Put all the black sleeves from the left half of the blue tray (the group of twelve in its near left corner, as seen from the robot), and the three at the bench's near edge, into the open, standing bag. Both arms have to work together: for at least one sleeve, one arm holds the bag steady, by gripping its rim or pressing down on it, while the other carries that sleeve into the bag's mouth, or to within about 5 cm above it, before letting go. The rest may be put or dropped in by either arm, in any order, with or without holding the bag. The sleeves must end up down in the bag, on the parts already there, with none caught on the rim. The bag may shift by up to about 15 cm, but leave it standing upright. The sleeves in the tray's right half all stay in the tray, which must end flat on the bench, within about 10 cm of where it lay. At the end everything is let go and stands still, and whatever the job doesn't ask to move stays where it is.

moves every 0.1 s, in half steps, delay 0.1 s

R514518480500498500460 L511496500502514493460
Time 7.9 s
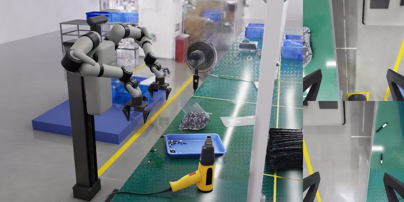C520 R480669649499600500594502465089e413580617 L512669738499600499406499534089e481580806

R529532457499496498460 L526490501503526486460
R525530457499498498460 L524488502504522488460
R526530461500496500473 L526488508505516490475
R534536458500494500489 L524492508505520490491e495470491
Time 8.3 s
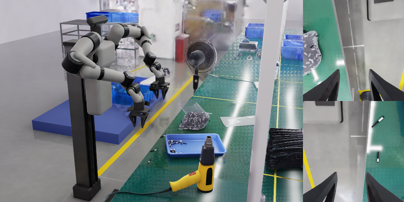C520 R484674643499600501594501467036e414582617 L514668737505600500411504546036e480579806

R536544442497496499500 L526492508506522487500e494466489
R520528467e515510501 L530486500502514487500
R523528468500496500500e517512500 L529482492500516487500
R534532460502494499500 L526488497502520487500
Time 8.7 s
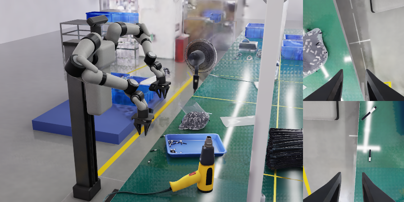C520 R489681635499600500595501470029e417586617 L517667738510599502418507557030e479574805

R540540447501496497500 L527490503505524485500
R520530467 L521492505503514490500
R518534472501496502500 L523490504505518490500e494478494
R529540464499494498500 L532488506505526485500e491474493
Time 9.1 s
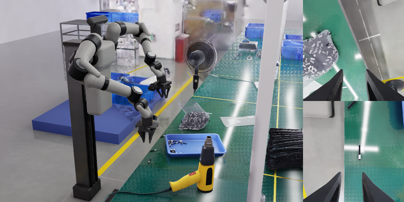C520 R495687627500600501596500472029e420590617 L520666737517599502427511568030e479573805

R523532464 L532484501503522486500
R504534488 L534480494503524484500
R504536501 L533484499504532482500
R506534500 L539484501505536479500
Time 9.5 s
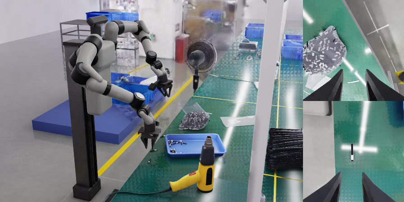C520 R497694623500600501596500473029e423595617 L524664737525597501442515580030e477569804

R503530497 L539484503506536481500
R505514496 L541484507506534481500
R507504495 L538486505506534481500
R507498495 L536486504506534481500
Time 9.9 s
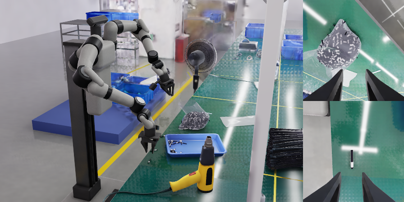C520 R497699623500600501596500473029e424598618 L531662736537593496466518593030e476568804

R506498494 L536488504506534481500
R504498494 L536488504506536481500
R504498494 L536490506506536481500
R502498495 L538490505506534481500
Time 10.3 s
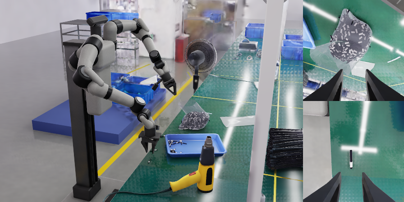C520 R498699623500600501596500473029e424598618 L537660735546588488493517598030e475567804

R503498497 L536492506507534483500
R501500497 L535494502507536483500
L534494500507536483500
L533496499507536483500
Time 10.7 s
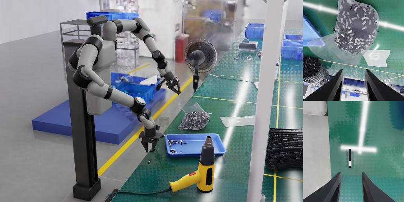C520 R498699623500600500596500473029e424598618 L544659736553582479519512597030e475566804

L533496499507536483500
L533498499507536483500
L532500499507536483500
L530502502507536483500
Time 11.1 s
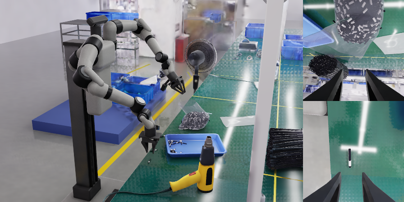C520 R498699623501600500596500474029e424598618 L551658734557576468544505589030e477567803

L529504502507536485500
L530504502507536485500
L532502499507536483500
L520500497502522489500
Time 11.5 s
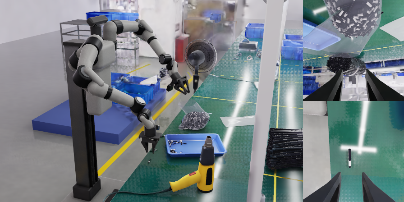C520 R498699623501600500596500474029e424598618 L556658735555572457566494575030e480568801

L516500498503520490500
L521498499505522490500
L523498500505522490500
L516496498502512493500
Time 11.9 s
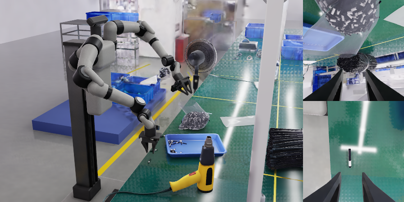C520 R498699623501600500596500474029e424598618 L559659734553569451576487564030e482570800

L512496498500510494500
L515498499502512493500
L515498501502514493500
L514496497502514493500
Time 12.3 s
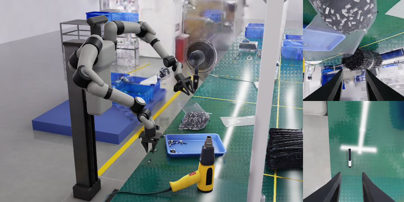C520 R498699623501600500596500474029e424598618 L561659734552568447580484557030e483571799

L515496499502514493500
L515496501502512493500
L511496500501506496500
L504496499
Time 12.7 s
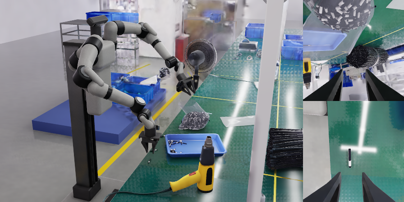C520 R498699623501600500596500474029e424598618 L563659734550566444584480551030e485573798

L504496499
L504496501
L504494501
L503496501
hold
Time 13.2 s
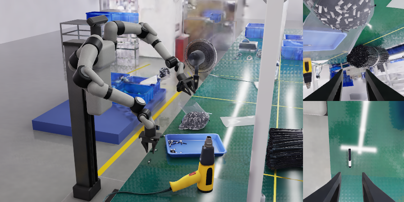C520 R498699623501600500596500474029e424598618 L563659733550566444584480550030e485573798

hold
R496514501500498500491 L504510492500498500500
R494528502500498500491 L504522482
R490538502501500502494 L506532476500494500500
R491538503 L509534478501494502500
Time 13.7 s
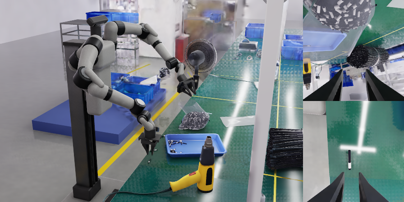C520 R497702622501600500597499474020e425600618 L564661732550566444584479551030e486574796

R497534503 L514528484500494500500
R501528502 L515522488498494501500
R501518502 L506518494
R501512502 L506514494
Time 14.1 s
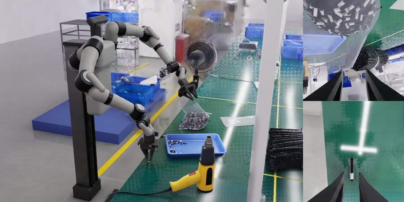C520 R497708623500600500597500474020e426604619 L566666729552566445583479552030e489578794

R501510502 L506512494500494500500
R501508502 L505512496e508500487
R498506501 L499510498e506498487
R500506500 L498508501
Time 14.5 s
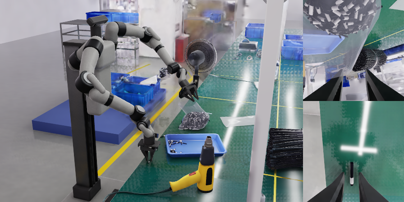C520 R497710623500600501597500474020e426605619 L568667727553565446581479554030e490579792

R500508500 L498506501
R501510502 L497506503
R501510502 L497506503
R500512500 L497506503
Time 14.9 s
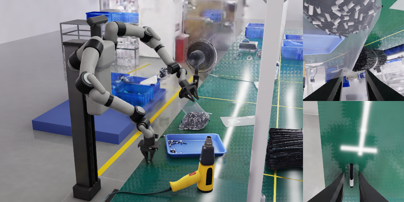C520 R497711623500600501597500474020e426606619 L568667727553565446581479554030e491578792

R500512500 L497506503
R500512500 L498504501
R500512500 L498504501
R500512500
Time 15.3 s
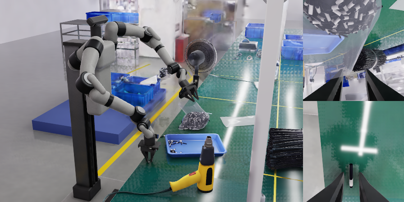C520 R497711623500600501597501474020e427606619 L568667727553565446581479555030e491578792

R498512501
R500512500
R500512500
R500512500
R498512501
R500512500
R500512500
R498512501
R498512501
R498506501
R501498502
R498500501499500498495 L498502501501500502495
R500500500499500498495 L498502501501500502495
R498500501500500500492 L498502501501500502492
R496500501500500500493 L501500502500500500492
R496502501500500500494 L501500504500500500492
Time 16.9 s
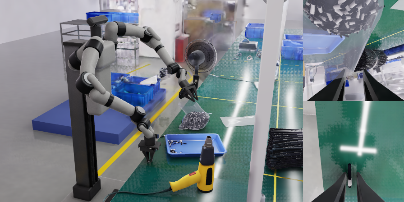C520 R497711622501600501597499474012e426606619 L568667727553565446581479554021e491578792

R497502503501500502495 L503500503500500500492
R499500503501500502495 L503498503500500500493
R498500501500500500495 L504498505500500500495
L504498505502500499495
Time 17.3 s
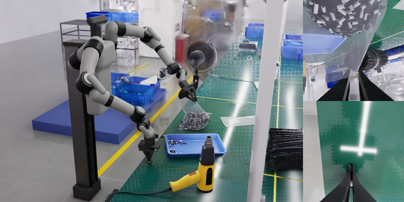C520 R497711622500600501597500474003e426606619 L567667726552565445582480554011e491578791

L504498505502500499495
L504498505502500499495
R501488502500500500506 L503498503500500500506
R500478500 L503498503
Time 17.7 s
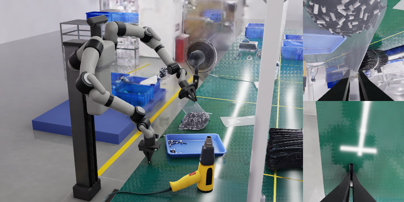C520 R497711623501600501597500475003e426606619 L567667726552565445582480554011e491578791

R498472501
R497470492
R496474495
R493480498
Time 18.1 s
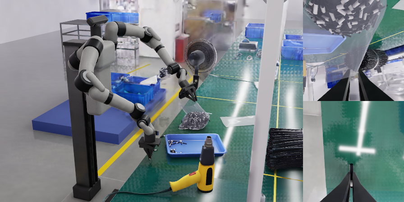C520 R498707623502600501597498475003e425603619 L567667726552565445582480554011e491578791

R494484500
R493486498
R495488498
R495488498
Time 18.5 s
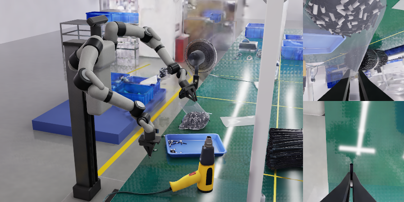C520 R498704623502600501597498475003e425601618 L568667726552565445582480554011e491578791

R494488500
R496488499
R496494499
R496496499
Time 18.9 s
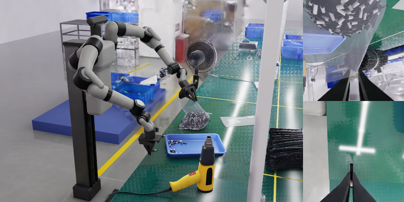C520 R498702623502600501597498475003e424600618 L568667726552565445582480554011e491578791

R494498500
R494498500
R494498500
hold
hold
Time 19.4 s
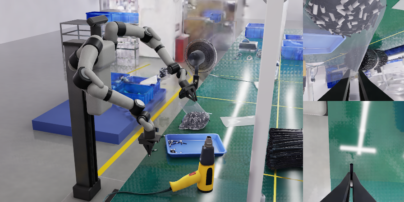C520 R497702623501600501597499475003e424600618 L568667726552565445582480554011e491578791

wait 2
R518486521501494497500
R535472543501488497500
R534474535501488496500
R540474539500486494500
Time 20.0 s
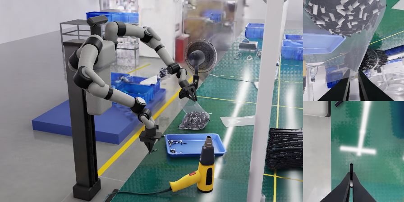C520 R500699627501600502598500478003e425599618 L568667726552565445582480554011e491578791

R541474543501484496500
R547466553501480496500
R557460562502478493500
R552462562502478493500
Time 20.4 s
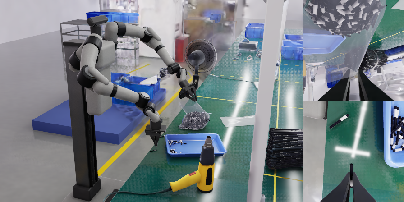C520 R507693635503600502599497487003e429599619 L568667726552565445582480554011e491578791

R548466557502480493500
R533478539502486495500
R533478539502486495500
R540472545501482496500
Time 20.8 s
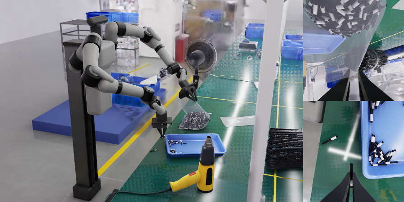C520 R514688644505600504600495497003e434598621 L568667726552565445582480554011e491578791

R552464556502478493500
R540472539502486493500
R536476529501488496500
R540472534499486496500
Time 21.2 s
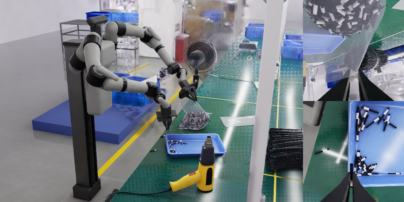C520 R520683653507599507599492508003e438599623 L568667726552565445582480554011e491578791

R554462550500482494500
R542470540502486493500
R538476533500486494500
R540474534501486496500
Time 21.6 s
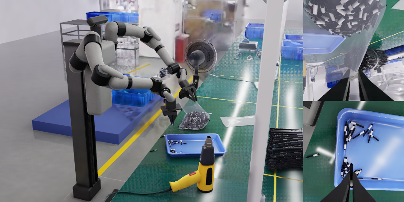C520 R527677662509599509598490517003e444599625 L568667726552565445582480554011e491578791

R549466548500482494500
R540470539502486493500
R536476536501486496500
R540476539501484496500
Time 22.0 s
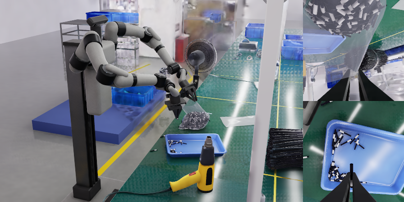C520 R534672669510599511596487526003e449599629 L568667726552565445582480554011e491578791

R548468551502482493500
R537472542502486493500
R530482542500488494500
R530490549499486496500
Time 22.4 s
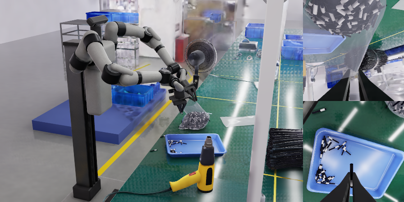C520 R540668678512598513593484534003e454599633 L568667726552565445582480554011e491578791

R538488563501482496500
R527486552502486495500
R524492549502488495500
R524500553501486496500
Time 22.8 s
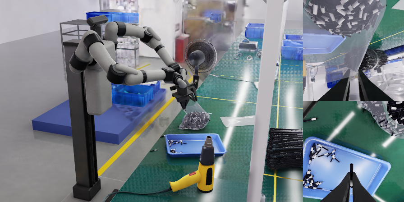C520 R545666688512598515589482542003e460601638 L568667726552565445582480554011e491578791

R528502571500482494500
R519496557502484495500
R519500553502486495500
R524506553501486496500
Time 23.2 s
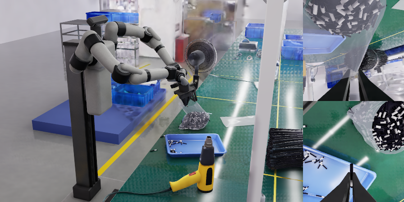C520 R549666699514598516584480551003e465602645 L568667726552565445582480554011e491578791

R527506569502484495500
R518498562504486494500
R517498551504488494500
R519502542502490495500
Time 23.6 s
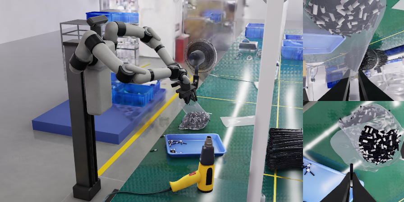C520 R552666709514597518578478558003e469603652 L568667726552565445582480554011e491578791

R519504540501490496500
R514498546502490495500
R512498534503492497500
R513500523503494497500
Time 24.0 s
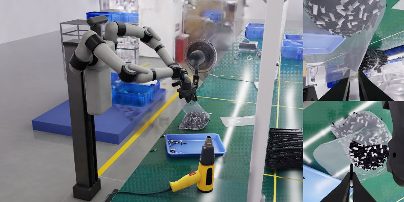C520 R554667716514597519575477562003e472604657 L568667726552565445582480554011e491578791

R511502517
R509502520501496497500
R509500518
R509500514501496497500
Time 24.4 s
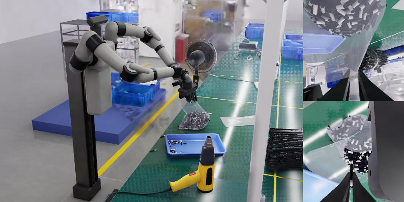C520 R555667719514597520573476564003e473604660 L568667726552565445582480554011e491578791

R509500514
R509502512501496497500
R507502514
R505502513
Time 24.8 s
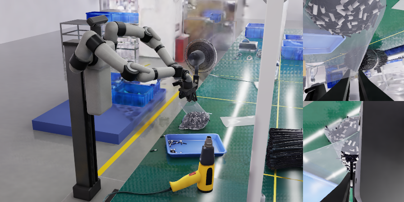C520 R556667721514597520572476565003e474604662 L568667726552565445582480554011e491578791

R502500512
R502500512
R502500512
R502500510
R502500510
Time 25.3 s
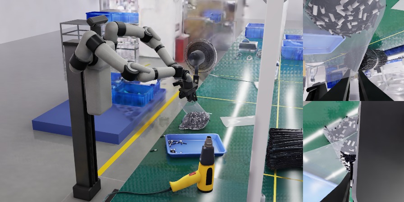C520 R557667721515597520572476565003e474604662 L568667727552565445582480554011e491578791

R502500510
R499500509
R498500507
R499500504
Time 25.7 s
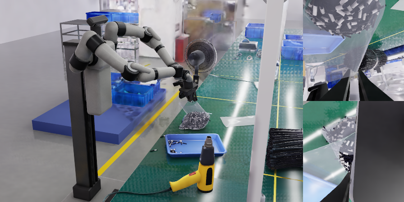C520 R557667721515597520572475565003e474604662 L568667727552565445582480554011e491578791

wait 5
R499500503502498499519
R499500503502498499519
R501498502502500499514
L499502496
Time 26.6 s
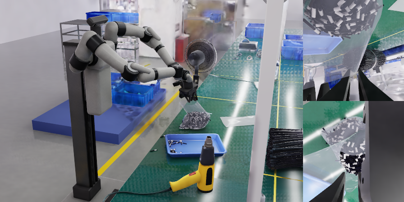C520 R557667721515597521571475566018e474604662 L569667728553565446581479555010e491578792

L497502497
L496502495
L497502497
R496496472501514502500 L499502496
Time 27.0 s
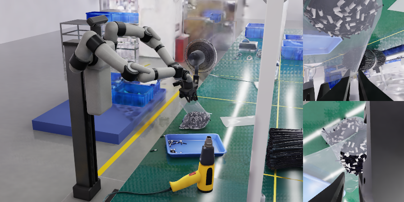C520 R557667721515597521571475566019e474604662 L569667728553565446581479555010e491578792

R492494443499530504500 L499502496
R488492419498538507500 L497502497500500500521
R487502398495540508500 L497502499500500500521
R490504421494528506500 L503500501501498497514
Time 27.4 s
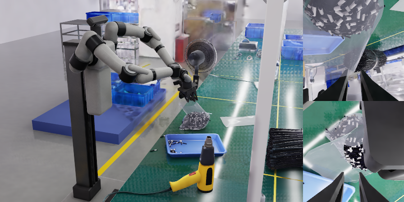C520 R555666715517596521582474552020e471605656 L568667727553565446581479554022e491578792

R485504429496524506500 L500500500
R475506426498528507500
R473506427496526508500
R474516422495534508500 L495486508
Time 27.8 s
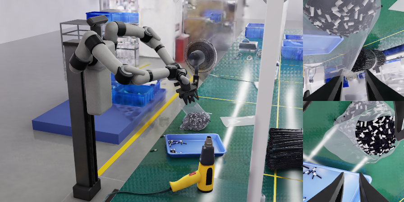C520 R552666705517597518590477538020e467604649 L568667728554565446581479555030e491578792

R469516437497538510500 L486474514
R460520442499540509500 L480460522
R453528436497542510500 L484452525
R448534432497542510500 L484448531
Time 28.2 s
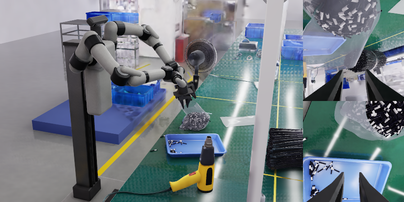C520 R546669695517598513597482515020e462605643 L564665731553567447581479554030e488575794

R446532432499540509500 L479452535
R463520452498526507500 L485468523
R463524450498528507500 L485474524
R454526444498534507500 L479474525
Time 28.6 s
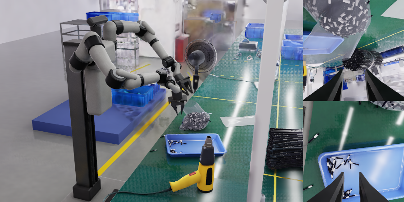C520 R538674686515598509599486494020e457607638 L560660738553567449580479556030e482570799

R461522457498526507500 L485478518
R460526449497528510500 L492478520
R454524444498534507500 L487476517497504497500
R463518458500526506500 L489478510
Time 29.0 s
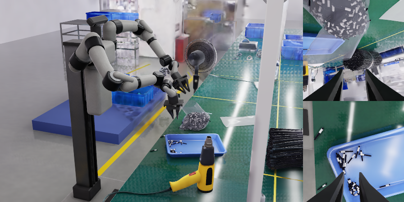C520 R531678680513599506596489476020e454609635 L555659743553567448581479555030e478568802

R458526449499528509500 L495480515
R455524442498536507500 L491478510497502497500
R464516453498526505500 L493482505
R458524449498526507500 L498482505e490486497
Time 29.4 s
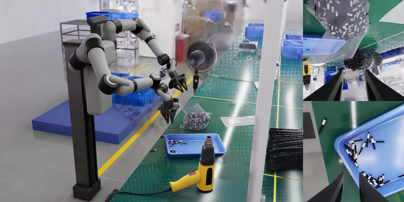C520 R524682673511599504591492459020e449612632 L553659747553568449581480556030e475566804

R453522447498534507500 L496480501496504495500e492486496
R461518457498528507500 L501480496494504496500
R457524452499528509500 L512476491496502495500
R455522446498534507500 L510482492
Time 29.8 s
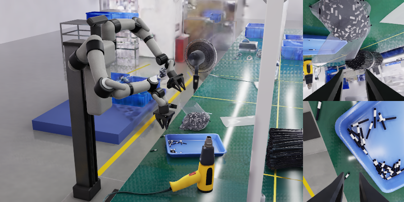C520 R517687666508600503583495444020e445616630 L550658748552567448581480555030e473565804

R461518457498526507500 L507482491
R454526455499526509510 L507484491
R452522449498534507510 L509482490
R461516457498526507507 L506488494
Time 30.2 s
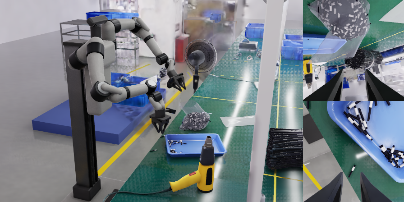C520 R511690660506600501571497430026e440620629 L550657748552567447581479555030e473564804

R456522461499524509500 L502492495
R461516463500524506500 L501496497
R463516462500524506500
R468514469498516507500
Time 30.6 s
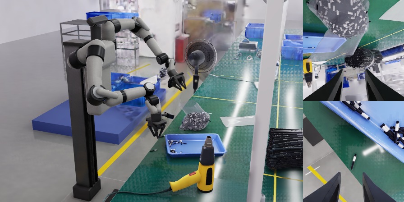C520 R505694654503600502559499420030e435624628 L551657748553566447581479554030e473564804

R483512476497508503500
R491518480497506503500
R491522482497504503500
R495520485
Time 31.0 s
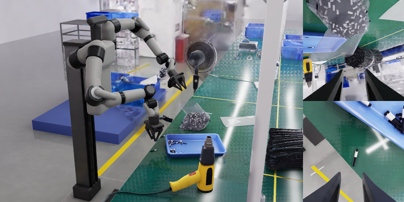C520 R502697652501600501556500417030e434625628 L551656748553566447581479554030e473564804

R498510488
R498508488 Le504494492
R496508484e503490497 Le503494490
R499510485e505488496
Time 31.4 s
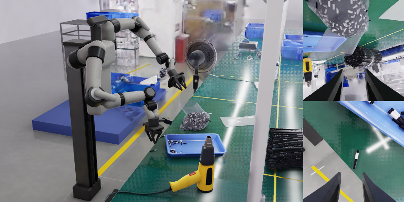C520 R502700652501600501556500417030e433626628 L551656748553566447581479555030e473564803

R495508487
R497506486
R497504491
R496502489
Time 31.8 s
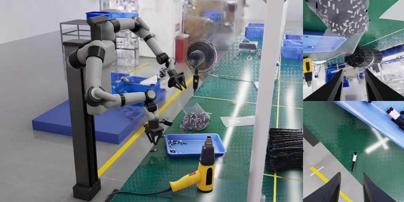C520 R503701651502600500555499417030e434626628 L551656747553566447581479554030e473563803

R496500489
R494500489
R494500489
R494500489
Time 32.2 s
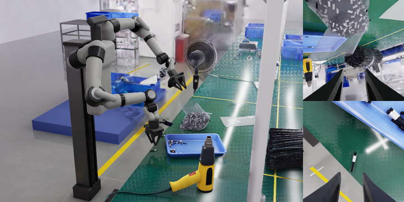C520 R503701651502600500555499417030e434626628 L551656747553566447581479554030e473563803

R495500491
R496500495
R497498497
R497500497
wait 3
R499514498501502502490
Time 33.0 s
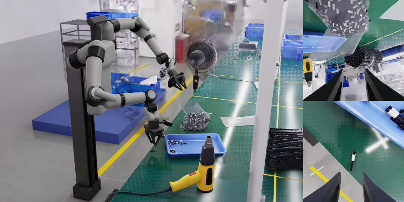C520 R503701651502600500555499416030e434625628 L551656747553566447581479554030e473563803

R499530498501504502490
R500536500500504500494
R505534509
R510522503
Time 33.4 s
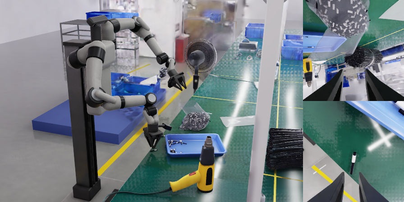C520 R501707650499600500553501415020e434627629 L551656747553566447581479554030e473563803

R510514498
R511510500
R510508498e506494500
R508506497e506492498
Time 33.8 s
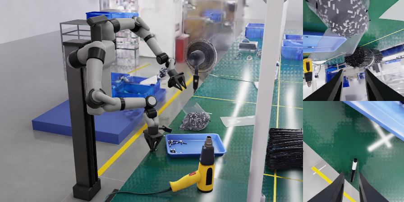C520 R501710650499600500553501415020e434629630 L551656747553566447581479554030e473563803

R506504500
R508502499
R504506501
R505504502501500497480
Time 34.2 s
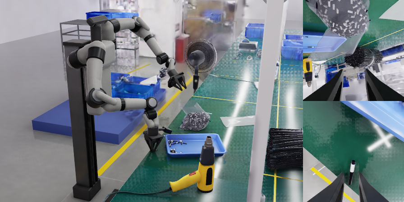C520 R501711650500600500553500415020e434628630 L551656747553566447581479554030e473563803

R507502502499500498480
R509500497499498496491
R511500494
R509502495
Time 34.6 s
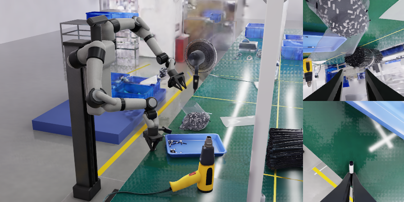C520 R501711651499600502553502415003e434628630 L551656747553566447581479554030e473563803

R509502497
R509490497
R511478496
R510454498
R508432499
R504452501e506470487
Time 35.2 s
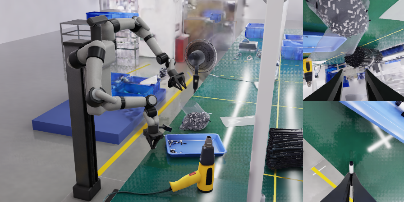C520 R501706651500600501553501415003e434626629 L551656747553566447581479554030e473563803

R505480496e506482494
R504496492
hold
hold
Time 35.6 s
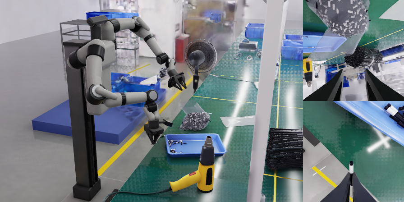C520 R502701651501600501553500415003e435623627 L551656747553566447581479554030e473563803

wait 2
R518486521499492498497
R535472543499484496497
R535472538499486496497
R541466536500486494497
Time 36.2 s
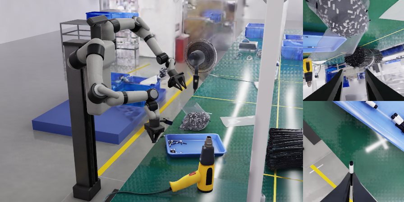C520 R505699655501600500558499419003e438621628 L551656747553566447581479554030e473563803

R537468542499484496497
R542464551499480496497
R553456559499478492497e554454519
R551456554499478492497e552450521
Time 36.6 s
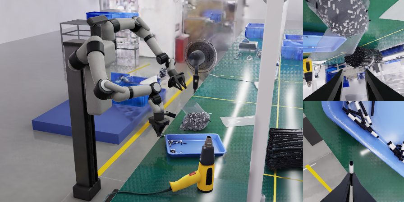C520 R511694663503600500567497426003e445616631 L551656747553566447581479554030e473563803

R551454552500480494497
R534468535501488496497
R533472537499486496497
R535470545499482496497
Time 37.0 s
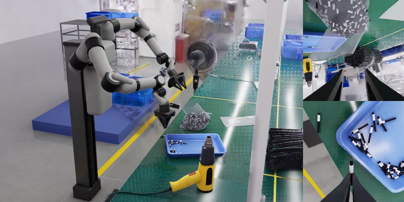C520 R519687671507600500575495435003e454609635 L551656747553566447581479554030e473563803

R546460556498478494497
R537466542500486494497
R533470537501486496497
R532472542499484498497e532456529
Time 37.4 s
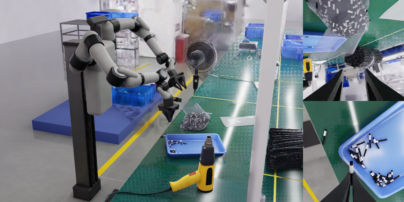C520 R525682679510600500582492444003e460603640 L551656747553566447581479554030e473563803

R544460550498480494497e538446540
R535462545500484494497
R532468542501486496497
R529474545499484498497
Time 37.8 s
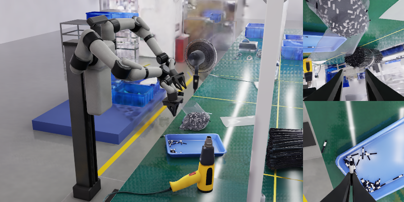C520 R532676687513599501588489453003e465596645 L551656747553566447581479554030e473563803

R540466551499480496497
R531468544501484496497
R530474540498482494497
R533476545496478495497
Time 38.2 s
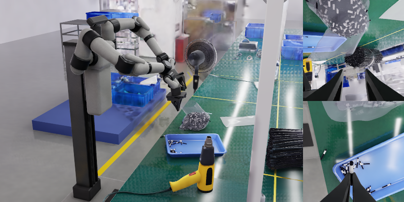C520 R538671695515599502592487463003e469591651 L551656747553566447581479554030e473563803

R537474548498478494497
R542472563500478494497
R545482560499482496497
R546488562499482496497
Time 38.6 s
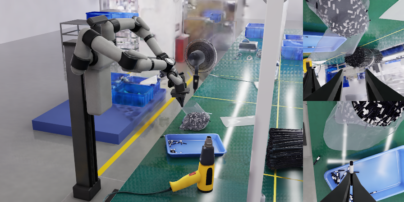C520 R545668703517598503596484476003e472589658 L551656747553566447581479554030e473563803

R526490548499488498497
R522496543499488498497
R526500537499488498497
R527502535499488498497
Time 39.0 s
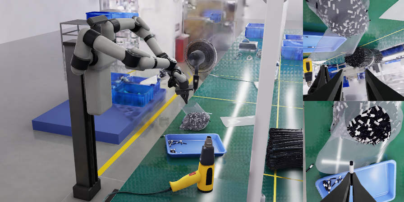C520 R552667711519598504597482485003e475588666 L551656747553566447581479554030e473563803

R519500540501488497497
R512502532502492499497
R511502524500494500497
R511500519
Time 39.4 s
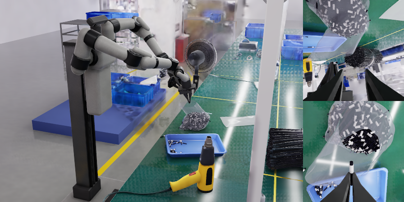C520 R556667716520598504598480491003e476589672 L551656747553566447581479554030e473563803

R508498523500494500497
R506498521
R505498515
R505500515502498499497
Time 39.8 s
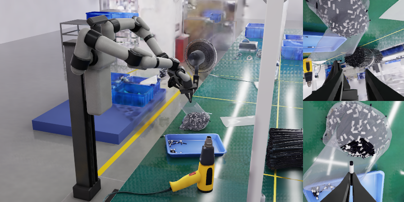C520 R558667719520598504598480494003e477589675 L551656747553566447581479554030e473563803

R506498517502496499497
R506498517
R504498511
R501498508
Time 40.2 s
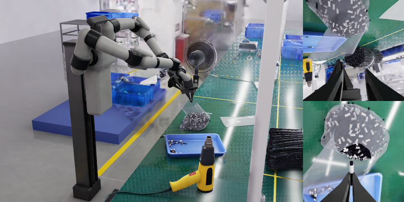C520 R559667720521598504598479496003e477589677 L551656747553566447581479554030e473563803

R500498506
R499498504
R499500504
R499500504
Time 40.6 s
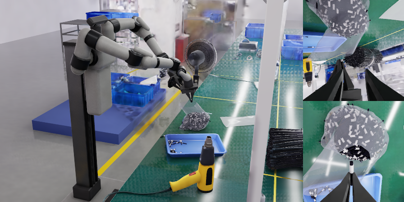C520 R559667721521598505598479496003e477589677 L551656747553566447581479554030e473563803

hold
hold
hold
hold
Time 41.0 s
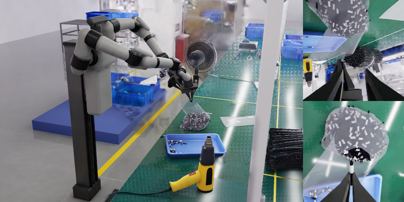C520 R559667721521598505598480496003e477590677 L551656747553566447581479554030e473563803

R497500492
R495500485
R494500489500498500519
R497500492500500500519
R498500501500500500516
R498498505
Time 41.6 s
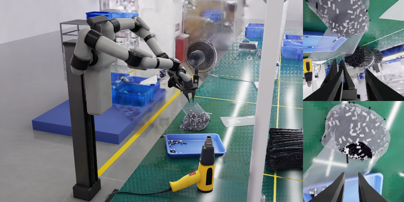C520 R558668720520598505598480496019e477590676 L551656747553566447581479554030e473563803

R497498503
hold
R497500503
R487500488498484501500
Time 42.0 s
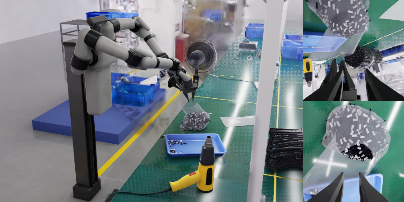C520 R558667720520598506598480496021e477589675 L551656747553566447581479554030e473563803

R476498475496468501500
R471496462496464501500
R472496453494466502500
R472496457494464502500
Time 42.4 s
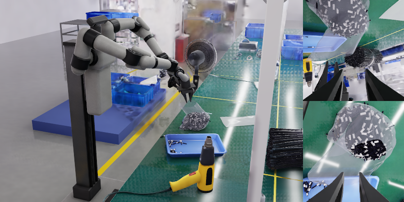C520 R553667717519598508596480517021e475587667 L551656747553566447581479554030e473563803

R471496462494462500500
R472496459494462500500
R472498459492464501500
R472500459492464501500
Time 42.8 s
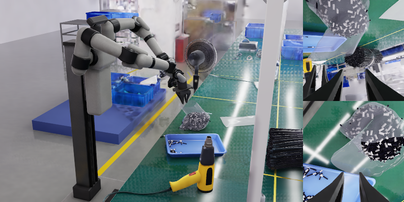C520 R547667711515598510588482543021e471583659 L551656747553566447581479554030e473563803

R470502464494462500500
R469508467494462502500
R471514466494462500500
R473516473494462500500
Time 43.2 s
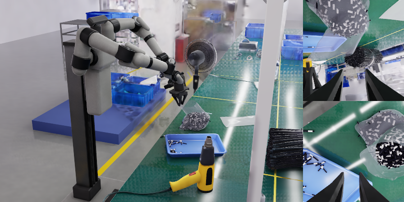C520 R541668705511599510574485566021e468580653 L551656747553566447581479554030e473563803

R477516478494462500500
R481518482496462499500
R482522479496464499500
R481528477494466500500
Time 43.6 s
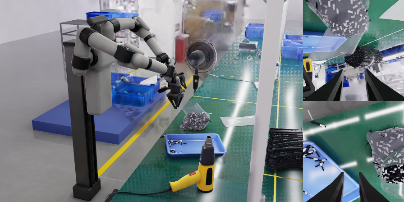C520 R535671702508599510552488584021e467580652 L551656747553566447581479554030e473563803

R480532480494464500500
R476536485494462502500
R475536490496462501500e504524499
R476536494496462501500e504526501
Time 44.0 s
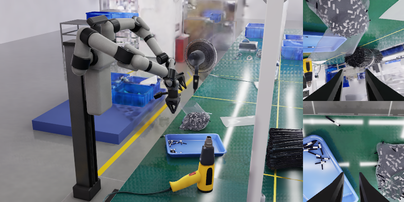C520 R531676698505600507529492595021e467582652 L551656747553566447581479554030e473563803

R476536492497464503500
R479534489496464501500
R476534494496462501500
R474536492496462501500
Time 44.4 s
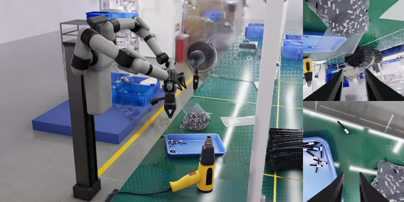C520 R526683696503600505502495600021e468586652 L551656747553566447581479554030e473563803

R473536491496462501500
R473536491496462501510
R473536491494462502510
R473536491495462504507
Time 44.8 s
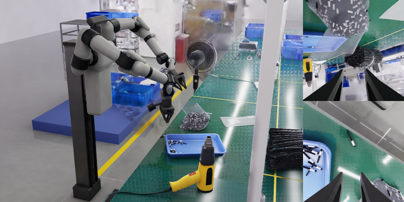C520 R521689694501600502476498597026e469589654 L551656747553566447581479554030e473563803

R474534492497464503500
R483522495498478501500
R491522499498490501500
R497522503
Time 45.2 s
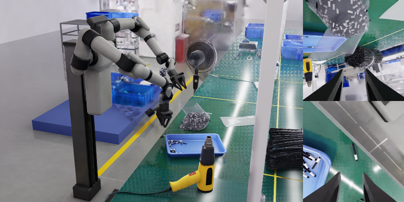C520 R518695692500600500458500591030e469591655 L551656747553566447581479554030e473563803

R497524503
R499520498
R501514497
R500514500
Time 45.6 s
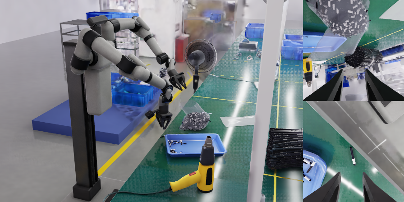C520 R517698693499600500456500590030e470594655 L551656747553566447581479554030e473563803

R502514499
R503514501
R504514501
R504514501
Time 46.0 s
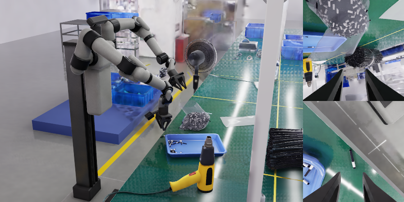C520 R517700693499600500456500590030e470595656 L551656747553566447581479554030e473563803

R504510501
R502506499
R504502499
R504502501
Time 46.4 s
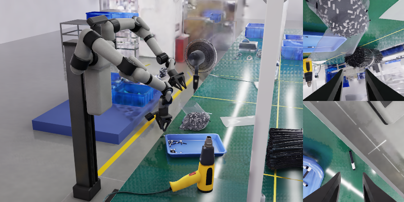C520 R517701693499600500456500590030e470596656 L551656747553566447581479554030e473563803

R504502499
R504502499
hold
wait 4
R498516501500500500491
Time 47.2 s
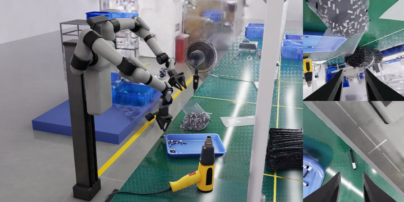C520 R517701693499600500456500590030e470596656 L551656747553566447581479554030e473563803

R496530501500500500491
R494524502501500502494
R497520503
R501520502
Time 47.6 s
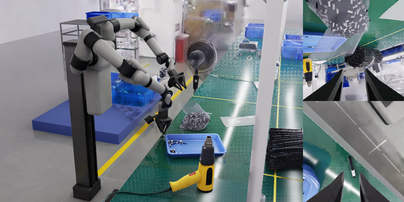C520 R517706693499600500456499590021e470599657 L551656747553566447581479554030e473563803

R501518502
R498514505
R499510504
R500510500
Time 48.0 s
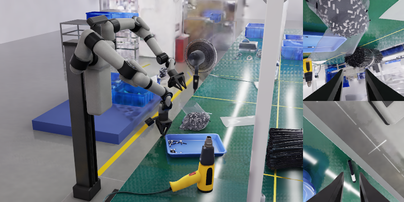C520 R517709693499600500456499590021e470601659 L551656747553566447581479554030e473563803

R500510500
R500510500
R499508503
R499508503
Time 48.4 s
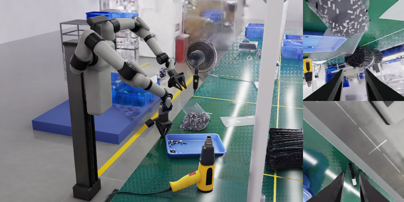C520 R517711693499600500456499590021e470603659 L551656747553566447581479554030e473563803

R501510502
R500506500
R500506500
R500506500
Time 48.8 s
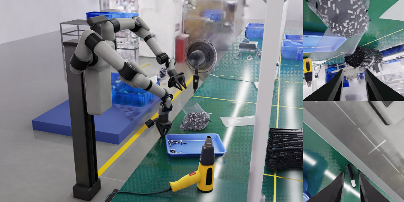C520 R517711693498600501456499590021e471603660 L551656747553566447581479554030e473563803

R500506500
R500506500
R501506502
R501506502
R500506500
R500506500
R500506500
R500506500
R500506500
R500506500
R501504502
R500502500
R500502500499500498478
R500502500499500498478
R498502505502502499490
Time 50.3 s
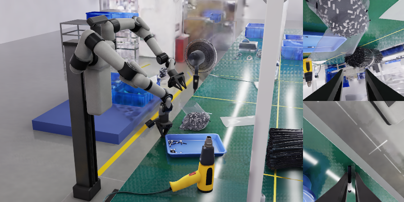C520 R518711691499600499456500590006e470603660 L551656747553566447581479554030e473563803

R495502508
R495502510
R495502510
R495490508
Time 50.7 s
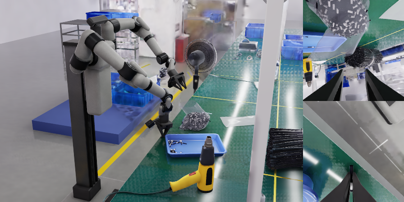C520 R518711691500600499457501590003e470603659 L551656747553566447581479554030e473563803

R495480508
R499452503
R507430489
R508448480
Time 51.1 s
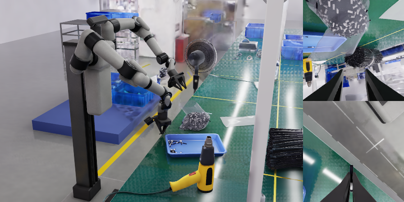C520 R516706696499600503456497590003e470601658 L551656747553566447581479554030e473563803

R507478483
R500496489
R499496492
R499496492
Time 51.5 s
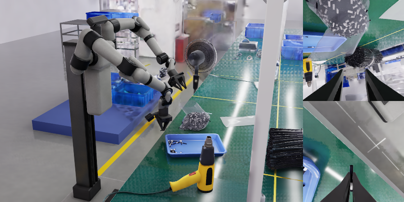C520 R517702694500600502456499590003e470596656 L551656747553566447581479554030e473563803

R499496492
R500498494
hold
hold
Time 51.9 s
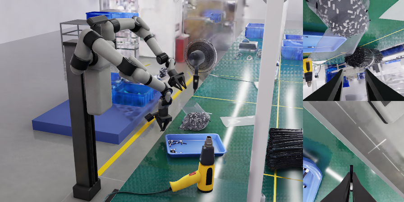C520 R517702693499600501456499590003e470596656 L551656747553566447581479554030e473563803

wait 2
R515474512501514497497
R530450523505530496497
R544434529506536494497
R549436523505538490497
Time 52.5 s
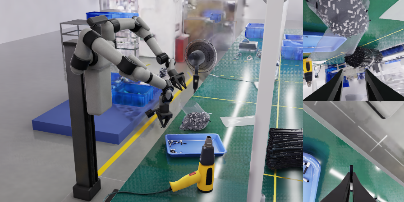C520 R519696696499600503469497595003e470594655 L551656747553566447581479554030e473563803

R546438522505540490497
R545436524507540491497
R547434523505540492497
R546434522505540492497
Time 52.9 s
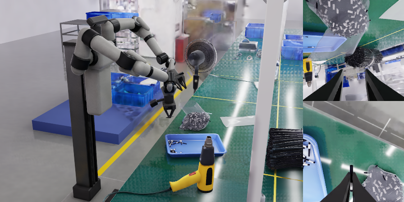C520 R527683702506600507496494600003e469588654 L551656747553566447581479554030e473563803

R545434524505540492497
R544436522505540492497
R542444521505540492497
R540452522505540492497
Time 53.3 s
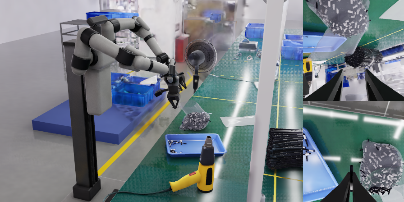C520 R536671707512599509523489597003e469583654 L551656747553566447581479554030e473563803

R546464526506540494497
R554472532506538494497
R537486527502524495497
R531500527503518497497
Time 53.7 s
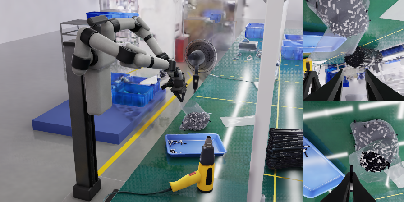C520 R545663712519598508546484587003e470582655 L551656747553566447581479554030e473563803

R533510522503522497497
R536512523503524497497
R529508526504518499497
R525508521504514499497
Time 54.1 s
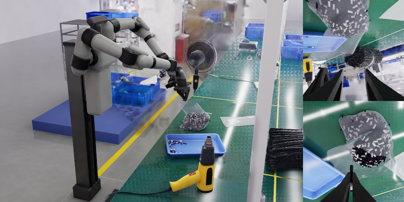C520 R550664716522597507557481580003e472584660 L551656747553566447581479554030e473563803

R521508511501512497497
R515508507501512497497
R513506508501510497497
R515504505499508498497
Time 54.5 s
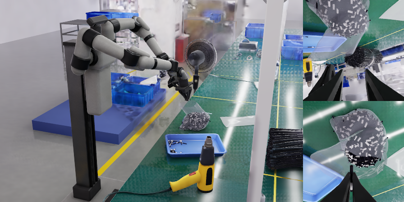C520 R553665719523597508562479575003e474586663 L551656747553566447581479554030e473563803

R514504503499508498497
R514504503499508498497
R514504503499508498497
R513504500499506498497
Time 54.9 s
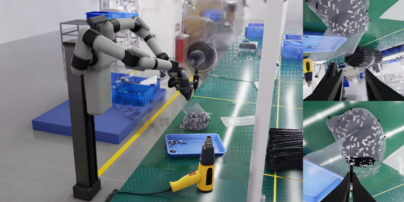C520 R555666720524597507565478572003e474587665 L551656747553566447581479554030e473563803

R510502498
R507502495
R505502496
R505502496
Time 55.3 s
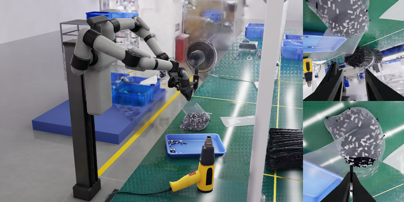C520 R556666721524597507566478572003e475588666 L551656747553566447581479554030e473563803

R505502496
R504500499
hold
hold
hold
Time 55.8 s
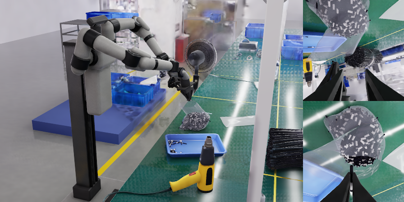C520 R556666721525597507567478571003e475588666 L551656747553566447581479554030e473563803

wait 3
R500500500500500500519
R500500500500500500519
R502500499500500500515
hold
hold
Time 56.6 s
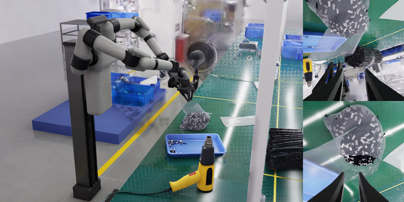C520 R556666720525597506567478571020e475588666 L551656747553566447581479554030e473563803

hold
hold
R496498472498492501500
R496494442495484504500
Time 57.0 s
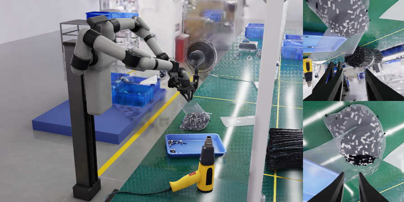C520 R556666720524597507566479572020e475588666 L551656747553566447581479554030e473563803

R499494439495488504500
R501496434496490501500
R490506431494484502500
R485510424495482504500
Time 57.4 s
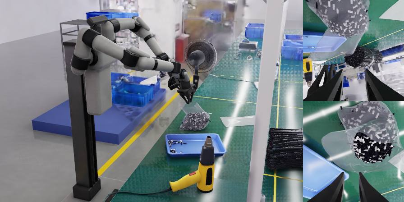C520 R554666710521598507559482579020e473587661 L551656747553566447581479554030e473563803

R494506443496492501500
R486520454495488504500
R473534455493480505500
R467542450494476506500
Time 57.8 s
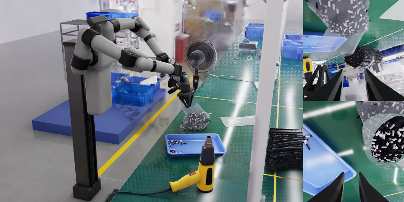C520 R552669700518598505551486585020e471586657 L551656747553566447581479554030e473563803

R467546444494480506500
R465550445494482506500
R461554450494482506500
R473536465497488503500
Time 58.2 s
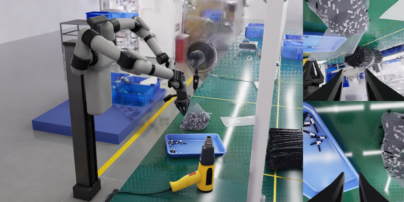C520 R546678691514599503537492592020e470588654 L551656747553566447581479554030e473563803

R473536465497488503500
R469542460496484506500
R460552455494480506500
R470536464496490506500
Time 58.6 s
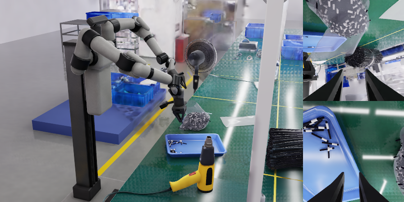C520 R541685685512599502527495596020e469590653 L551656747553566447581479554030e473563803

R475530471498490505500
R476530470497488503500
R476530468497488503500
R477526478498492505500
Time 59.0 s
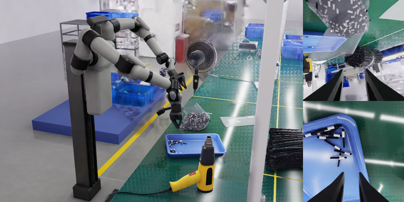C520 R536692679510599500519498598020e468592651 L551656747553566447581479554030e473563803

R488522485
R494524494
R493524498
R495520504
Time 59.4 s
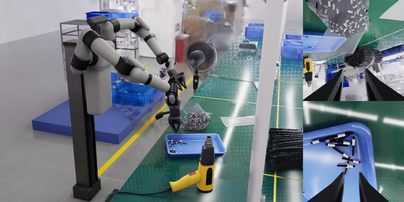C520 R534696675508600498518500598020e468594651 L551656747553566447581479554030e473563803

R499512504
R500510500
R498510501
R498512501
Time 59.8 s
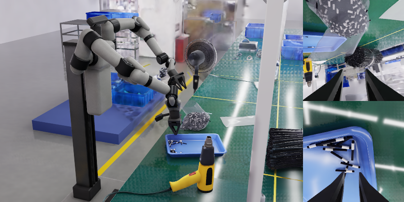C520 R534699675508600498517500598020e468596652 L551656747553566447581479554030e473563803

R499512503
R499510503
R499504503
hold
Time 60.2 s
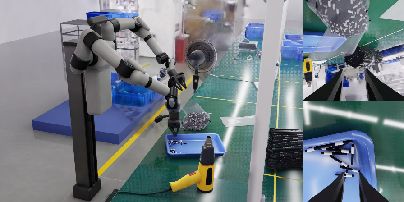C520 R534701676508600498517500599020e468598653 L551656747553566447581479554030e473563803

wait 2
R501512502502494499496
R498526501502488499500
R494524502501490502500
R494520506501490502500
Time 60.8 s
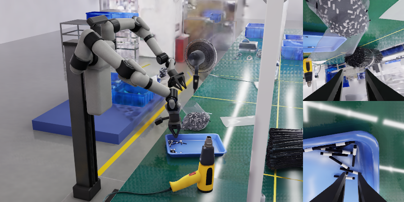C520 R534704675509600499513500599017e469599654 L551656747553566447581479554030e473563803

R500518506501490502500
R498516505501492502500
R496514506
R496512506
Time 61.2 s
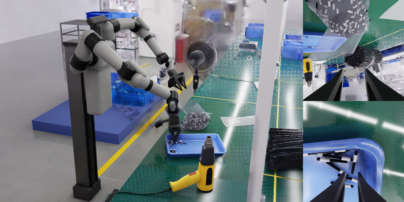C520 R534707675509600499507500600017e470602657 L551656747553566447581479554030e473563803

R497512503
R497510503
R499508503
R499508504
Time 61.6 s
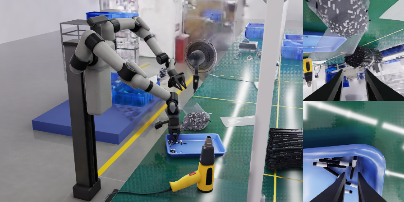C520 R534709676508600499507500600017e470603658 L551656747553566447581479554030e473563803

R499510503
R499510503
R499506503
R499504503
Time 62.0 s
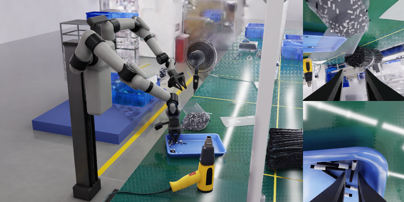C520 R534710675508600499507500600017e471604659 L551656747553566447581479554030e473563803

R497504503
R497504503
R497504503
R499504503
R499504503
R499504503
R499504503
R499504503
R499504503
R499504503
R499504503
R499500503
R499498503
R499498503502500499483
R499498503502500499483
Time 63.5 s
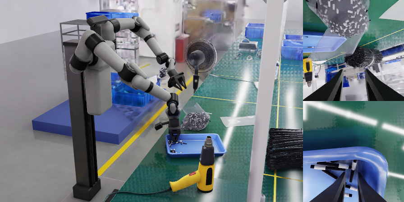C520 R534710675508600499507501600011e471604659 L551656747553566447581479554030e473563803

R499498509502500499494
R498498513
R499498509
hold
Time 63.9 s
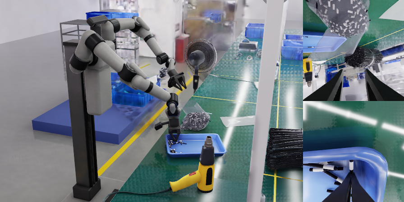C520 R534710676508600500507500600002e470604658 L551656747553566447581479554030e473563803

R502488499
R502478499
R501454497
R504436488
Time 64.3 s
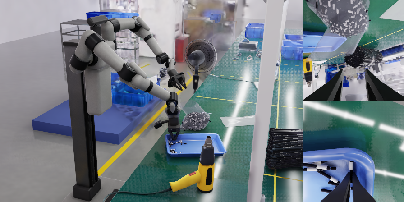C520 R533708679507600502506498600003e470603658 L551656747553566447581479554030e473563803

R507454483
R505480483
R496498489
R495500493
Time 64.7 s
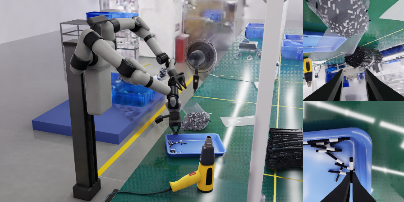C520 R535701677509600501507499600003e469598655 L551656747553566447581479554030e473563803

R496500495
R498500494
R498500494
R498500494
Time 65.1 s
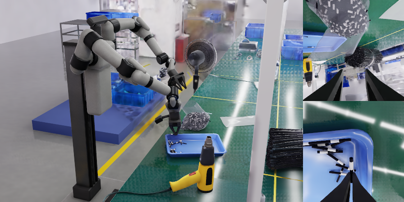C520 R534701677509600500507499600003e469598654 L551656747553566447581479554030e473563803

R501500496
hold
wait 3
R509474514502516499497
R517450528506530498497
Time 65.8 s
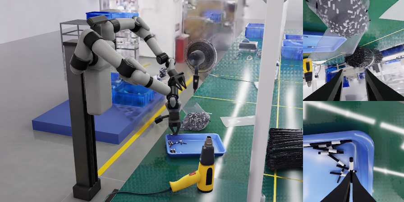C520 R533701677507600500508499600003e469597654 L551656747553566447581479554030e473563803

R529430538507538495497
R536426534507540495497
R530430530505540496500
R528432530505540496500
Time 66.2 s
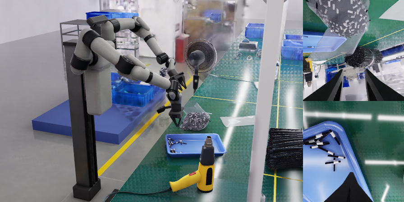C520 R537689684508600502533495594000e468592651 L551656747553566447581479554030e473563803

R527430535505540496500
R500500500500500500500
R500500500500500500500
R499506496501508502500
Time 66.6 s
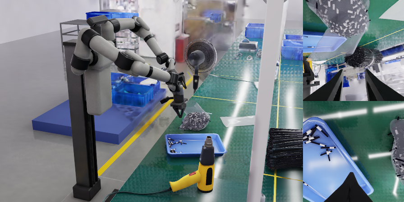C520 R540681688510599503546493589000e468588650 L551656747553566447581479554030e473563803

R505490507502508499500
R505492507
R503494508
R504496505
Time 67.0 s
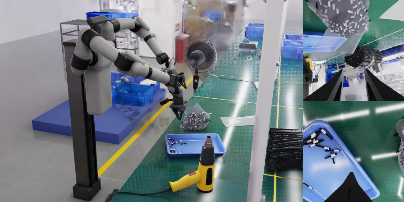C520 R539682687509600502549494587000e467589650 L551656747553566447581479554030e473563803

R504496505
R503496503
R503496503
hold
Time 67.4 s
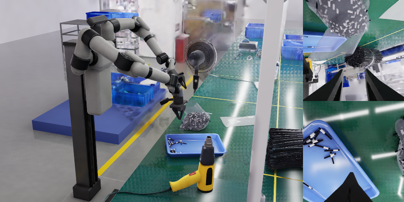C520 R540682687509600502549494587000e467589650 L551656747553566447581479554030e473563803

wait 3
R504512482501516502540
R506526464500530506540
R505534454499534509540
R501542449499536509522
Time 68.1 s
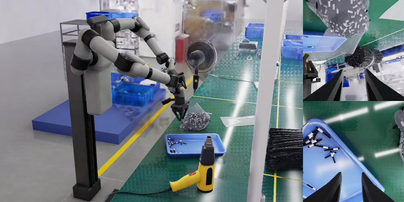C520 R541683685508600502559493580034e467590650 L551656747553566447581479554030e473563803

R503538454501536508509
R503538454501536508500
R502538453501534508500
R500534464501528508500
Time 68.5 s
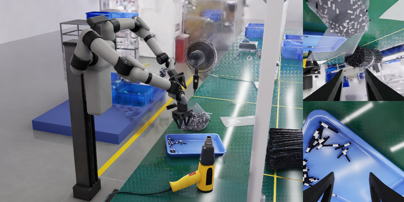C520 R543689675504600501578496563048e467594649 L551656747553566447581479554030e473563803

R499526475500520506500
R497526492501510504500
R496528501
R496528501
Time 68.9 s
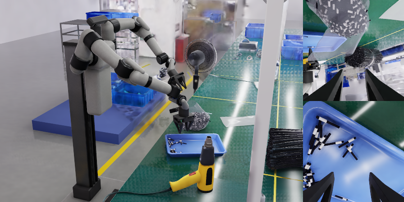C520 R543694670501600501585498552048e468598650 L551656747553566447581479554030e473563803

R498524501
R498516501
R497514503
R499514503
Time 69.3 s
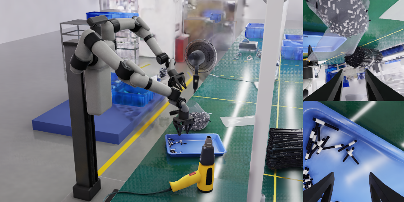C520 R543697670501600501586499551048e468600651 L551656747553566447581479554030e473563803

R498516501
R496516501
R496516501
R498512501
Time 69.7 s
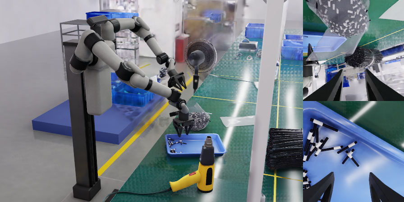C520 R543699670501600501586499551048e468601652 L551656747553566447581479554030e473563803

R499508503
R499504503
R498504501
R498504501
R498504501
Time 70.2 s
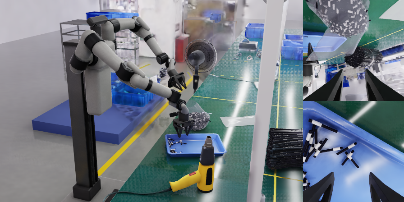C520 R543700670501600501586499552048e469601653 L551656747553566447581479554030e473563803

R498504501
hold
hold
hold
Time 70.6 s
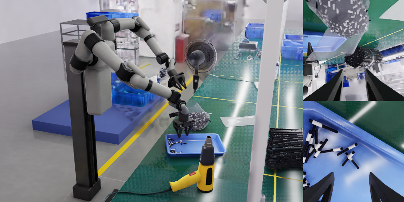C520 R543700670501600501585499552048e469602653 L551656747553566447581479554030e473563803

hold
R497512499498500501491
R493522498498500501491
R491530499500500500494
R493530498
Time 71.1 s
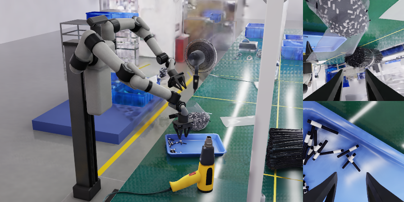C520 R542703670501600500585499553040e469603654 L551656747553566447581479554030e473563803

R495528498
R497524503
R500518506
R499514504
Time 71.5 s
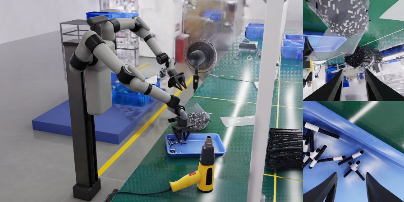C520 R542708669501600500585499552040e469606655 L551656747553566447581479554030e473563803

R501510502
R501508502
R501508502
R499506504
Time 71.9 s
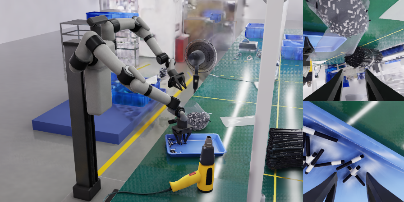C520 R542710670501600500585499552040e470607657 L551656747553566447581479554030e473563803

R499506503
R500506500
R500506500500500500460
R499504503500502500460
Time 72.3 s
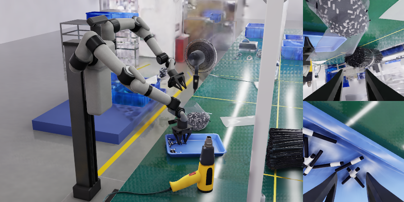C520 R542711670501600500585499553033e470608657 L551656747553566447581479554030e473563803

R502504506501502497473
R500500506501502497492
R499500503502502499494
R500500500502502499494
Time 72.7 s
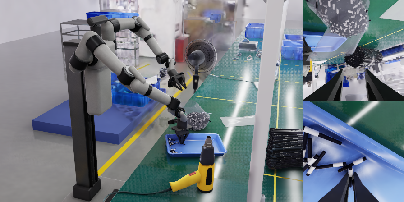C520 R541711670501600500585499553006e470608657 L551656747553566447581479554030e473563803

R501498504502502499494
R499488503
R499478504
R499454498
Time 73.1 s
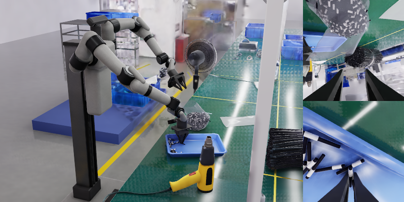C520 R541710671501600502585498553006e469607656 L551656747553566447581479554030e473563803

R503432490
R503450486
R502480487
R494502494
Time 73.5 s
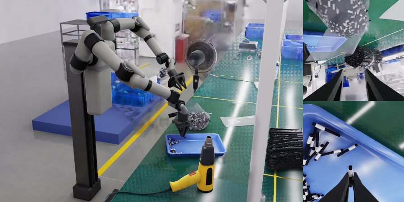C520 R543700671503600501585497553006e468601652 L551656747553566447581479554030e473563803

R493504498
R494502500
R496500499
R496500499
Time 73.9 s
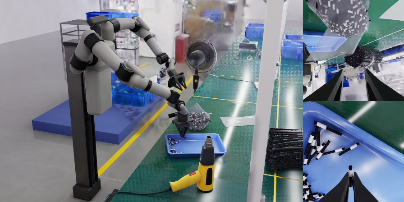C520 R542701671502600501585498553006e468601652 L551656747553566447581479554030e473563803

hold
hold
hold
hold
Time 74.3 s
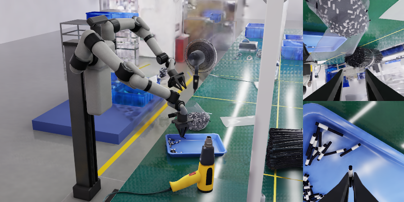C520 R542701670501600501585498552006e468601651 L551656747553566447581479554030e473563803

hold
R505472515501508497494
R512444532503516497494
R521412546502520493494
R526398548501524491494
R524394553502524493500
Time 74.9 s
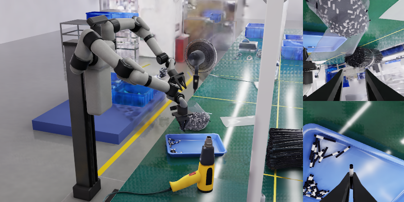C520 R543690678504600503591496541002e467596649 L551656747553566447581479554030e473563803

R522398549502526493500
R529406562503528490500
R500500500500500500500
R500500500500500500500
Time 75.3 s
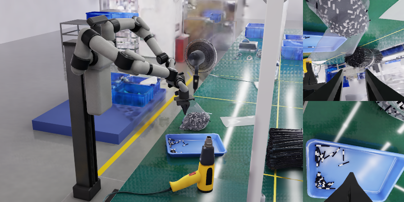C520 R547673687508600503596491526000e467587650 L551656747553566447581479554030e473563803

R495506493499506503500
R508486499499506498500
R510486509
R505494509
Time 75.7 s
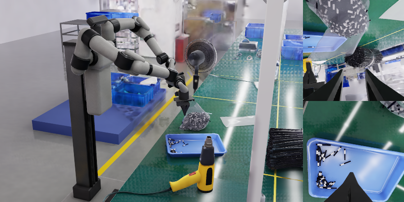C520 R546674685507600502597493523000e467587650 L551656747553566447581479554030e473563803

R503494508
R501510497502512499540
R497526486503528501540
R496536476501536502540
R491542476501536504529
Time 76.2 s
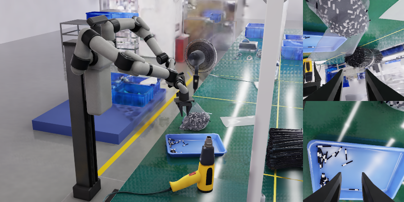C520 R545676684506600502599494513034e468589650 L551656747553566447581479554030e473563803

R495540474501536502517
R494540472501538502508
R496542476501536502500
R495544481501536504500
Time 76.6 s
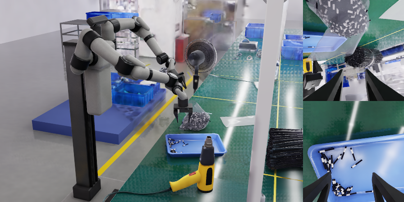C520 R543684679504600500599496488056e468594651 L551656747553566447581479554030e473563803

R497546486501536504500
R497544491501532502500
R499532496501522502500
R499528498500510500500
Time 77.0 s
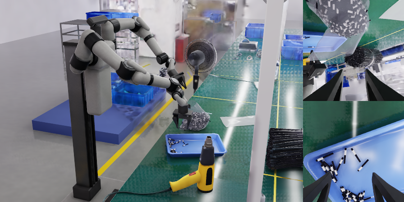C520 R543692677502600500594498467057e469600653 L551656747553566447581479554030e473563803

R503524497
R502524495
R504520494
R507512495
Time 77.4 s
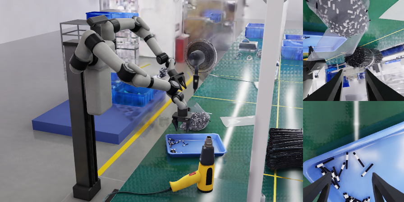C520 R542696677501600501593499464057e470603655 L551656747553566447581479554030e473563803

R506510498
R505512496
R506514494
R504514494
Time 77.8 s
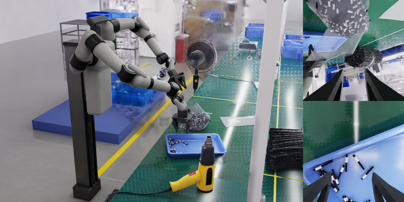C520 R542698677501600501593499464057e470604656 L551656747553566447581479554030e473563803

R505510496
R505506496
R507504495
R506502494
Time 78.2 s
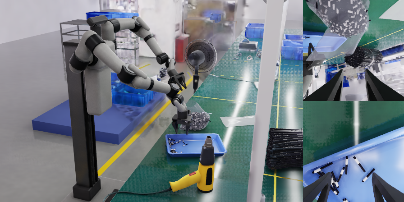C520 R542699677501600501593499464057e470605656 L551656747553566447581479554030e473563803

R506502494
R505502496
R504502494
R503502497
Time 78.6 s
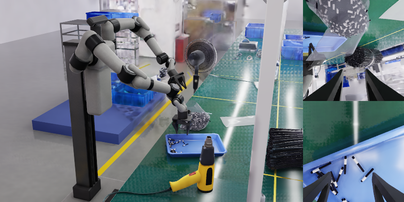C520 R542699677502600501593499464057e470605656 L551656747553566447581479554030e473563803

R503502497
hold
hold
hold
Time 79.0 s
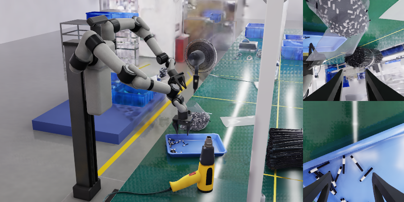C520 R543700677502600500593498464057e470606656 L551656747553566447581479554030e473563803

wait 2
R497512499500500500490
R497524497500500500490
R494532496499502503493
R494532496
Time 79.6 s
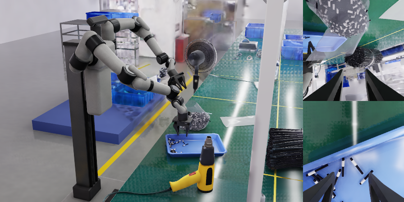C520 R542702676502600500593498464047e470607657 L551656747553566447581479554030e473563803

R496526501
R497524503
R498520501
R500516500
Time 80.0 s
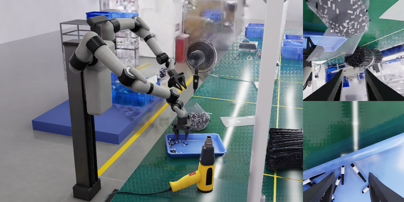C520 R542708676502600500593498463047e470610659 L551656747553566447581479554030e473563803

R501510502
R501508502
R500506500
R499506498
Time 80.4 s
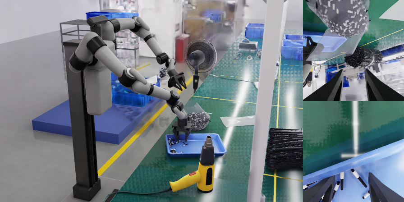C520 R542710676502600500593498463047e471611661 L551656747553566447581479554030e473563803

R499506498
R500506500
R500504500500500500460
R498504501500500500460
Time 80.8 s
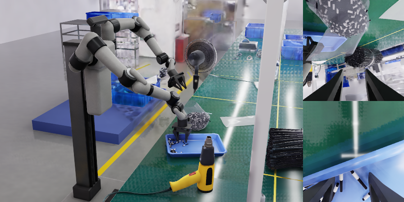C520 R542711676502600500593498463040e471612661 L551656747553566447581479554030e473563803

R499502498500500500466
R499502498500500500486
R499502496500500500494
R499502496500500500494
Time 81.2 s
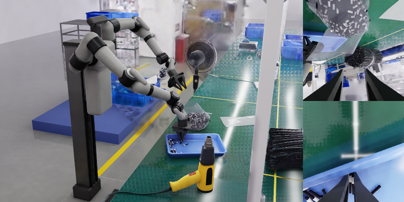C520 R542711676502600500593498463006e471611661 L551656747553566447581479554030e473563803

R499502498500500500494
R500490500
R499480498
R500454500
R499434496
R500450494
R497480492
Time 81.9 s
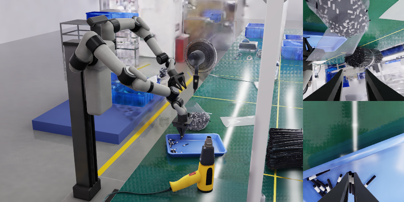C520 R543702677504600501593497464006e470608658 L551656747553566447581479554030e473563803

R490500497
R489502498
R489502498
R489502498
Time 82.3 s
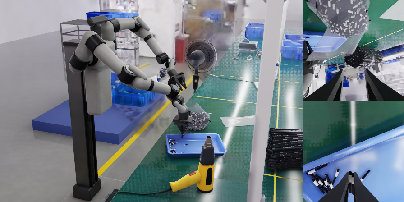C520 R544701677504600500593497464006e470606657 L551656747553566447581479554030e473563803

R494500500
hold
hold
hold
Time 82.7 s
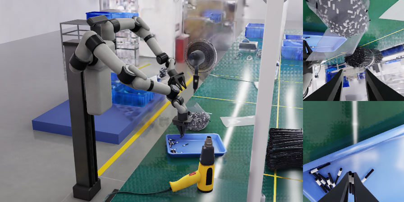C520 R542701676502600500593498463006e470606656 L551656747553566447581479554030e473563803

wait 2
R500468500499496498494
R501438502501492496494
R509402497499490492494
R511388490497490492494
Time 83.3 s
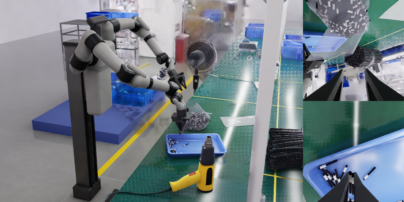C520 R541694678503600502594498467006e469602653 L551656747553566447581479554030e473563803

R507384491497488492494
R508384497499488492494
R517404528499486492494
R529426557498484490494
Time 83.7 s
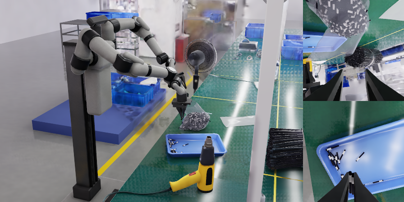C520 R542673679507600501597493475006e467589648 L551656747553566447581479554030e473563803

R533460579501486491494
R531484591502486493494
R530496578500490494494
R521500541499496496494
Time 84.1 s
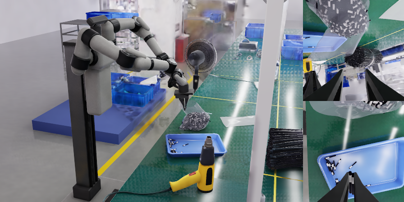C520 R547666693511599502598489484006e470586654 L551656747553566447581479554030e473563803

R522500543501496496494
R528500554500494494494
R531502568500492494494
R520498556501492496494
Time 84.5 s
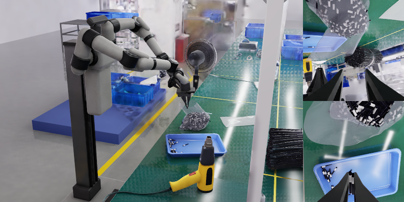C520 R551667701513599502598487487006e473588661 L551656747553566447581479554030e473563803

R518498549501492496494
R521498541501494496494
R523500541501494496494
R518498544501492497494
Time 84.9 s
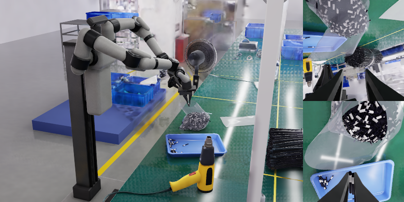C520 R554667710515599502598485491007e475589668 L551656747553566447581479554030e473563803

R512498534501494497494
R511498524e505512513
R513498519
R511500517501498497494
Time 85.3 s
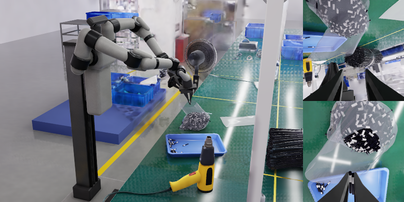C520 R556667716516599503599484494007e477590672 L551656747553566447581479554030e473563803

R507500514
R510498511
R512498510
R511498513501496497494
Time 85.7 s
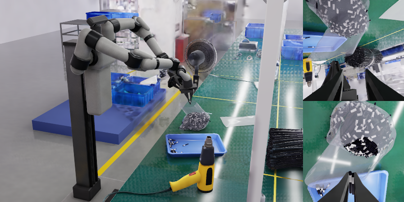C520 R557667718516599503599484494007e477591675 L551656747553566447581479554030e473563803

R509498514
R507498508
R506498504
R505498502
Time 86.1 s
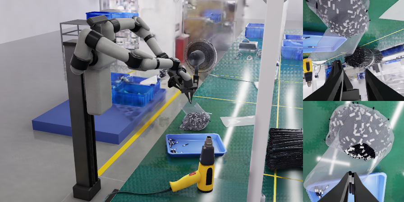C520 R557667720517599504599484495007e477592676 L551656747553566447581479554030e473563803

R505498502
R504498501
hold
hold
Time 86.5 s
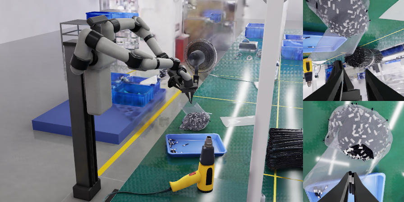C520 R558667720517598504598483496006e477592676 L551656747553566447581479554030e473563803

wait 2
R500500500500500500516
R500500500500500500516
R500500500500500500513
hold
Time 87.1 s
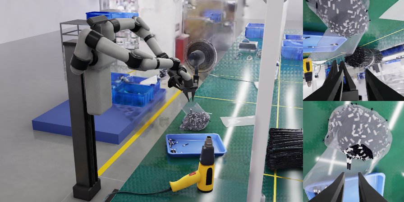C520 R558667720517598504598483496019e477592676 L551656747553566447581479554030e473563803

hold
hold
hold
R496498478498484501500
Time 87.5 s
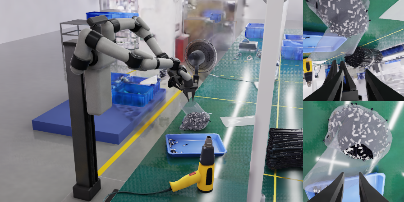C520 R558667720517598504598483496020e477591675 L551656747553566447581479554030e473563803

R491496458496468501500
R491496433494464500500
R492496424492466501500
R486502433494464502500
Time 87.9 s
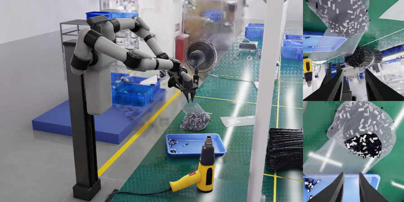C520 R556666714515599507597484517020e476590668 L551656747553566447581479554030e473563803

R480506439494462502500
R478514444494462502500
R479516452494464502500
R478518463494462500500
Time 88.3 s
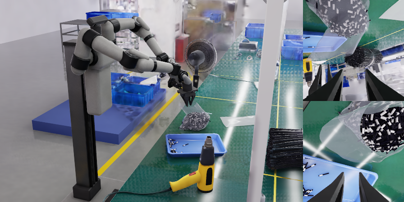C520 R553668704511599508589486543020e472588659 L551656747553566447581479554030e473563803

R476520468494462502500
R475526466496462501500
R473532465496464501500
R471538462496464501500
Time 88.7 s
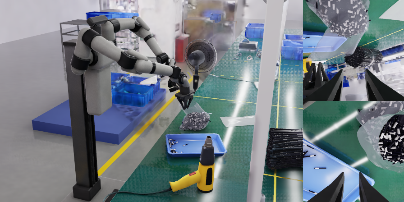C520 R548672699508599508573489567020e471588655 L551656747553566447581479554030e473563803

R470540464496464501500
R471538466496464501500
R469538467496464501500
R469538467497464503500
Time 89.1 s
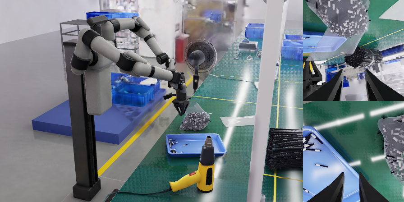C520 R542679693505600507553492585020e470590653 L551656747553566447581479554030e473563803

R469538467497464503500
R469536469496464501500
R467536474499462503500
R467536474499462503500
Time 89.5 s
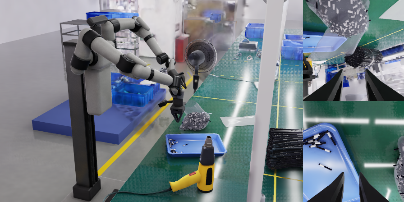C520 R537685686502600504528495596020e469592653 L551656747553566447581479554030e473563803

R468538471497464503500
R468534477499464503500
R472532480499468503500e495520493
R477524485499478503500
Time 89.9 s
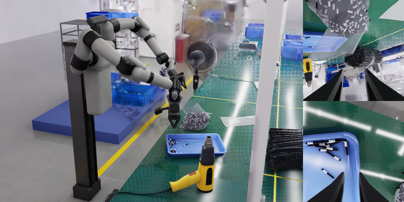C520 R531692680500600502503498600020e469595653 L551656747553566447581479554030e473563803

R489522498503490501500
R495520504
R498520505
R499518504
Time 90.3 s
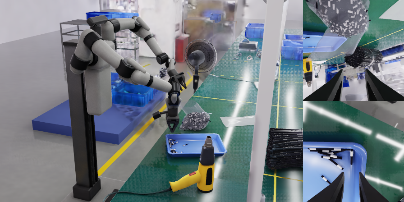C520 R529697678499600501495499600020e469598653 L551656747553566447581479554030e473563803

R501510508
R501508508
R501508504
R503510503
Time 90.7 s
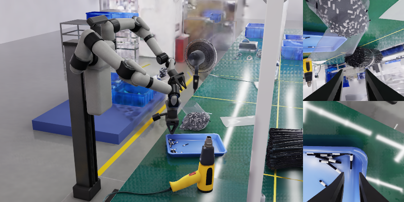C520 R528699679499600501495499600020e469600653 L551656747553566447581479554030e473563803

R504510505
R502510506
R502506506
R504502505
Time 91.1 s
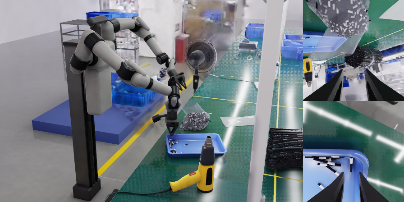C520 R528701679498600501495499600020e469601654 L551656747553566447581479554030e473563803

R504498505
R504498505
R504498505
R504498505
R504498505
R501498504
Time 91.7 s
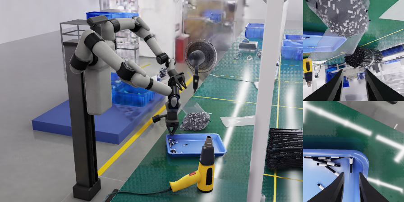C520 R528702679499600501495499600020e469601654 L551656747553566447581479554030e473563803

hold
hold
hold
R501514502500500500493
R503528501500500500493
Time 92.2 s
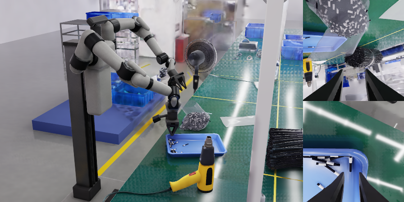C520 R529702679499600502495498600019e470601655 L551656747553566447581479554030e473563803

R503536497500500500495
R500536494
R500526494
R499520496
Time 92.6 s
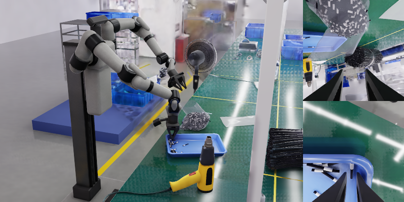C520 R529707678499600502495498600013e470605657 L551656747553566447581479554030e473563803

R499514498
R499512498
R497510499
R497510499
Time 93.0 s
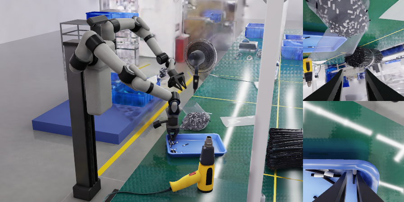C520 R530709677499600502495498600013e471606658 L551656747553566447581479554030e473563803

R498510501
R497510499
R498508501498500501486
R498506501499500503486
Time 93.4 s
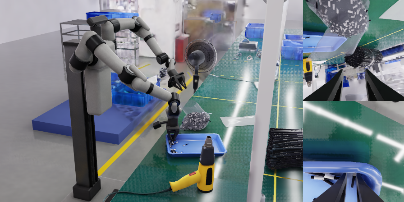C520 R529710677499600502495498600008e471607659 L551656747553566447581479554030e473563803

hold
hold
R495502498
R495502498
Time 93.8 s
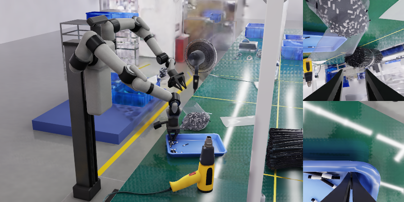C520 R530710678499600502496498600003e471607660 L551656747553566447581479554030e473563803

R497492497
R497480499
R501454502
R502434495
R505452490
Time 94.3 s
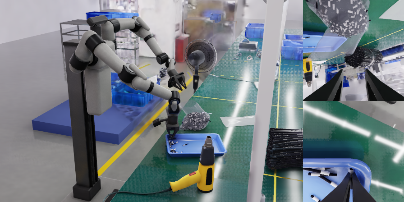C520 R529706679498600504495496600003e471605658 L551656747553566447581479554030e473563803

R503480486
R497498492
hold
hold
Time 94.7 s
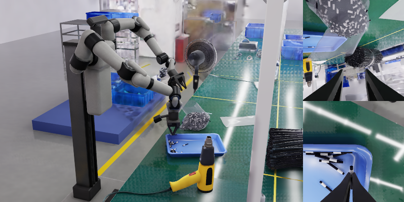C520 R530701678499600502496498600003e470601655 L551656747553566447581479554030e473563803

hold
hold
hold
hold
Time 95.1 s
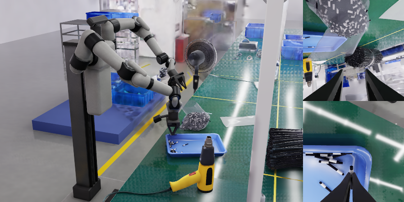C520 R530701678499600502495498600003e470601655 L551656747553566447581479554030e473563803

hold
R511476517501516497497
R522454532503532497497
R538436540504538492497
R541432536504540492497
R536434536502540493497
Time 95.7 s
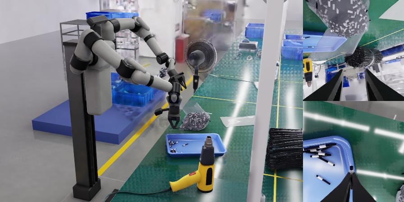C520 R533693685500600505516495599003e469597653 L551656747553566447581479554030e473563803

R534436535502540495497
R533436537502540495497
R534436536502540495497
R534436536502540493497
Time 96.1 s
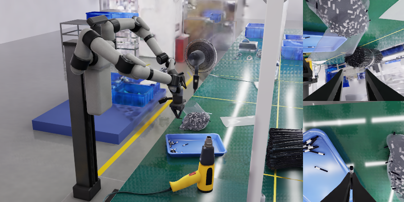C520 R538681693504600507543492590003e468591651 L551656747553566447581479554030e473563803

R536434540504540492497
R535440538504540494497
R532448535504542494497
R537460544502542495497
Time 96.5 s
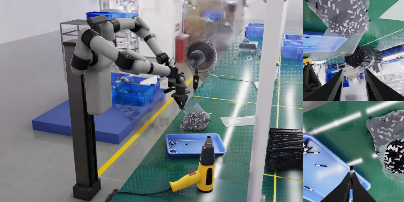C520 R544670700509599507566489574003e469587652 L551656747553566447581479554030e473563803

R538466563504536494497
R528478549505522496497
R526494535503520497497
R530504525501524497497
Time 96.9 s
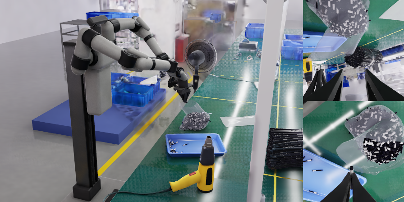C520 R549664710513599507579485559003e471587657 L551656747553566447581479554030e473563803

R530506530501524497497
R521504539501516497497
R514500522501510497497
R516500509501510497497
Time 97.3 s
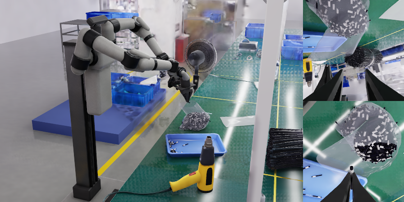C520 R552666716515599506586484549003e474589663 L551656747553566447581479554030e473563803

R517502507501512497497
R519504506499514498497
R514502514501510497497
R513498512501508497497
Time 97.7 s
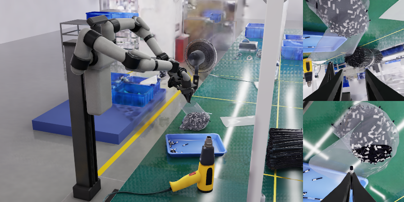C520 R554667717515599506589484543003e475590666 L551656747553566447581479554030e473563803

R515500505499508498497
R516500503499508496497
R513500508501508496497
R511500507501506497497
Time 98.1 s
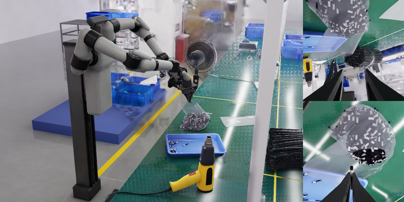C520 R555667719515599505590484540003e476591668 L551656747553566447581479554030e473563803

R511498500
R511496496
R509498497
R509498497
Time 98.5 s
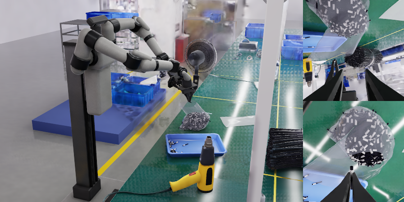C520 R556667720515599506591484539003e476591669 L551656747553566447581479554030e473563803

R509496497
R506498498
R504498499
hold
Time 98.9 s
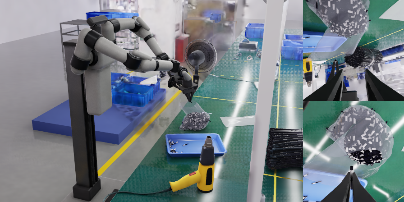C520 R556667720516599505591483538003e476591669 L551656747553566447581479554030e473563803

hold
R502500499499500498519
R502500499499500498519
R500500500500500500516
hold
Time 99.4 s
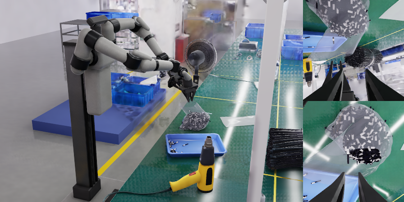C520 R557667719517598505591482538019e476591669 L551656747553566447581479554030e473563803

hold
hold
hold
R483498476499486503500
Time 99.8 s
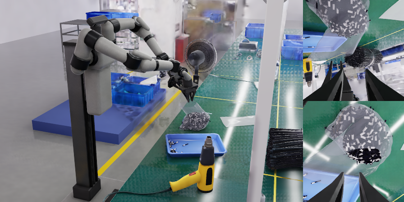C520 R557667719517598505591482538020e476591668 L551656747553566447581479554030e473563803

R469494450497470503500
R463498426495466504500
R463502416495470504500
R469504443497476503500
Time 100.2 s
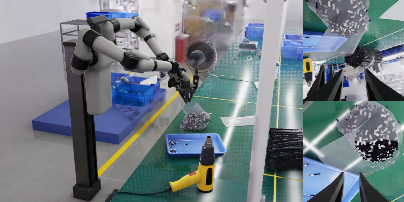C520 R552666711514599506582485555020e473589660 L551656747553566447581479554030e473563803

R470508453497472503500
R470516453497466503500
R466526448497460503500
R469534439494462502500
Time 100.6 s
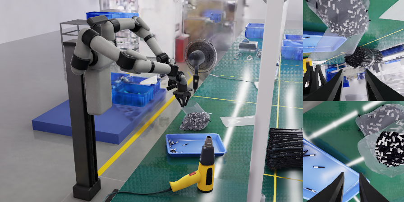C520 R545669702510599508569488572020e469588653 L551656747553566447581479554030e473563803

R469542437495464504500
R467546439495464504500
R477532459497478503500
R475532460497478503500
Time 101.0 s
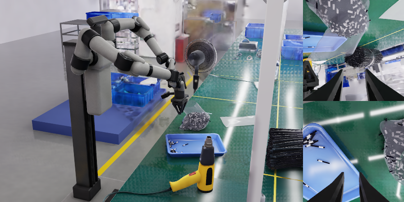C520 R540676691507600506549491587020e467589649 L551656747553566447581479554030e473563803

R472536453497470503500
R476532464498478505500
R474534456498478505500
R471536455499468503500
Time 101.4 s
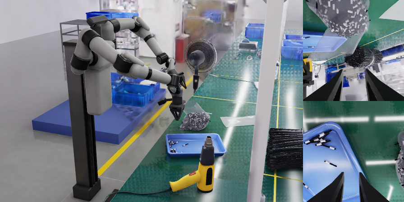C520 R536681684505600505534494594020e466590648 L551656747553566447581479554030e473563803

R477530466499478503500
R475532460498480505540
R471536455498468505540
R476530462498478505540
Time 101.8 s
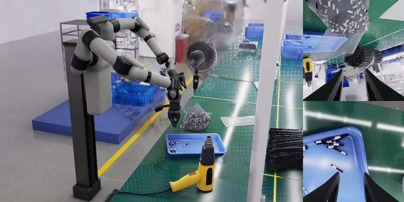C520 R532688676502600504515496599043e466593647 L551656747553566447581479554030e473563803

R477526472499482504533
R480522475499478503522
R479522471499478503510
R484516480499488503500
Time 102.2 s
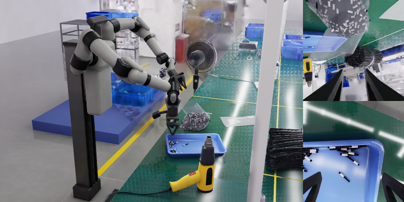C520 R528693670500600502499498600084e466595647 L551656747553566447581479554030e473563803

R490518491
R494520496
R495524498
R498518501
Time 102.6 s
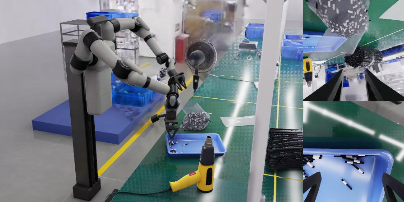C520 R526697667499600501496499600085e466597647 L551656747553566447581479554030e473563803

R502510506
R503508503
R502508499
R502510499
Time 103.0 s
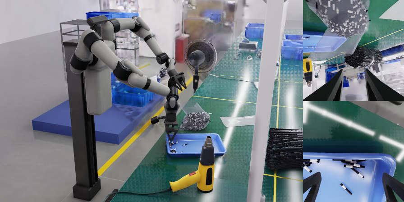C520 R526699668499600501496499600085e466599648 L551656747553566447581479554030e473563803

R503512501
R503510501
R501506504
R503500503
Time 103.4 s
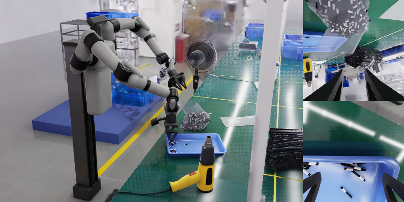C520 R526701667499600501496499600085e466600648 L551656747553566447581479554030e473563803

R503500501
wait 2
R503514501
R502528506
R498534507
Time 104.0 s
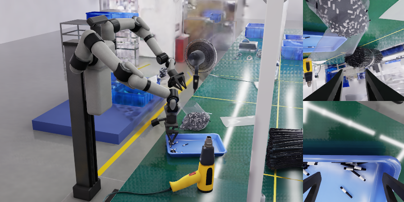C520 R527703667500600501496499600085e467601649 L551656747553566447581479554030e473563803

R497532510
R501522504
R500516500
R500510500
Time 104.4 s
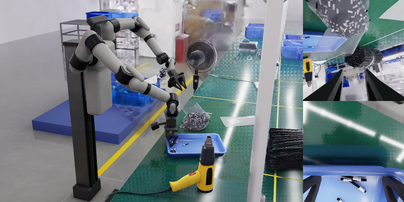C520 R527708668499600501496499600085e468605652 L551656747553566447581479554030e473563803

R501510497
R502508499
R501508502
R499506503
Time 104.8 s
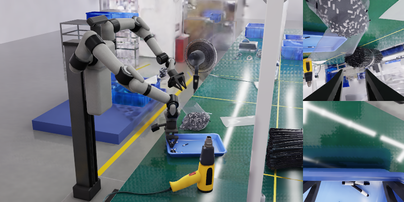C520 R527710667499600501496499600085e468606653 L551656747553566447581479554030e473563803

R499506503
R500504500501500502460
R500504500501500502460
R498504507502500499460
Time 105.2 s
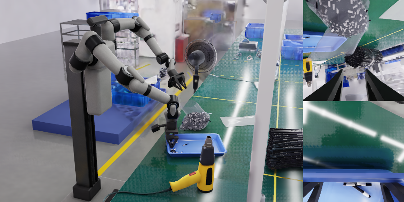C520 R527710667499600501496499600077e468607653 L551656747553566447581479554030e473563803

R496504508502500499460
R498502507502500499460
R498492507
R500480506
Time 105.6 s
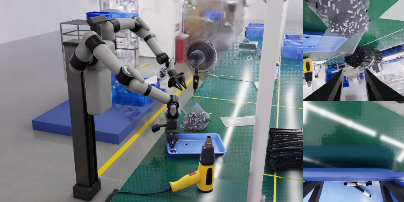C520 R527710667499600502497498600076e468606653 L551656747553566447581479554030e473563803

R510454503
R519434493
R514450486
R505478490
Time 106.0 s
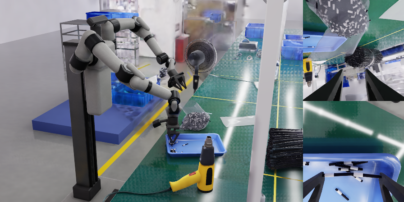C520 R530703669500600503496497600076e468603652 L551656747553566447581479554030e473563803

R495496493
R492498495
R492498496
R494498496
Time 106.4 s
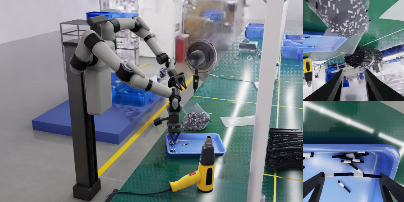C520 R530701669500600503496497600076e469602652 L551656747553566447581479554030e473563803

R497498497
R499498496
hold
hold
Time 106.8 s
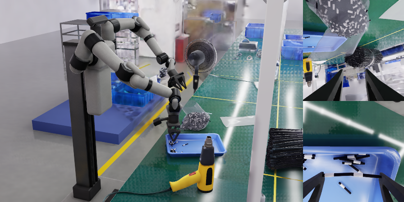C520 R530701668499600503496497600076e468601652 L551656747553566447581479554030e473563803

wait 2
R510478522502514499490
R521456541503530497490
R536438553504538492490
R539434550502538493490
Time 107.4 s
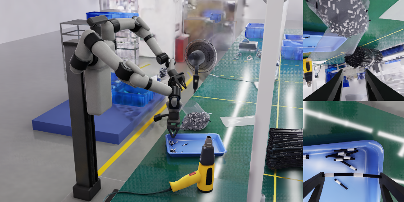C520 R531696674500600505510495599076e468599650 L551656747553566447581479554030e473563803

R533438545501540496490
R533438545501542496490
R533438550502540495490
R533438550502540495490
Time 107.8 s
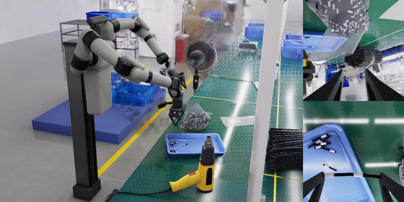C520 R537684685504600507537493593076e467593649 L551656747553566447581479554030e473563803

R533438550502540495490
R531438550502540495490
R531444550502540495490
R529448551504540494490
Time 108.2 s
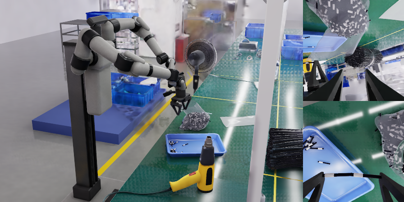C520 R543672695508599507562490578076e468589650 L551656747553566447581479554030e473563803

R533458561505538496490
R535464568505538496490
R524480549503522497490
R519496542501518497490
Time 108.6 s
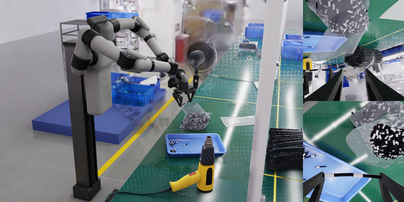C520 R548665706513599507579486560076e470587654 L551656747553566447581479554030e473563803

R525506534501522497490
R526506535501524497490
R517506541504516499490
R513502525502510499490
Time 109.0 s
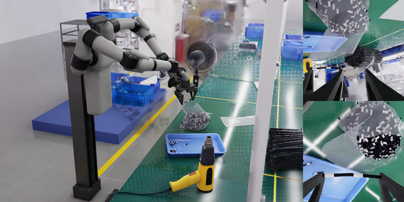C520 R552665713515599506586484549076e473589660 L551656747553566447581479554030e473563803

R514504514499510498490
R514506510499512498490
R514504514499512498490
R511502513501508497490
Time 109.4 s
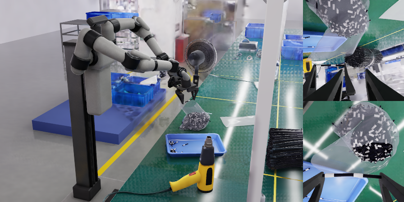C520 R554666716515599506588484544076e475590664 L551656747553566447581479554030e473563803

R512502509501508497490
R512504504499508498490
R513502506499508498490
R510502511499508498490
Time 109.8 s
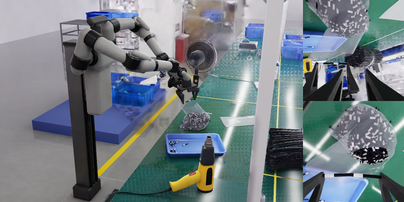C520 R555667718515599506590484540076e475591667 L551656747553566447581479554030e473563803

R509500507499506498490
R506500500
R507500495
R507500495
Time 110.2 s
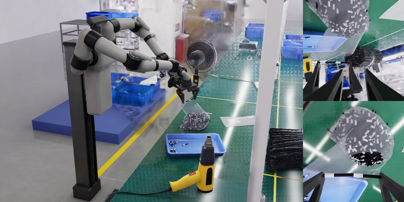C520 R555667720516599505591483539076e476592669 L551656747553566447581479554030e473563803

R506500494
R507500495
R505500496
hold
hold
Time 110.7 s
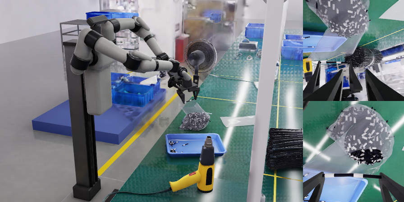C520 R556667719516599505591483538076e476592669 L551656747553566447581479554030e473563803

hold
R501500502499500498514
R501500502499500498512
R500500500500500500511
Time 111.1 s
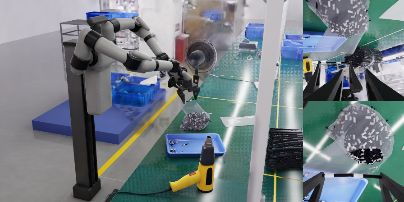C520 R556667719516599505591483537080e476592669 L551656747553566447581479554030e473563803

hold
hold
hold
hold
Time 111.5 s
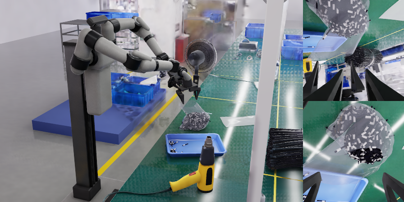C520 R556667719516599504591483537086e476592668 L551656747553566447581479554030e473563803

R495492474500484500500
R493484445499470503500
R498488441496482501500
R498490430494486502500
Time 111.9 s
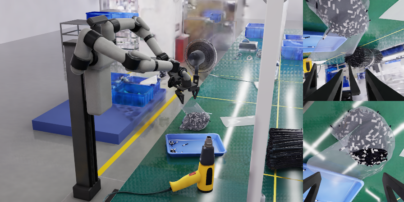C520 R555666715515599507586483549086e475591664 L551656747553566447581479554030e473563803

R487492435495474504500
R487490447497474503500
R489502436496476501500
R478514438494468502500
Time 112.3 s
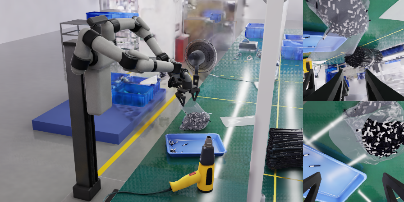C520 R553665705512599507577486562086e472589657 L551656747553566447581479554030e473563803

R469526439495464504500
R469534437495464504500
R464544443495464504500
R461550444495466504500
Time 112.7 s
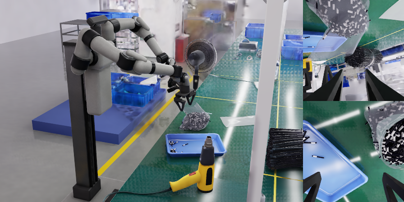C520 R548669695509599507558489581086e470589652 L551656747553566447581479554030e473563803

R472538459497478503500
R472534457497480503500
R467538455497470503500
R470534460497478503500
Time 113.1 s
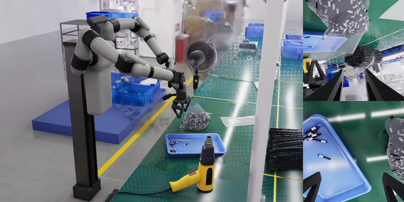C520 R542676688506600507541491591086e468591650 L551656747553566447581479554030e473563803

R471538455497480503500
R467540455497470503500
R469534462497478503500
R468536458497480503486
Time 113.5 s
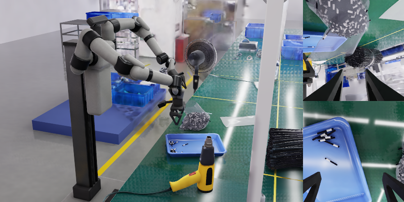C520 R536683681503600505524494597086e467593648 L551656747553566447581479554030e473563803

R465540455497470503486
R470534464498476505491
R473530465498482505500
R476526468497480503500
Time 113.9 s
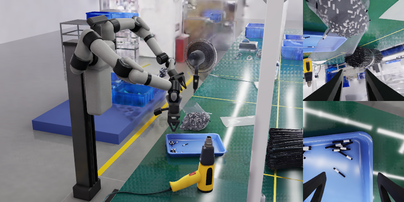C520 R531691674501600504507496600071e466596647 L551656747553566447581479554030e473563803

R476524468497482503500
R479520478499490503500
R489520487
R496520495
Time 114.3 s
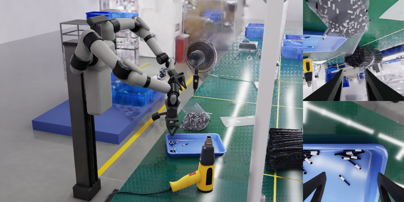C520 R528695669500600502497498600071e465598646 L551656747553566447581479554030e473563803

R496522499
R499518498
R503510501
R503508501
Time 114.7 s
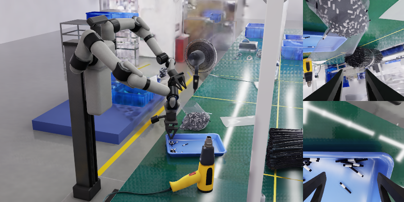C520 R526699668499600501496499600071e465600647 L551656747553566447581479554030e473563803

R502510499
R503512497
R503512497
R504508501
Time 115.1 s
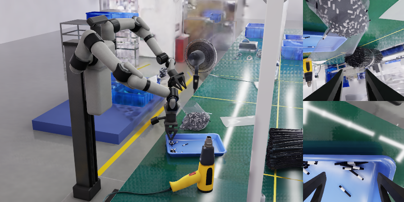C520 R526701668498600501496499600071e466601647 L551656747553566447581479554030e473563803

R504504501
R506500498
R506500498
R504500499
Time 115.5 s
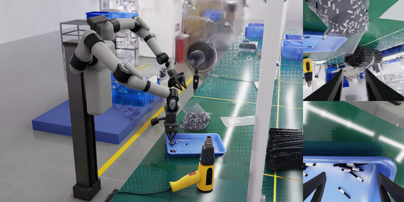C520 R526701669498600502496498600071e466602648 L551656747553566447581479554030e473563803

R504500499
hold
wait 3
R499514498
R501528497
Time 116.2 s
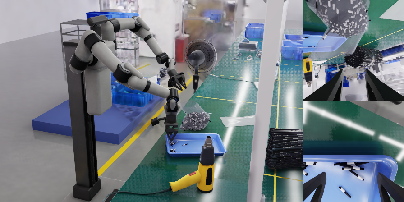C520 R527702668499600502497498600071e466602648 L551656747553566447581479554030e473563803

R498534501
R498532505
R501522508
R500516506
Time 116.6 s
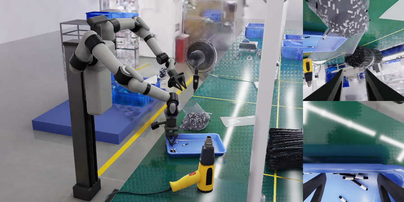C520 R527708668499600501497499600071e467606650 L551656747553566447581479554030e473563803

R499510504
R499508503
R500506500
R501506502
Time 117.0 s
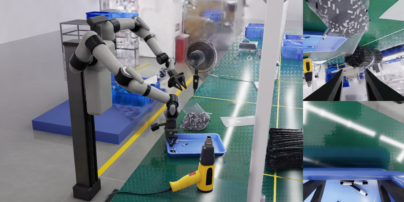C520 R527710668499600502497498600071e467607651 L551656747553566447581479554030e473563803

R501506502
R499506504
R501504502500500500463
R501504502500500500463
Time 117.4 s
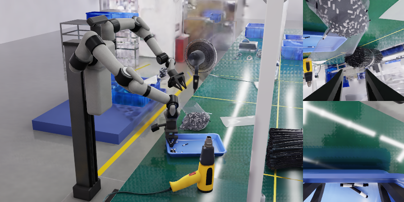C520 R527710667499600501497499600065e467608652 L551656747553566447581479554030e473563803

R500502511503498501476
R497504514503498501495
R495502515
R495502515
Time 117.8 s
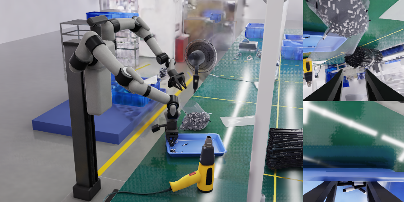C520 R527710666499600500497500600038e468608652 L551656747553566447581479554030e473563803

R496502512
R499492509503498501507
R501480508
R508454505
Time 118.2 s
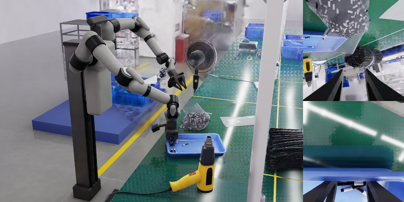C520 R527710668499600502497498600038e468607652 L551656747553566447581479554030e473563803

R516434490
R518448474493500498500
R508476476493500498500
R498496482
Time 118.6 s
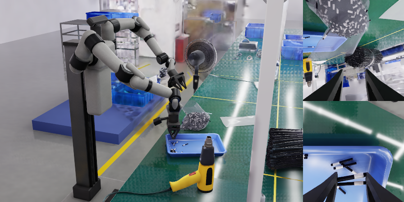C520 R530701671500600504496496600038e468603652 L551656747553566447581479554030e473563803

R498498484
R498498484
R498498484
R498498484
R499498492
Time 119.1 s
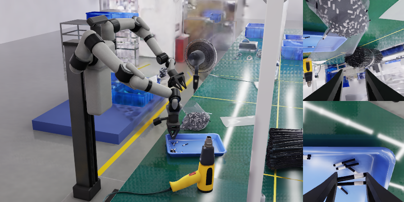C520 R530702670499600503496497600038e468603651 L551656747553566447581479554030e473563803

R501498496
hold
hold
hold
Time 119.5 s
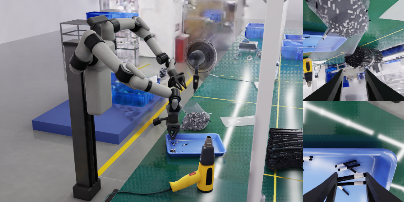C520 R529702669499600502496497600038e468602651 L551656747553566447581479554030e473563803

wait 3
R511478519502516499500
R523458539503532497500
R537442555506538494500
R537440555504538494500
R533444550502540495500
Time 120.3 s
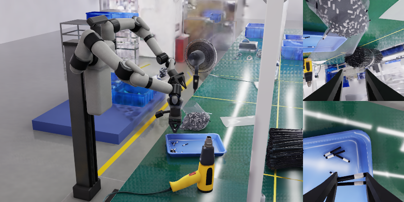C520 R534693677501600505517495598038e468599650 L551656747553566447581479554030e473563803

R531444550503542497500
R532444552505540496500
R531444550505540496500
R529446551505540496500
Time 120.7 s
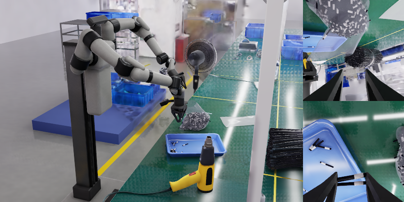C520 R540682688506600506544492590038e468594649 L551656747553566447581479554030e473563803

R530444553503540497500
R527448552503540497500
R526452554505540496500
R528460566508538497500
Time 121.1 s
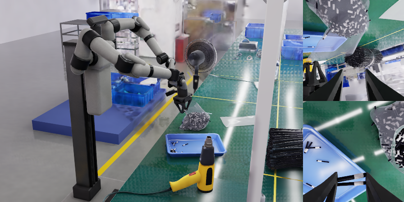C520 R546672696510599506567489573038e468591651 L551656747553566447581479554030e473563803

R531468568506538498500
R520480548504524499500
R516492545504518499500
R520500537504522499500
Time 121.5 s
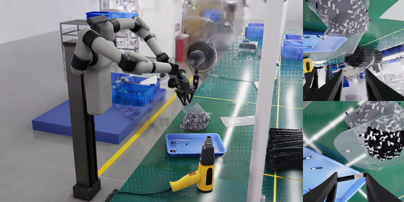C520 R551666707514599506580485558038e472591657 L551656747553566447581479554030e473563803

R522502537504524501500
R514502544504516501500
R510502526503510501500
R508502516503510501500
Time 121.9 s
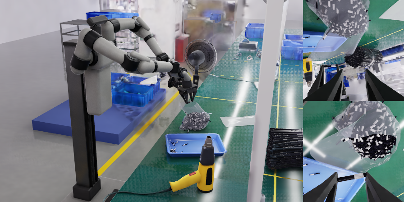C520 R555666714516599506586483548038e474592662 L551656747553566447581479554030e473563803

R509504512502512499500
R509504514500512500500
R508504516500508500500
R507504512502508499500
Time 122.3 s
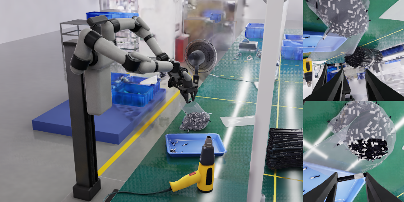C520 R557666716516599505589483543038e475593665 L551656747553566447581479554030e473563803

R504504511503508501500
R505504509502508499500
R508502510502508499500
R505502507500506500500
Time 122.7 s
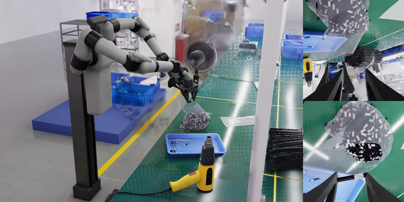C520 R558667718517598505590483539038e476593668 L551656747553566447581479554030e473563803

R501502504
hold
hold
hold
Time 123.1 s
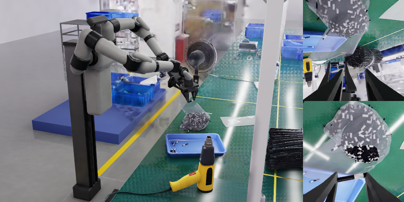C520 R558666719517598505591482538038e476594669 L551656747553566447581479554030e473563803

R502502499500502500514
R500502500502502499512
R500502500503502501508
hold
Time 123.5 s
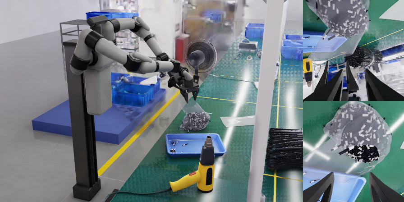C520 R558667719517598504591483537049e476594669 L551656747553566447581479554030e473563803

hold
hold
R487496475501506502500
R473494450499510504500
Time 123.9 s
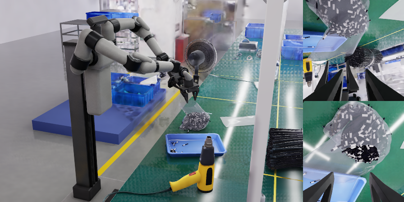C520 R558667719517598505591482537049e476594668 L551656747553566447581479554030e473563803

R465498428498514505500
R464504419498516505500
R465506434499512504500
R469518439499514504500
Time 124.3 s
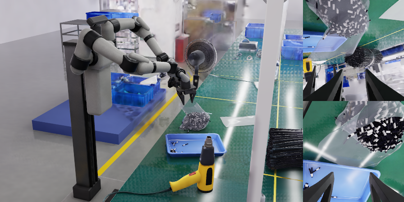C520 R551667707514599504595486528049e472592658 L551656747553566447581479554030e473563803

R470528441499516504500
R469532445500516506500
R470540447500516506500
R469546450500514506500
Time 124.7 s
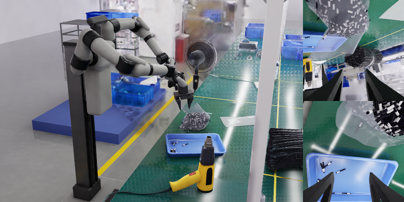C520 R546671696511599502598489518049e468593651 L551656747553566447581479554030e473563803

R468548454500512506500
R468546452500514506500
R467546450499516504500
R468546454499514504500
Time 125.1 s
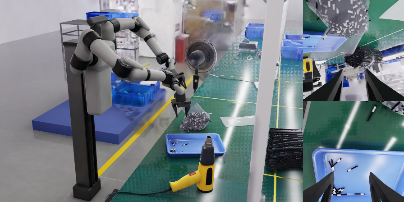C520 R541679686508600501599492509049e465596646 L551656747553566447581479554030e473563803

R468548452500514506500
R468546452502514506500
R470542453502512506500
R472540457499512504500
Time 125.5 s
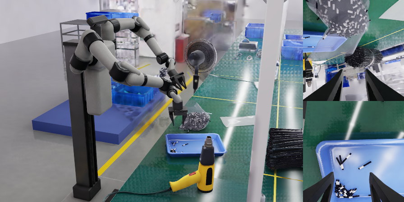C520 R536688677505600501600495500049e462599642 L551656747553566447581479554030e473563803

R477534466499510504500
R479530471499508504500
R486520478501506502500
R493522488
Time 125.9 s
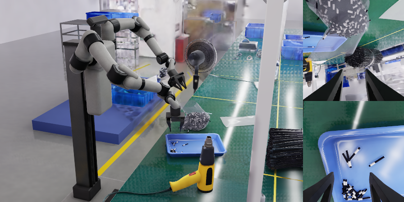C520 R532693672503600501600497494049e459602640 L551656747553566447581479554030e473563803

R497524497
R497524499
R500518506
R502512506
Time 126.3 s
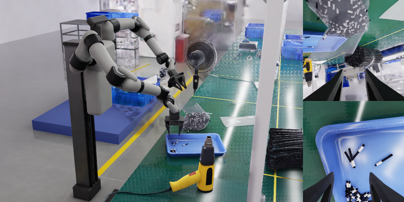C520 R531697669502600501600499492049e459604639 L551656747553566447581479554030e473563803

R501512504
R503510501
R503512501
R503512503
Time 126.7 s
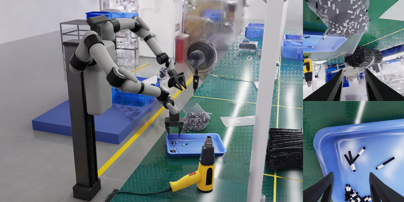C520 R530700669502600501600498492049e459605640 L551656747553566447581479554030e473563803

R503512503
R503506503
R503502503
R503500503
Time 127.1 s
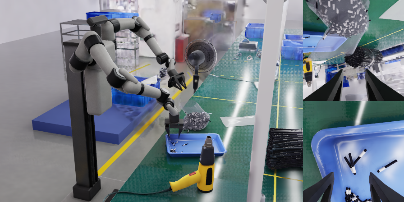C520 R530701669501600501600499492049e459606641 L551656747553566447581479554030e473563803

R503498503
R503500503
R503500503
hold
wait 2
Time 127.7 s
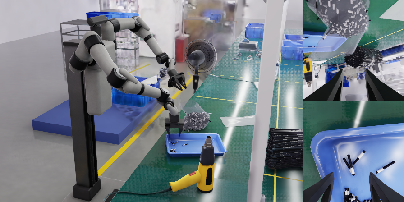C520 R531701670502600501600498493049e459606641 L551656747553566447581479554030e473563803

hold
R499514498500500500494
R500528500500500500494
R496536501
R498532505
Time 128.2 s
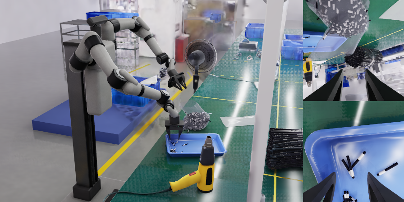C520 R531705669502600500600498493043e460608642 L551656747553566447581479554030e473563803

R501520504
R503514503
R503508503
R503508501
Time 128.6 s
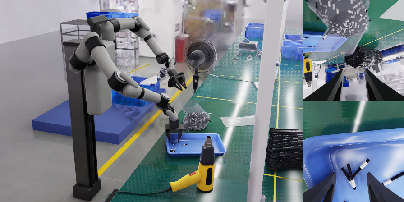C520 R530709670502600501600498493043e460611643 L551656747553566447581479554030e473563803

R503506501
R502504499
R501504502
R501504502
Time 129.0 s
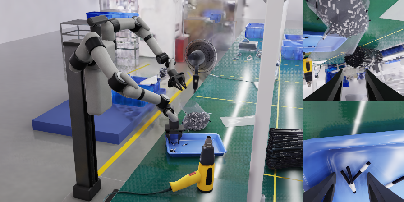C520 R530710670502600501600498493043e460612644 L551656747553566447581479554030e473563803

R501504502500500500460
R501502502500500500460
R504498501499500496469
R500500500500500500489
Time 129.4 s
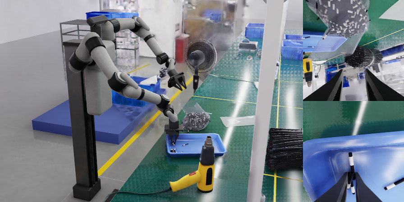C520 R530710670501600501600499493009e460612644 L551656747553566447581479554030e473563803

R500500500500500500493
R497500497500500500494
R497498499500500500494
hold
R501498502
R501500502
R500488500
R500478500
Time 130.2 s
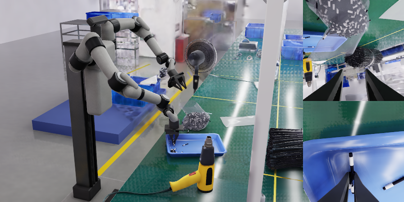C520 R530710670502600501600498493007e460611643 L551656747553566447581479554030e473563803

R498456501
R496438495
R497456492
R498484490
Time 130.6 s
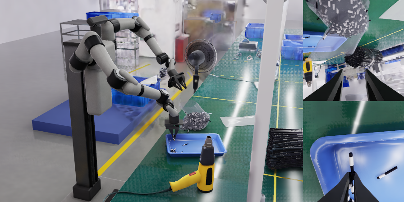C520 R531702671503600501600497495007e459607641 L551656747553566447581479554030e473563803

R492502495
R490506497
R490506497
R493504498
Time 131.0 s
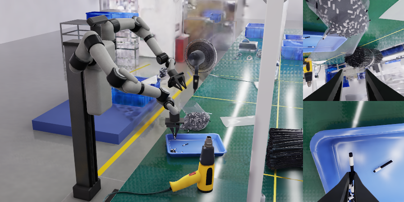C520 R531700670503600501600497494006e459606640 L551656747553566447581479554030e473563803

hold
hold
hold
hold
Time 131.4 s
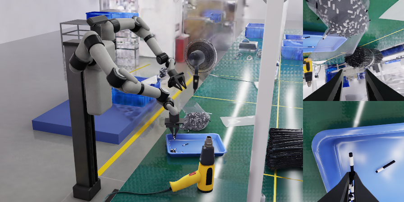C520 R531701670503600501600497494006e459605641 L551656747553566447581479554030e473563803

R516476520502496499494
R531454540505492496494
R553428559507488491494
R567410578509484488494
R567406586510482488494
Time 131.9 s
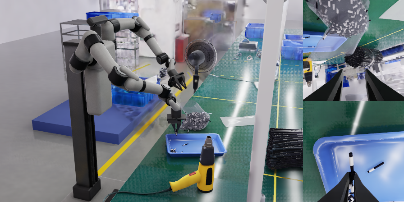C520 R535694675503600503600497497006e461603642 L551656747553566447581479554030e473563803

R565410585511482490494
R563412579511484490494
R561412576509486490494
R558420583509484488494
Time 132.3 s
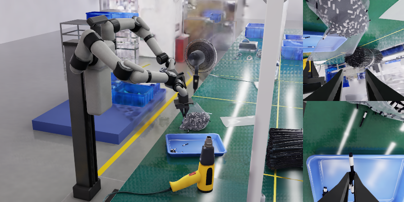C520 R547677691509599511599491506006e467598648 L551656747553566447581479554030e473563803

R556428595510482488494
R536456589507484491494
R521480571504488492494
R513492553502492495494
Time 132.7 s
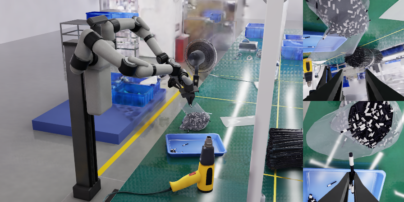C520 R555666707513598518598484514006e472596656 L551656747553566447581479554030e473563803

R511496541502494495494
R509498531502494495494
R510496526502496495494
R510496522502496495494
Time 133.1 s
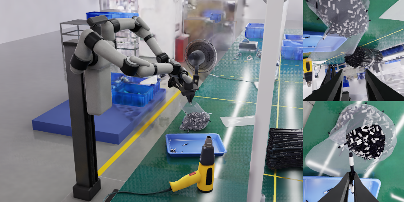C520 R556666714513597519597484517006e473597660 L551656747553566447581479554030e473563803

R509496520501496496494
R511496517500496494494
R511496517500498494494
R508496516
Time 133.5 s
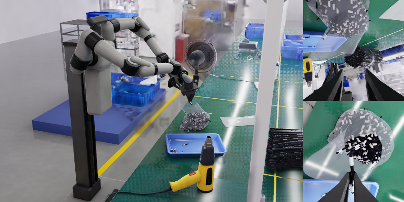C520 R556666717514597520597483518006e474597662 L551656747553566447581479554030e473563803

R508496516502498495494
R509498512
R507498508
R509496507
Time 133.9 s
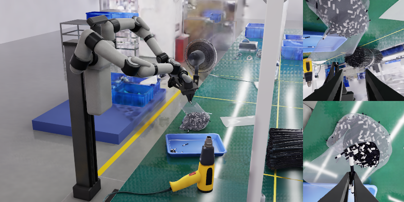C520 R556666719514597521596482519006e474598663 L551656747553566447581479554030e473563803

R510496503
R509496501
R507496502
R507496502
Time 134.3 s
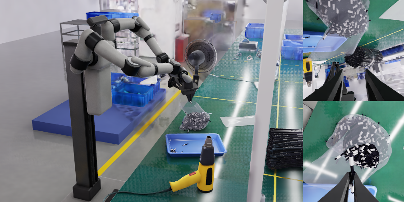C520 R556666719515597521596481519006e474598663 L551656747553566447581479554030e473563803

R505498502
R503498503
hold
hold
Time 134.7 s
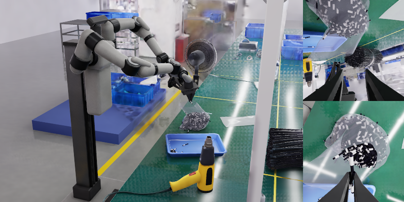C520 R557666719516597521596480519006e475598663 L551656747553566447581479554030e473563803

hold
R500498500500498500516
R500498500500498500516
R500500500500500500513
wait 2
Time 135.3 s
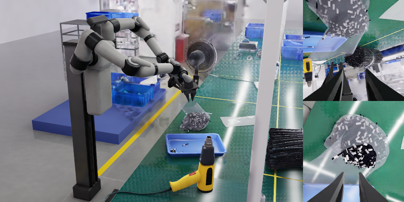C520 R557666720516596521596480520020e475598663 L551656747553566447581479554030e473563803

hold
hold
R495496470499512504500
R489494440498524507500
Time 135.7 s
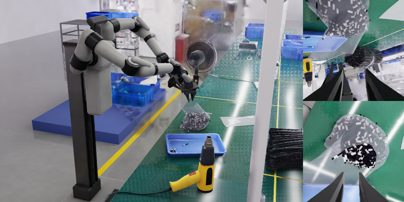C520 R557666719516597521596480519020e474598663 L551656747553566447581479554030e473563803

R487494445500520506500
R487502441499518504500
R482506438500522506500
R481510430500526506500
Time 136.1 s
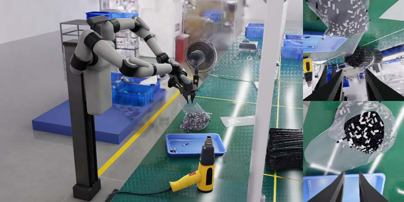C520 R555666709515597518599484505020e472597657 L551656747553566447581479554030e473563803

R484522427499532509500
R484532433500536511500
R484542444502536510500
R482550445501532508500
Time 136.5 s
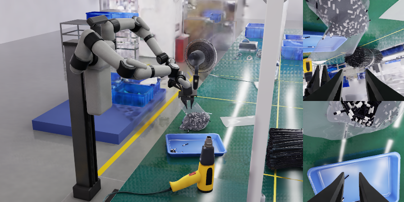C520 R553670696514598514598488484020e470598652 L551656747553566447581479554030e473563803

R485548446499528509500
R484548444499528509500
R485546446501530508500
R484544450501528508500
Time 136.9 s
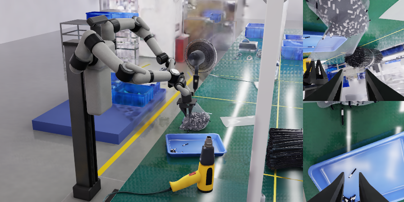C520 R551678686512599511594492465020e468602651 L551656747553566447581479554030e473563803

R482548445501528508512
R484550444501530508512
R483548449501528508507
R481544454499524509500
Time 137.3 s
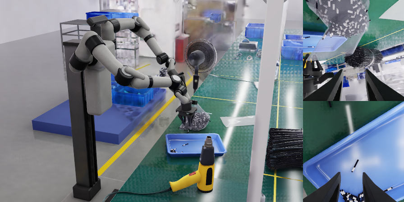C520 R549687675510599508585496448030e467607650 L551656747553566447581479554030e473563803

R485536465500520506500
R490530467500520506500
R491524482501514504500
R494522496501506502500
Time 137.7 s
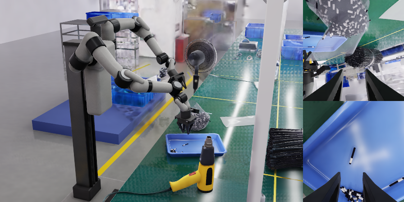C520 R546693666506600506577499437031e467610650 L551656747553566447581479554030e473563803

R497524503
R499522503
R501518502
R503512503
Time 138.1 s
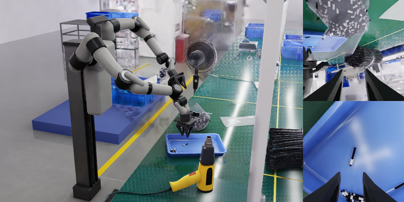C520 R545697666506600506576500435031e467612652 L551656747553566447581479554030e473563803

R501510504
R501510504
R501512504
R501512502
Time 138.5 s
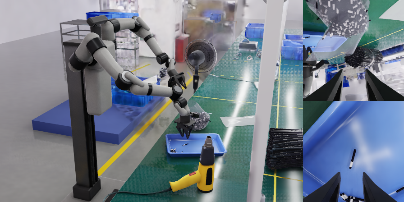C520 R546699666506600506576500435031e467613653 L551656747553566447581479554030e473563803

R501512502
R501506502
hold
hold
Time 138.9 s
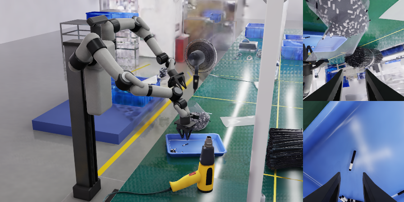C520 R546701666506600506576500435031e467614653 L551656747553566447581479554030e473563803

hold
R501516504502500499491
R499530504502500499491
R497538503500500500494
R498536505
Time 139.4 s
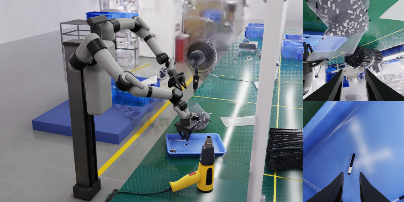C520 R546704666506600507576500435022e468615655 L551656747553566447581479554030e473563803

R502524506
R503516508
R502510506
R501508502
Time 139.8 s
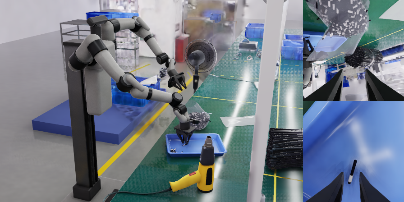C520 R546709666506600507576500435022e468617657 L551656747553566447581479554030e473563803

R500508500
R500508500
R501506502
R501506502
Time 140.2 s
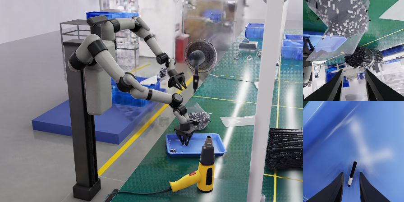C520 R546710666506600507576500435022e469617658 L551656747553566447581479554030e473563803

R501504502500500500478
R501502502500500500478
R498498501500500500490
R496500501
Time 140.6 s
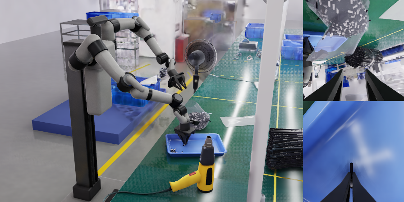C520 R546710667506600507576500435003e469617658 L551656747553566447581479554030e473563803

hold
hold
R496488501
R496478501
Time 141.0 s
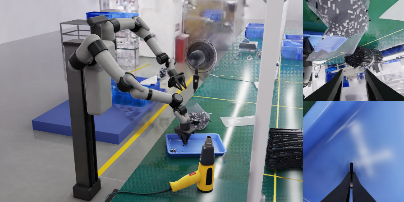C520 R546710667506600507576500435003e469617658 L551656747553566447581479554030e473563803

R499456498
R502434495
R502452495
R501480496
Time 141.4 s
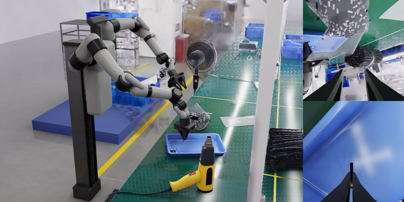C520 R546702667507600507576499435003e467615654 L551656747553566447581479554030e473563803

R493500498
R491504499
R492504503
R493502505
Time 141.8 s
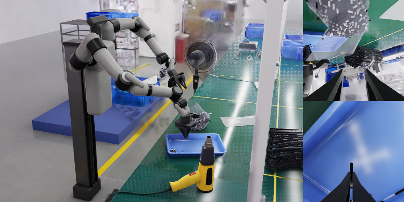C520 R547700666508600506576498435003e467613653 L551656747553566447581479554030e473563803

R495502504
hold
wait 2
R504476522499490498497
R509450542497482497497
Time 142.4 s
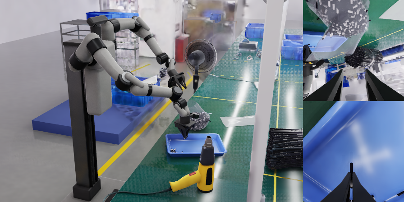C520 R545700667506600507577500436003e467613653 L551656747553566447581479554030e473563803

R520422561496474495497
R530402566495472491497
R527400573495470491497
R525402576497468491497
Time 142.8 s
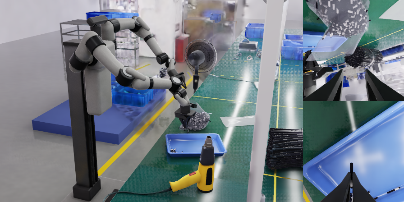C520 R547687678507600505586496450003e469606653 L551656747553566447581479554030e473563803

R526406578495468491497
R527410580495466491497
R526434584495468491497
R527456580497472491497
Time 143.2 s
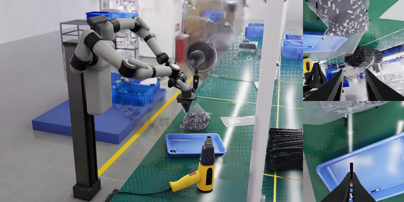C520 R551671693510599505595492468003e472597657 L551656747553566447581479554030e473563803

R523472575495476493497
R519488563496480495497
R519494557496482495497
R518496549496486495497
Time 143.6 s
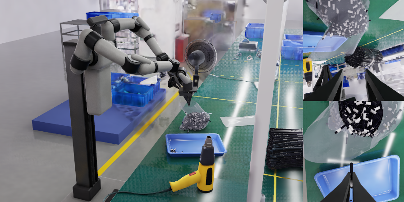C520 R554667707513599505598488483003e475595664 L551656747553566447581479554030e473563803

R514498538496488495497
R512498528499490496497
R510500522499492496497
R508500516497494497497
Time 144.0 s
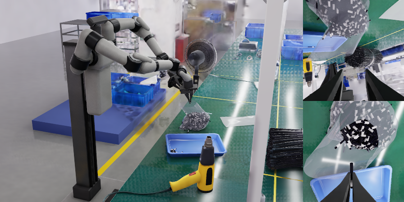C520 R556666714514599504599486490003e476595670 L551656747553566447581479554030e473563803

R508500516497494499497
R508500516499494498497
R509500512
R509500512499496496497
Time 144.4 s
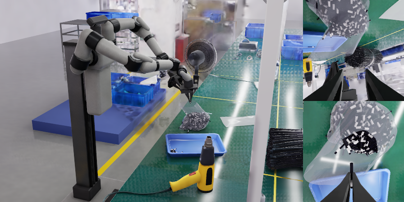C520 R556667717514599504599486492003e477595672 L551656747553566447581479554030e473563803

R510498509499494496497
R509496512499494496497
R507498508
R508498504
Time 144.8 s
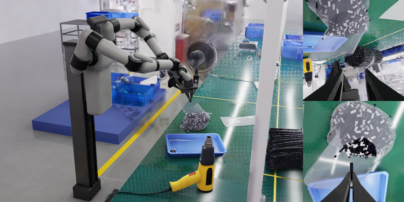C520 R557667719515599504599486495003e477595674 L551656747553566447581479554030e473563803

R506498500
R508498497
R508498497
R508498497
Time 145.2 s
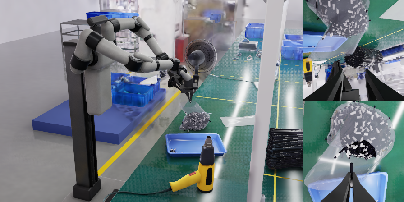C520 R557667719515599504599485495003e477595674 L551656747553566447581479554030e473563803

R504498501
hold
hold
hold
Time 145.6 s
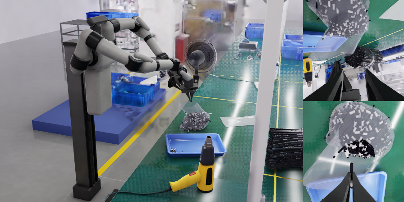C520 R558667719515599504599485495003e477595674 L551656747553566447581479554030e473563803

hold
R500500500500500500519
R500500500500500500519
R500500500500500500516
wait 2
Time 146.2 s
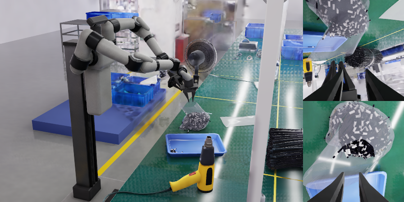C520 R558667719515599504599485496020e477595674 L551656747553566447581479554030e473563803

hold
hold
R487496475
R471492449499500503500
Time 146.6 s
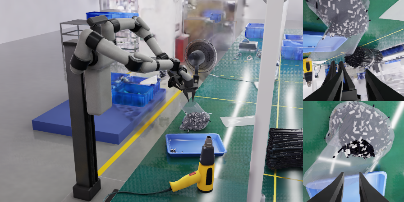C520 R557667719516599504599485496020e477595673 L551656747553566447581479554030e473563803

R475496449
R478496438497506503500 L495502491497490503500
R466492440 L489502483496478506500
R460488438501502504500 L486502478496474508500
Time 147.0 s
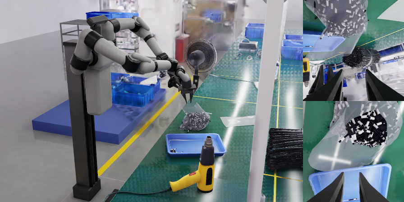C520 R552665711515599504599486497020e474593663 L551656747555566448579480558030e473563803

R461492423499506504500 L486502479496474508500
R455494423498506505500 L490502484496472508500
R452494432 L487502481496474508500
R449494436 L487502481496474508500
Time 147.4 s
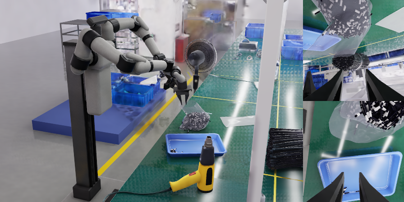C520 R544664698512599504599488496020e468590651 L549657742560568457568486572030e473563803

R446498434499504503500 L489500481496472508500
R443500436498504505500 L488500479496474508500
R444498439499506504500 L488500479495474508500
R443496442499504504500 L487502477495474508500
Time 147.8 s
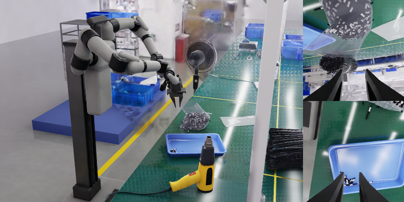C520 R535663687511599503599489496020e460587640 L547657739564570467553491584030e473562803

R442496440499504504500 L487502475496476508500
R442498440 L484506474496476508500
R441498443499502504500 L486502473494474506500
R440498445 L484504474495474508500
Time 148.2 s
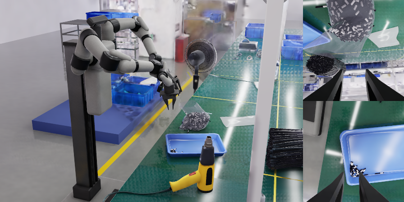C520 R524663676509600503599491494020e451583632 L544658736565572478537495593030e475563802

R442496445 L484504474495474508500
R442496445499502504500 L487504475496474508500
R440498445499504504500 L484504474495476508500
R440496447 L484504474495476508500
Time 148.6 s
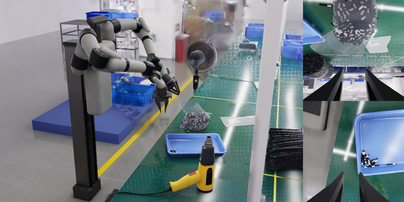C520 R513662665507600502600493494020e440578626 L542658732565575488519500598030e478565800

R440496447501502504500 L487506475495474508500
R442496445 L486506473496474508500
R440494447499502504500 L486508473496474508500
R439496450 L486508473495476508500
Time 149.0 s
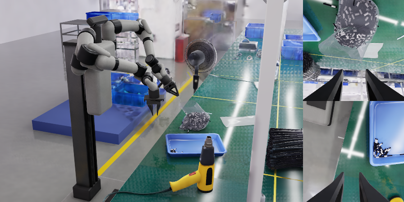C520 R503662655505600502600495493020e428574622 L540659727563578497501503600030e482567797

R443494448499502504500 L489508474495476508500
R444494446 L489510476495474510500
R444494446 L488512472495474510500
R440496447499502503500 L490512474495474510500
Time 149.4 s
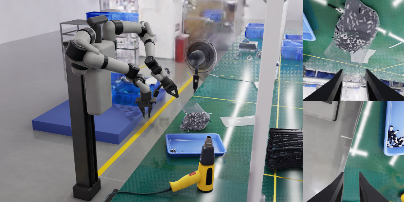C520 R492661645503600502600498493020e416569621 L538660723559581506483506598030e487571793

R442494446 L491516469495472510500
R445494448499502503500 L496516465495470510500
R455494459 L496518472496476508500
R459496464 L499520468495474510500
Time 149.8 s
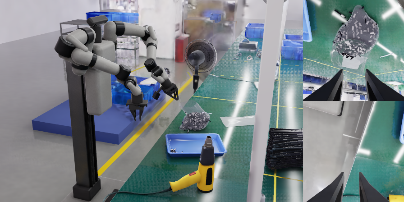C520 R481661635501600501600499492020e405565623 L537662717552584513464508593030e493577786

R459496464499502503500 L502526465496466512500
R472498476 L507526455493460511500
R489498487 L502530453494462513500
R497498497 L503530454493462515500
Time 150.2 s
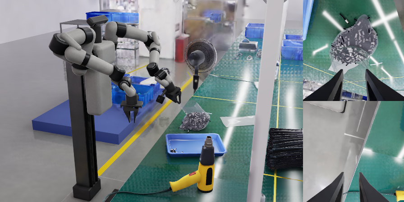C520 R476661630500600501600500492020e399563624 L539665710543588521442508581030e499585776

L505530456492462513500
L505530462494462513500e513526431
L502532465495462515500e509518431
L509526467493462511500
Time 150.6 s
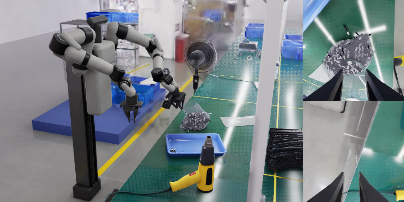C520 R476660630500600501600500492020e399563624 L541672704527592528421505562030e502592764

L512524468491462510500
L511550483495472510500
L518568496497482510500e497536463
L523574500498488507500e495536463
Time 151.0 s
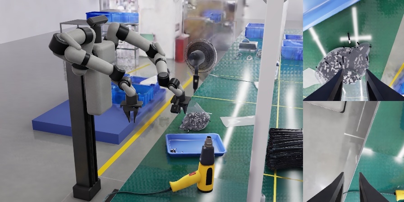C520 R476660630500600501600500492020e399563624 L545678699516594529409503542030e503598755

L525562504498490505500
L518550502497494503500
L513544508499494503500
L513530506
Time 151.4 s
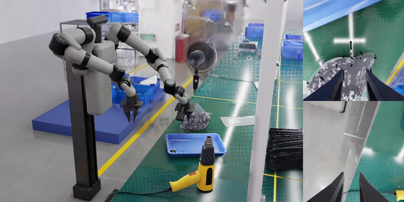C520 R476660630500600501600500492020e399563624 L549689701511595529406500535030e502604750

L507524502
L504522501
L503522503
L503518503
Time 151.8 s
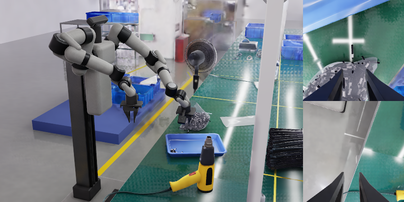C520 R476660630500600501600500492020e399563624 L551694702510595529406500534030e501607749

L502510499
L504508499
L504510499
L504512501
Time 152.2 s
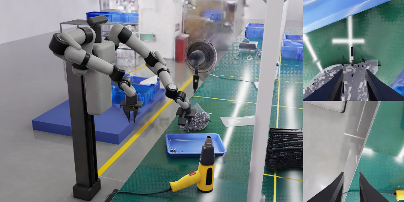C520 R476660630500600501600500492020e399563624 L551696703510595529406500534030e501609749

L503512501
L502510499
L502506499
hold
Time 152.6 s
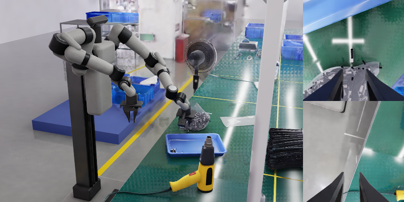C520 R476660630500600501600500492020e399563624 L551698704510595529406500534030e501610749

L503500497
L503500497
L503500497
hold
hold
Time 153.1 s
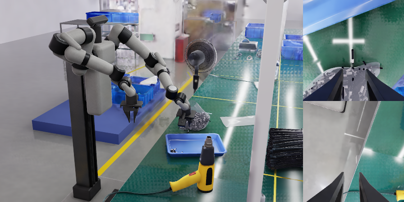C520 R476660630500600501600500492020e399563624 L551698703510595529406500534030e501610749

hold
L504514505498500501495
L508526510498500501495
L505536515500498500492
L503536514503498501495
L499522504
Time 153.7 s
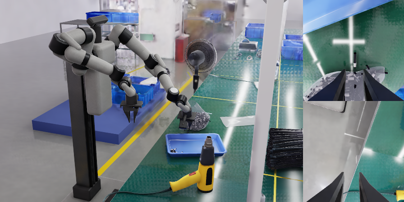C520 R476660630500600501600500492020e399563624 L553703705511595529406500533022e500613749

L500518500
L503518501
L499516504
L498514505
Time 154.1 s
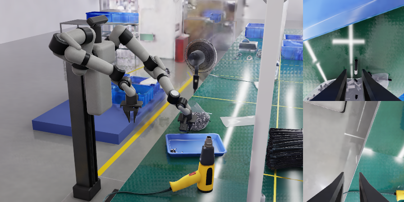C520 R476660630500600501600500492020e399563624 L553707706510595529406500533020e499615747

L501512502
L501510504
L499510503
L501508502
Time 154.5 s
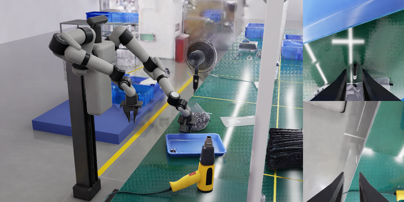C520 R476660630500600501600500492020e399563624 L553709707510595529406500533020e499616746

L501510502
L501510502
L501510502
L499508503
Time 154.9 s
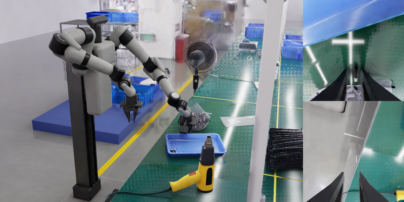C520 R476660630500600501600500492020e399563624 L554710707510595529406500533019e499617746

L499508503
L497508503
L497508503
L497508503
L497508503
L497508503
L497508503
L497508503
L496508501
L496508501
L497508503
L497508503
L496504501
L496500499
L496500501500500500481
L497502503500500500481
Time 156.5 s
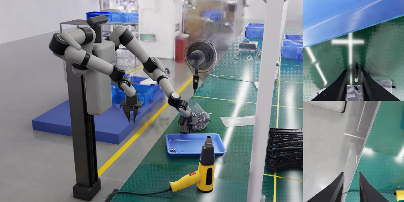C520 R476660630500600501600500492020e399563624 L554710707510595529406500533013e499617746

L497502503500500500493
L498502505
L498502505
L498502505
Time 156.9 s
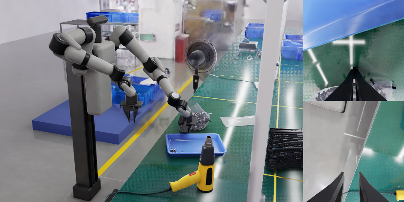C520 R476660630500600501600500492020e399563624 L554710706511595529406500534003e499617746

L496492501
L497480497
L492454484
L492430471
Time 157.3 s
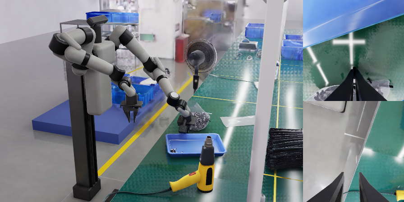C520 R476660630500600501600500492020e399563624 L553709706510595529406500534003e499616747

L497448475
L501478491
L498498505
L496502506
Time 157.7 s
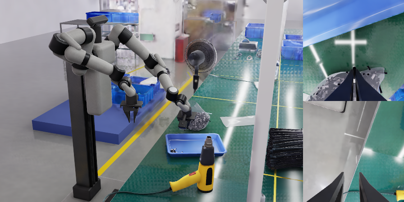C520 R476660630500600501600500492020e399563624 L553700701512595528406502535003e500611747

L496502506
L497500503
L496500501
hold
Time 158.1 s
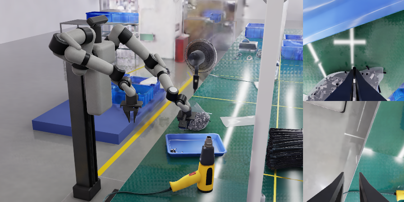C520 R476660630500600501600500492020e399563624 L552700702511595528406501535003e500611747

hold
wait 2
L497468491
L493436481
L499398473
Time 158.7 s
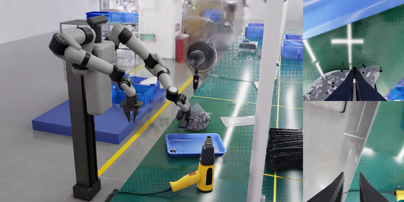C520 R476660630500600501600500492020e399563624 L551698703509595530406499533003e501609748

L502380470
L501376480
L504376494
L516392526
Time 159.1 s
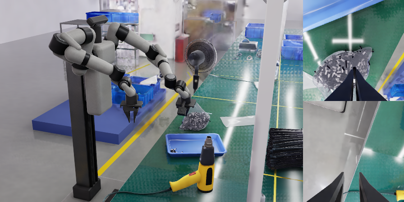C520 R476660630500600501600500492020e399563624 L549676697509595529406499534003e503597750

L527406552e497412544
L533456569e495438544
L536488557
L525508544
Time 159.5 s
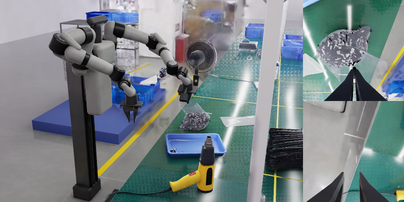C520 R476660630500600501600500492020e399563624 L553662707510595529405500533003e503584757

L515512535
L509510520
L509508514
L509508512e498492505
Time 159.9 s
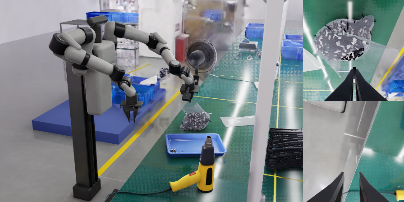C520 R476660630500600501600500492020e399563624 L556664714510595530405500532003e503583761

L509506512e497490503
L507502508
L513496508
L511498507
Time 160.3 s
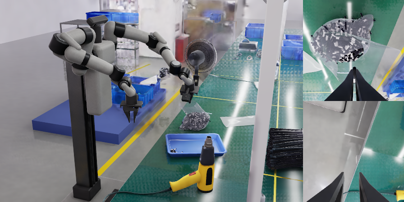C520 R476660630500600501600500492020e399563624 L556666716509595529406499533003e502583762

L509500507
L509502507
L508502505
L506500500
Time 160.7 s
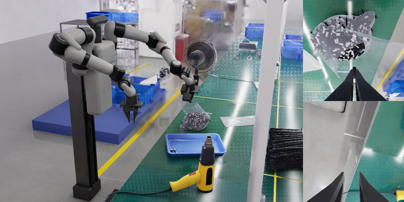C520 R476660630500600501600500492020e399563624 L557666718510595529406500533003e502583763

L504500499
L504500499
L504500499
hold
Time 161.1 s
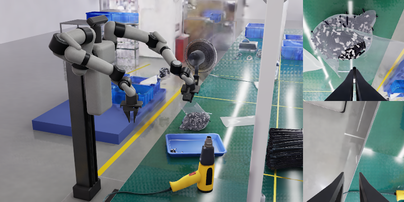C520 R476660630500600501600500492020e399563624 L558666718510595529406500533003e502583764

hold
hold
L502500499500500500520
L500500500500500500520
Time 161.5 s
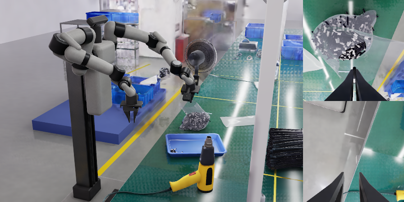C520 R476660630500600501600500492020e399563624 L558666718510595529406500534004e502583764

L500500500500500500516
hold
hold
hold
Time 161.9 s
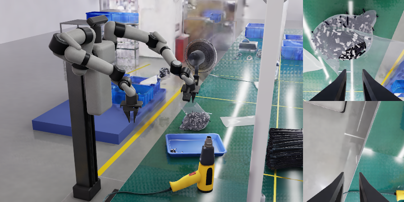C520 R476660630500600501600500492020e399563624 L558666718510595529406500534021e502583764

hold
L483472506
L468444516
L455442527
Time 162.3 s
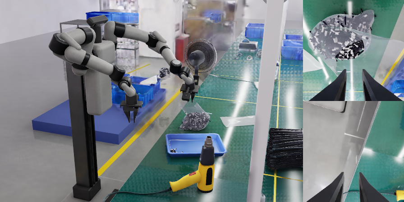C520 R476660630500600501600500492020e399563624 L556664719510595529406499534021e501581766

L449456535
L438474541
L462484529
L465480527
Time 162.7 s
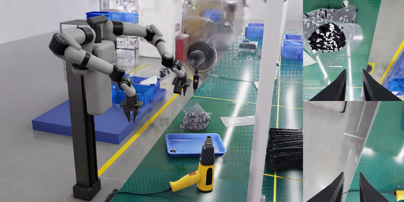C520 R476660630500600501600500492020e399563624 L544657724509595529406499535021e498573774

L458480530
L450482533
L465484527
L481490518
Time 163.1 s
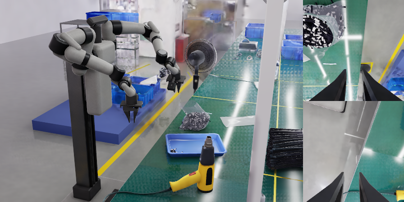C520 R476660630500600501600500492020e399563624 L536653729510595529406499534021e495569779

L482492515
L482492515
L480492516
L486494514
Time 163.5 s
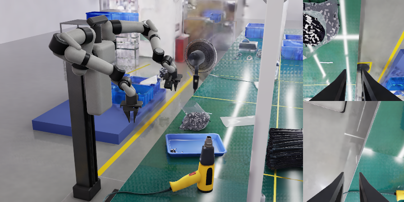C520 R476660630500600501600500492020e399563624 L532652731510595529406500534021e492567782

L487494511
L491496510
L493496509
L491496510
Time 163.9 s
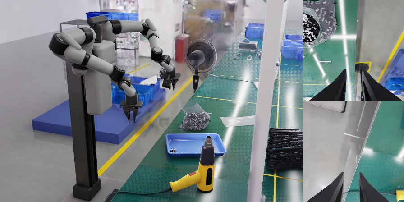C520 R476660630500600501600500492020e399563624 L530651733510595529406500534021e491566784

L490496508
L492496507
L496496506
L498498505
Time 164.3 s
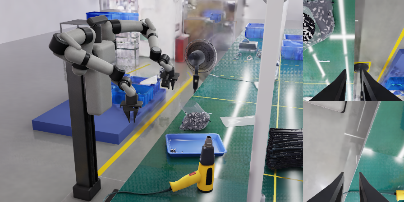C520 R476660630500600501600500492020e399563624 L529651734510595529406500534021e490565785

L499498504
hold
hold
hold
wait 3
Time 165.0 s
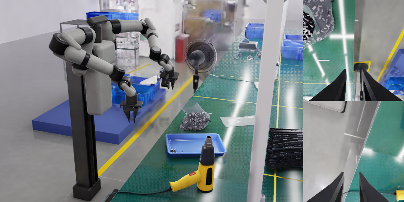C520 R476660630500600501600500492020e399563624 L529651734510595529406500534021e490565785

hold
hold
hold
hold
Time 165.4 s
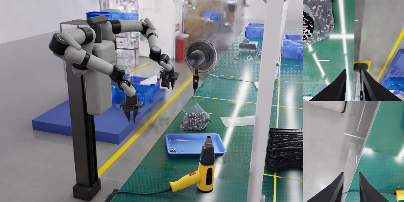C520 R476660630500600501600500492020e399563624 L528651734510595529406500534021e490565785

hold
hold
hold
hold
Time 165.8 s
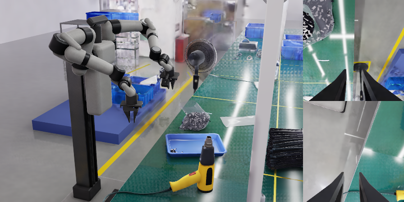C520 R476660630500600501600500492020e399563624 L528651734510595529406500534021e490565785

done
